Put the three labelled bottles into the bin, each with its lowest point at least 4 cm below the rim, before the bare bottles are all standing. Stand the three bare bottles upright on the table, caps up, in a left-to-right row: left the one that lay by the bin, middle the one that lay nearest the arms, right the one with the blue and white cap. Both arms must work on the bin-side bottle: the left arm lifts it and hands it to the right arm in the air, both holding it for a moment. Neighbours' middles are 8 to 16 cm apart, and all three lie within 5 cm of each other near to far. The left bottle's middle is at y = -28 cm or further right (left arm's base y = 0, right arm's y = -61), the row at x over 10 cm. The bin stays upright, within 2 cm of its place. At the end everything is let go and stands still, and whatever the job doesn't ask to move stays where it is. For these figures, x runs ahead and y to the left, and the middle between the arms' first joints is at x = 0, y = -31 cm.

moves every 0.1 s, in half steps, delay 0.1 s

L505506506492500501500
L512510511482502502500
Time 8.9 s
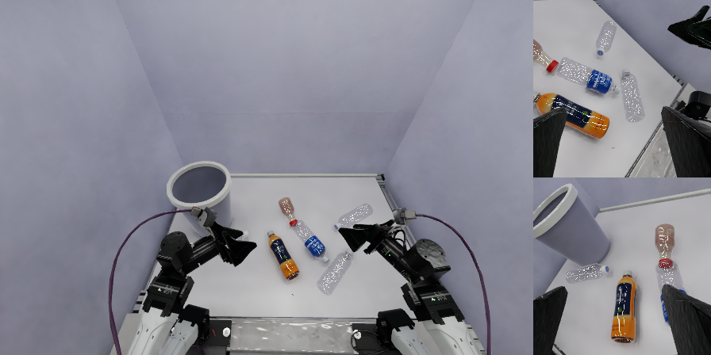C545 R559645339448500586573551545087 L481642330580505559554452431086

L526522523462502505500
L534524531447502507500
L549534542430500512500
L553544549417496518500
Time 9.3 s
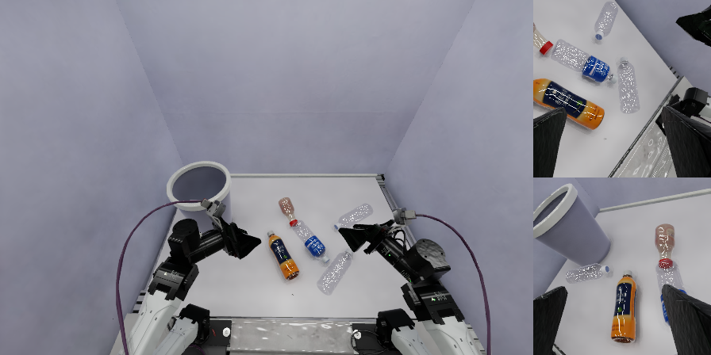C545 R559645339448500586573551545087 L485646335581519556555441440086

L561554555410490525500
L561558555408484531500
L564560555409476536500
L566558556411472540500
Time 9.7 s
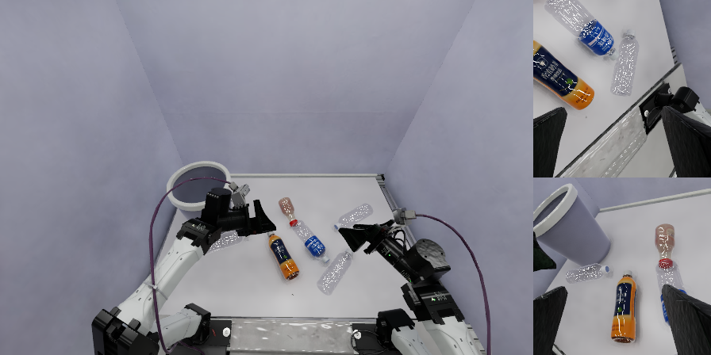C545 R559645339448500586573551545087 L497655347575552540565429472086

L568564560417468545500
L566570559421464547500
L563574554432462545500
L559568548440460544500
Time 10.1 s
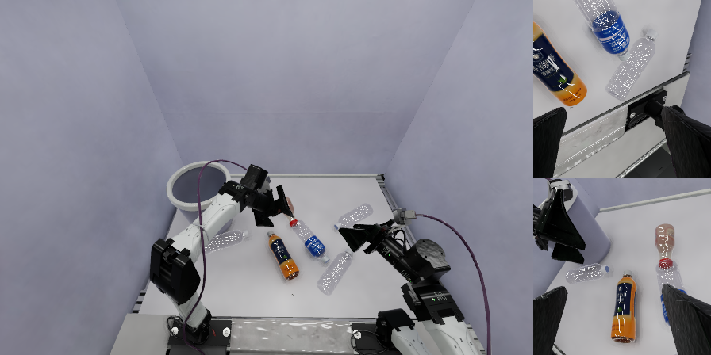C545 R559645339448500586573551545087 L511665361557579523580440507086

L555568543453458540500
L555568543462458537500
L553590542471458531500
L552606544476458527500
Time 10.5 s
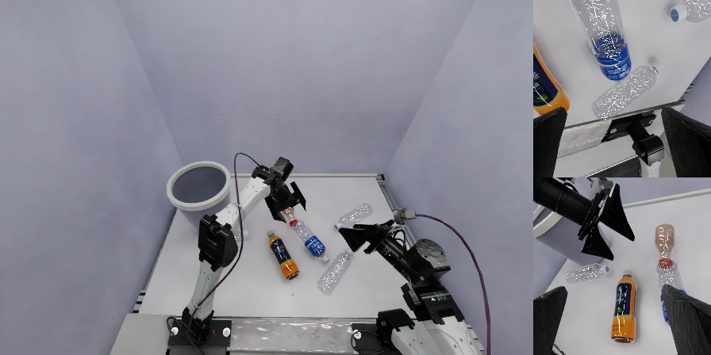C545 R559645339448500586573551545087 L524676373540591514585457531086

L538622529481466521500
L527622521486472517500
L509594504490482510500
L511562508500488503500
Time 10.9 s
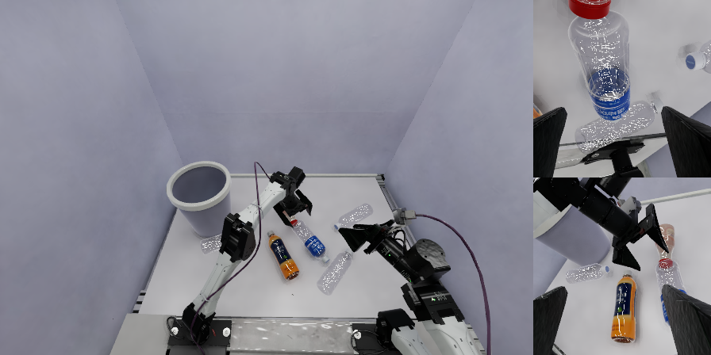C545 R559645339448500586573551545087 L531695378528596509583471547086

L510532510504494498500
L511508508507496497500
L513484509508498496500
L509482504505498496500
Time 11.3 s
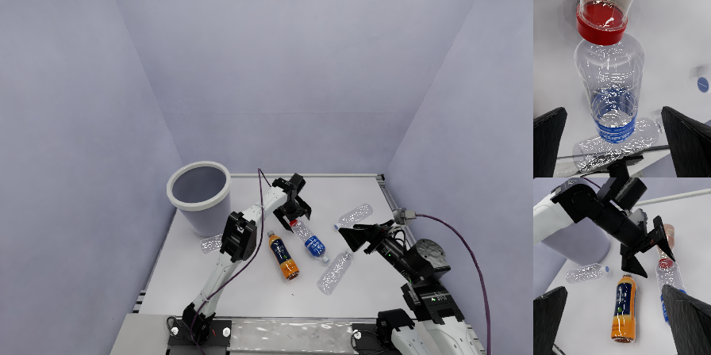C545 R559645339448500586573551545087 L531704379526596509582473550086

L506482499
L506482499
L506482499
L506482499
L506484499
L506482499
L506484499
L506484499
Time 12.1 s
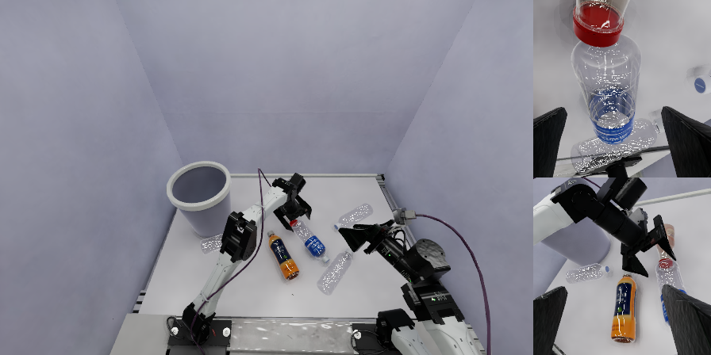C545 R559645339448500586573551545087 L532703379526596509582473550086

L506484499
L506484499
L506484499
L506484499
L504484501
L503484500
L504484501
L503484500
L503484500
L503484500
L503484500
L503484500
L503484500
L504502501
L507522500
L510548500503498500500
L510566500
L514558505506496499500
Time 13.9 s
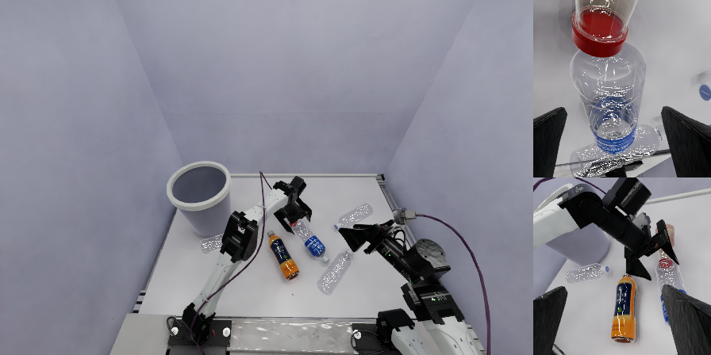C545 R559645339448500586573551545087 L532709378526596509582473551086

L515548510507496497500
L512540511507496497500
L510536507
L503530502
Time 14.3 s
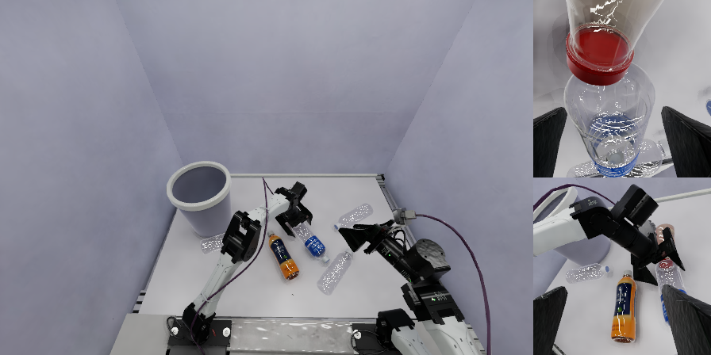C545 R559645339448500586573551545087 L534715379527596511581471551086

L500524500
L498520499
L497518498
L496518495498500503460
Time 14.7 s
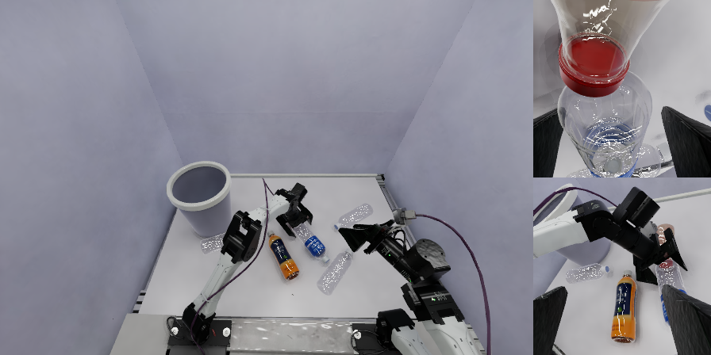C545 R559645339448500586573551545087 L535717380528595513580469551086

L495518494498500503460
L495518494498500503460
L495518494496500502460
L495518494496500502460
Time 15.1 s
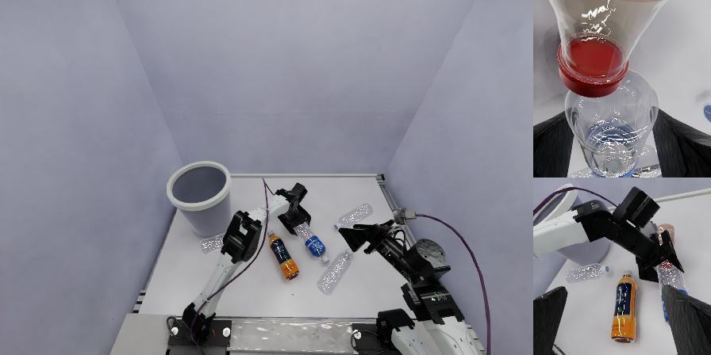C545 R559645339448500586573551545087 L535716380528595513580469551065

L495518494496500502460
L495518494
L495518494
L495516494
L495516494
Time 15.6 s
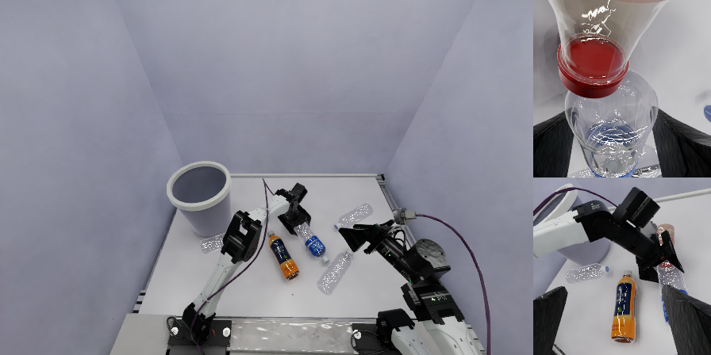C545 R559645339448500586573551545087 L535717380528595513580469551065

L495516494
L495516494
L495500494
L495482494
R502508501492502501500 L490442490
R504516505483504500500 L486402488497498500490
R509532509463508501500 L470354491502496497490
R514542512446512501500 L451320493509496494490
R521550512428518501500 L423296498519494494490
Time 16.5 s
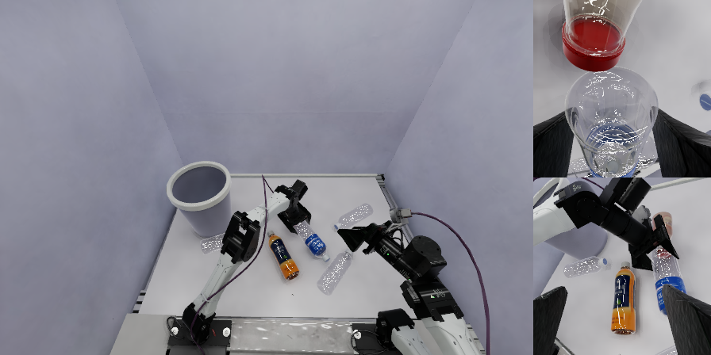C545 R559649339449509585574555539087 L534710378526596511581472552065

R528562509414524501500 L404280511528492491490
R535578505405528497500 L384288524537490492490
R538586498399530495500 L367316522541488497490
R540588489398530492500 L361344520542488503490
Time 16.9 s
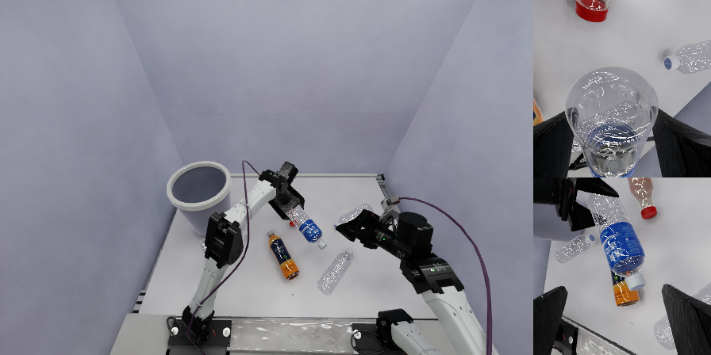C545 R561657343455543578576565508087 L522680380532591525576460551065

R538584480398530489500 L365358523547488503490
R538580473399530488500 L366356531552486502490
R538572470400528486500 L364352537558484501490
R538574466399526483500 L361348542562482499490
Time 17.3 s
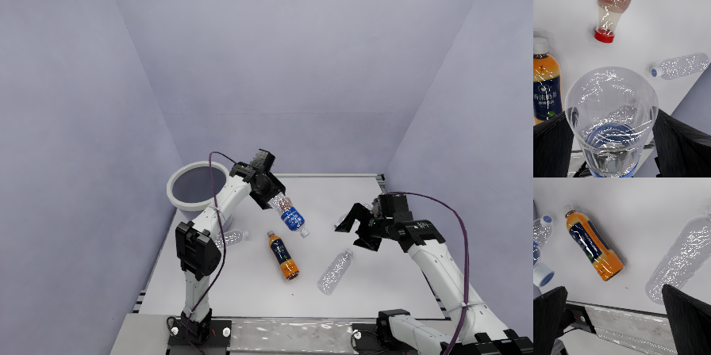C545 R565670344465579550577555467087 L503661382528585544572451549065

R537574460396524481500 L360348544563480500490
R534582455402520480500 L357352544565476501490
R530584453404518480500 L357354544565474504490
R526594452425514482500 L358356542566472507490
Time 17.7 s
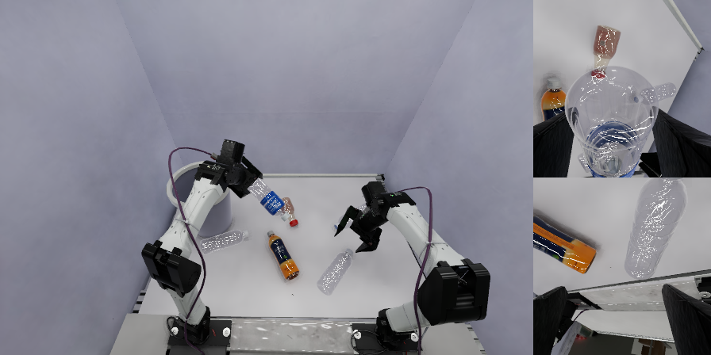C545 R568684343474596509575526440087 L481642387522571567566438543065

R520598458441512486500 L355352543568472508490
R514580466466508489500 L353350539567470513490
R509568470480506491500 L350350537567470515490
R509540480490504493500 L349350531567468520490
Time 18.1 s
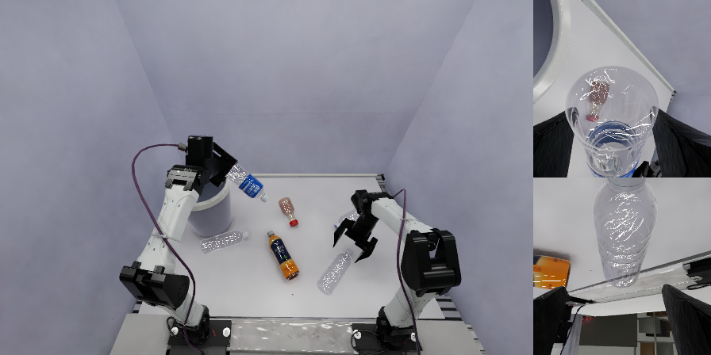C545 R570698339479596484573505432087 L460625392508551586561430536065

R508520486495502494500 L347352527566468524490
R508508489495502494500 L345360523562468534490
R507504483492500494500 L344366520560468544490
R508504479490502493500 L360400515544474555490
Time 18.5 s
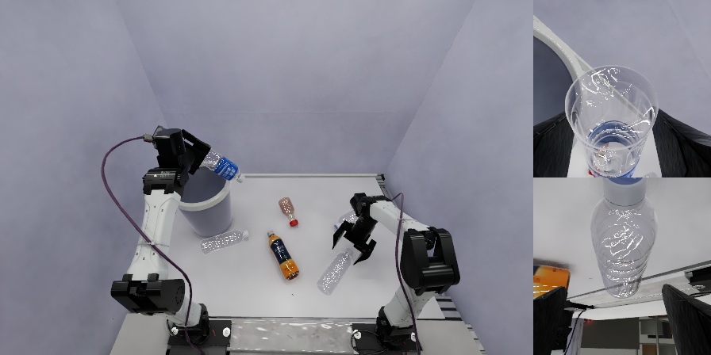C545 R570702340479597485573506432087 L437611397489529595563428529065

R508504479489502495500 L378430510531478563490
R509504477489500495500 L404476508512488570490
R509502477489500495500 L419510507500494573490
R507502476489500495500 L439520506496498565490
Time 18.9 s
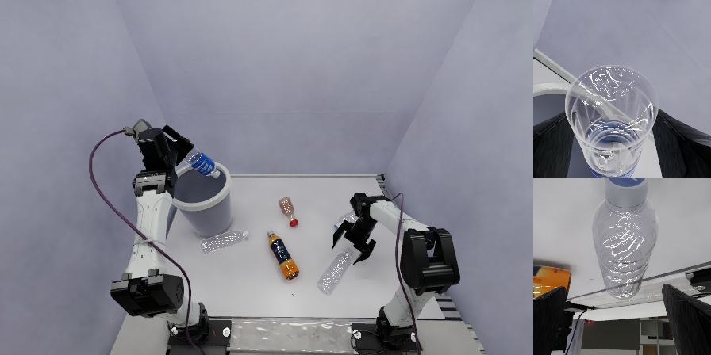C545 R570702340479597486573506431087 L420609400475517595577443530065

R507502476489500495500 L454514502495500555490
R507502476489500495500 L471482499504500539490
R507502476489500495500 L481460496511500527490
R507502476489500495500 L485452494515498518490
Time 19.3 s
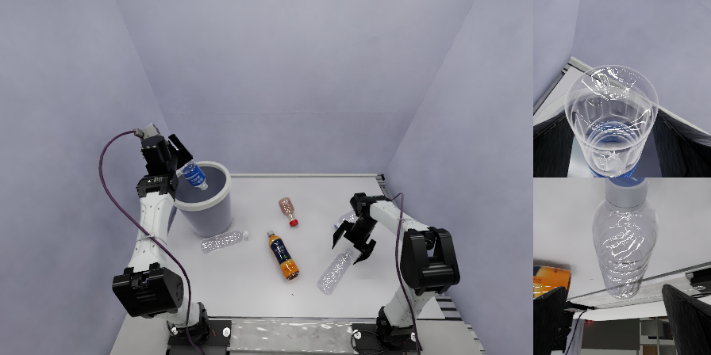C545 R570702340479597486573506431087 L415618402472520594587464533065

R507502476489500495500 L485456494514498512490
R505502479491500496500 L486458492513498509490
R503500485492500497500 L487460494513498509490
R502500490494502498500 L487460494514498508490
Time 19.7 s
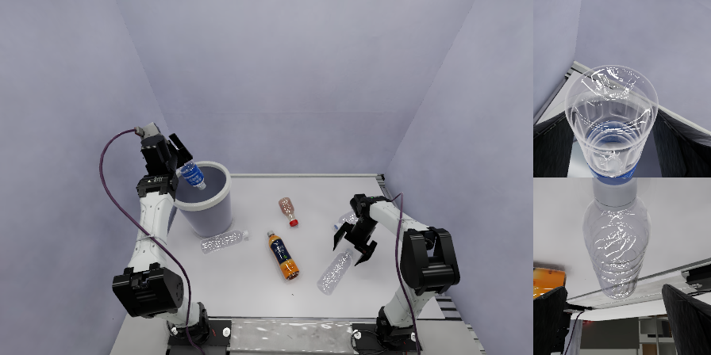C545 R570702338481597483573503431087 L415617402472518594588466533065

R502498490 L487460494514498508490
R501498491 L487460494513498506490
R501498491 L487460491513498506490
R501500491 L487458491513498506490
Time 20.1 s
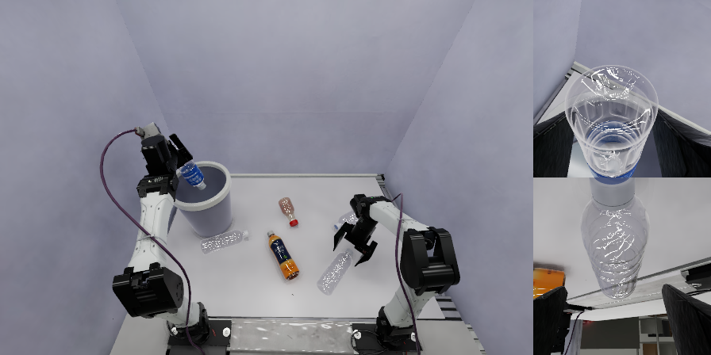C545 R570702338481597483573502431087 L415617402472518594588466532065

R501498491 L487458491513498506490
R501500491 L487458491513496506490
R501500491 L487458491513496506490
R501500491 L487458491513498506490
R501498491 L489458492513498506490
R501498491 L489458492513498506490
R500500493 L489458492513498506490
R500500493 L489458492513498506490
R500500493 L489458492513498506490
R502500494 L489458492513498506490
R501500496 L489458492513498506490
R501500496 L489460492513498506490
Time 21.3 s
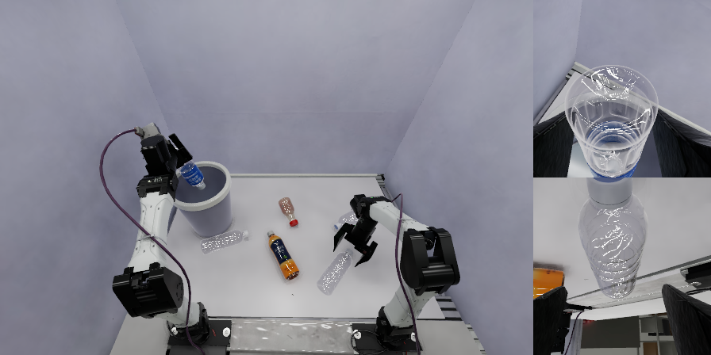C545 R571702338481597482572502431087 L414617402472518594588467533065

R501500496 L493462493511498505490
R501498496 L497468493509498504490
R501500496 L500474493508500503490
R501500496 L502478494506500502490
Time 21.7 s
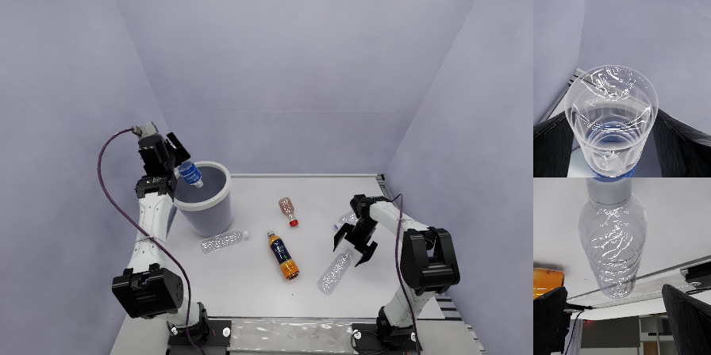C545 R571702338481597482572502431087 L413615402471515595589467532065

L502480494
L502482494
L502482494
L502482494
L501482496
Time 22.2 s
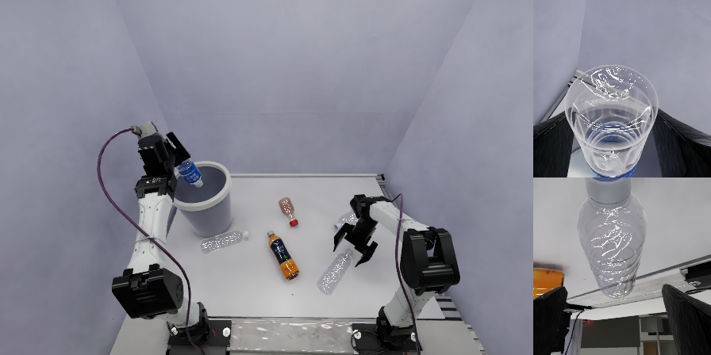C545 R571702338481597482572501431087 L413614401471514595589467532065

L500486497
L500492500
L500494500
L500494500
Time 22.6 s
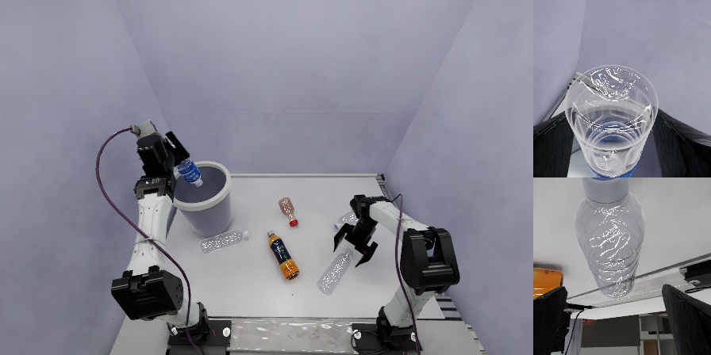C545 R571702337481596481572501431087 L413613401471513595589467532065

L500494500
R497518500 L505512503496500502490
R497538500 L510528507493502503490
R496566502 L518564513484504506490
R495582511 L525600517475506507490
R493578520510502500500 L533630523467508509490
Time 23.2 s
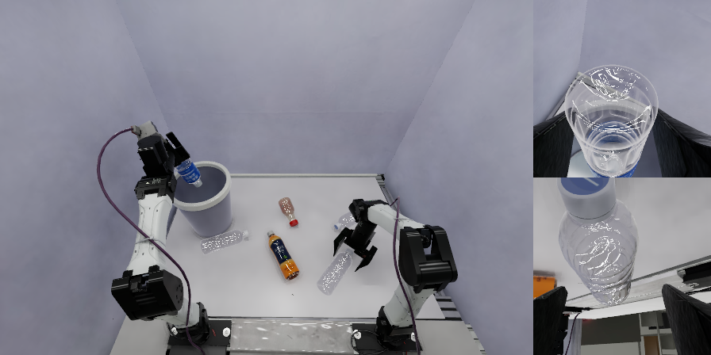C545 R571708334481595477572497430087 L413615401471514595590469532065

R492568526513502499500 L538642526464510509490
R491550530514500500500 L537644528464510509490
R493540531514500500500 L533652530462510510490
R494526525513500502500 L529666532458508507490
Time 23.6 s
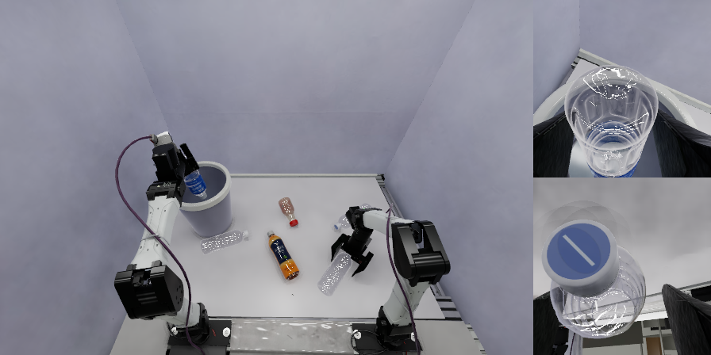C545 R570718334482596477571497430087 L418630403474525593592477531065

R495514521512500501500 L525672530456508503490
R496506517509500501500 L522670525456506501490
R496502517509500501500 L518664520458506497490
R496500517507498500460 L515652513460504494490
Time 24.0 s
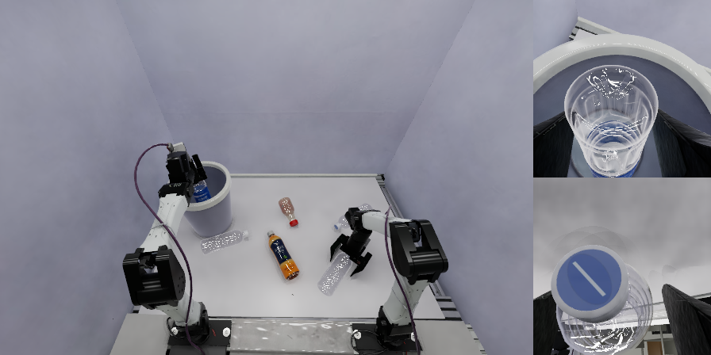C545 R570720335482596479571498429087 L421649407477540589594484532065

R495500514506498502460 L515648506460504491490
R495500514506498502460 L514636500462504491490
R495500514506498502460 L512630496462502488490
R495500514506498502460 L513622492466502486490
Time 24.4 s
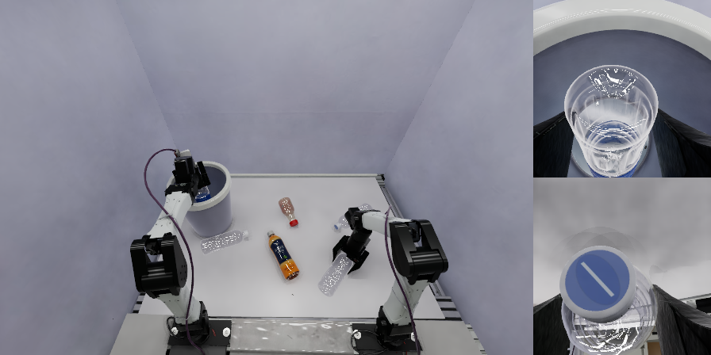C545 R570721336482596479571498429064 L421663409477550584594487533065

R495500514506498502460 L514616490467502484490
R495500514506498502490 L514604490471502485490
R495500514506498502490 L511598488471500485490
R496482512 L509586487475500487490
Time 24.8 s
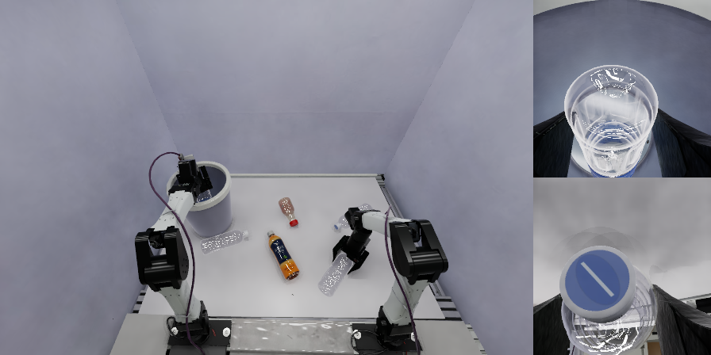C545 R570721336482596479571498429064 L422671410480557580594487533065

R498466510 L508574486476500488490
R494426523516496501490 L508564486481500489515
R492390536525492503490 L508556486482498490515
R483366566549480503490 L508556486484498491515
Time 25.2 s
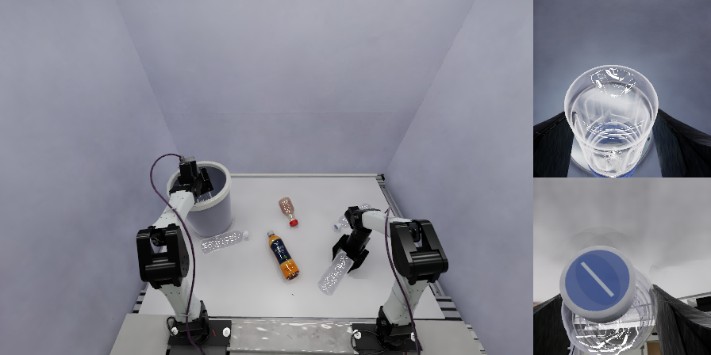C545 R570718337482596481571500430064 L422674410481559578593487533071

R479360590569468502490 L508556486484498491500
R474378607582458498490 L506556487483500493500
R472396620588454496490 L506556487483500493500
R470410640595452490490 L512542486482502495500
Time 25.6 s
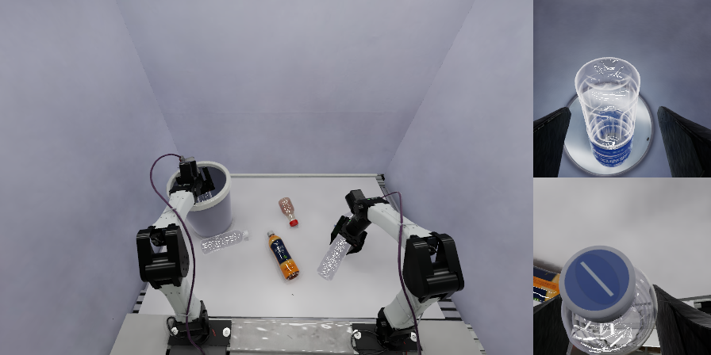C545 R566701349481598508580520443064 L422674410481559578593486533079

R468410661603452489490 L518530485481504499500
R466400678609452484490 L523508484479506505500
R464388692616454481490 L526484487479510510500
R462376701620456474490 L522462486480512515500
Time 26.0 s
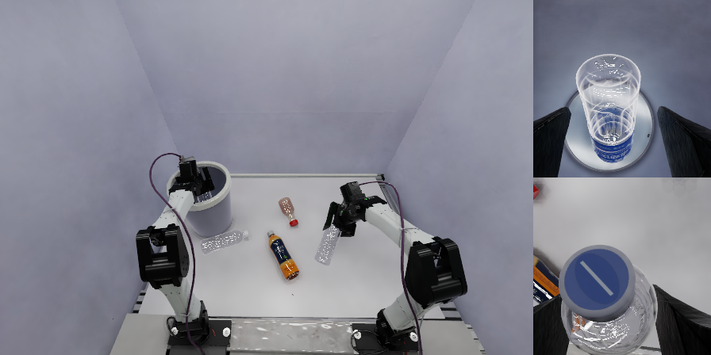C545 R561695366479590539591533473064 L422672410481561577594487533079

R461370707623458471490 L518454481477514518500
R461372709623464467490 L511450466471514517500
R460378711623470464490 L509446452468514514500
R466396688612480466490 L510440429463514508500
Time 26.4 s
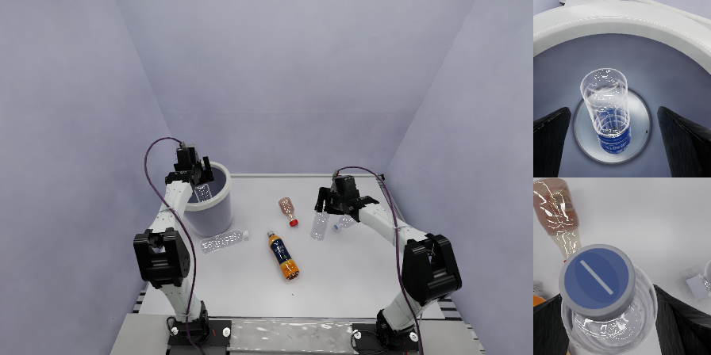C545 R554687390476566571596526508064 L424656410481558579596494527079

R472400666604486470490 L514442410459514503500
R482422624584494481490 L517456399455514498500
R491442589568498489490 L518470398455512495500
R499458558549500496490 L520504412456512493500
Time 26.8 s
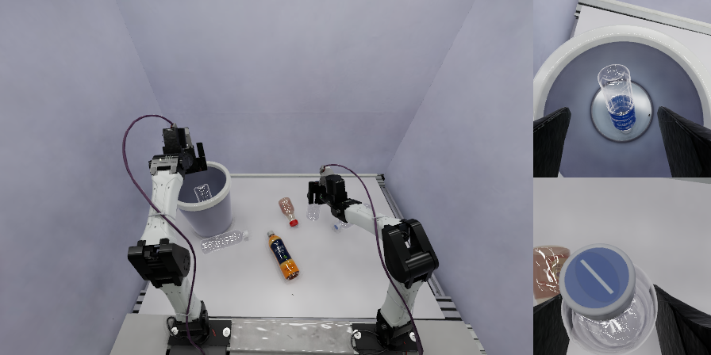C545 R550687410476543587597507523064 L424633401482558579597499523079

R503478534537500499490 L517530427459510493500
R503478524527502499490 L513558450461508493500
R503470519524502500490 L509564470466506493500
R505458518522502500490 L508560486472504495500
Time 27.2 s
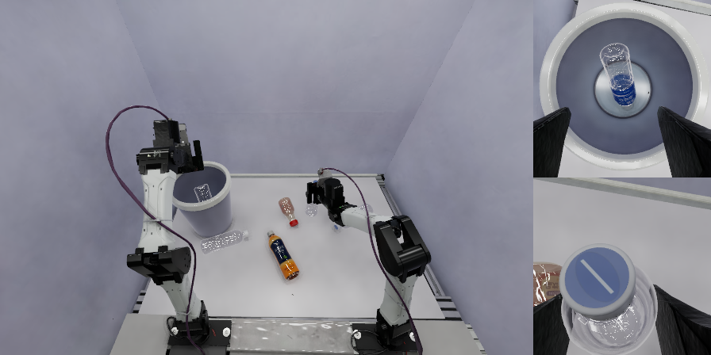C545 R549689414476534591597503524064 L426627392485564575598500520079

R502456514522502500490 L507552493476504496500
R504460512519502501490 L507546497479504495500
R504462512517502500490 L506542499482502495500
R504464512516502501490 L506542499482502495500
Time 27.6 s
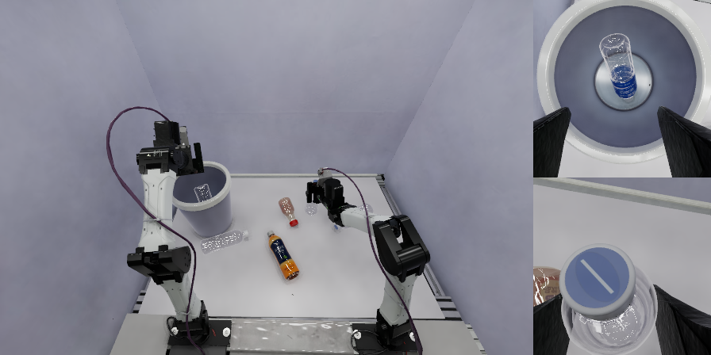C545 R549688415476532592597502524064 L426629391486567573598500519079

R505464511516502501490 L506542499482502495500
R502464511516502501490 L506542499482502495500
R502464511516502501490 L506542499483502496500
R502464511516502501490 L506544499483502496500
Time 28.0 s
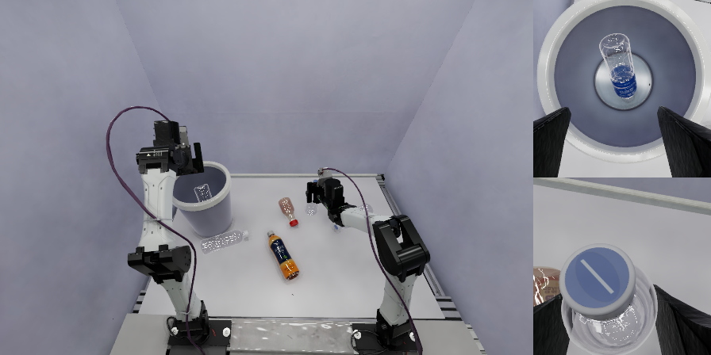C545 R549688415476532592597502524064 L426628390486567573598500519079

R502464511516500501490 L506544499482502495500
R502464511516500501490 L506544499482502495500
R503468509514500500490 L506544499483502496500
R504470508513500499490 L506542499483502496500
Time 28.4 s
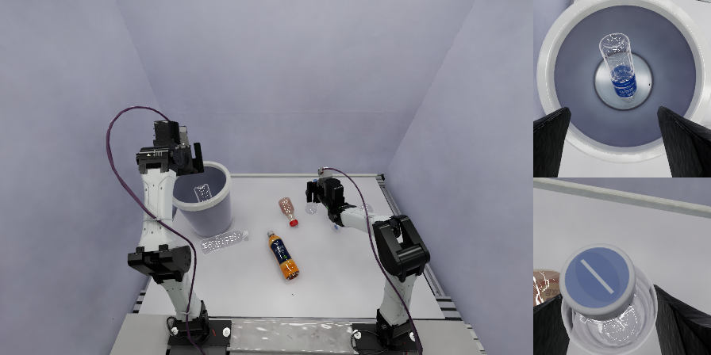C545 R549688415476531592597502524064 L426629390486567573598500519079

R504472508512502501490 L506542499483502496500
R504472508512502501490 L506542499483502496500
R503472507512502501490 L504542501483502496500
R503472507512500501490 L506542499483502496500
R503472507512500501490 L504542501483502496500
R503472507512500501490 L504540501483502496500
R503472507512500501490 L504540501483502496500
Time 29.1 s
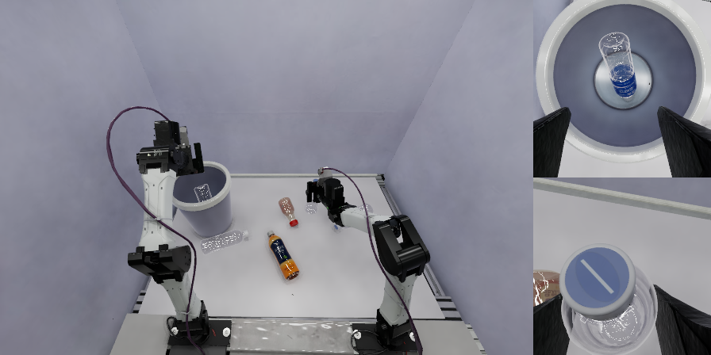C545 R549687415477530592597502524064 L426629390486567573598500519079

R503472507512500501490 L504538501485502497500
R503472507512500501490 L504532498488502496500
R503474507512500501490 L504528498488502496500
R502478504509500501490 L504528498488502496500
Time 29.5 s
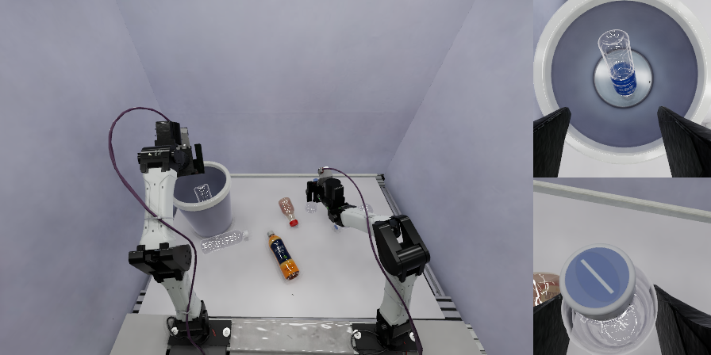C545 R549686416476528593597501524064 L426630391486569571598500519079

R503484502 L504528498488502496500
R502486501 L504528498488502496500
R502488501 L504528498488502496500
R502488501 L504528498490502498500
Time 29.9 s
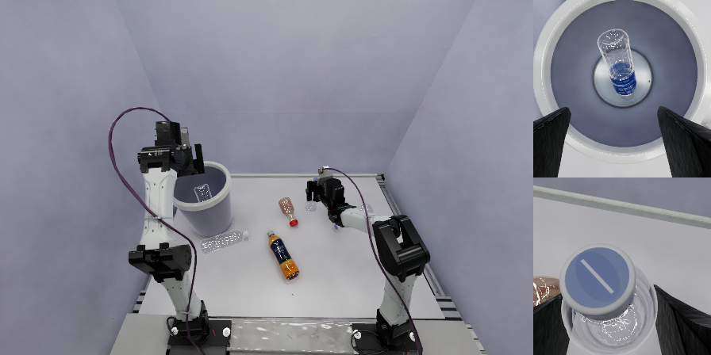C545 R549685416476526593597501525064 L426630391487569571598500519079

R503490500 L503528500490502498500
R503490500 L501526498490500498500
R503490500 L501526498490500498500
R503490500 L501524498490500498500
R502500501 L501524498490500498500
R502510501500502503490 L502524501490500498500
R503520502 L502520501492500497500
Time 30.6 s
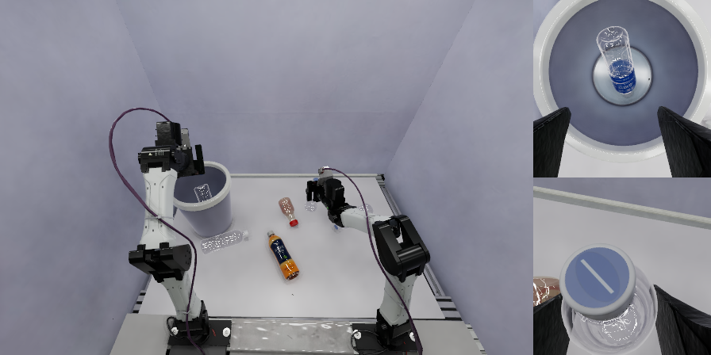C545 R549685416476526594597501525064 L426631390487570570598500518079

R505528503500502503490 L502518501494500498500
R505532503 L501514498494500498500
R503534502499502504490 L501514498494500498500
R502522504 L501514498494500498500
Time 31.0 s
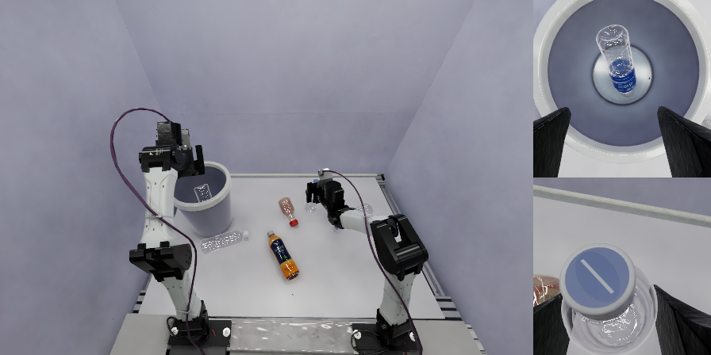C545 R549688416476525594597501525064 L426632391487571570598500518079

R502510504 L501514498494500498500
R500506503 L501514498494500498500
R500508503 L501514498
R502510501498502503523 L502512501
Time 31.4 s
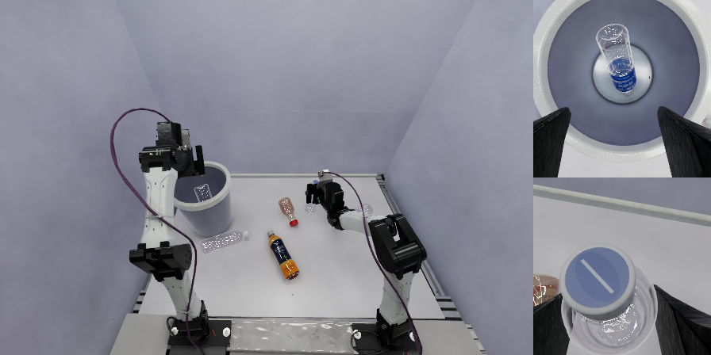C545 R549689416476524594597501525064 L426632390487571569598500518079

R502510501498500503523 L502510501
R502512501498500503522 L502506501
R502512501 L502504501
R503514500
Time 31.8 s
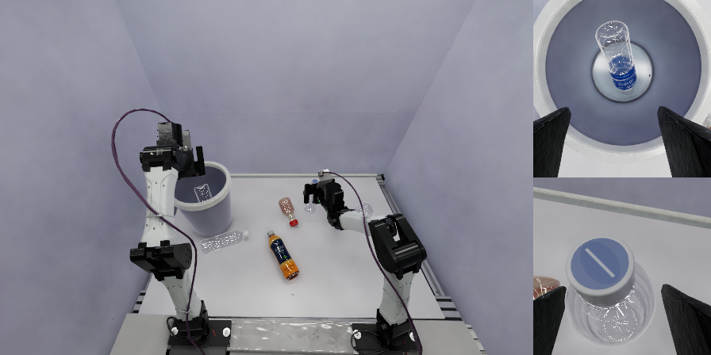C545 R549688416476523594597501525085 L426633390487572568598500518079

R503516500495500504500
R503516500495502504500
R503516500493500503500 L516500499500500500495
R503516500493500503500 L532496496502502501495
R501516498493500503500 L572490492502502504500
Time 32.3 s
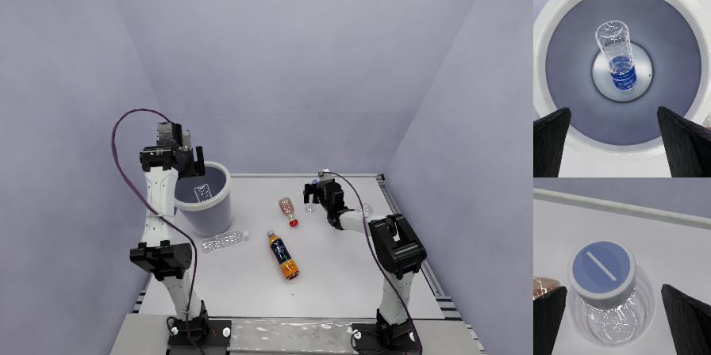C545 R549688416476523594597501525085 L427633390487572568598500518077

R503516500493500503500 L604482487504504505500
R504508488493500503500 L640480478507504507500
R507498476493500503500 L650478471509502511500
R512482455493502503500 L651484466512496514500
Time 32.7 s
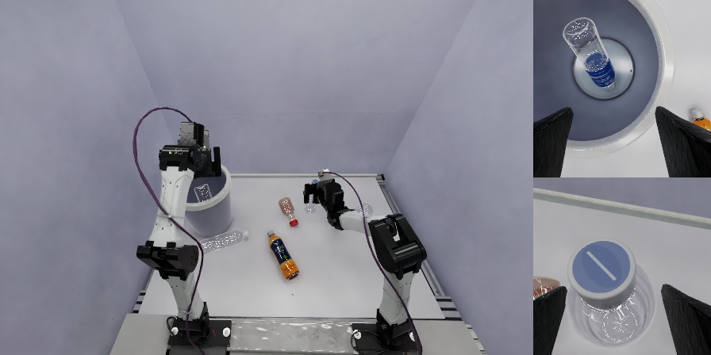C545 R549689416476523594597501525085 L445633390492572569599502510075

R516454438 L647494464512492514500
R524424414499498504500 L637520469511486512500
R531408400499498504500 L629546476508480510500
R548426397496496502500 L623580488503474509500
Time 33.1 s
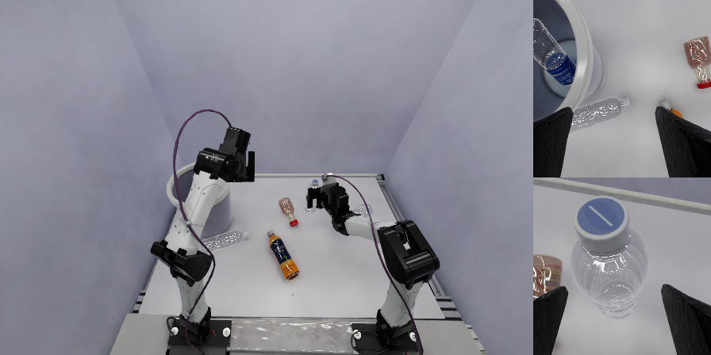C545 R552685406476526594597501525085 L473633384493569572600506504075

R559450402490494498500 L622598500504472508500
R585488437482496490500 L619608505508470503500
R603518467477500481500 L617608504512468501500
R621546509472500473500 L614604504519468497500
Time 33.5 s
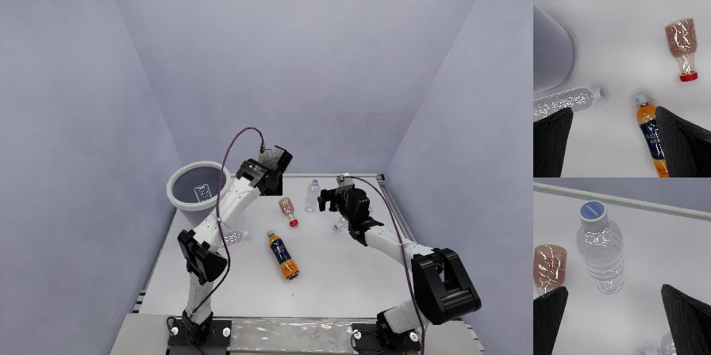C545 R562673395477524594597500524085 L494650381486571569599511508075

R628560536469500468500 L617604506525468496500
R619552556473496469500 L612612507529468493500
R605544566478494472500 L611614512533470491500
R573534549483490479500 L599622518534472490500
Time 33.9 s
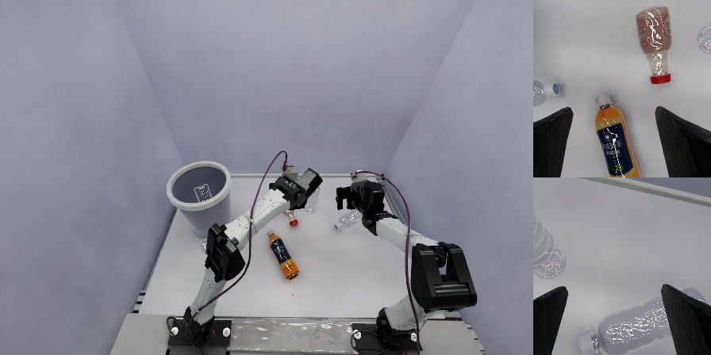C545 R584681400487538592598488518085 L514669380480568570598509518075

R551522536489488485500 L592626523535474488500
R523508519491488491500 L563620532532478488500
R508498510495490497500 L540612540528482491500
R498494506497492500500 L516580540525486493500
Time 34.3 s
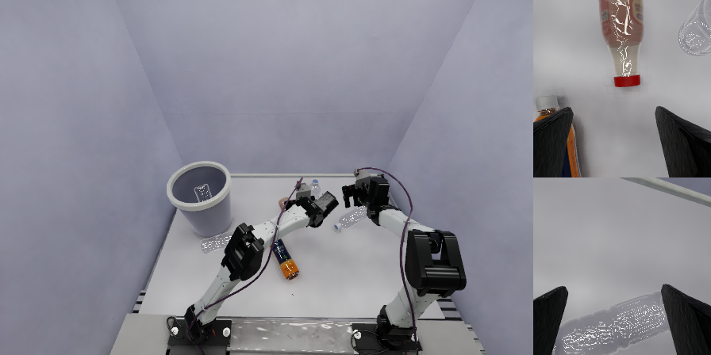C545 R593686405489544589596481521085 L527691381477564574596504526075

R497494505498494503500 L508550537521490495500
R497494505498496503500 L499520529519490497500
R499494504 L493502524517490500500
R499494504 L486498517515492503500
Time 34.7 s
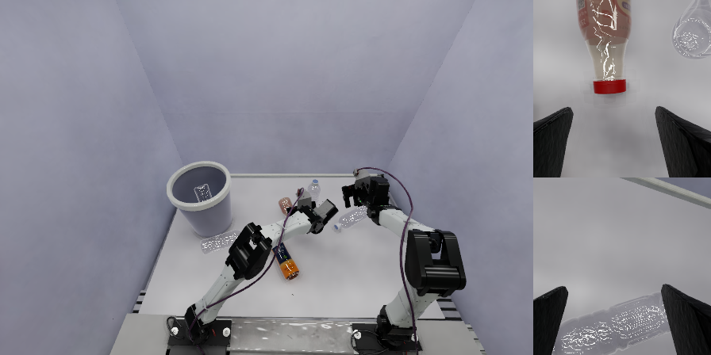C545 R593686405488544589596481522085 L530701384479561576596499528075

R499494504 L482500512511492505500
R499494504 L480502508510492507500
R499494504 L480496508509492509500
R499494504 L481496506509492509500
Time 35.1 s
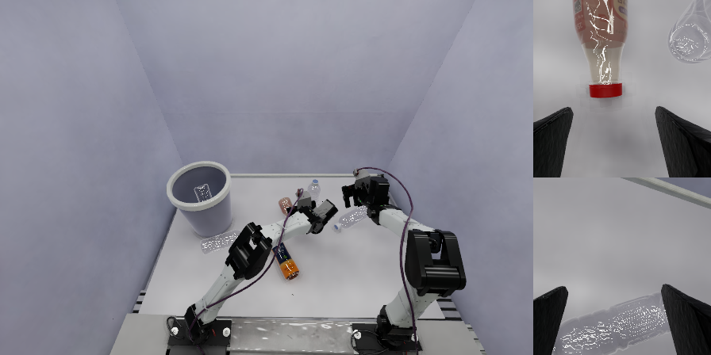C545 R593685406488544589595481523085 L531701385479560577596497528075

R500496503 L481496506509492509500
L481496506509492509500
R500506500 L481496506509492509500
R502504501 L481496506509492509500
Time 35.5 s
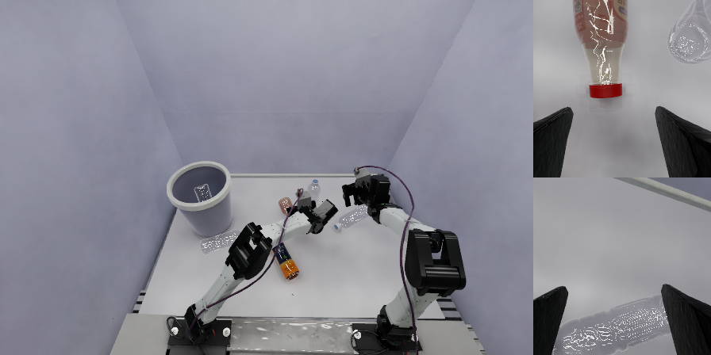C545 R593684406487544589595482524085 L531701385479560577596497528075

L482498505507494507500
L485500504505496506500
L490502500
L493504500
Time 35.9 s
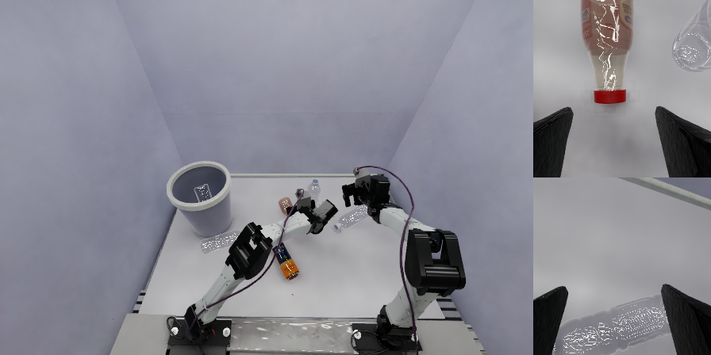C545 R593685406486544589595482524085 L529700386476557579595498530075

L494504498
L496504499
L496504499
L496504499
L496504499
L496504499
L496504499
L496504499
L496504499
L496502499
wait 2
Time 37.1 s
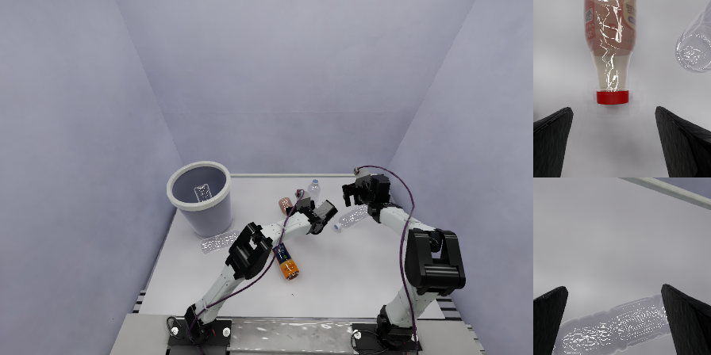C545 R593685406486545588595482524085 L529701386475557579595499531075

hold
hold
hold
L499496502
L502494501
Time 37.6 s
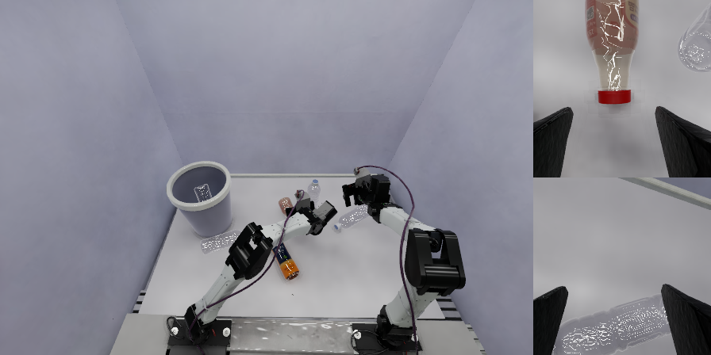C545 R593685406486545588595482524085 L528701386475557578595500531075

L502494501
L502494501
L498506506
L496520512
L492542521
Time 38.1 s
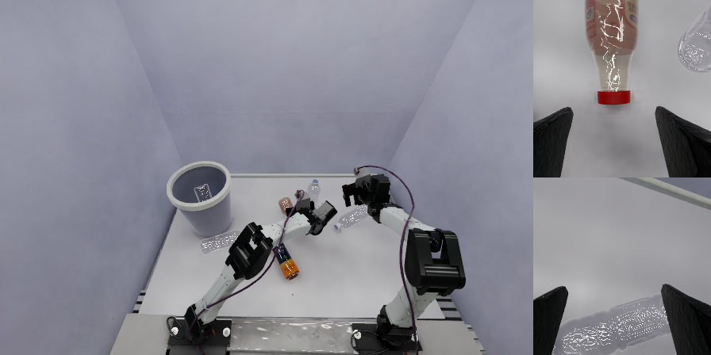C545 R593685406486545588595482524085 L528702386475556579595499531075

L488560528
L489568529
L493572527499502502500
L501560523
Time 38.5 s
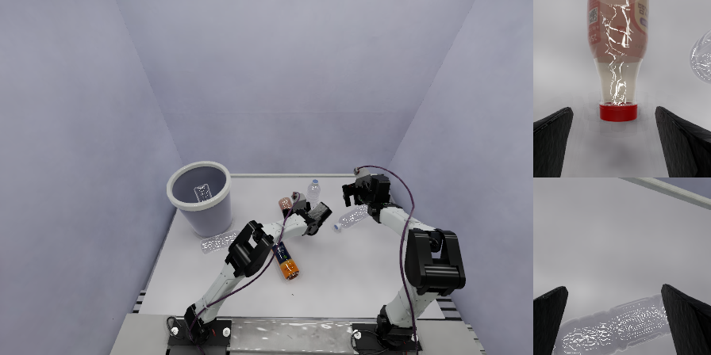C545 R593685406486545588595482524086 L525709390473556579594499533075

L506548519
L506536512
L505532511
L505526506
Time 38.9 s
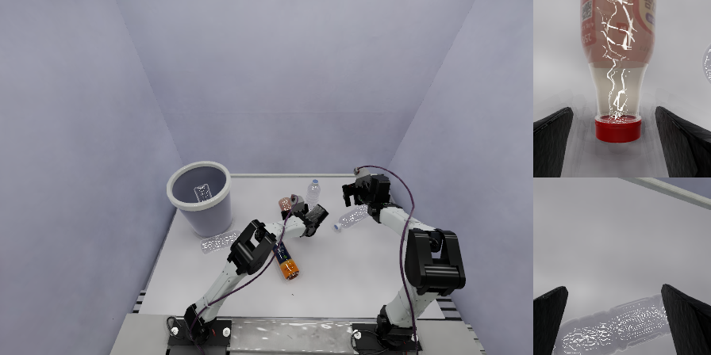C545 R593685406486545588595482524086 L525715393473555579594499533075

L505520503
L506518499
L505516496
L505516496494504501460
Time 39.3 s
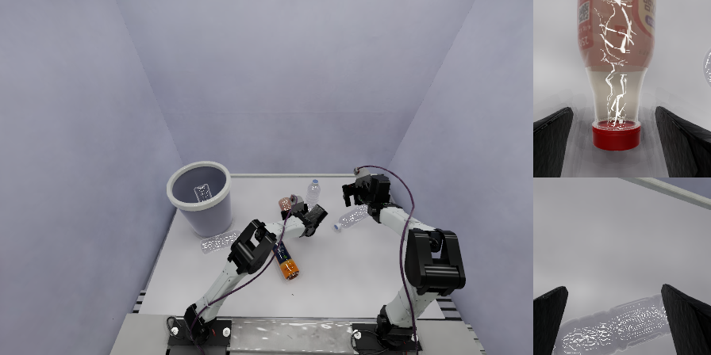C545 R593685406486545588595482524086 L525716394473554580594498533075

L503516495494504501460
L503516495494504501460
L505516496494504501460
L505516496494504501460
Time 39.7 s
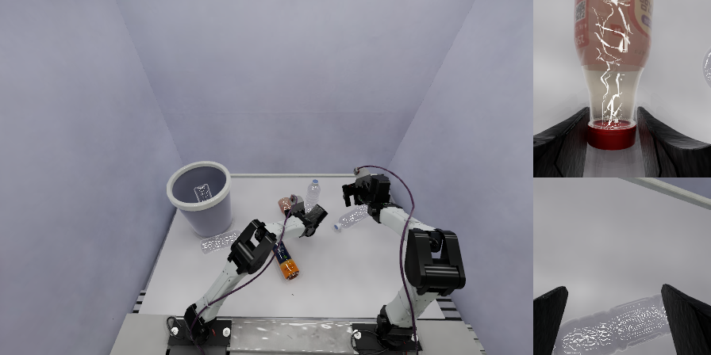C545 R593685406486545588595482524086 L525716394473554580594498533041

L505516496494504501460
L505516496
L505516496
L503514495
L503514495
L503514495
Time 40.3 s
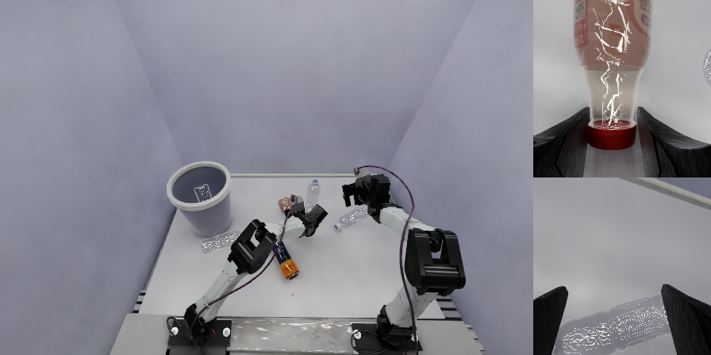C545 R593685406486545588595482524086 L525716394473554580594498533041

L503514495
L503514495
L503496495
L503480495
R499502494497496491500 L497440493493504500490
R498504489494494481500 L490400493493506500490
R496506478486486461500 L469352493487510498490
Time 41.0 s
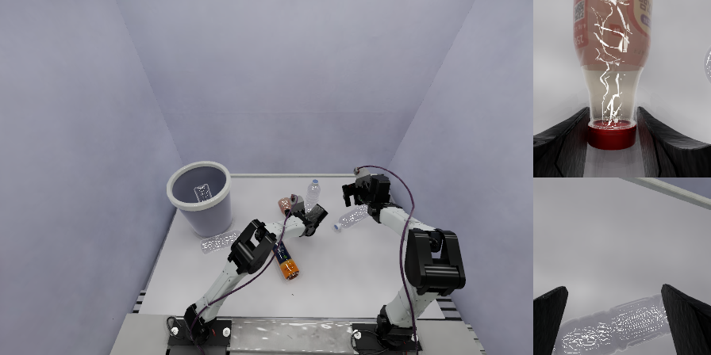C545 R593685406486545588595481524086 L524716393473556578595501532041

R493506468478478443500 L450304492486514495490
R493504458472468424500 L430266492486520488490
R492502448467460411500 L420250493487524484490
R498500440464454404500 L409266483487530484490
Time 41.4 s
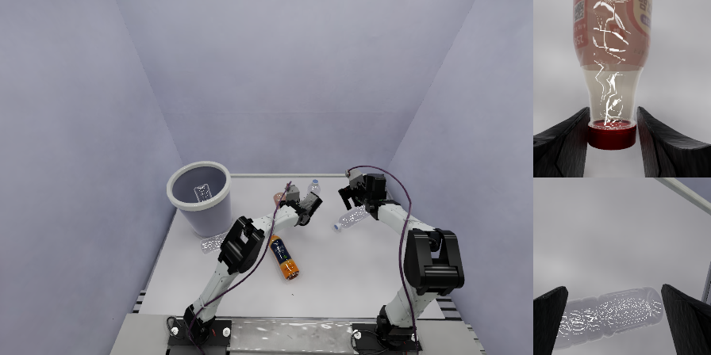C545 R592686404488556582585463537086 L516698393476563574596505527041

R503498433461450402500 L403298474485536487490
R505492433458446403500 L402322466486540488490
R508488432458444403500 L404328462492544487490
R509486435454440405500 L403324461500546486490
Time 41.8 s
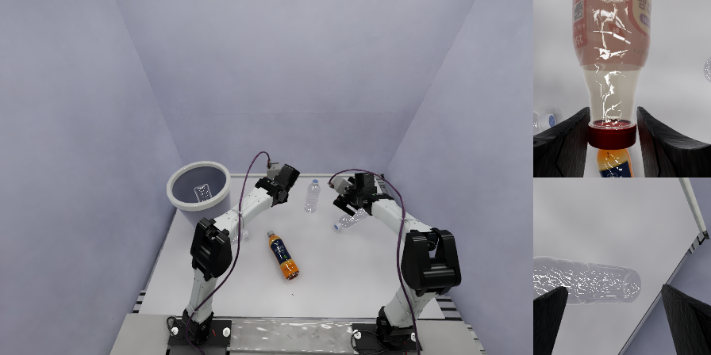C545 R590687398496572569552442563086 L500671393488569571599500516041

R509492435453438406500 L403318461507546483490
R506498439449434408500 L400316462516544484490
R507510441445432411500 L398318461520544485490
R508528447444434417500 L387338455521540490490
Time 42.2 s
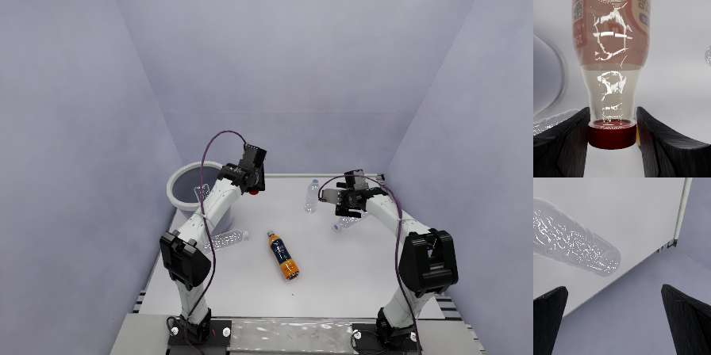C545 R588684392508582557506443582086 L481650391503569572600494501041

R509544452443436421500 L378354451519536494490
R514572463448448435500 L364388447512528496490
R517590473457456446500 L359414443507522497490
R519590484470472462500 L359452436495518497490
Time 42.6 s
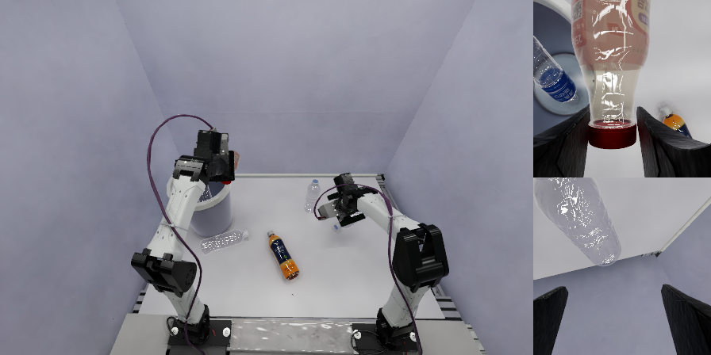C545 R588690389520588542467465588086 L457634389509566575600492494040

R519586484479484473500 L366478430486516495490
R515558486488492482500 L390504430480518491490
R512534486492494487500 L414528438473518486490
R511518484494496488500 L453540452473520483490
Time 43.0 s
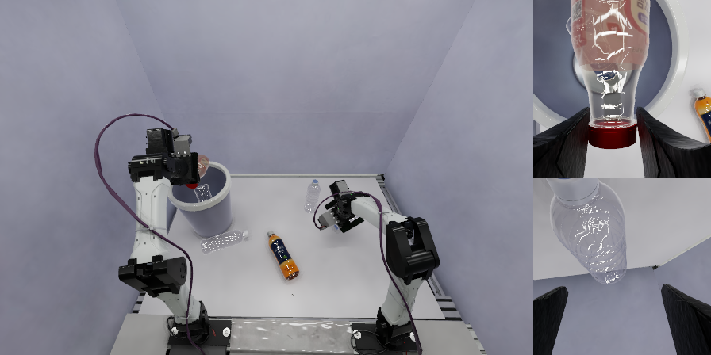C545 R589700389525589537457476587086 L429632381508572569600492498040

R509516480494498488500 L479538463478520482490
R510518475491498489500 L507512473490520486490
R511518474491498489500 L521486480502516490490
R512520472488498489500 L528476488506514492490
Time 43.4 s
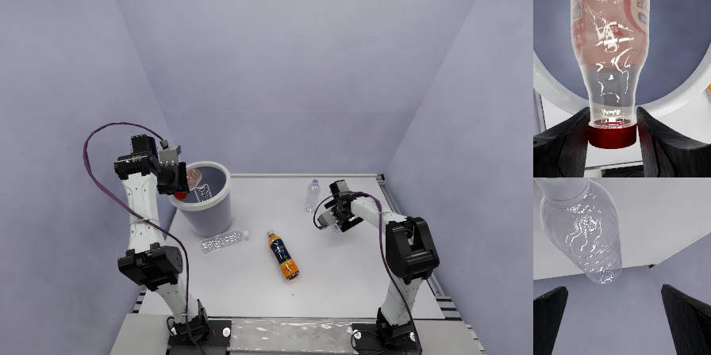C545 R589700390525589539456474586086 L421641377514581557599486496040

R511520471488498489500 L525474493507510493490
R511518471488498489500 L523472494509510494490
R511518471488500489500 L522474496509508494490
R509518472490500490500 L522476496509508494490
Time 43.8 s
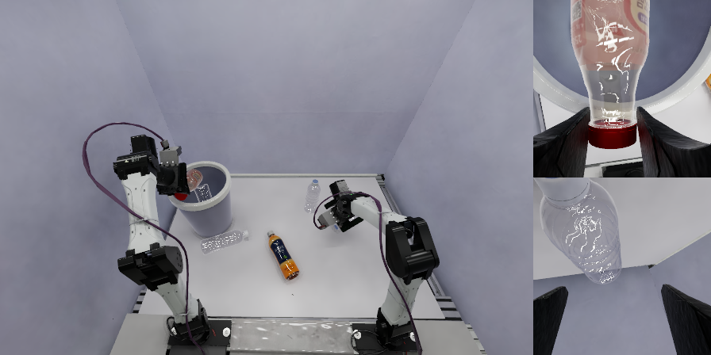C545 R589700390525589539455474586086 L422641376515581556599485495040

R511518471490500490500 L521476498510508492490
R511518471488500489500 L521476498510508492490
R511520471488500489500 L521476498509508494490
R511518471488498489500 L521476498509508494490
R511518471488500489500 L519476497509506494490
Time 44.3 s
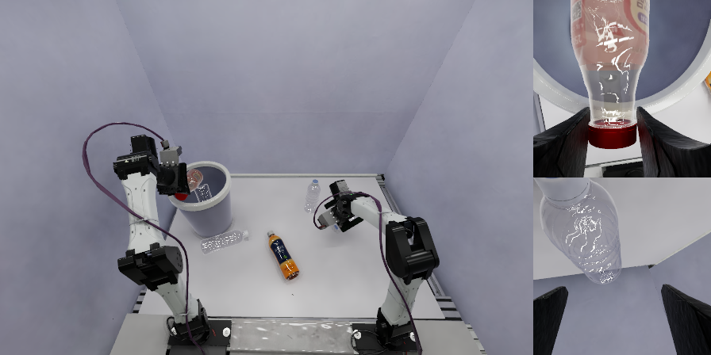C545 R589700390525589539455474586086 L422641376516581556599485494040

R511518471490500490500 L521476498509506494490
R511518471490500490500 L519476497509506494490
R511518471488500489500 L519476497509506494490
R511520471488500489500 L519476497509506494490
R509518472490500490500 L519476497509506494490
R511518471490500490500 L519476497509506494490
R511518471490500490500 L519476497509506494490
R511518471488500489500 L515478496508506496490
R511518471488500489500 L512480496507504497490
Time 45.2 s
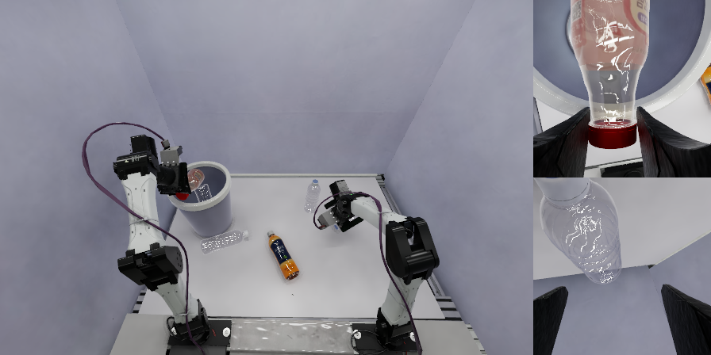C545 R589700390525589539455474586086 L423640376518580557598483492040

R511518471488500489500 L508482496507502500490
R511518471490500490500 L506484495
R511518471490500490500 L506486495
R509518472490500490500 L506486495
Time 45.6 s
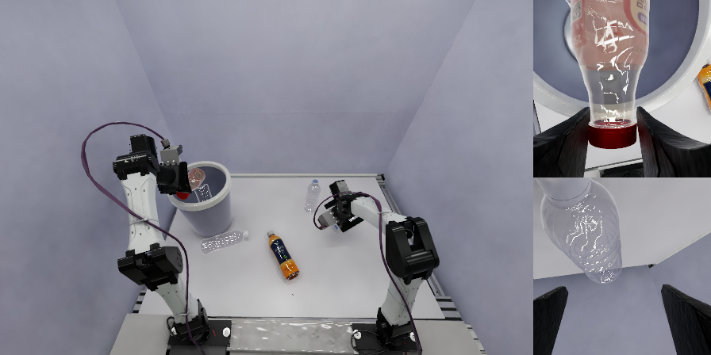C545 R589700390525589539455475586086 L423640377519580557598482492040

R509514477491500491500 L506486495
R509512477491500491500 L506486495
R509514477491500491500 L506486495
R508514479491500491500 L505486493
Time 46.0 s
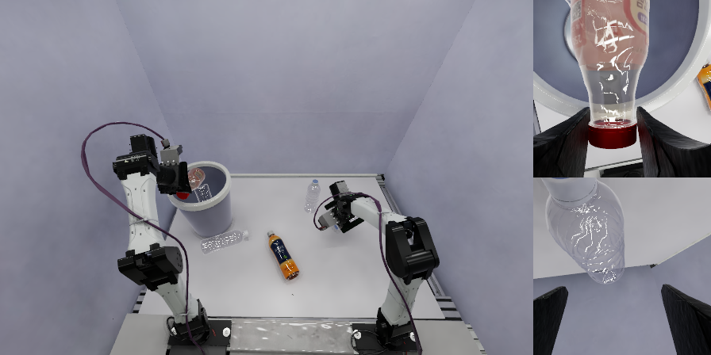C545 R589700390526589539455476586086 L423640376519579558598482492040

R508514479491500491500 L503488495
R506514477490498493500 L501494498
R506514477490498493500
R506514477490498493500 L499504504
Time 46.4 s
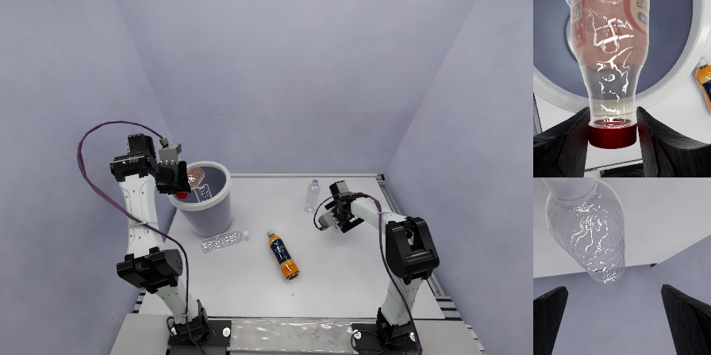C545 R589700390526588539455476586086 L424637375519578559598483491040

R506514477490498493500 L499504504
R506528475490498493500 L502512518494502501490
R505542472489498492500 L506518533492502504490
R504564473490498490500 L513546555481504506490
R500576483492496490500 L520582570468506507490
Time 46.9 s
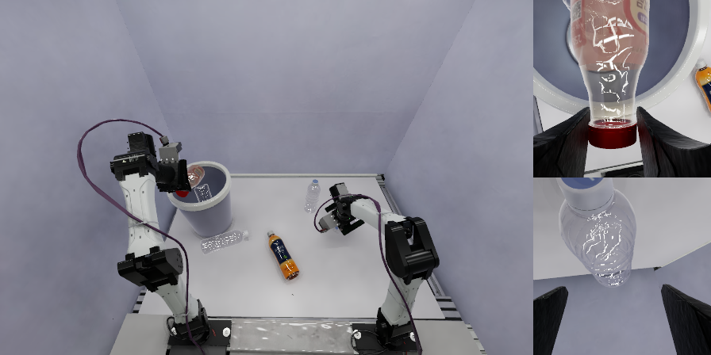C545 R590703387527589536455479587086 L425636377519577561598484489040

R500580493496496492500 L521622561456504501490
R503574500497498493500 L519644543447504495490
R505556506 L517644517446502489490
R506542509 L518638505450502484490
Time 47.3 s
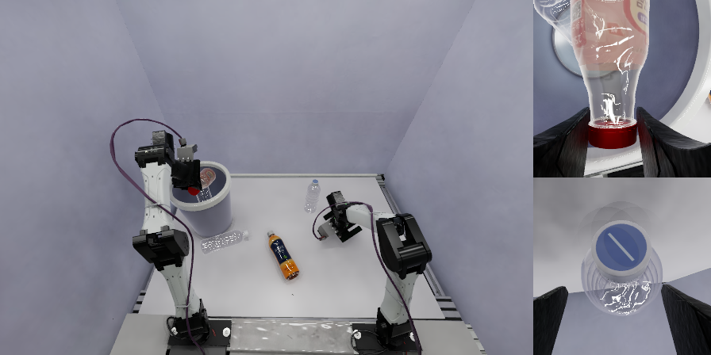C545 R590715386529590533454483587086 L429650388523585547597481486040

R505534506 L521630495454500482490
R506532502 L526624491456500479490
R507524497 L525608496463500479490
R506516495 L522596500470500479490
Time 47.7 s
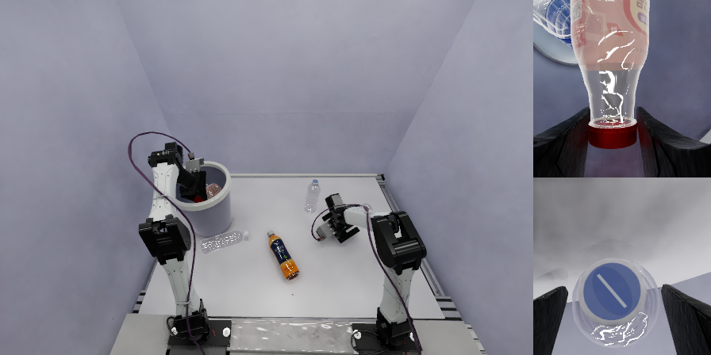C545 R590719388529589535453481587086 L431666387530591528596472490040

R506510492 L520586499475498483490
R507508490 L517580497477498484490
R507510490496500495460 L514570498479498488490
R507510490496500495460 L511564498481496489490
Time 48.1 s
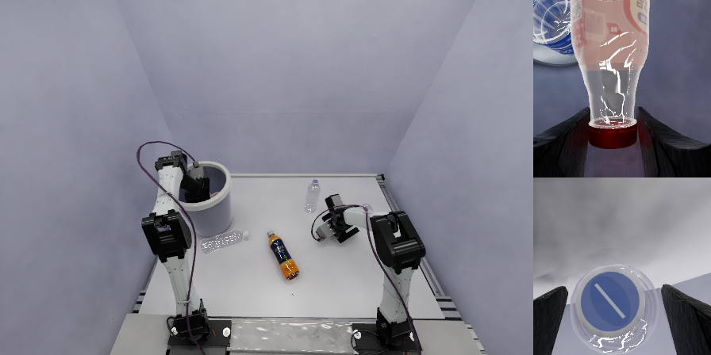C545 R590720388528589535453481586080 L433676386536591519593465492040

R507510490496500495460 L509554497482496490490
R507510490496500495460 L506544495484496491490
R507508490496500495460 L504534498487498494523
R507508490496500495460 L505530496487498494523
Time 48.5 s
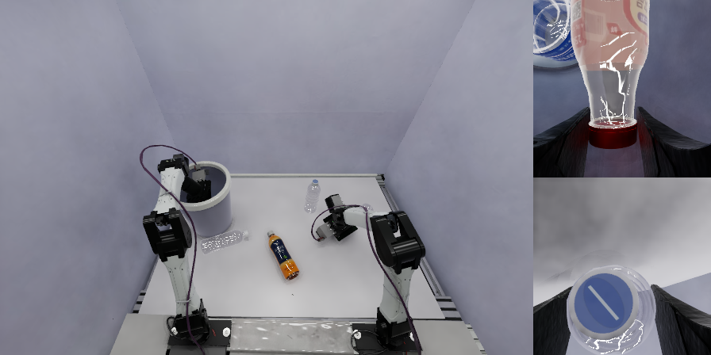C545 R590720388529589535453481586065 L434679386538591517593463493040

R505510489 L505530496486498495522
R504508491 L506530495486498495500
R502508490 L505532496486498495500
R502508490 L503530495486498495500
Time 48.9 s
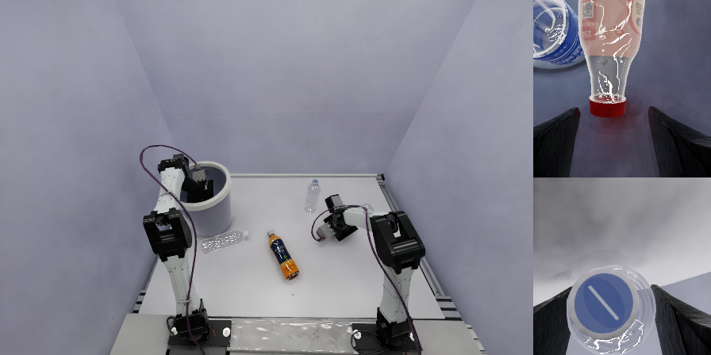C545 R590720388530589535453481586065 L434680386538591517592462493062

R502510490 L503530495486498495500
R502508490 L503530495486498495500
R501508491 L505528496488498496500
R502492490 L503528495488498496500
R502476490 L503526495488498496500
R501438491501504506490 L502506501497500498500
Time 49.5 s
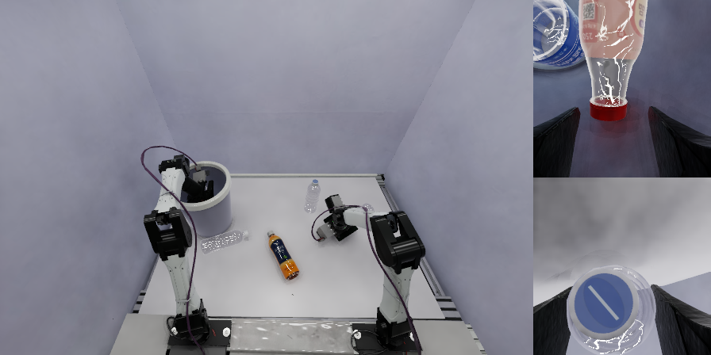C545 R590720388530589535453481586065 L434681387539591516592462493062

R502400494508512513490 L503492507504502498500
R499372502524526529490 L501470516514504500500
R496354519541540543490 L499450526523506502500
R494366525552554558490 L496426534535510505500
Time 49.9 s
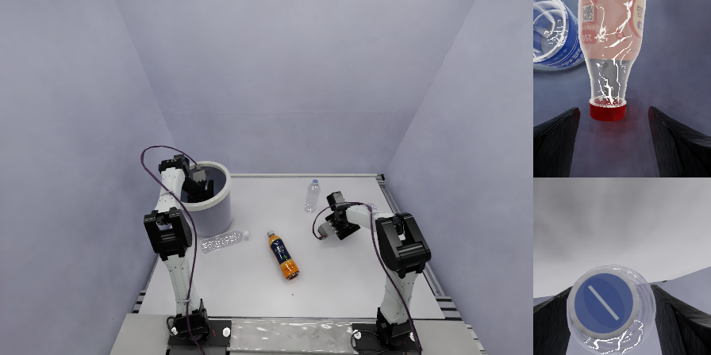C545 R591712386529589535458479588065 L434680387539590518592462492062

R491388523553560567490 L495408538546514508500
R486408524552562573490 L494386537554518511500
R480412532554564579490 L494364537563520515500
R477410543556564583490 L487332532575524518500
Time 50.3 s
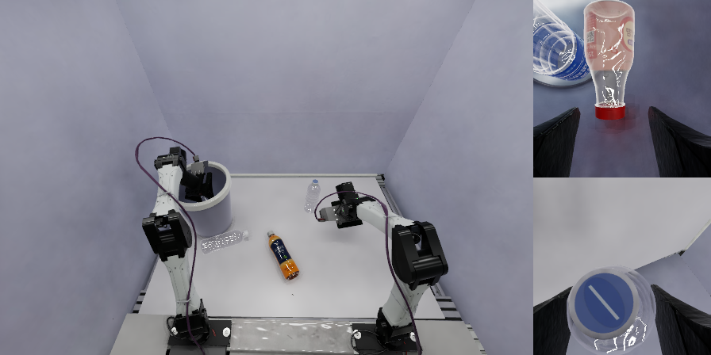C545 R592700388519586547491454588065 L433670393538587531593467482062

R473406552560564586490 L482314522583528521500
R469402561560564588490 L472320491579530523500
R465398568560562588490 L461332465572530523500
R463394577561562591490 L451366420559528524500
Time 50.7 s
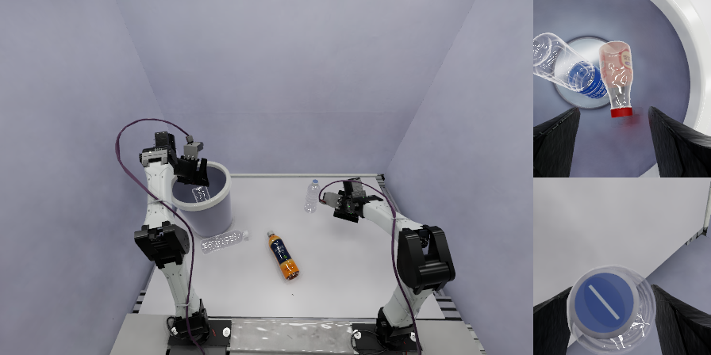C545 R591695392509580559534442574065 L431647394536574556591485462062

R463388581560560593490 L447398387546526525500
R462384583559558597490 L448446358535526527515
R462386586558556599490 L449472350530526531515
R462392586555552599490 L453524350523528533510
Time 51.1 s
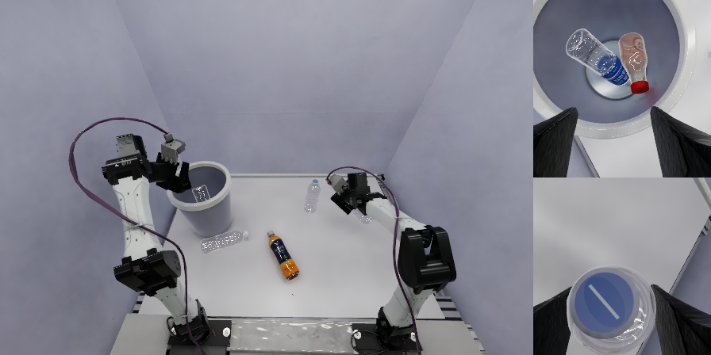C545 R588688399502569572573450546065 L422632376534564569588504453071

R462398586552548600490 L457560363520530538500
R464416580546540591490 L468604382514536536500
R467434575542534583490 L474626404515542535500
R473470559534522563490 L490642437518552527500
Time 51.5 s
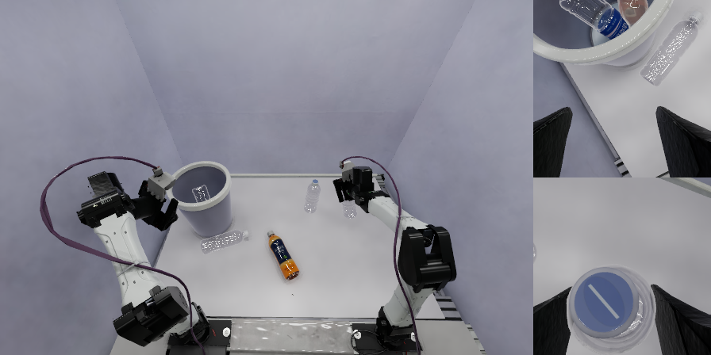C545 R584682408498555583596478517065 L416642352530565569582520446076

R478494548528514547490 L501652460521558519500
R484508533524506532490 L520654489522564510500
R488520524518502520490 L530654509524566504500
R491504520517500514490 L543644543517568500500
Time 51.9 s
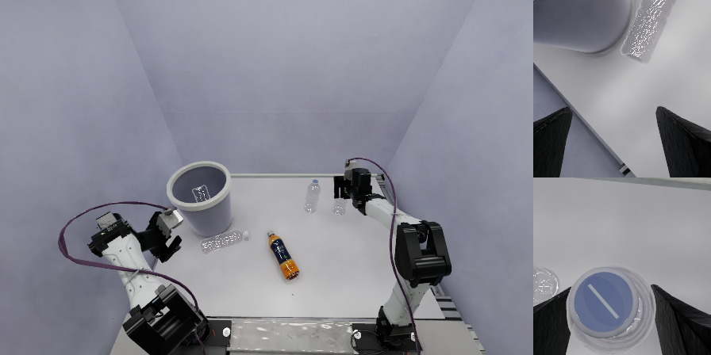C545 R582685412497549587600495507065 L416668342543566562565525429076

R492480521516498511490 L550640569509568497500
R493472517515498510490 L553622585504560498500
R492474514513498509490 L553608585503548500500
R494476513511498508490 L537582555504526501500
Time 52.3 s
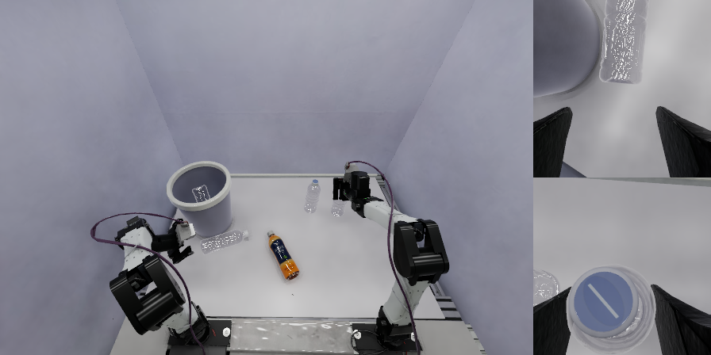C545 R582688413496547588600497506065 L423690351562564546539525411076

R494476513511496508490 L525564530506510499500
R494478513511496508490 L511540508
R494478513511496508490 L506524502
R494478513511496508490 L504512501497498493500
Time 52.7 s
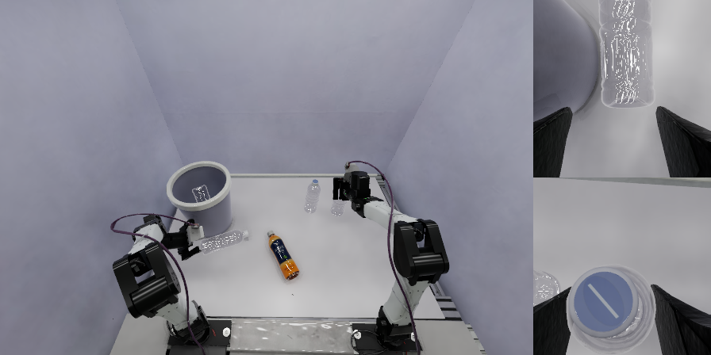C545 R582687413496546589600497506065 L426698357564564543530530410076

R495478511510496507490 L509510494493498493500
R495480511510498507490 L511512491491498491500
R495480511510498507490 L512512489491498491500
R495480511510498507490 L512512489491498491500
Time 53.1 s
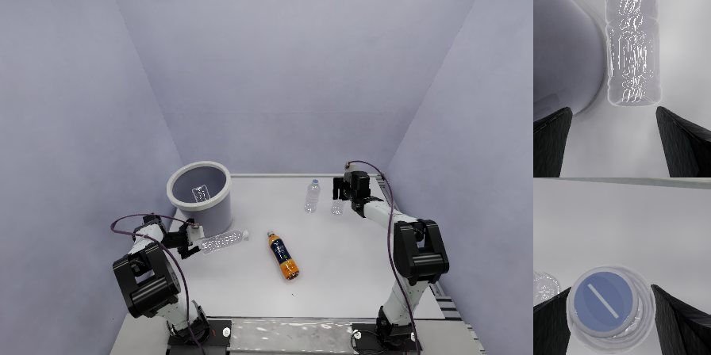C545 R582687413496546589600497506065 L426698358563564544530532410076

R495480511510496507490 L512512489491498491500
R493480510510496507490 L512512486490498490500
R493480510510496507490 L512512486490498490500
R495480511510496507490 L513512485490498490500
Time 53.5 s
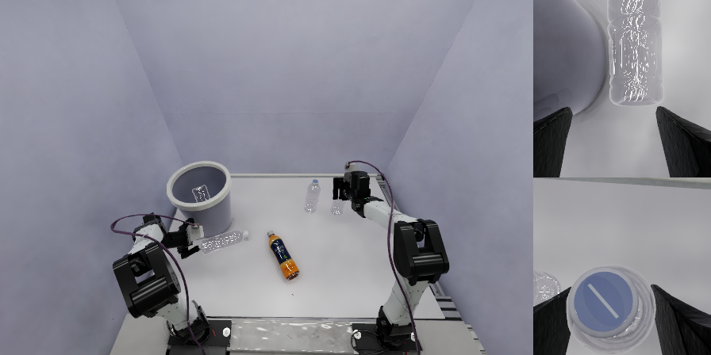C545 R582687413496546589600497506065 L425698358563564544530533410076

R495480511510496507490 L513512485490498490500
R495480511510496507490 L515512486490498490500
R495480511510498507490 L513512485490498490500
R495480511510498507490 L513512485490498490500
R496482509510498507490 L513512485490498490500
R497484508508498506490 L513512485490498490500
R497484508508498506490 L513512485490498490500
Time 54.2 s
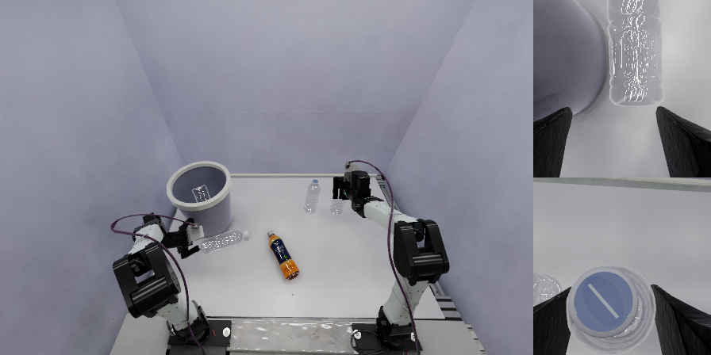C545 R581686414496545589600498506065 L425698358563564544530533410076

R495486507507498505490 L515512486490498490500
R495486507507498505490 L515512486490498490500
R495486507505498506490 L512510486491500491500
R495486507505498506490 L511510488491500491500
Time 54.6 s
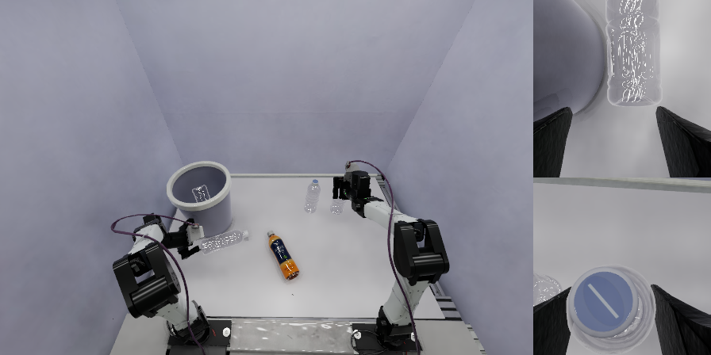C545 R581686414496544589600498506065 L426699358563564544531532410076

R495486507507498505490 L512508489491500491500
R498486506507498505490 L512508489491500491500
R498486506507498505490 L512508489491500491500
R498486506507498505490 L516522491491500491500
R495486507507498505490 L521536495492500490500
R495486507507498505490 L532558500492500490500
R497488505507498505490 L536572508496500492500
R497488505505498503490 L533568516499500494500
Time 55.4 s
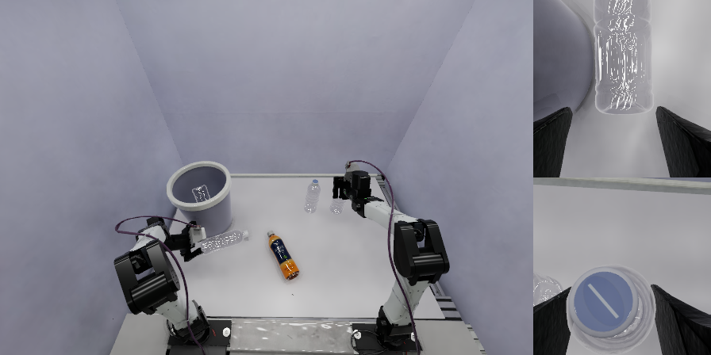C545 R581686414495544590600499506065 L428704357565564542531527409076

R498490503 L526560523
R497494505507500505490 L516546526
R497498505508498506490 L514538522504496498500
R498502506510498507490 L512530518
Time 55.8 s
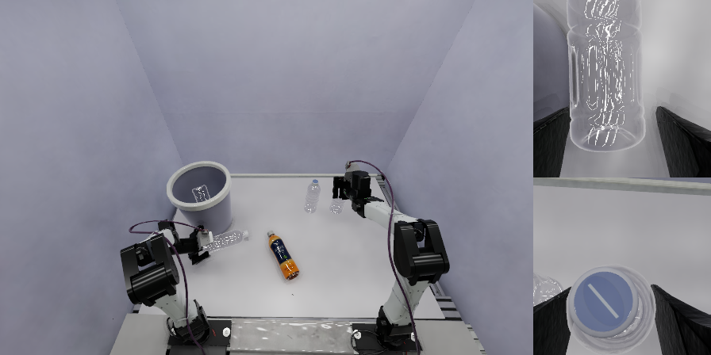C545 R581686414494543590600499507064 L432713358566564540531525408076

R497504508510498507490 L510524514
R497500508510498507490 L508516510
R496498509510498507490 L505510506
R495494507510498507490 L506508502
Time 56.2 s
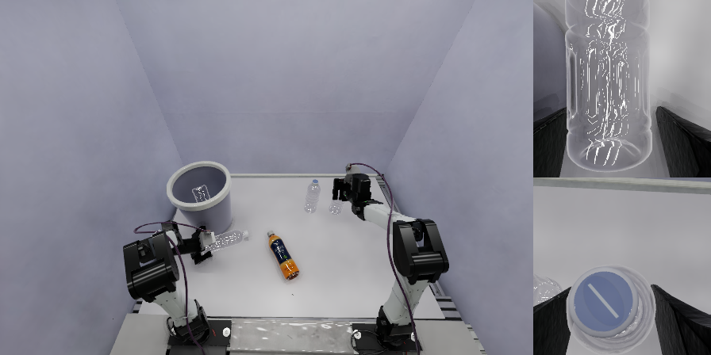C545 R581688414494541591600501507064 L433716360565563542533527409076

R495494507507498505490 L508506499
R497494505505498503490 L509508497498502496460
R497496505 L509506497496502495460
R497494505 L509506497496502495460
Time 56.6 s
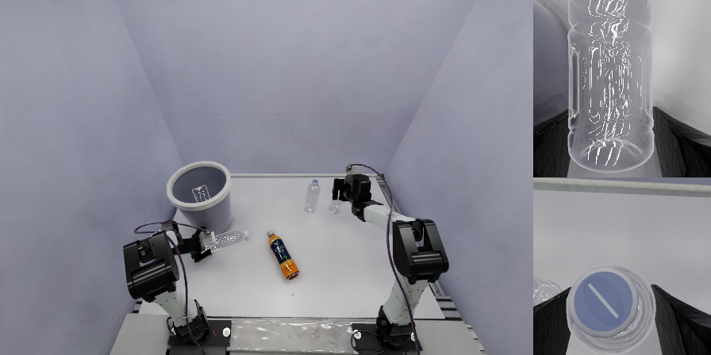C545 R581688415493539592600501507064 L433716361565563543533527410065

R497496505 L508506496498502496460
R498496503 L507506497498502496460
R498494503504500505523 L507506497
R498494503502500504523 L508506496
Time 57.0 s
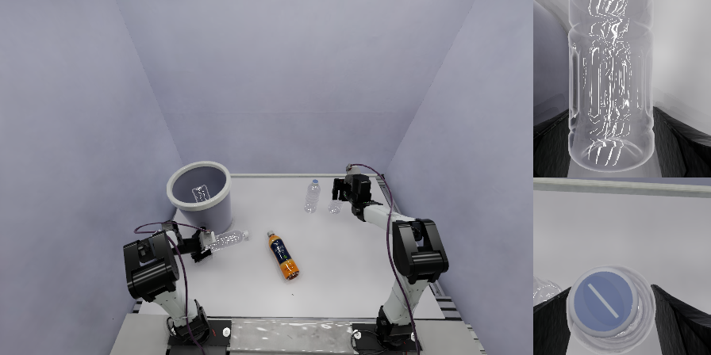C545 R581688415493539592600501507065 L433716361565563543533527410065

R498496503502500504521 L508506496
R498496503 L507506497
R498496503 L507506497
R498496503 L507506497
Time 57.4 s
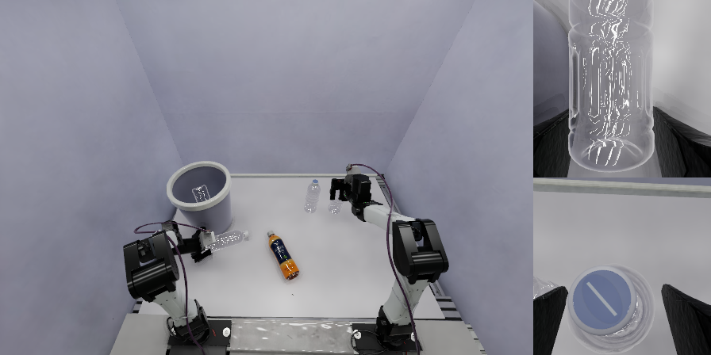C545 R581688415493539592600502507086 L433716361565563543533527410065

R498496503 L507506497
R498496503 L508506496
R498496503 L507506497
R498496503 L504506498
R499496502 L502506497
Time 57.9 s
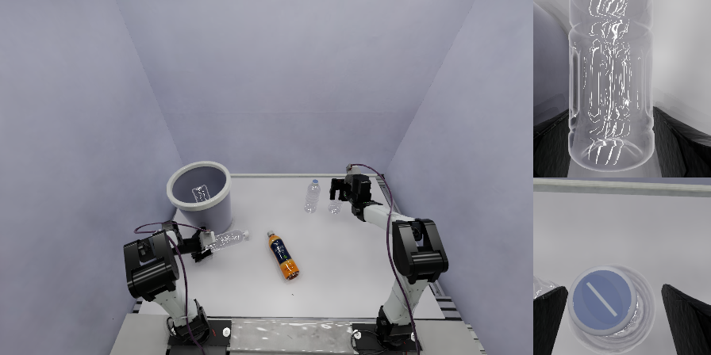C545 R581688415493539592600503507086 L434716361566562543533527410065

R500484490 L502490501
R502474477 L501476506
R504454456 L505458486496500499490
R506432436 L508444471497498498490
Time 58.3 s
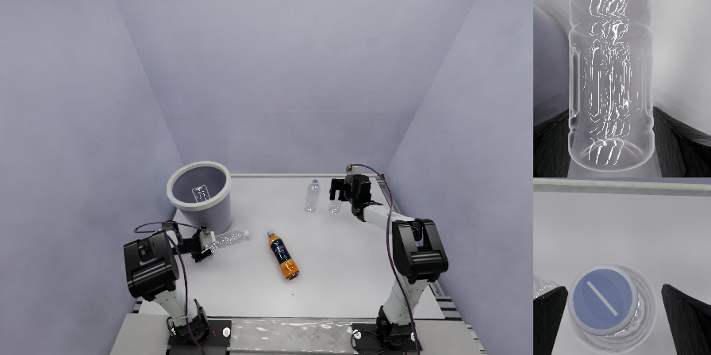C545 R581689414492540592600503507086 L434716361567561542533526409065

R503394409506500502500 L524432438501492496490
R500372392509500504500 L537422416504486491490
R471372377509496516500 L563424420511484488490
R446382372503490527500 L577424442516484484490
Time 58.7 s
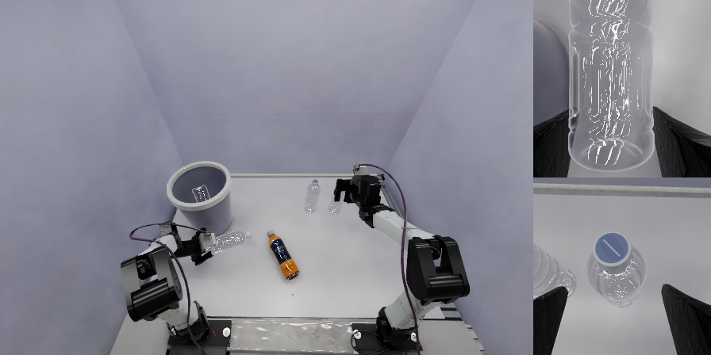C545 R581674402492535593600504507086 L438707353566560544535527410065

R402404378496482541500 L594424488525488481490
R369424387488474552500 L606422520532492479490
R344442396481468562500 L603420548534490472490
R338448404476464566500 L595416564533486467490
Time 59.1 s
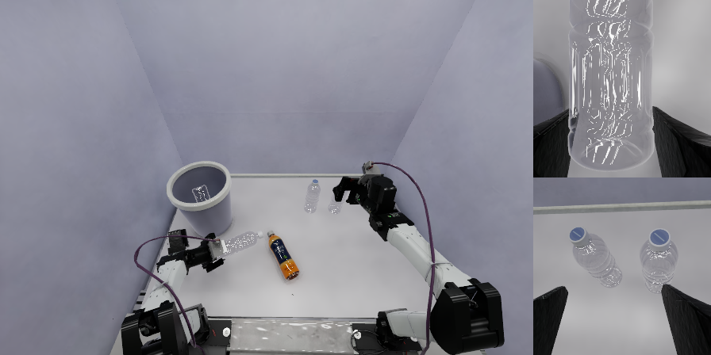C545 R569655387479527594596523515086 L454698346570551551538534414065

R336438410472464568500 L582410574531480463490
R334420413474462569500 L575406582530474457490
R330414425473464567500 L570398585527470451490
R329422434474466562500 L566394587525468444490
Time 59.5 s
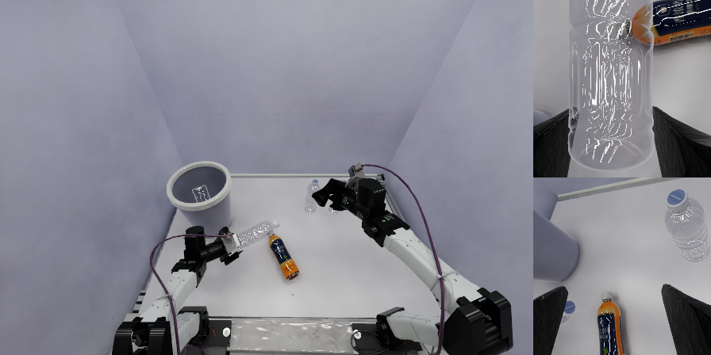C545 R543650375453528584580554527086 L470690351577533554544534417065

R342456465475474546500 L553390588521466442490
R355494491479480534500 L541384587522466440490
R393510513486492520500 L524390578522468447490
R425506521496498512500 L511394568522472454490
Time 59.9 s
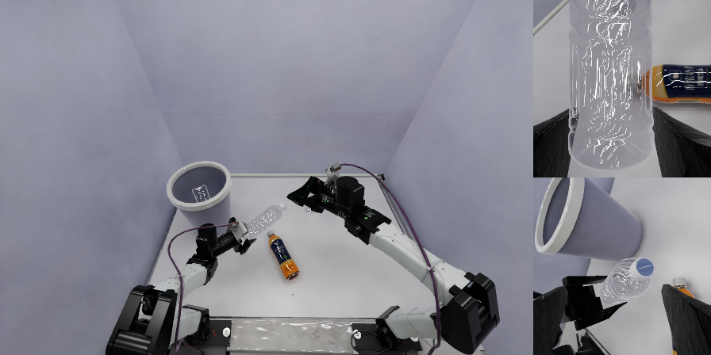C545 R519647369435527571562573529086 L481685360578516560557522420065

R461476517506504509500 L499402553524476466490
R482452515513506509500 L493410541524480476490
R493446510514504508500 L492422533524484483490
R495452507513504506500 L491434528522486489490
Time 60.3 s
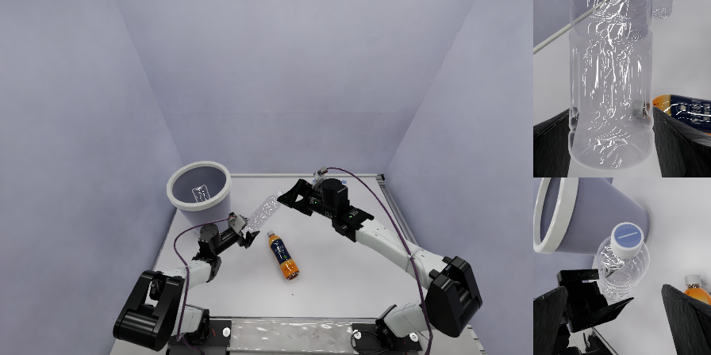C545 R512652371434528569560576526086 L483680364576506565563515424065

R495458504511504505500 L491440528521486490490
R496462502509504504500 L490444525519486491490
R496464502510502502500 L490446525517486493490
R497466500509502501500 L490448525517488493490
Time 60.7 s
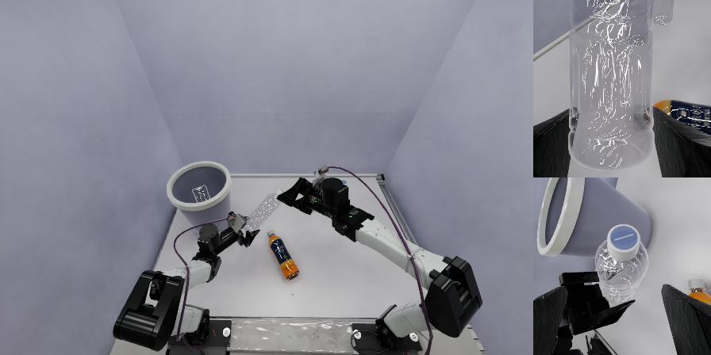C545 R512651372434527570559576527086 L483678364576504565564515424065

R497466500509502501500 L490448525519488494490
R497466500509502501500 L490448525519488494490
R497466500509502501500 L489448526519486494490
R497466500509502501500 L489448526519486494490
R497466500509502501500 L489448526519486494490
R497466500509502501500 L490448525519488494490
R497468500509502501500 L490448525519488494490
R498478499506502502500 L491452523516488494490
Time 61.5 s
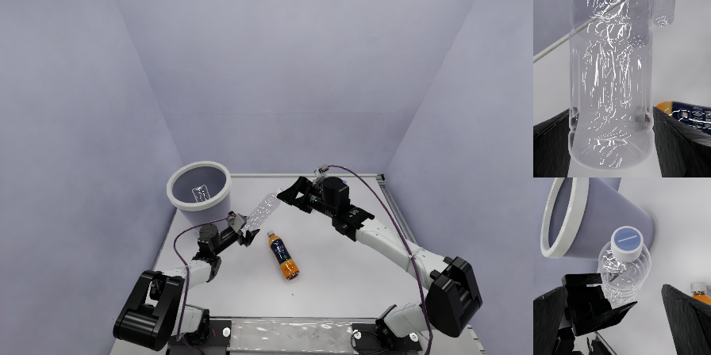C545 R512648372434525571558577528086 L483678365575503566565515425065

R500488497 L492458519513490495490
R502492497 L492462519513490495490
R501492496 L493462517513490495490
R501492496 L491464516513490495490
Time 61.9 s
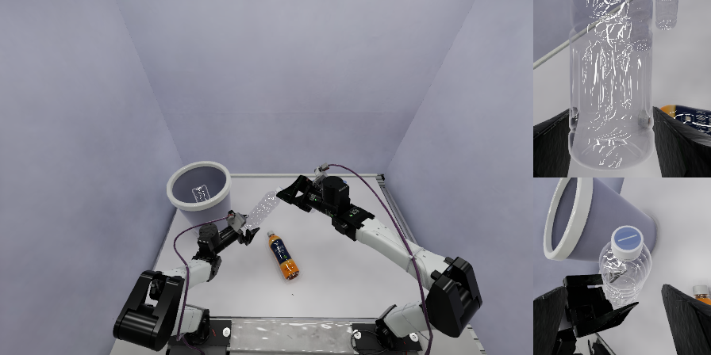C545 R511647372434524571558576528086 L483677365575502566565516426065

R501492496 L491464516513490495490
R501492496 L491464516511492495490
R501492496 L491466516511492495490
R501492496 L492466514511492495490
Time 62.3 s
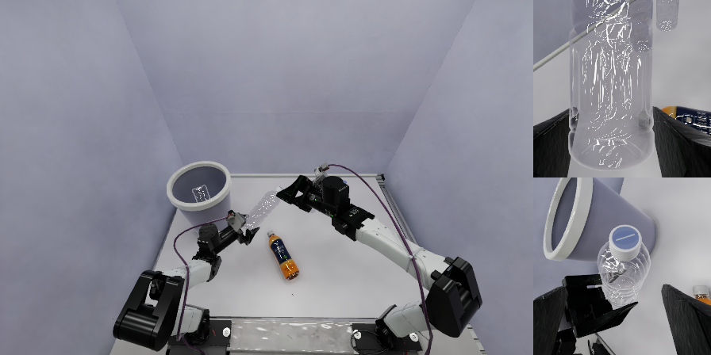C545 R511647372434524572558576528086 L483676366575501566565516426065

R502492497 L491468516511490495490
R502494497 L491468516511490495490
R502494497 L491468516511490495490
R501496498 L492468514511492495490
L492468514511492495490
L492468514511492495490
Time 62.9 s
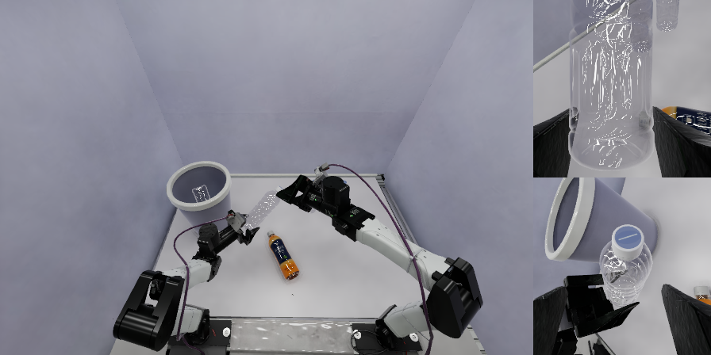C545 R511647372434523572558576528086 L483676366575501566565516426065

L492468514511492495490
R488506506 L491468516511490495490
R475512512501500498500 L492470514511492495490
R456522525504500498500 L495474511509494497490
R440534536 L495480507507496497490
R439544545 L495482507506496499490
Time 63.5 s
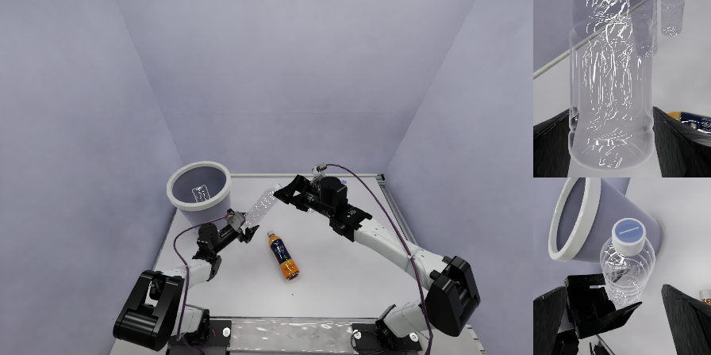C545 R507646372434521572557576530086 L482674367574499568567517428065

R446546543501504496500 L495484507506496499490
R456534538 L495484507506496499490
R462524534504504498500 L495486507506496499490
R468518531 L497486505506496499490
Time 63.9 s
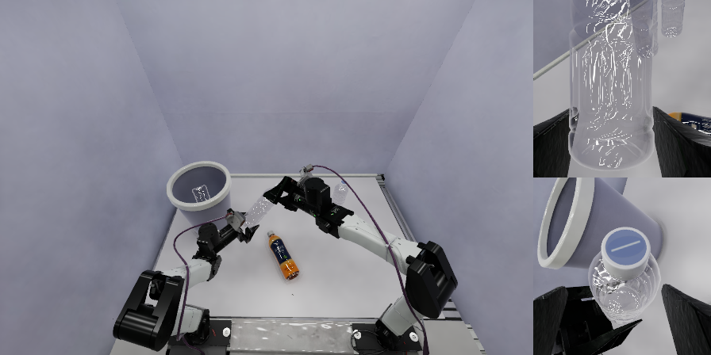C545 R499652377434523572559575530086 L482674367573499568567517428065

R469520527 L497486505
R470520523 L499486502
R472520519 L499486502
R480516515 L499486502
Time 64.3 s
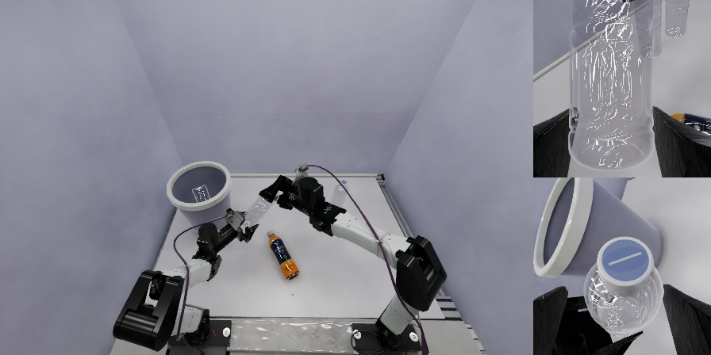C545 R496653380435522573559575530086 L482674367572498569568517429065

R485514511 L499488502
R489512509 L499488502
R489512509 L499488502
R489514509 L499488502
R490514508 L500490500
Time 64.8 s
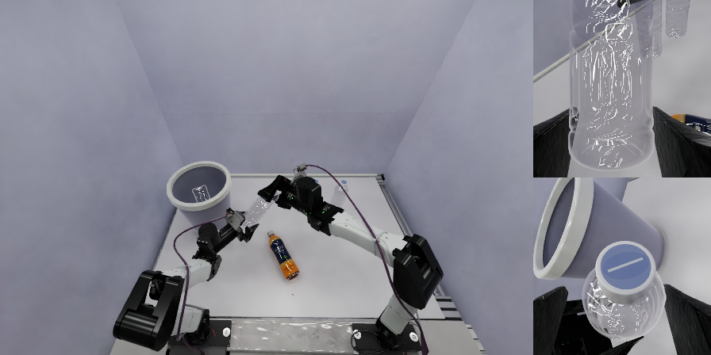C545 R495653381436521573559575530086 L482673367572498569568518429065

R490516508500500497460 L500490500
R490516508500500497460 L500490500
R488514506498498499460 L500494500
R486514502498494499460 L502496497
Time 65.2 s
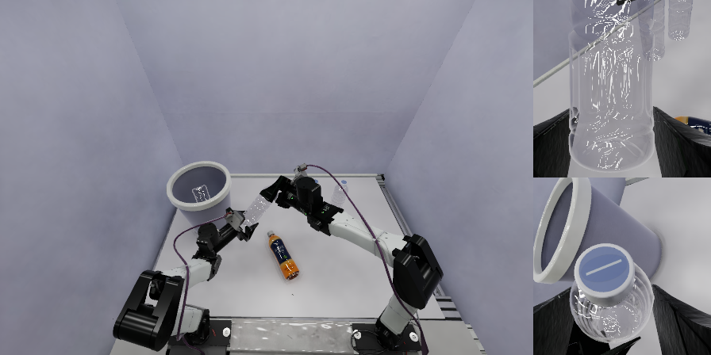C545 R495653382437521575560574529064 L482673368571497570569519430064

R486516502498494499460 L502496497
R486516502498494499460 L502496497
R486516502498494499490 L502496497
R486516502498494499490 L502496497
R484516501498494499490 L502496497
R486514502 L502496497
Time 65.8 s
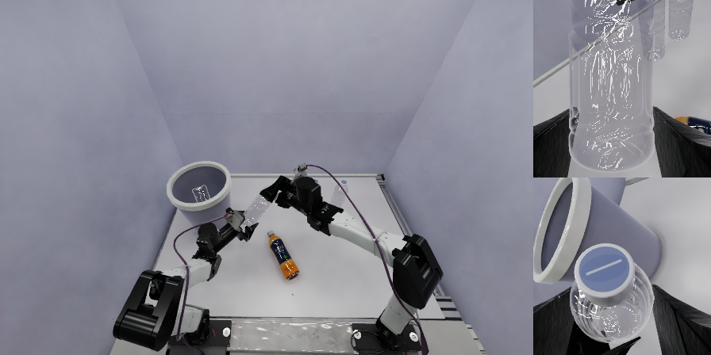C545 R495653382437521575560574529064 L482673368571497570569519430064

R489514502 L502496497
R490512500 L503494495
R491510499 L505494496
R491512499 L505494496
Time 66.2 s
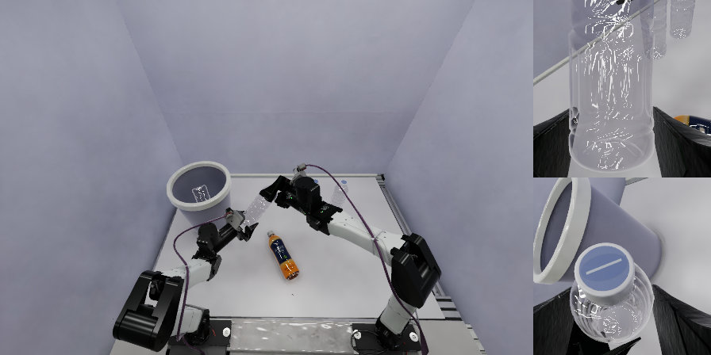C545 R495654382437521575560574529064 L481673368571498571570518431064

R491510499 L505494496501504498522
R493510500 L503494495501504498522
R493512500 L505494496501504498521
R494510501 L501496498
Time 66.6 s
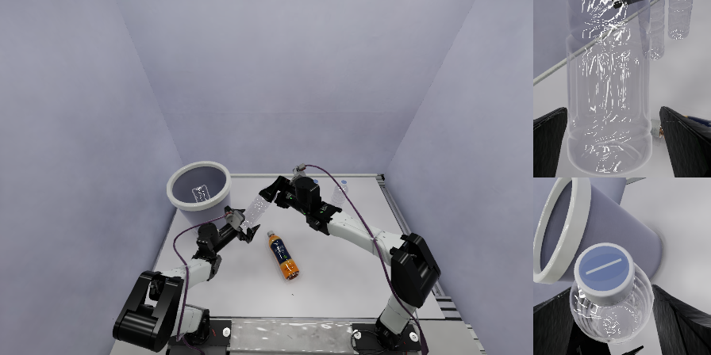C545 R494654382437521574560574530064 L482673368572497570569518430084

R496506499
R497506500
R497506500
R497506500 L485500490
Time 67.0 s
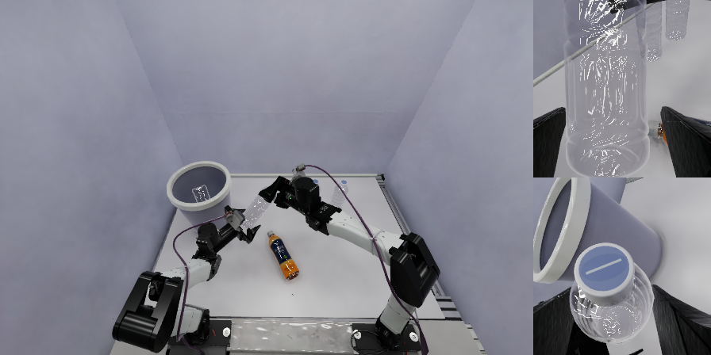C545 R494655382436521574560574530064 L482672367572497569568518429085

R497506500 L473500476
R497506500 L450506453
R497506500 L429522434
R497504500 L427536422489496509500
L437538419484498516500
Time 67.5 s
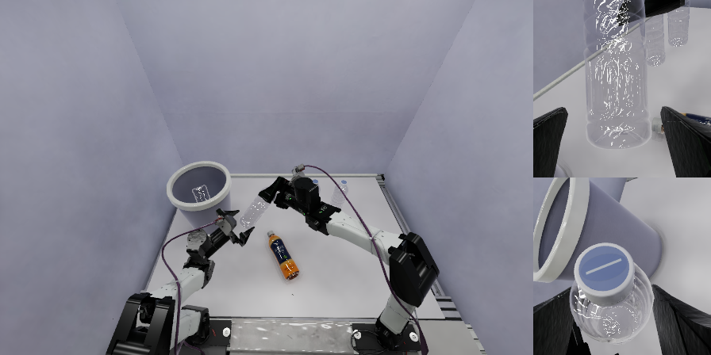C545 R494655382436522574560574530064 L475667361571491570570522432085

R509502509503500492490 L466536423486502527500
R519506518506500485490 L486548429484504537500
R543520540512500469490 L517562437482508553500
R563536556513502453490 L536558442487512567500
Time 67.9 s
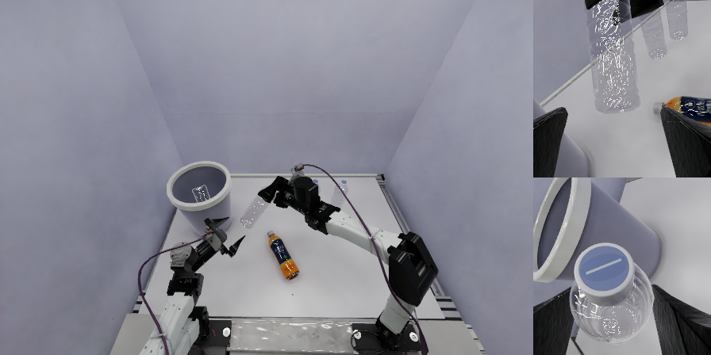C545 R494655383435521573561572533064 L469662349572494569567534434085

R596554582516502435490 L556556444490522584500
R614566595518502422490 L555568453491526596500
R616568586515496420490 L553586466487528606500
R608568573512494423490 L548606477485528612500
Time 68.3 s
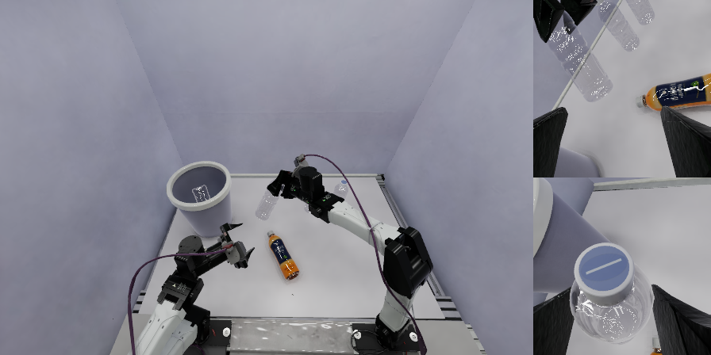C545 R505658396443528577577550539064 L482658338582514555540555426085

R584560547506492436490 L543612481487530616500
R564550530501492450490 L535602481493534615500
R541536511498494467490 L530588482501538613500
R528526502497496481490 L527574482506540609500
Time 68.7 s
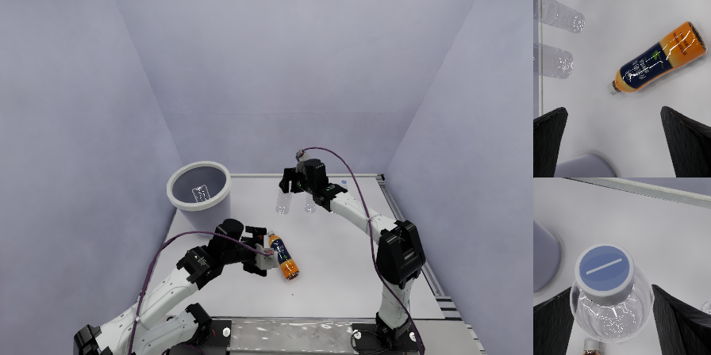C545 R516664405451538578587524543064 L496668334575557535494558419085

R521520498495498489490 L525572481511544610500
R518516498493500493490 L523572482514546610500
R520516499495502494490 L520572485518548610500
R520514499493502495490 L518570488520550611500
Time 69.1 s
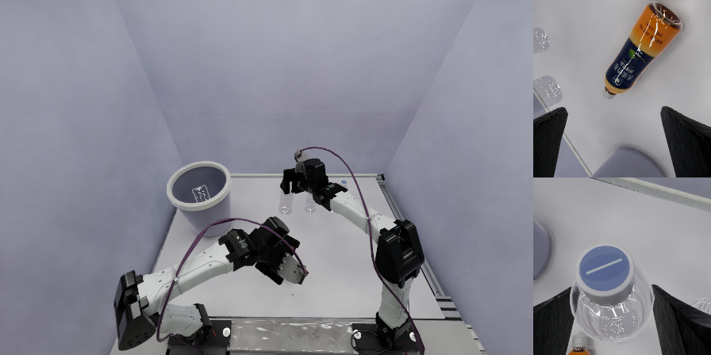C545 R517665405451540577587519545064 L508674330549584523449549429085

R520514499493502495490 L515576493519550609500
R520514499493504495490 L513582499519548606500
R519514501494504498490 L499602509512538594500
R519512501494504498490 L491614516507528581500
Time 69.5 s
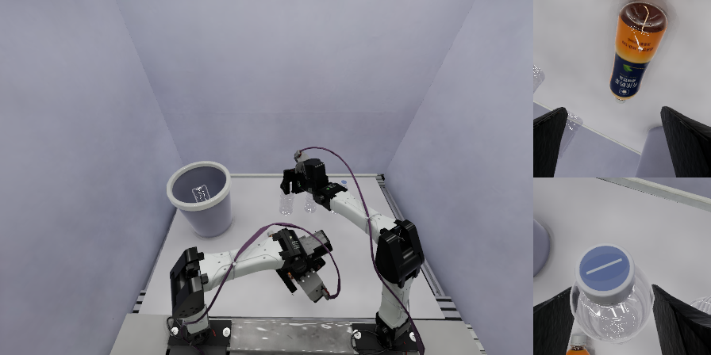C545 R517665405451541577587519546064 L520684327515596522418525449085

R517512500494504498490 L473604518504518557500
R519512501494504498490 L462584515502512538500
R519512501494504498490 L463548511503508524500
R519512501494504498490 L465532508503506519500
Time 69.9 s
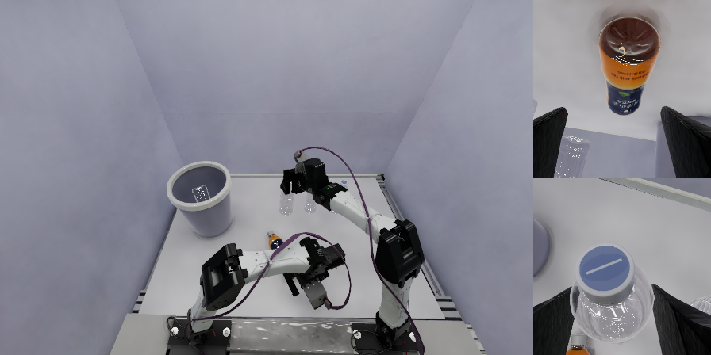C545 R517665405451541577587519546064 L521698329496597523411507456085

R517512500494504498490 L471522507503506517500
R519512501494504498490 L469520505502506518500
R517512500494504498490 L466520503502504518500
R513510499494502498490 L466520503501504520500
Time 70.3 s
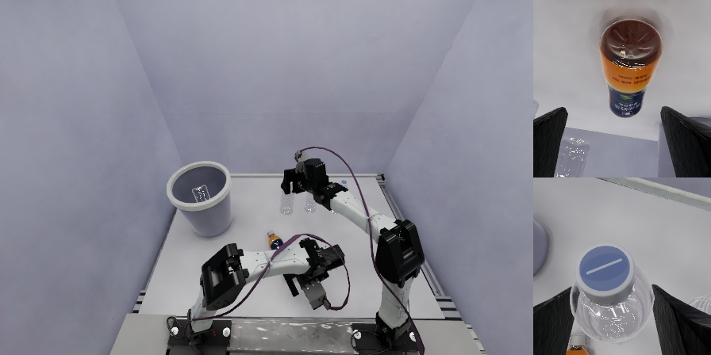C545 R518665405451541577587518545064 L521699329497597524410508457085

R511510498 L466520503501504520500
R511510498 L465520505501504520500
R511508498 L466520503501504520500
R510508500 L466520503501504520500
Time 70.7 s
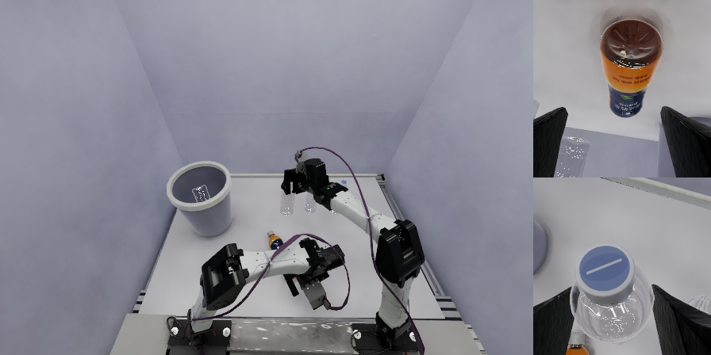C545 R518665405451542577587519545064 L521699329497597524410508457085

R512508501 L466520503501504520500
R512508501 L466520503501504520500
R512508501 L466520503501504520500
R510508500 L469520503500504517500
R510508500 L473518501499502516500
R510506500 L478514500499502512500
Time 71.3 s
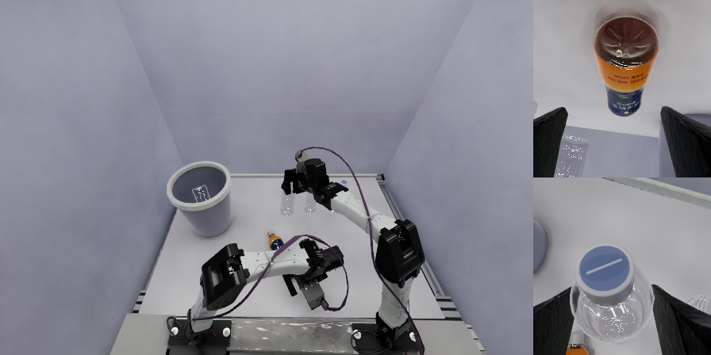C545 R518666405451542577587519545064 L520700329494597525409505458085

R507506500 L486510500499500509500
R507506500 L486508500500500507500
R506504499 L488506499498500506500
R506504499 L488506499498500506500
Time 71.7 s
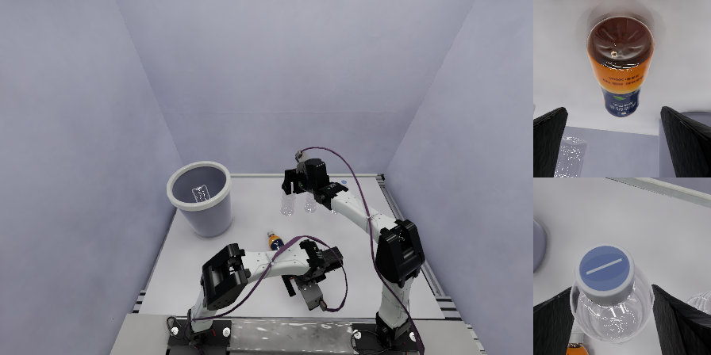C545 R519666405452542577587519545064 L519700329492596525409504458085

R506504499 L488506499498500506500
R506504499 L488506499498500506500
R506504499 L488506499498500506500
R506504499 L488506499498500506500
R504502501 L488506499498500506500
R504502501 L488506499
R504502501 L491506499
R504502501 L494504501
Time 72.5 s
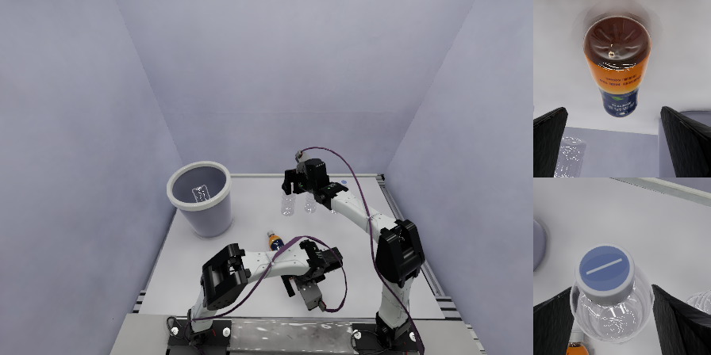C545 R519666405452543576587519545064 L518701329491596525409502459085

R504502501 L496502502
R504502501
R504502501
R504502501
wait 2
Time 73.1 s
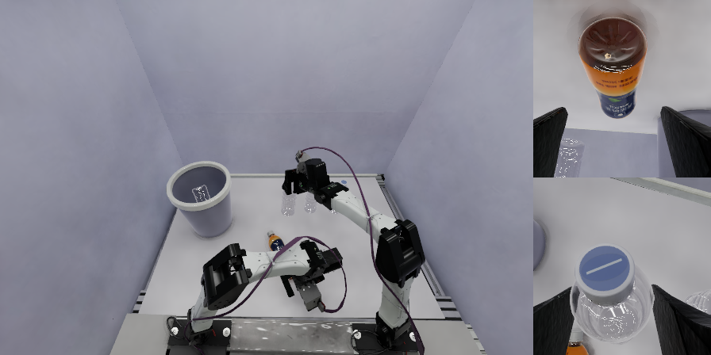C545 R519666405452543576588519544064 L518701329490596525409501459085

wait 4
L502514501
L500528503
L499552504
L501572508
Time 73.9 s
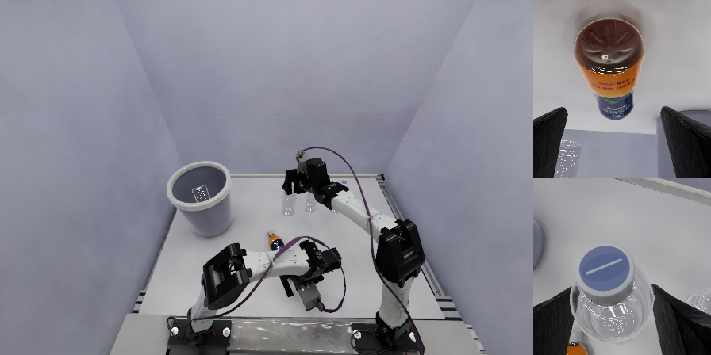C545 R519666405452543576588519544064 L516703329488596524409499459085

L508574510
L514566512503500492500
L521552512502500490500
L521542512502500490500
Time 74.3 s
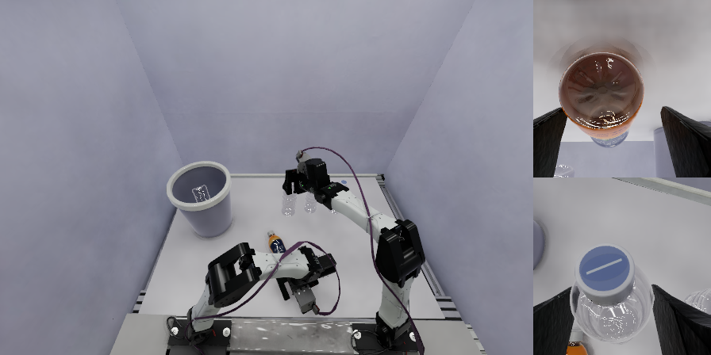C545 R519666405452543576588519544064 L514714330485596523409496458085

L519534511502500490500
L516528509503500492500
L515518506503502492500
L515510503502502494500
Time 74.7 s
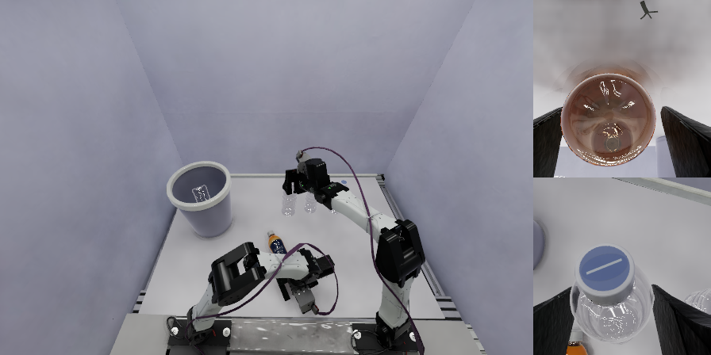C545 R519666405452543576588519544064 L515719331486596524409498458085

L512506504502502494500
L510504502
L510504502501500496460
L509504501501500496460
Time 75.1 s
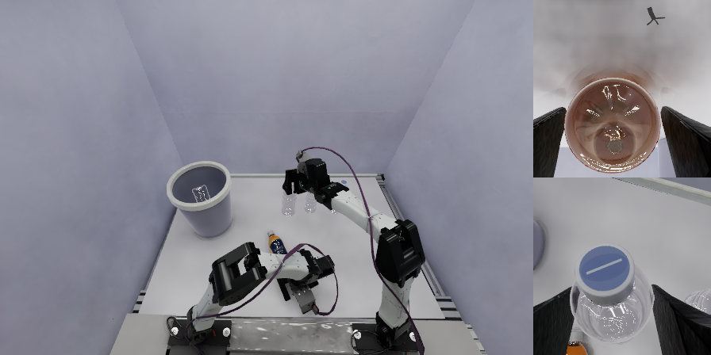C545 R519666405452543576588519544064 L515719331487596524409498458080

L509502501501500496460
L509502501501500496460
L509502501501500496460
L509502501501500496460
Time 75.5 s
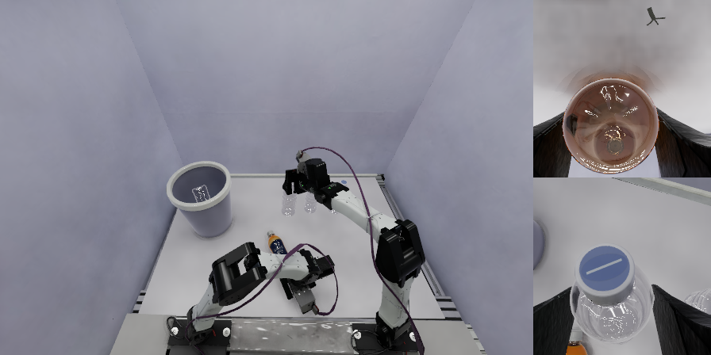C545 R519666405452543576588519544064 L515719331487596524409498458063

L509502501
L509502501
L507484500
L507466500
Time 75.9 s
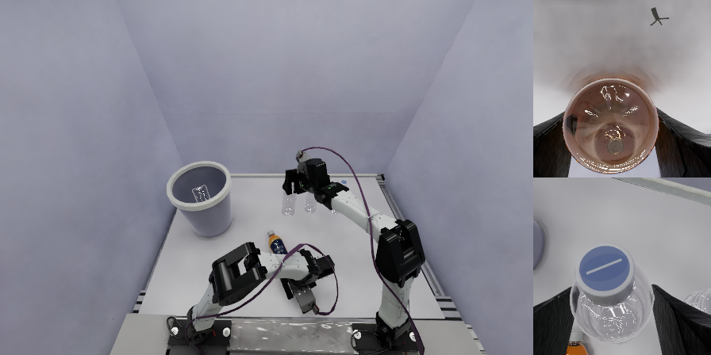C545 R519666405452543576588519544064 L516719331488596524409499458063

L499422504502498494490
L493378507502494490490
L480330522508492474490
L468294536514492459490
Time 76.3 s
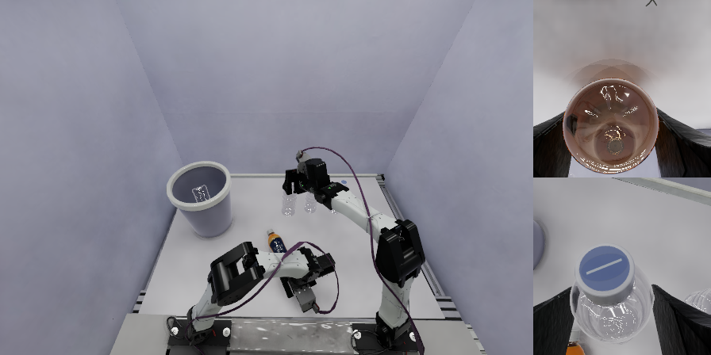C545 R519666405452543576588519544064 L515714332488596524409499458063

L454282548524494448490
L445290554529500445490
L441312554536506449490
L441328556542510451490
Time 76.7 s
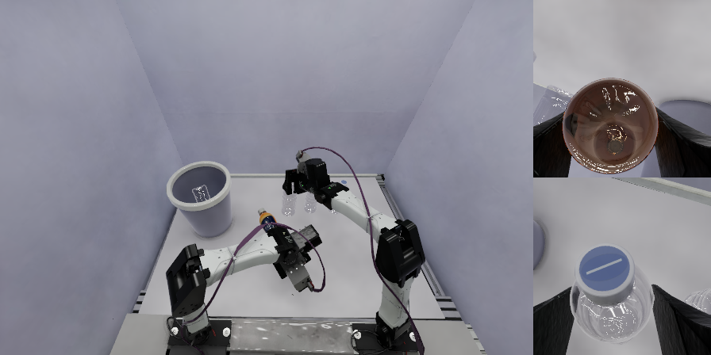C545 R519666405452543576588519544064 L508682340512592536415528455064

L451328563550510452490
L459320569557510450490
L456316574559498444490
L446316577557488440490
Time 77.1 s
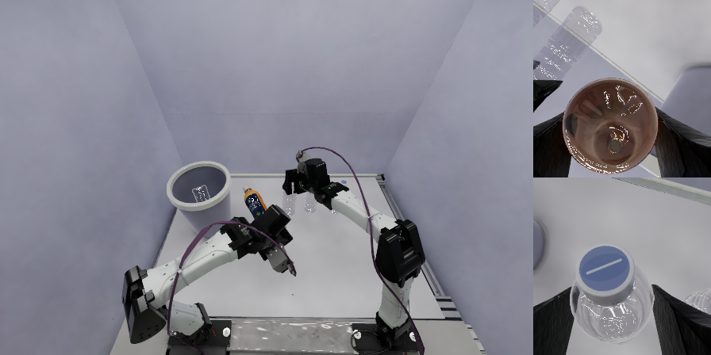C545 R519666405452543576588519544064 L497659350530578555424554464064

L432328577549472429490
L422338577542462419490
L417356569531454410490
L417372564523450401490
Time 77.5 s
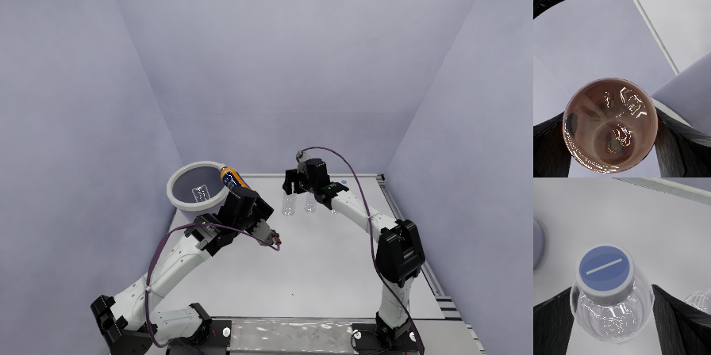C545 R519666405452543576588519544064 L482639363536555576449579467064

L421386557517452395490
L423392554515454391490
L427392549516458387490
L431388547518460383490
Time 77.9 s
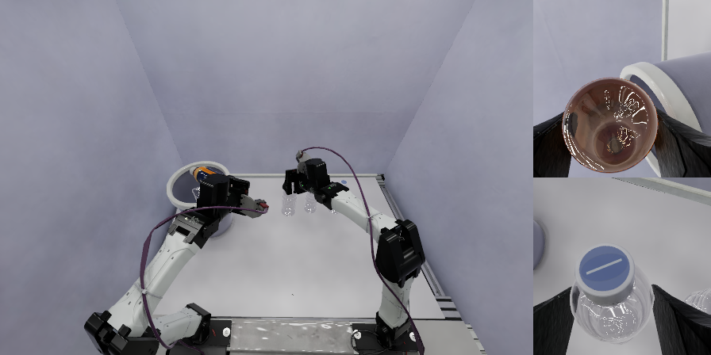C545 R519666405452543576588519544064 L466631373528540587495591460064

L436386546522464381490
L441388549523466380490
L444398549523470380490
L447400548523474380490
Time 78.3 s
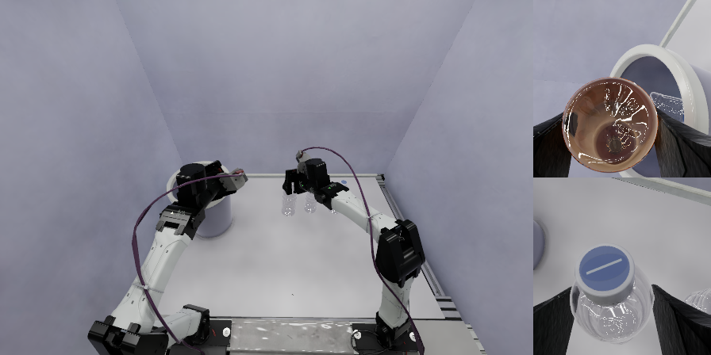C545 R519666405452543576588519544064 L451625381519526595548581468064

L456402542523480387490
L464400538526486393490
L482404529526494413490
L493412520526498431490
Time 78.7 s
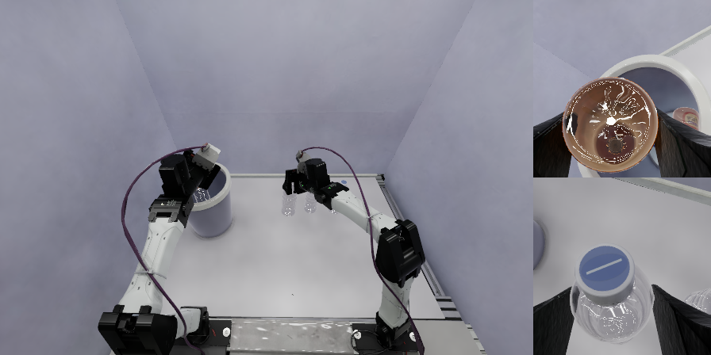C545 R519666405452543576588519544064 L439621388510518598585549482064

L510418510526504455490
L516422501525506471490
L518424498524508483490
L514428498525506488490
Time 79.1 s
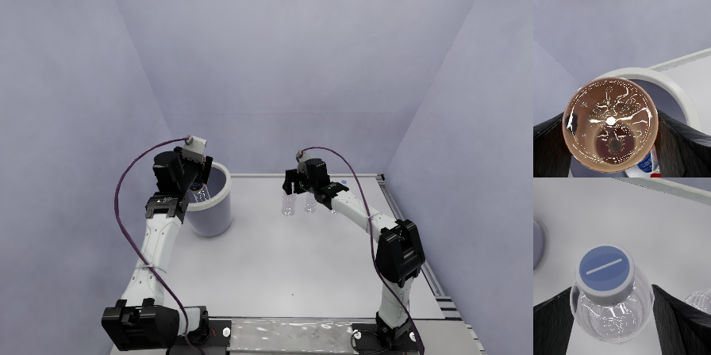C545 R519666405452543576588519544064 L438619390510514598594530486064

L511428498525506493490
L511430498525506493490
L511432498523506494490
L511434498523506494490
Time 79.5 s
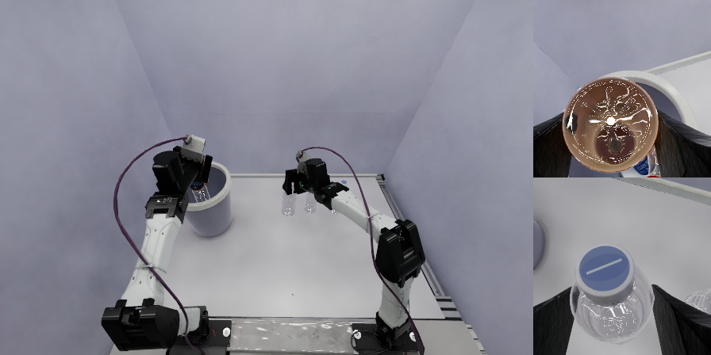C545 R519666405452543576588519544064 L438618390511513599595529486064

L509434497522506496490
L509436497521504495490
L509436497521504495490
L509436497521504495490
L509436497521504495490
L509436497521504495490
L509436497521504495490
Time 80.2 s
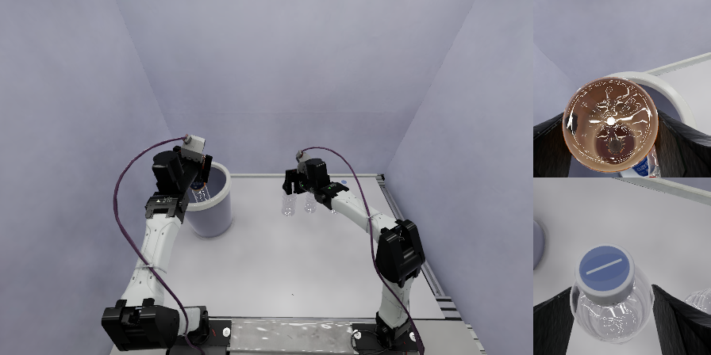C545 R519666405452543576588519544064 L438618391511512599595528486064

L509440497519504497490
L509454497517504497490
L507474497510504500490
L505488496506504499490
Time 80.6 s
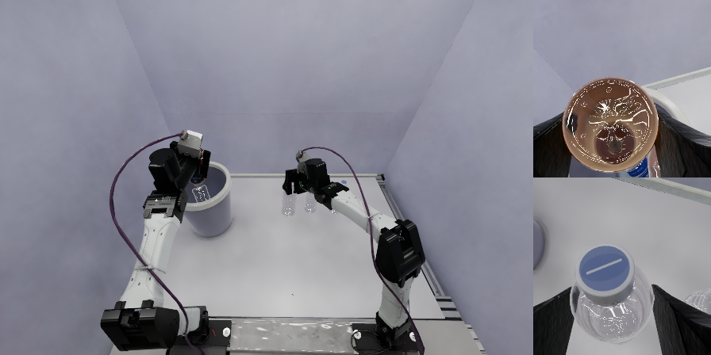C545 R519666405452543576588519544064 L439611391512505599595528487064

L505492496
L503494495
L503494495
L501494496
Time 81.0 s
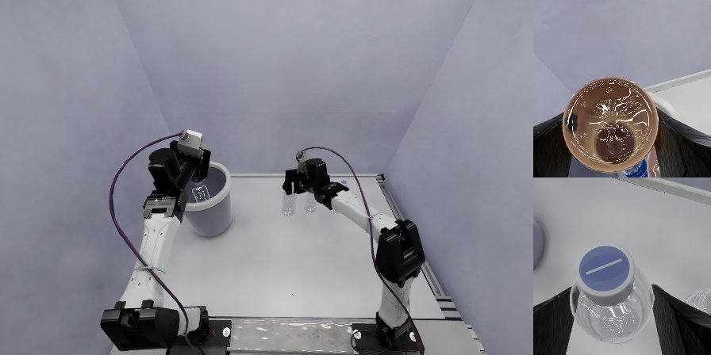C545 R519666405452543576588519544064 L439611391513504599595527487064

L501496496
L501494496
L496510502496498499490
L490524508490494498490
L477556518476488496490
L468588529465482495490
L457618533454478492490
L452636530450474492490
L452638523450476492490
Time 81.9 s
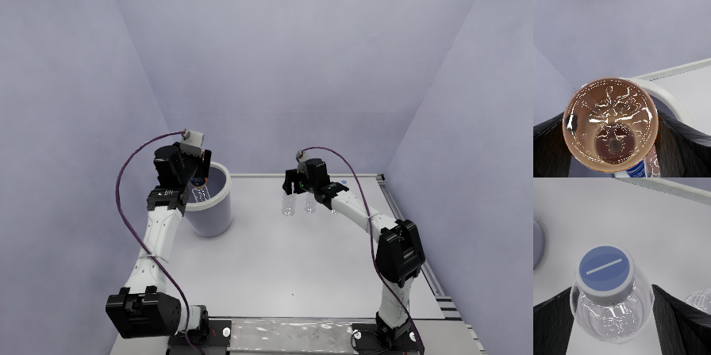C545 R519666405452543576588519544064 L437620396509516598597523488064

L456634513454476492490
L462624505461478493490
L467620502467480494490
L473616493470484494490
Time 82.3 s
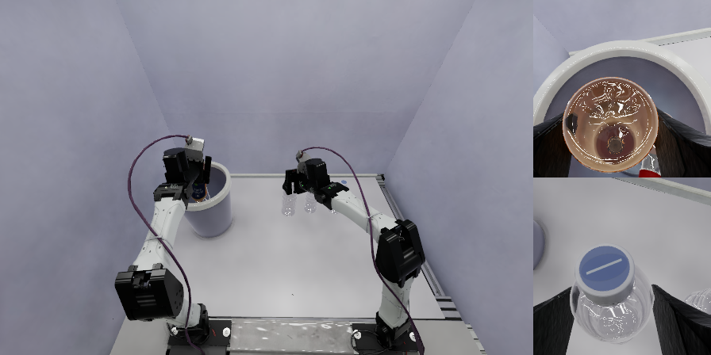C545 R519666405452543576588519544065 L432637400501535594598517493064

L477620491472486495490
L480608491475488494490
L484596489479490495490
L485580490483490496490
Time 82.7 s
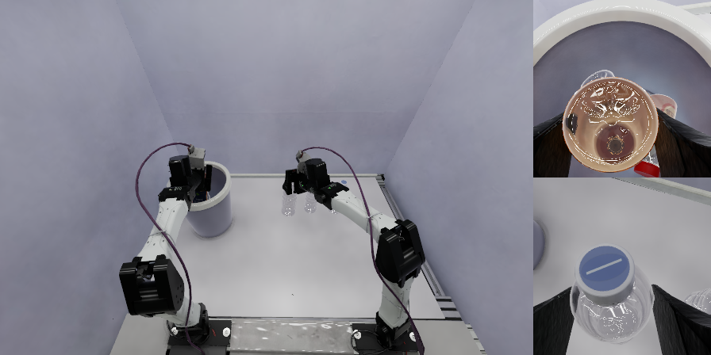C545 R519666405452543576588519544065 L430651400498546589599513495064

L488570489488490496490
L490564490488492496490
L490560490490492498490
L491546491491494499490
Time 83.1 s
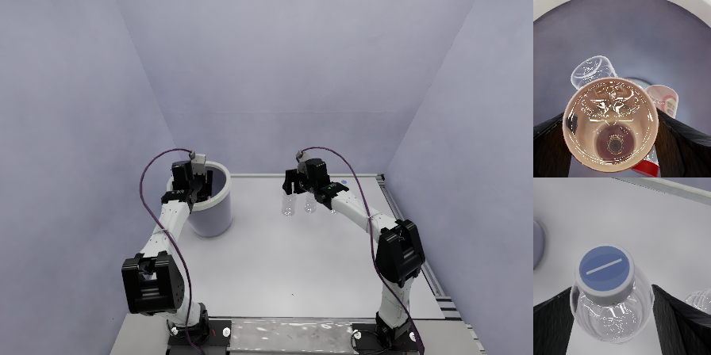C545 R519666405452543576588519544065 L429659399497550587599511497064

L491538491493494500490
L493530493493496500517
L493530493493496500517
L493530493493496500516
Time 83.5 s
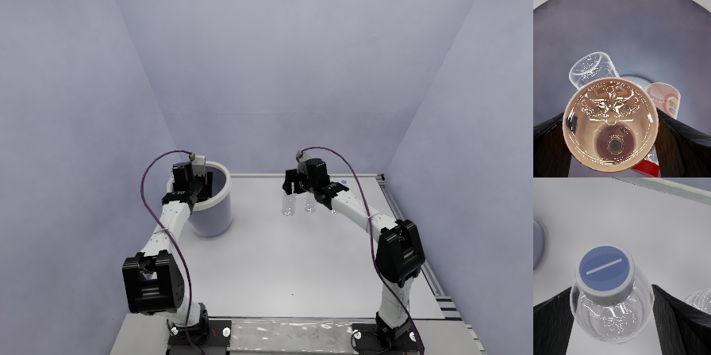C545 R519666405452543576588519544065 L428660399496551586599510498071

L493530493493496500500
L493530493493496500500
L494532491493496500500
L492532490492496501500
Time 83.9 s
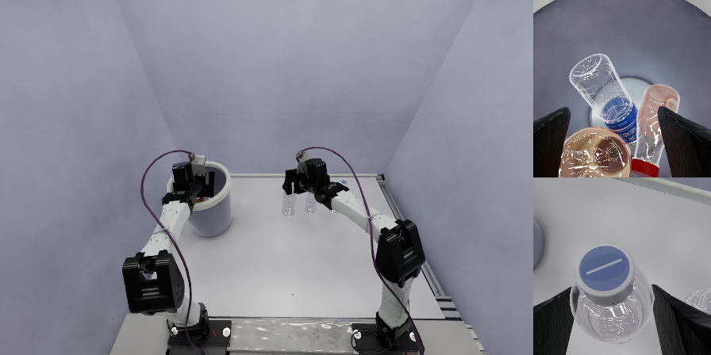C545 R519666405452543576588519544065 L429660399496550587600510499079

L492534490492496501500
L492534490492496501500
L492534490492496501500
L494534488492496501500
L493524500491498503500
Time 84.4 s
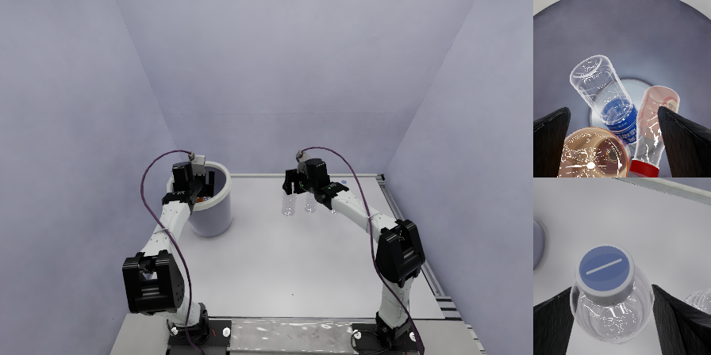C545 R519666405452543576588519544065 L429660400496549587600510499079

L491516509489498505500
L491500523488500506500
L491482530490500508500
R499500509507506497490 L490470525487502508500
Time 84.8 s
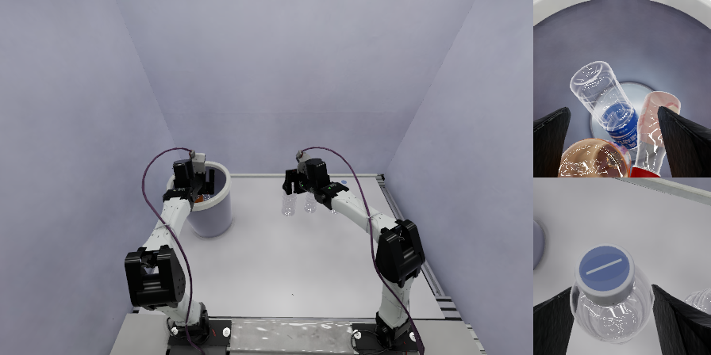C545 R519666405452543576588519544065 L428659403496550587600510499079

R497502515512510496490 L492468514484502509500
R494506533525522493490 L492468490475500504500
R494508550537534489490 L493470468466498500500
R490522559542542488490 L494468435457494495500
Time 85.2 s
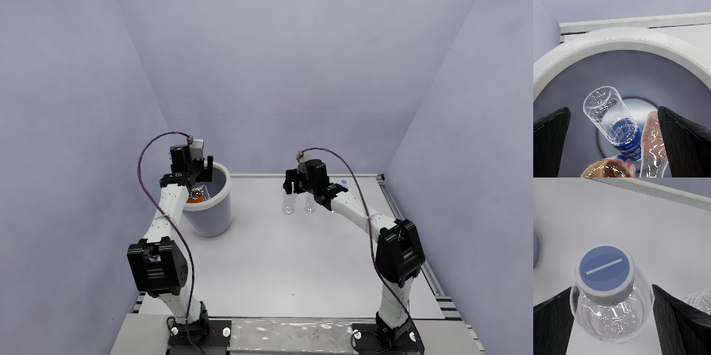C545 R520667407457540581590516541065 L428647409496549587599511498079

R493534563545546488490 L494470411450490487500
R502552553536538491490 L495482392448488483500
R510556538526528494490 L496492387448486481500
R512540525519518497490 L501516398451488483500
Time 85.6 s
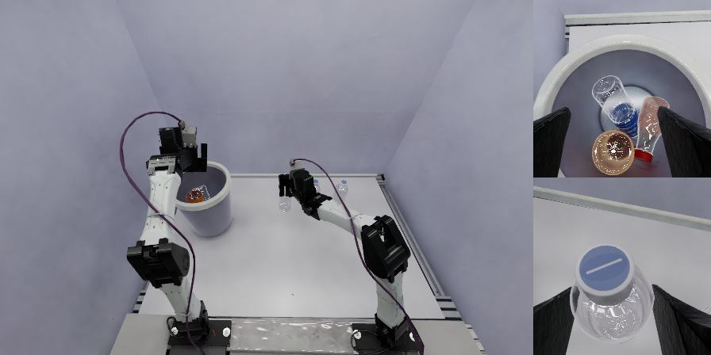C545 R517676413471530591596506528065 L426632403495556583600507501079

R506526516517512500490 L504530415454490485500
R504506512514508500490 L506546436462494488500
R501500508511506498490 L503546453469498493500
R501500506508506499490 L502544465475498494500
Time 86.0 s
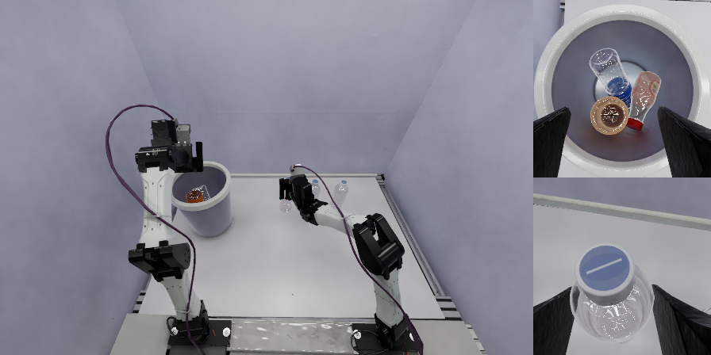C545 R519680415476524594597505524065 L426630394495566575600501505079

R499502504505504496490 L503534475481500496500
R500506503505504496490 L504528481485500497500
R500508503503504495490 L501526484487500498500
R500510503503504495490 L501524484487500498500
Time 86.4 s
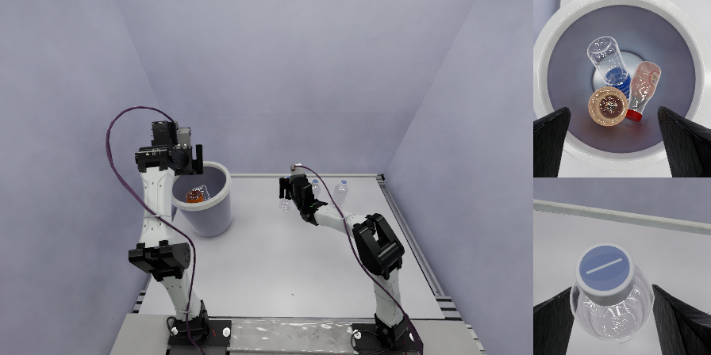C545 R519679416476523594597505523065 L426631393495568573600501506079

R500510500502504494490 L501524484487500498500
R500512500502504494490 L501524484487500498500
R500512500502504494490 L501522484487500498500
R500512500502504494490 L502522487488500499500
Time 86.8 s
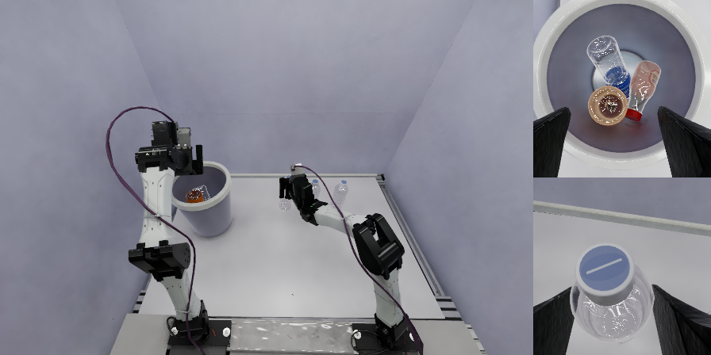C545 R519679416476522595597505523065 L426631392496569572600500506079

R500512500501504496490 L501520488490500498500
R499512502 L501516488491500499500
R497512500 L501516488491500499500
R497510500 L501516488491502499500
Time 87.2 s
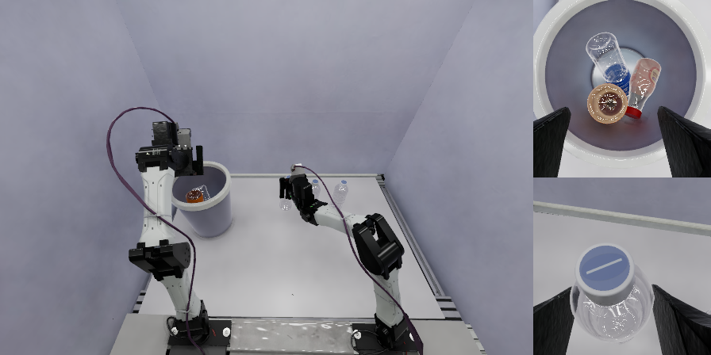C545 R519679416477522595597505522065 L426632392496570571600500506079

R496508499 L501516491493500500500
R496506499 L501514491493500500500
R496506499 L501514491493500500500
R496506499 L501514491493500500500
R496506499 L501514491493500500500
R496506499 L501514491493500500500
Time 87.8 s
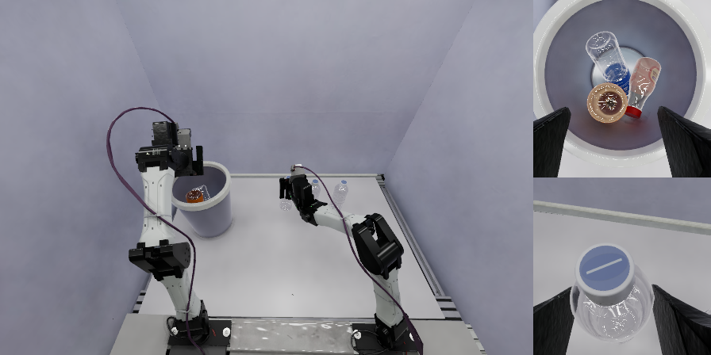C545 R519680416478523595597504522065 L426632392496570571600500506079

L501514491493500500500
L500512493494500498500
R502496501 L499510494
R502496501 L500510497
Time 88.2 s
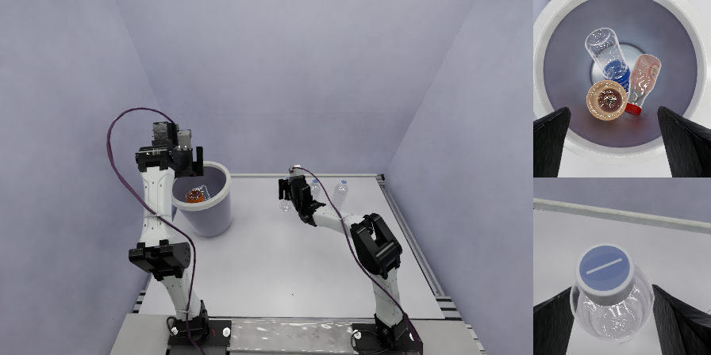C545 R519681416478523595598503522065 L427633391496571570600500506079

L501508498
L500508500
L500506500
L500504500
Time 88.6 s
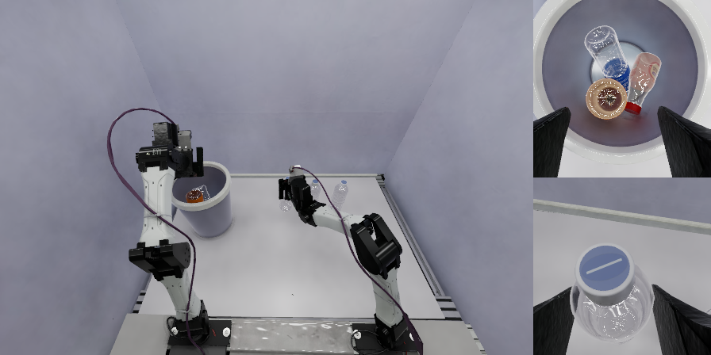C545 R519681416478523595598503521065 L427633391496572569600500506079

R502508501 L500504500
R502518501 L500504500
R502526501 L500504500
R503536500 L500504500
R503538500 L500504500
R502530501 L500504500
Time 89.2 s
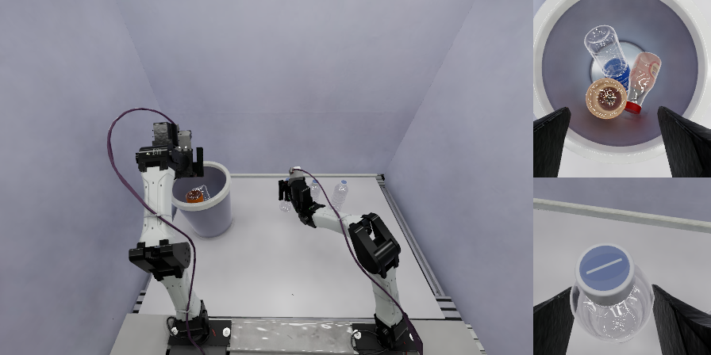C545 R519684416478522595598503521065 L427634391496572569600500506079

R502518501
R502508501 L500504500
R503508500
R503508500
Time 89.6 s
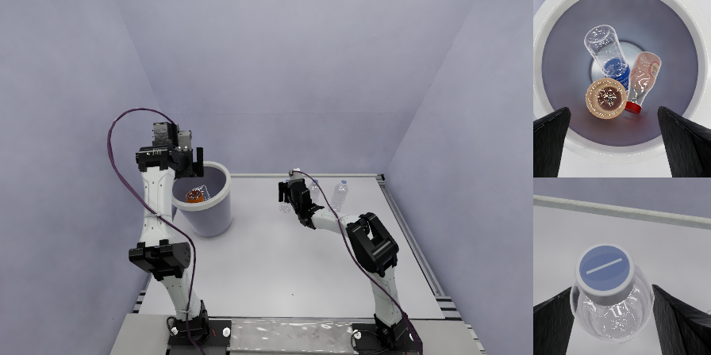C545 R519686416478522595598503521065 L427634391496572569600500506079

R503508500498498499523
R503510500498498499523
R503510500498498499521
R501510498
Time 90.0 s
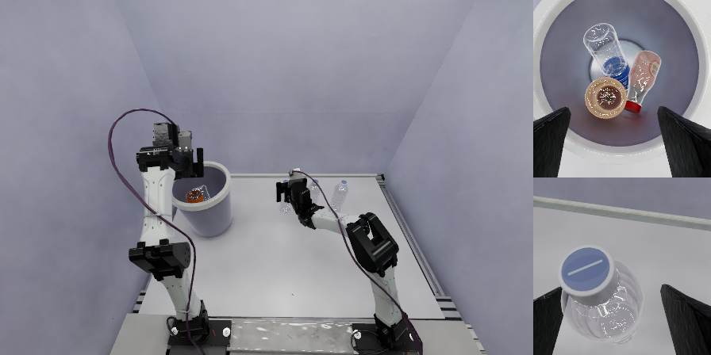C545 R519685416478521595598503522085 L427634391496573568600500506079

R500512497
R500514497
R501514496
R505504486
R508496474
R512478455
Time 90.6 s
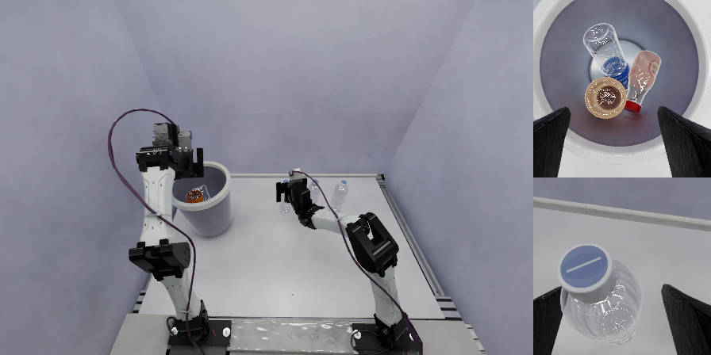C545 R519686416478522595598503522086 L427634391496573568600499506079

R515448440
R513406419
R512378406507498505500
R515388405503500502500
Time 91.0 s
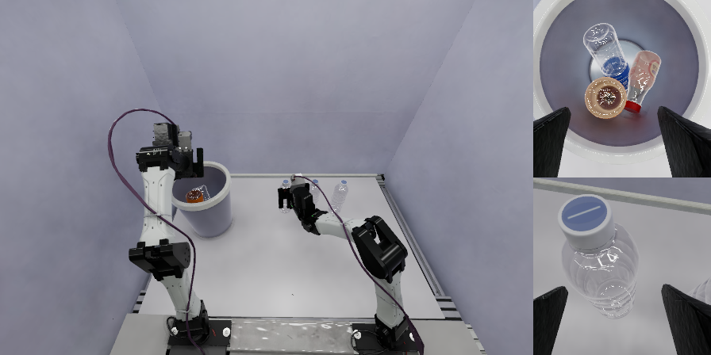C545 R521685407478525594597502523086 L427634391496573568600499506079

R519416413497502500500
R521468442489506495500
R520512465480508491500
R518530481480508491500
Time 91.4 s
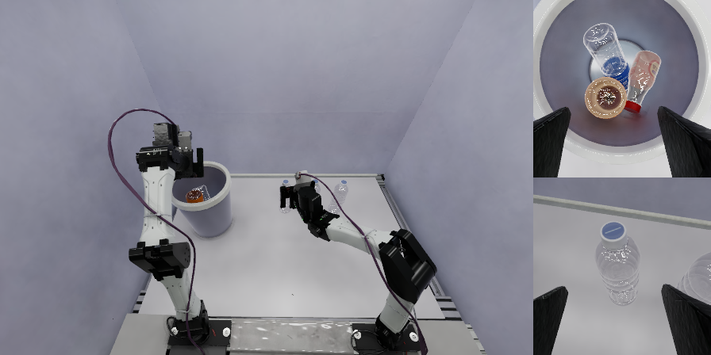C545 R521670397477521595597502523086 L427634391496573568600499506079

R512524486482506495500
R506506492490504500500
R502496494494502501500
R500490497
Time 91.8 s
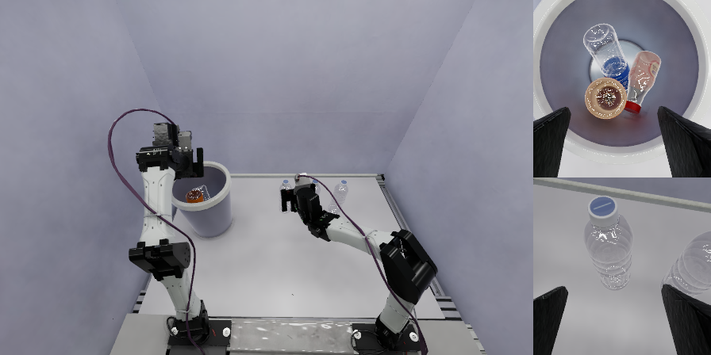C545 R523674395480528594598499521086 L427634391496573569600499506079

R500490497
R500490497
R500490497
R500488497
R500490497
R500488497
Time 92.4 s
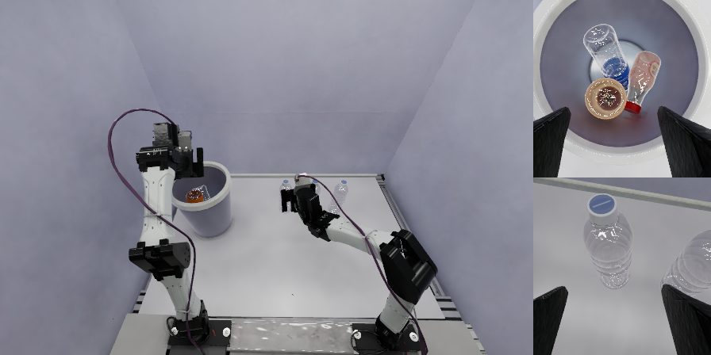C545 R523675395480529594598499521086 L427634391496573569600499506079

R498486499
R498486499
R498484499
R498484499
R498484499
R498484499
R498484499
R497484500
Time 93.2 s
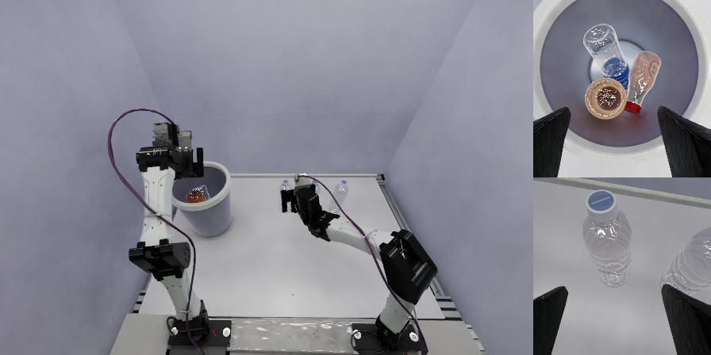C545 R524675394480530593598499521086 L427634391496573569600499506079

R497482500
R497484500
R500488500
R500490500
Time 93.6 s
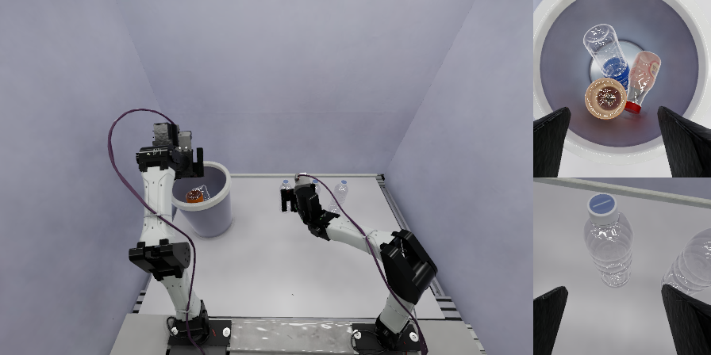C545 R523674395481530593598500520086 L427634391496573569600499506079

R500490500
R500488500
R500488500
R500488500
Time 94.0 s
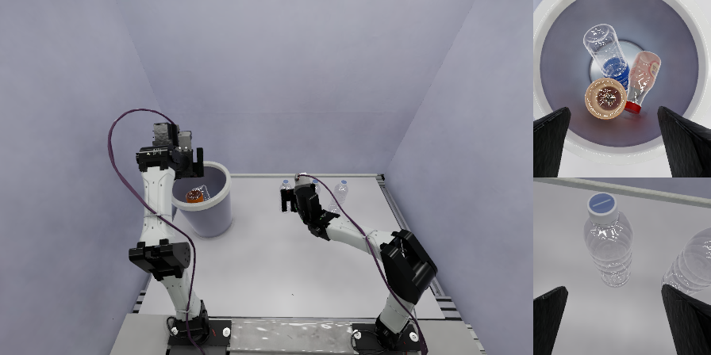C545 R523675394481530593598500520086 L427634391496573569600499506079

R500488500
R500488500
R500488500
R500490500
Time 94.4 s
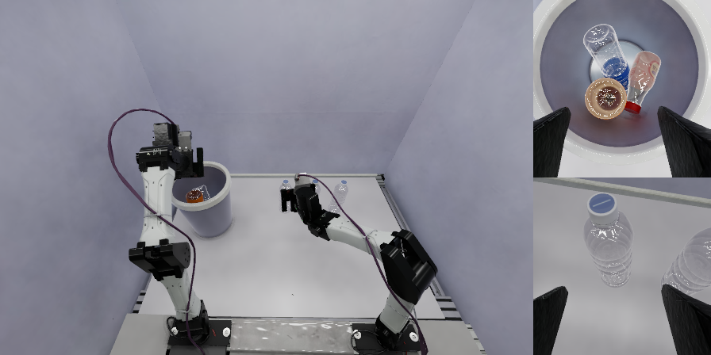C545 R523674394481530593598500520086 L427634391496573569600499506079

R500490500
R500492500
R501492498
R501492498
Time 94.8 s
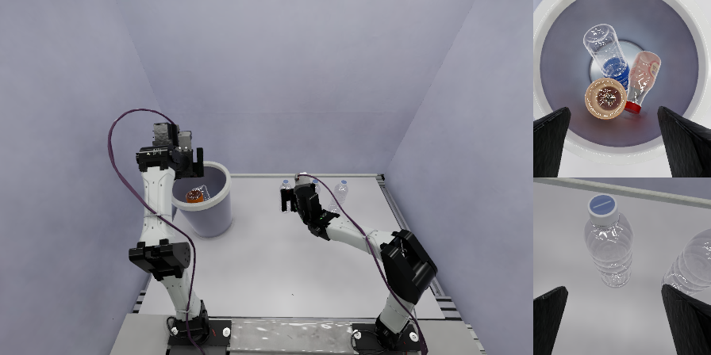C545 R523674395481530593598500520086 L427634391496573569600499506079

done
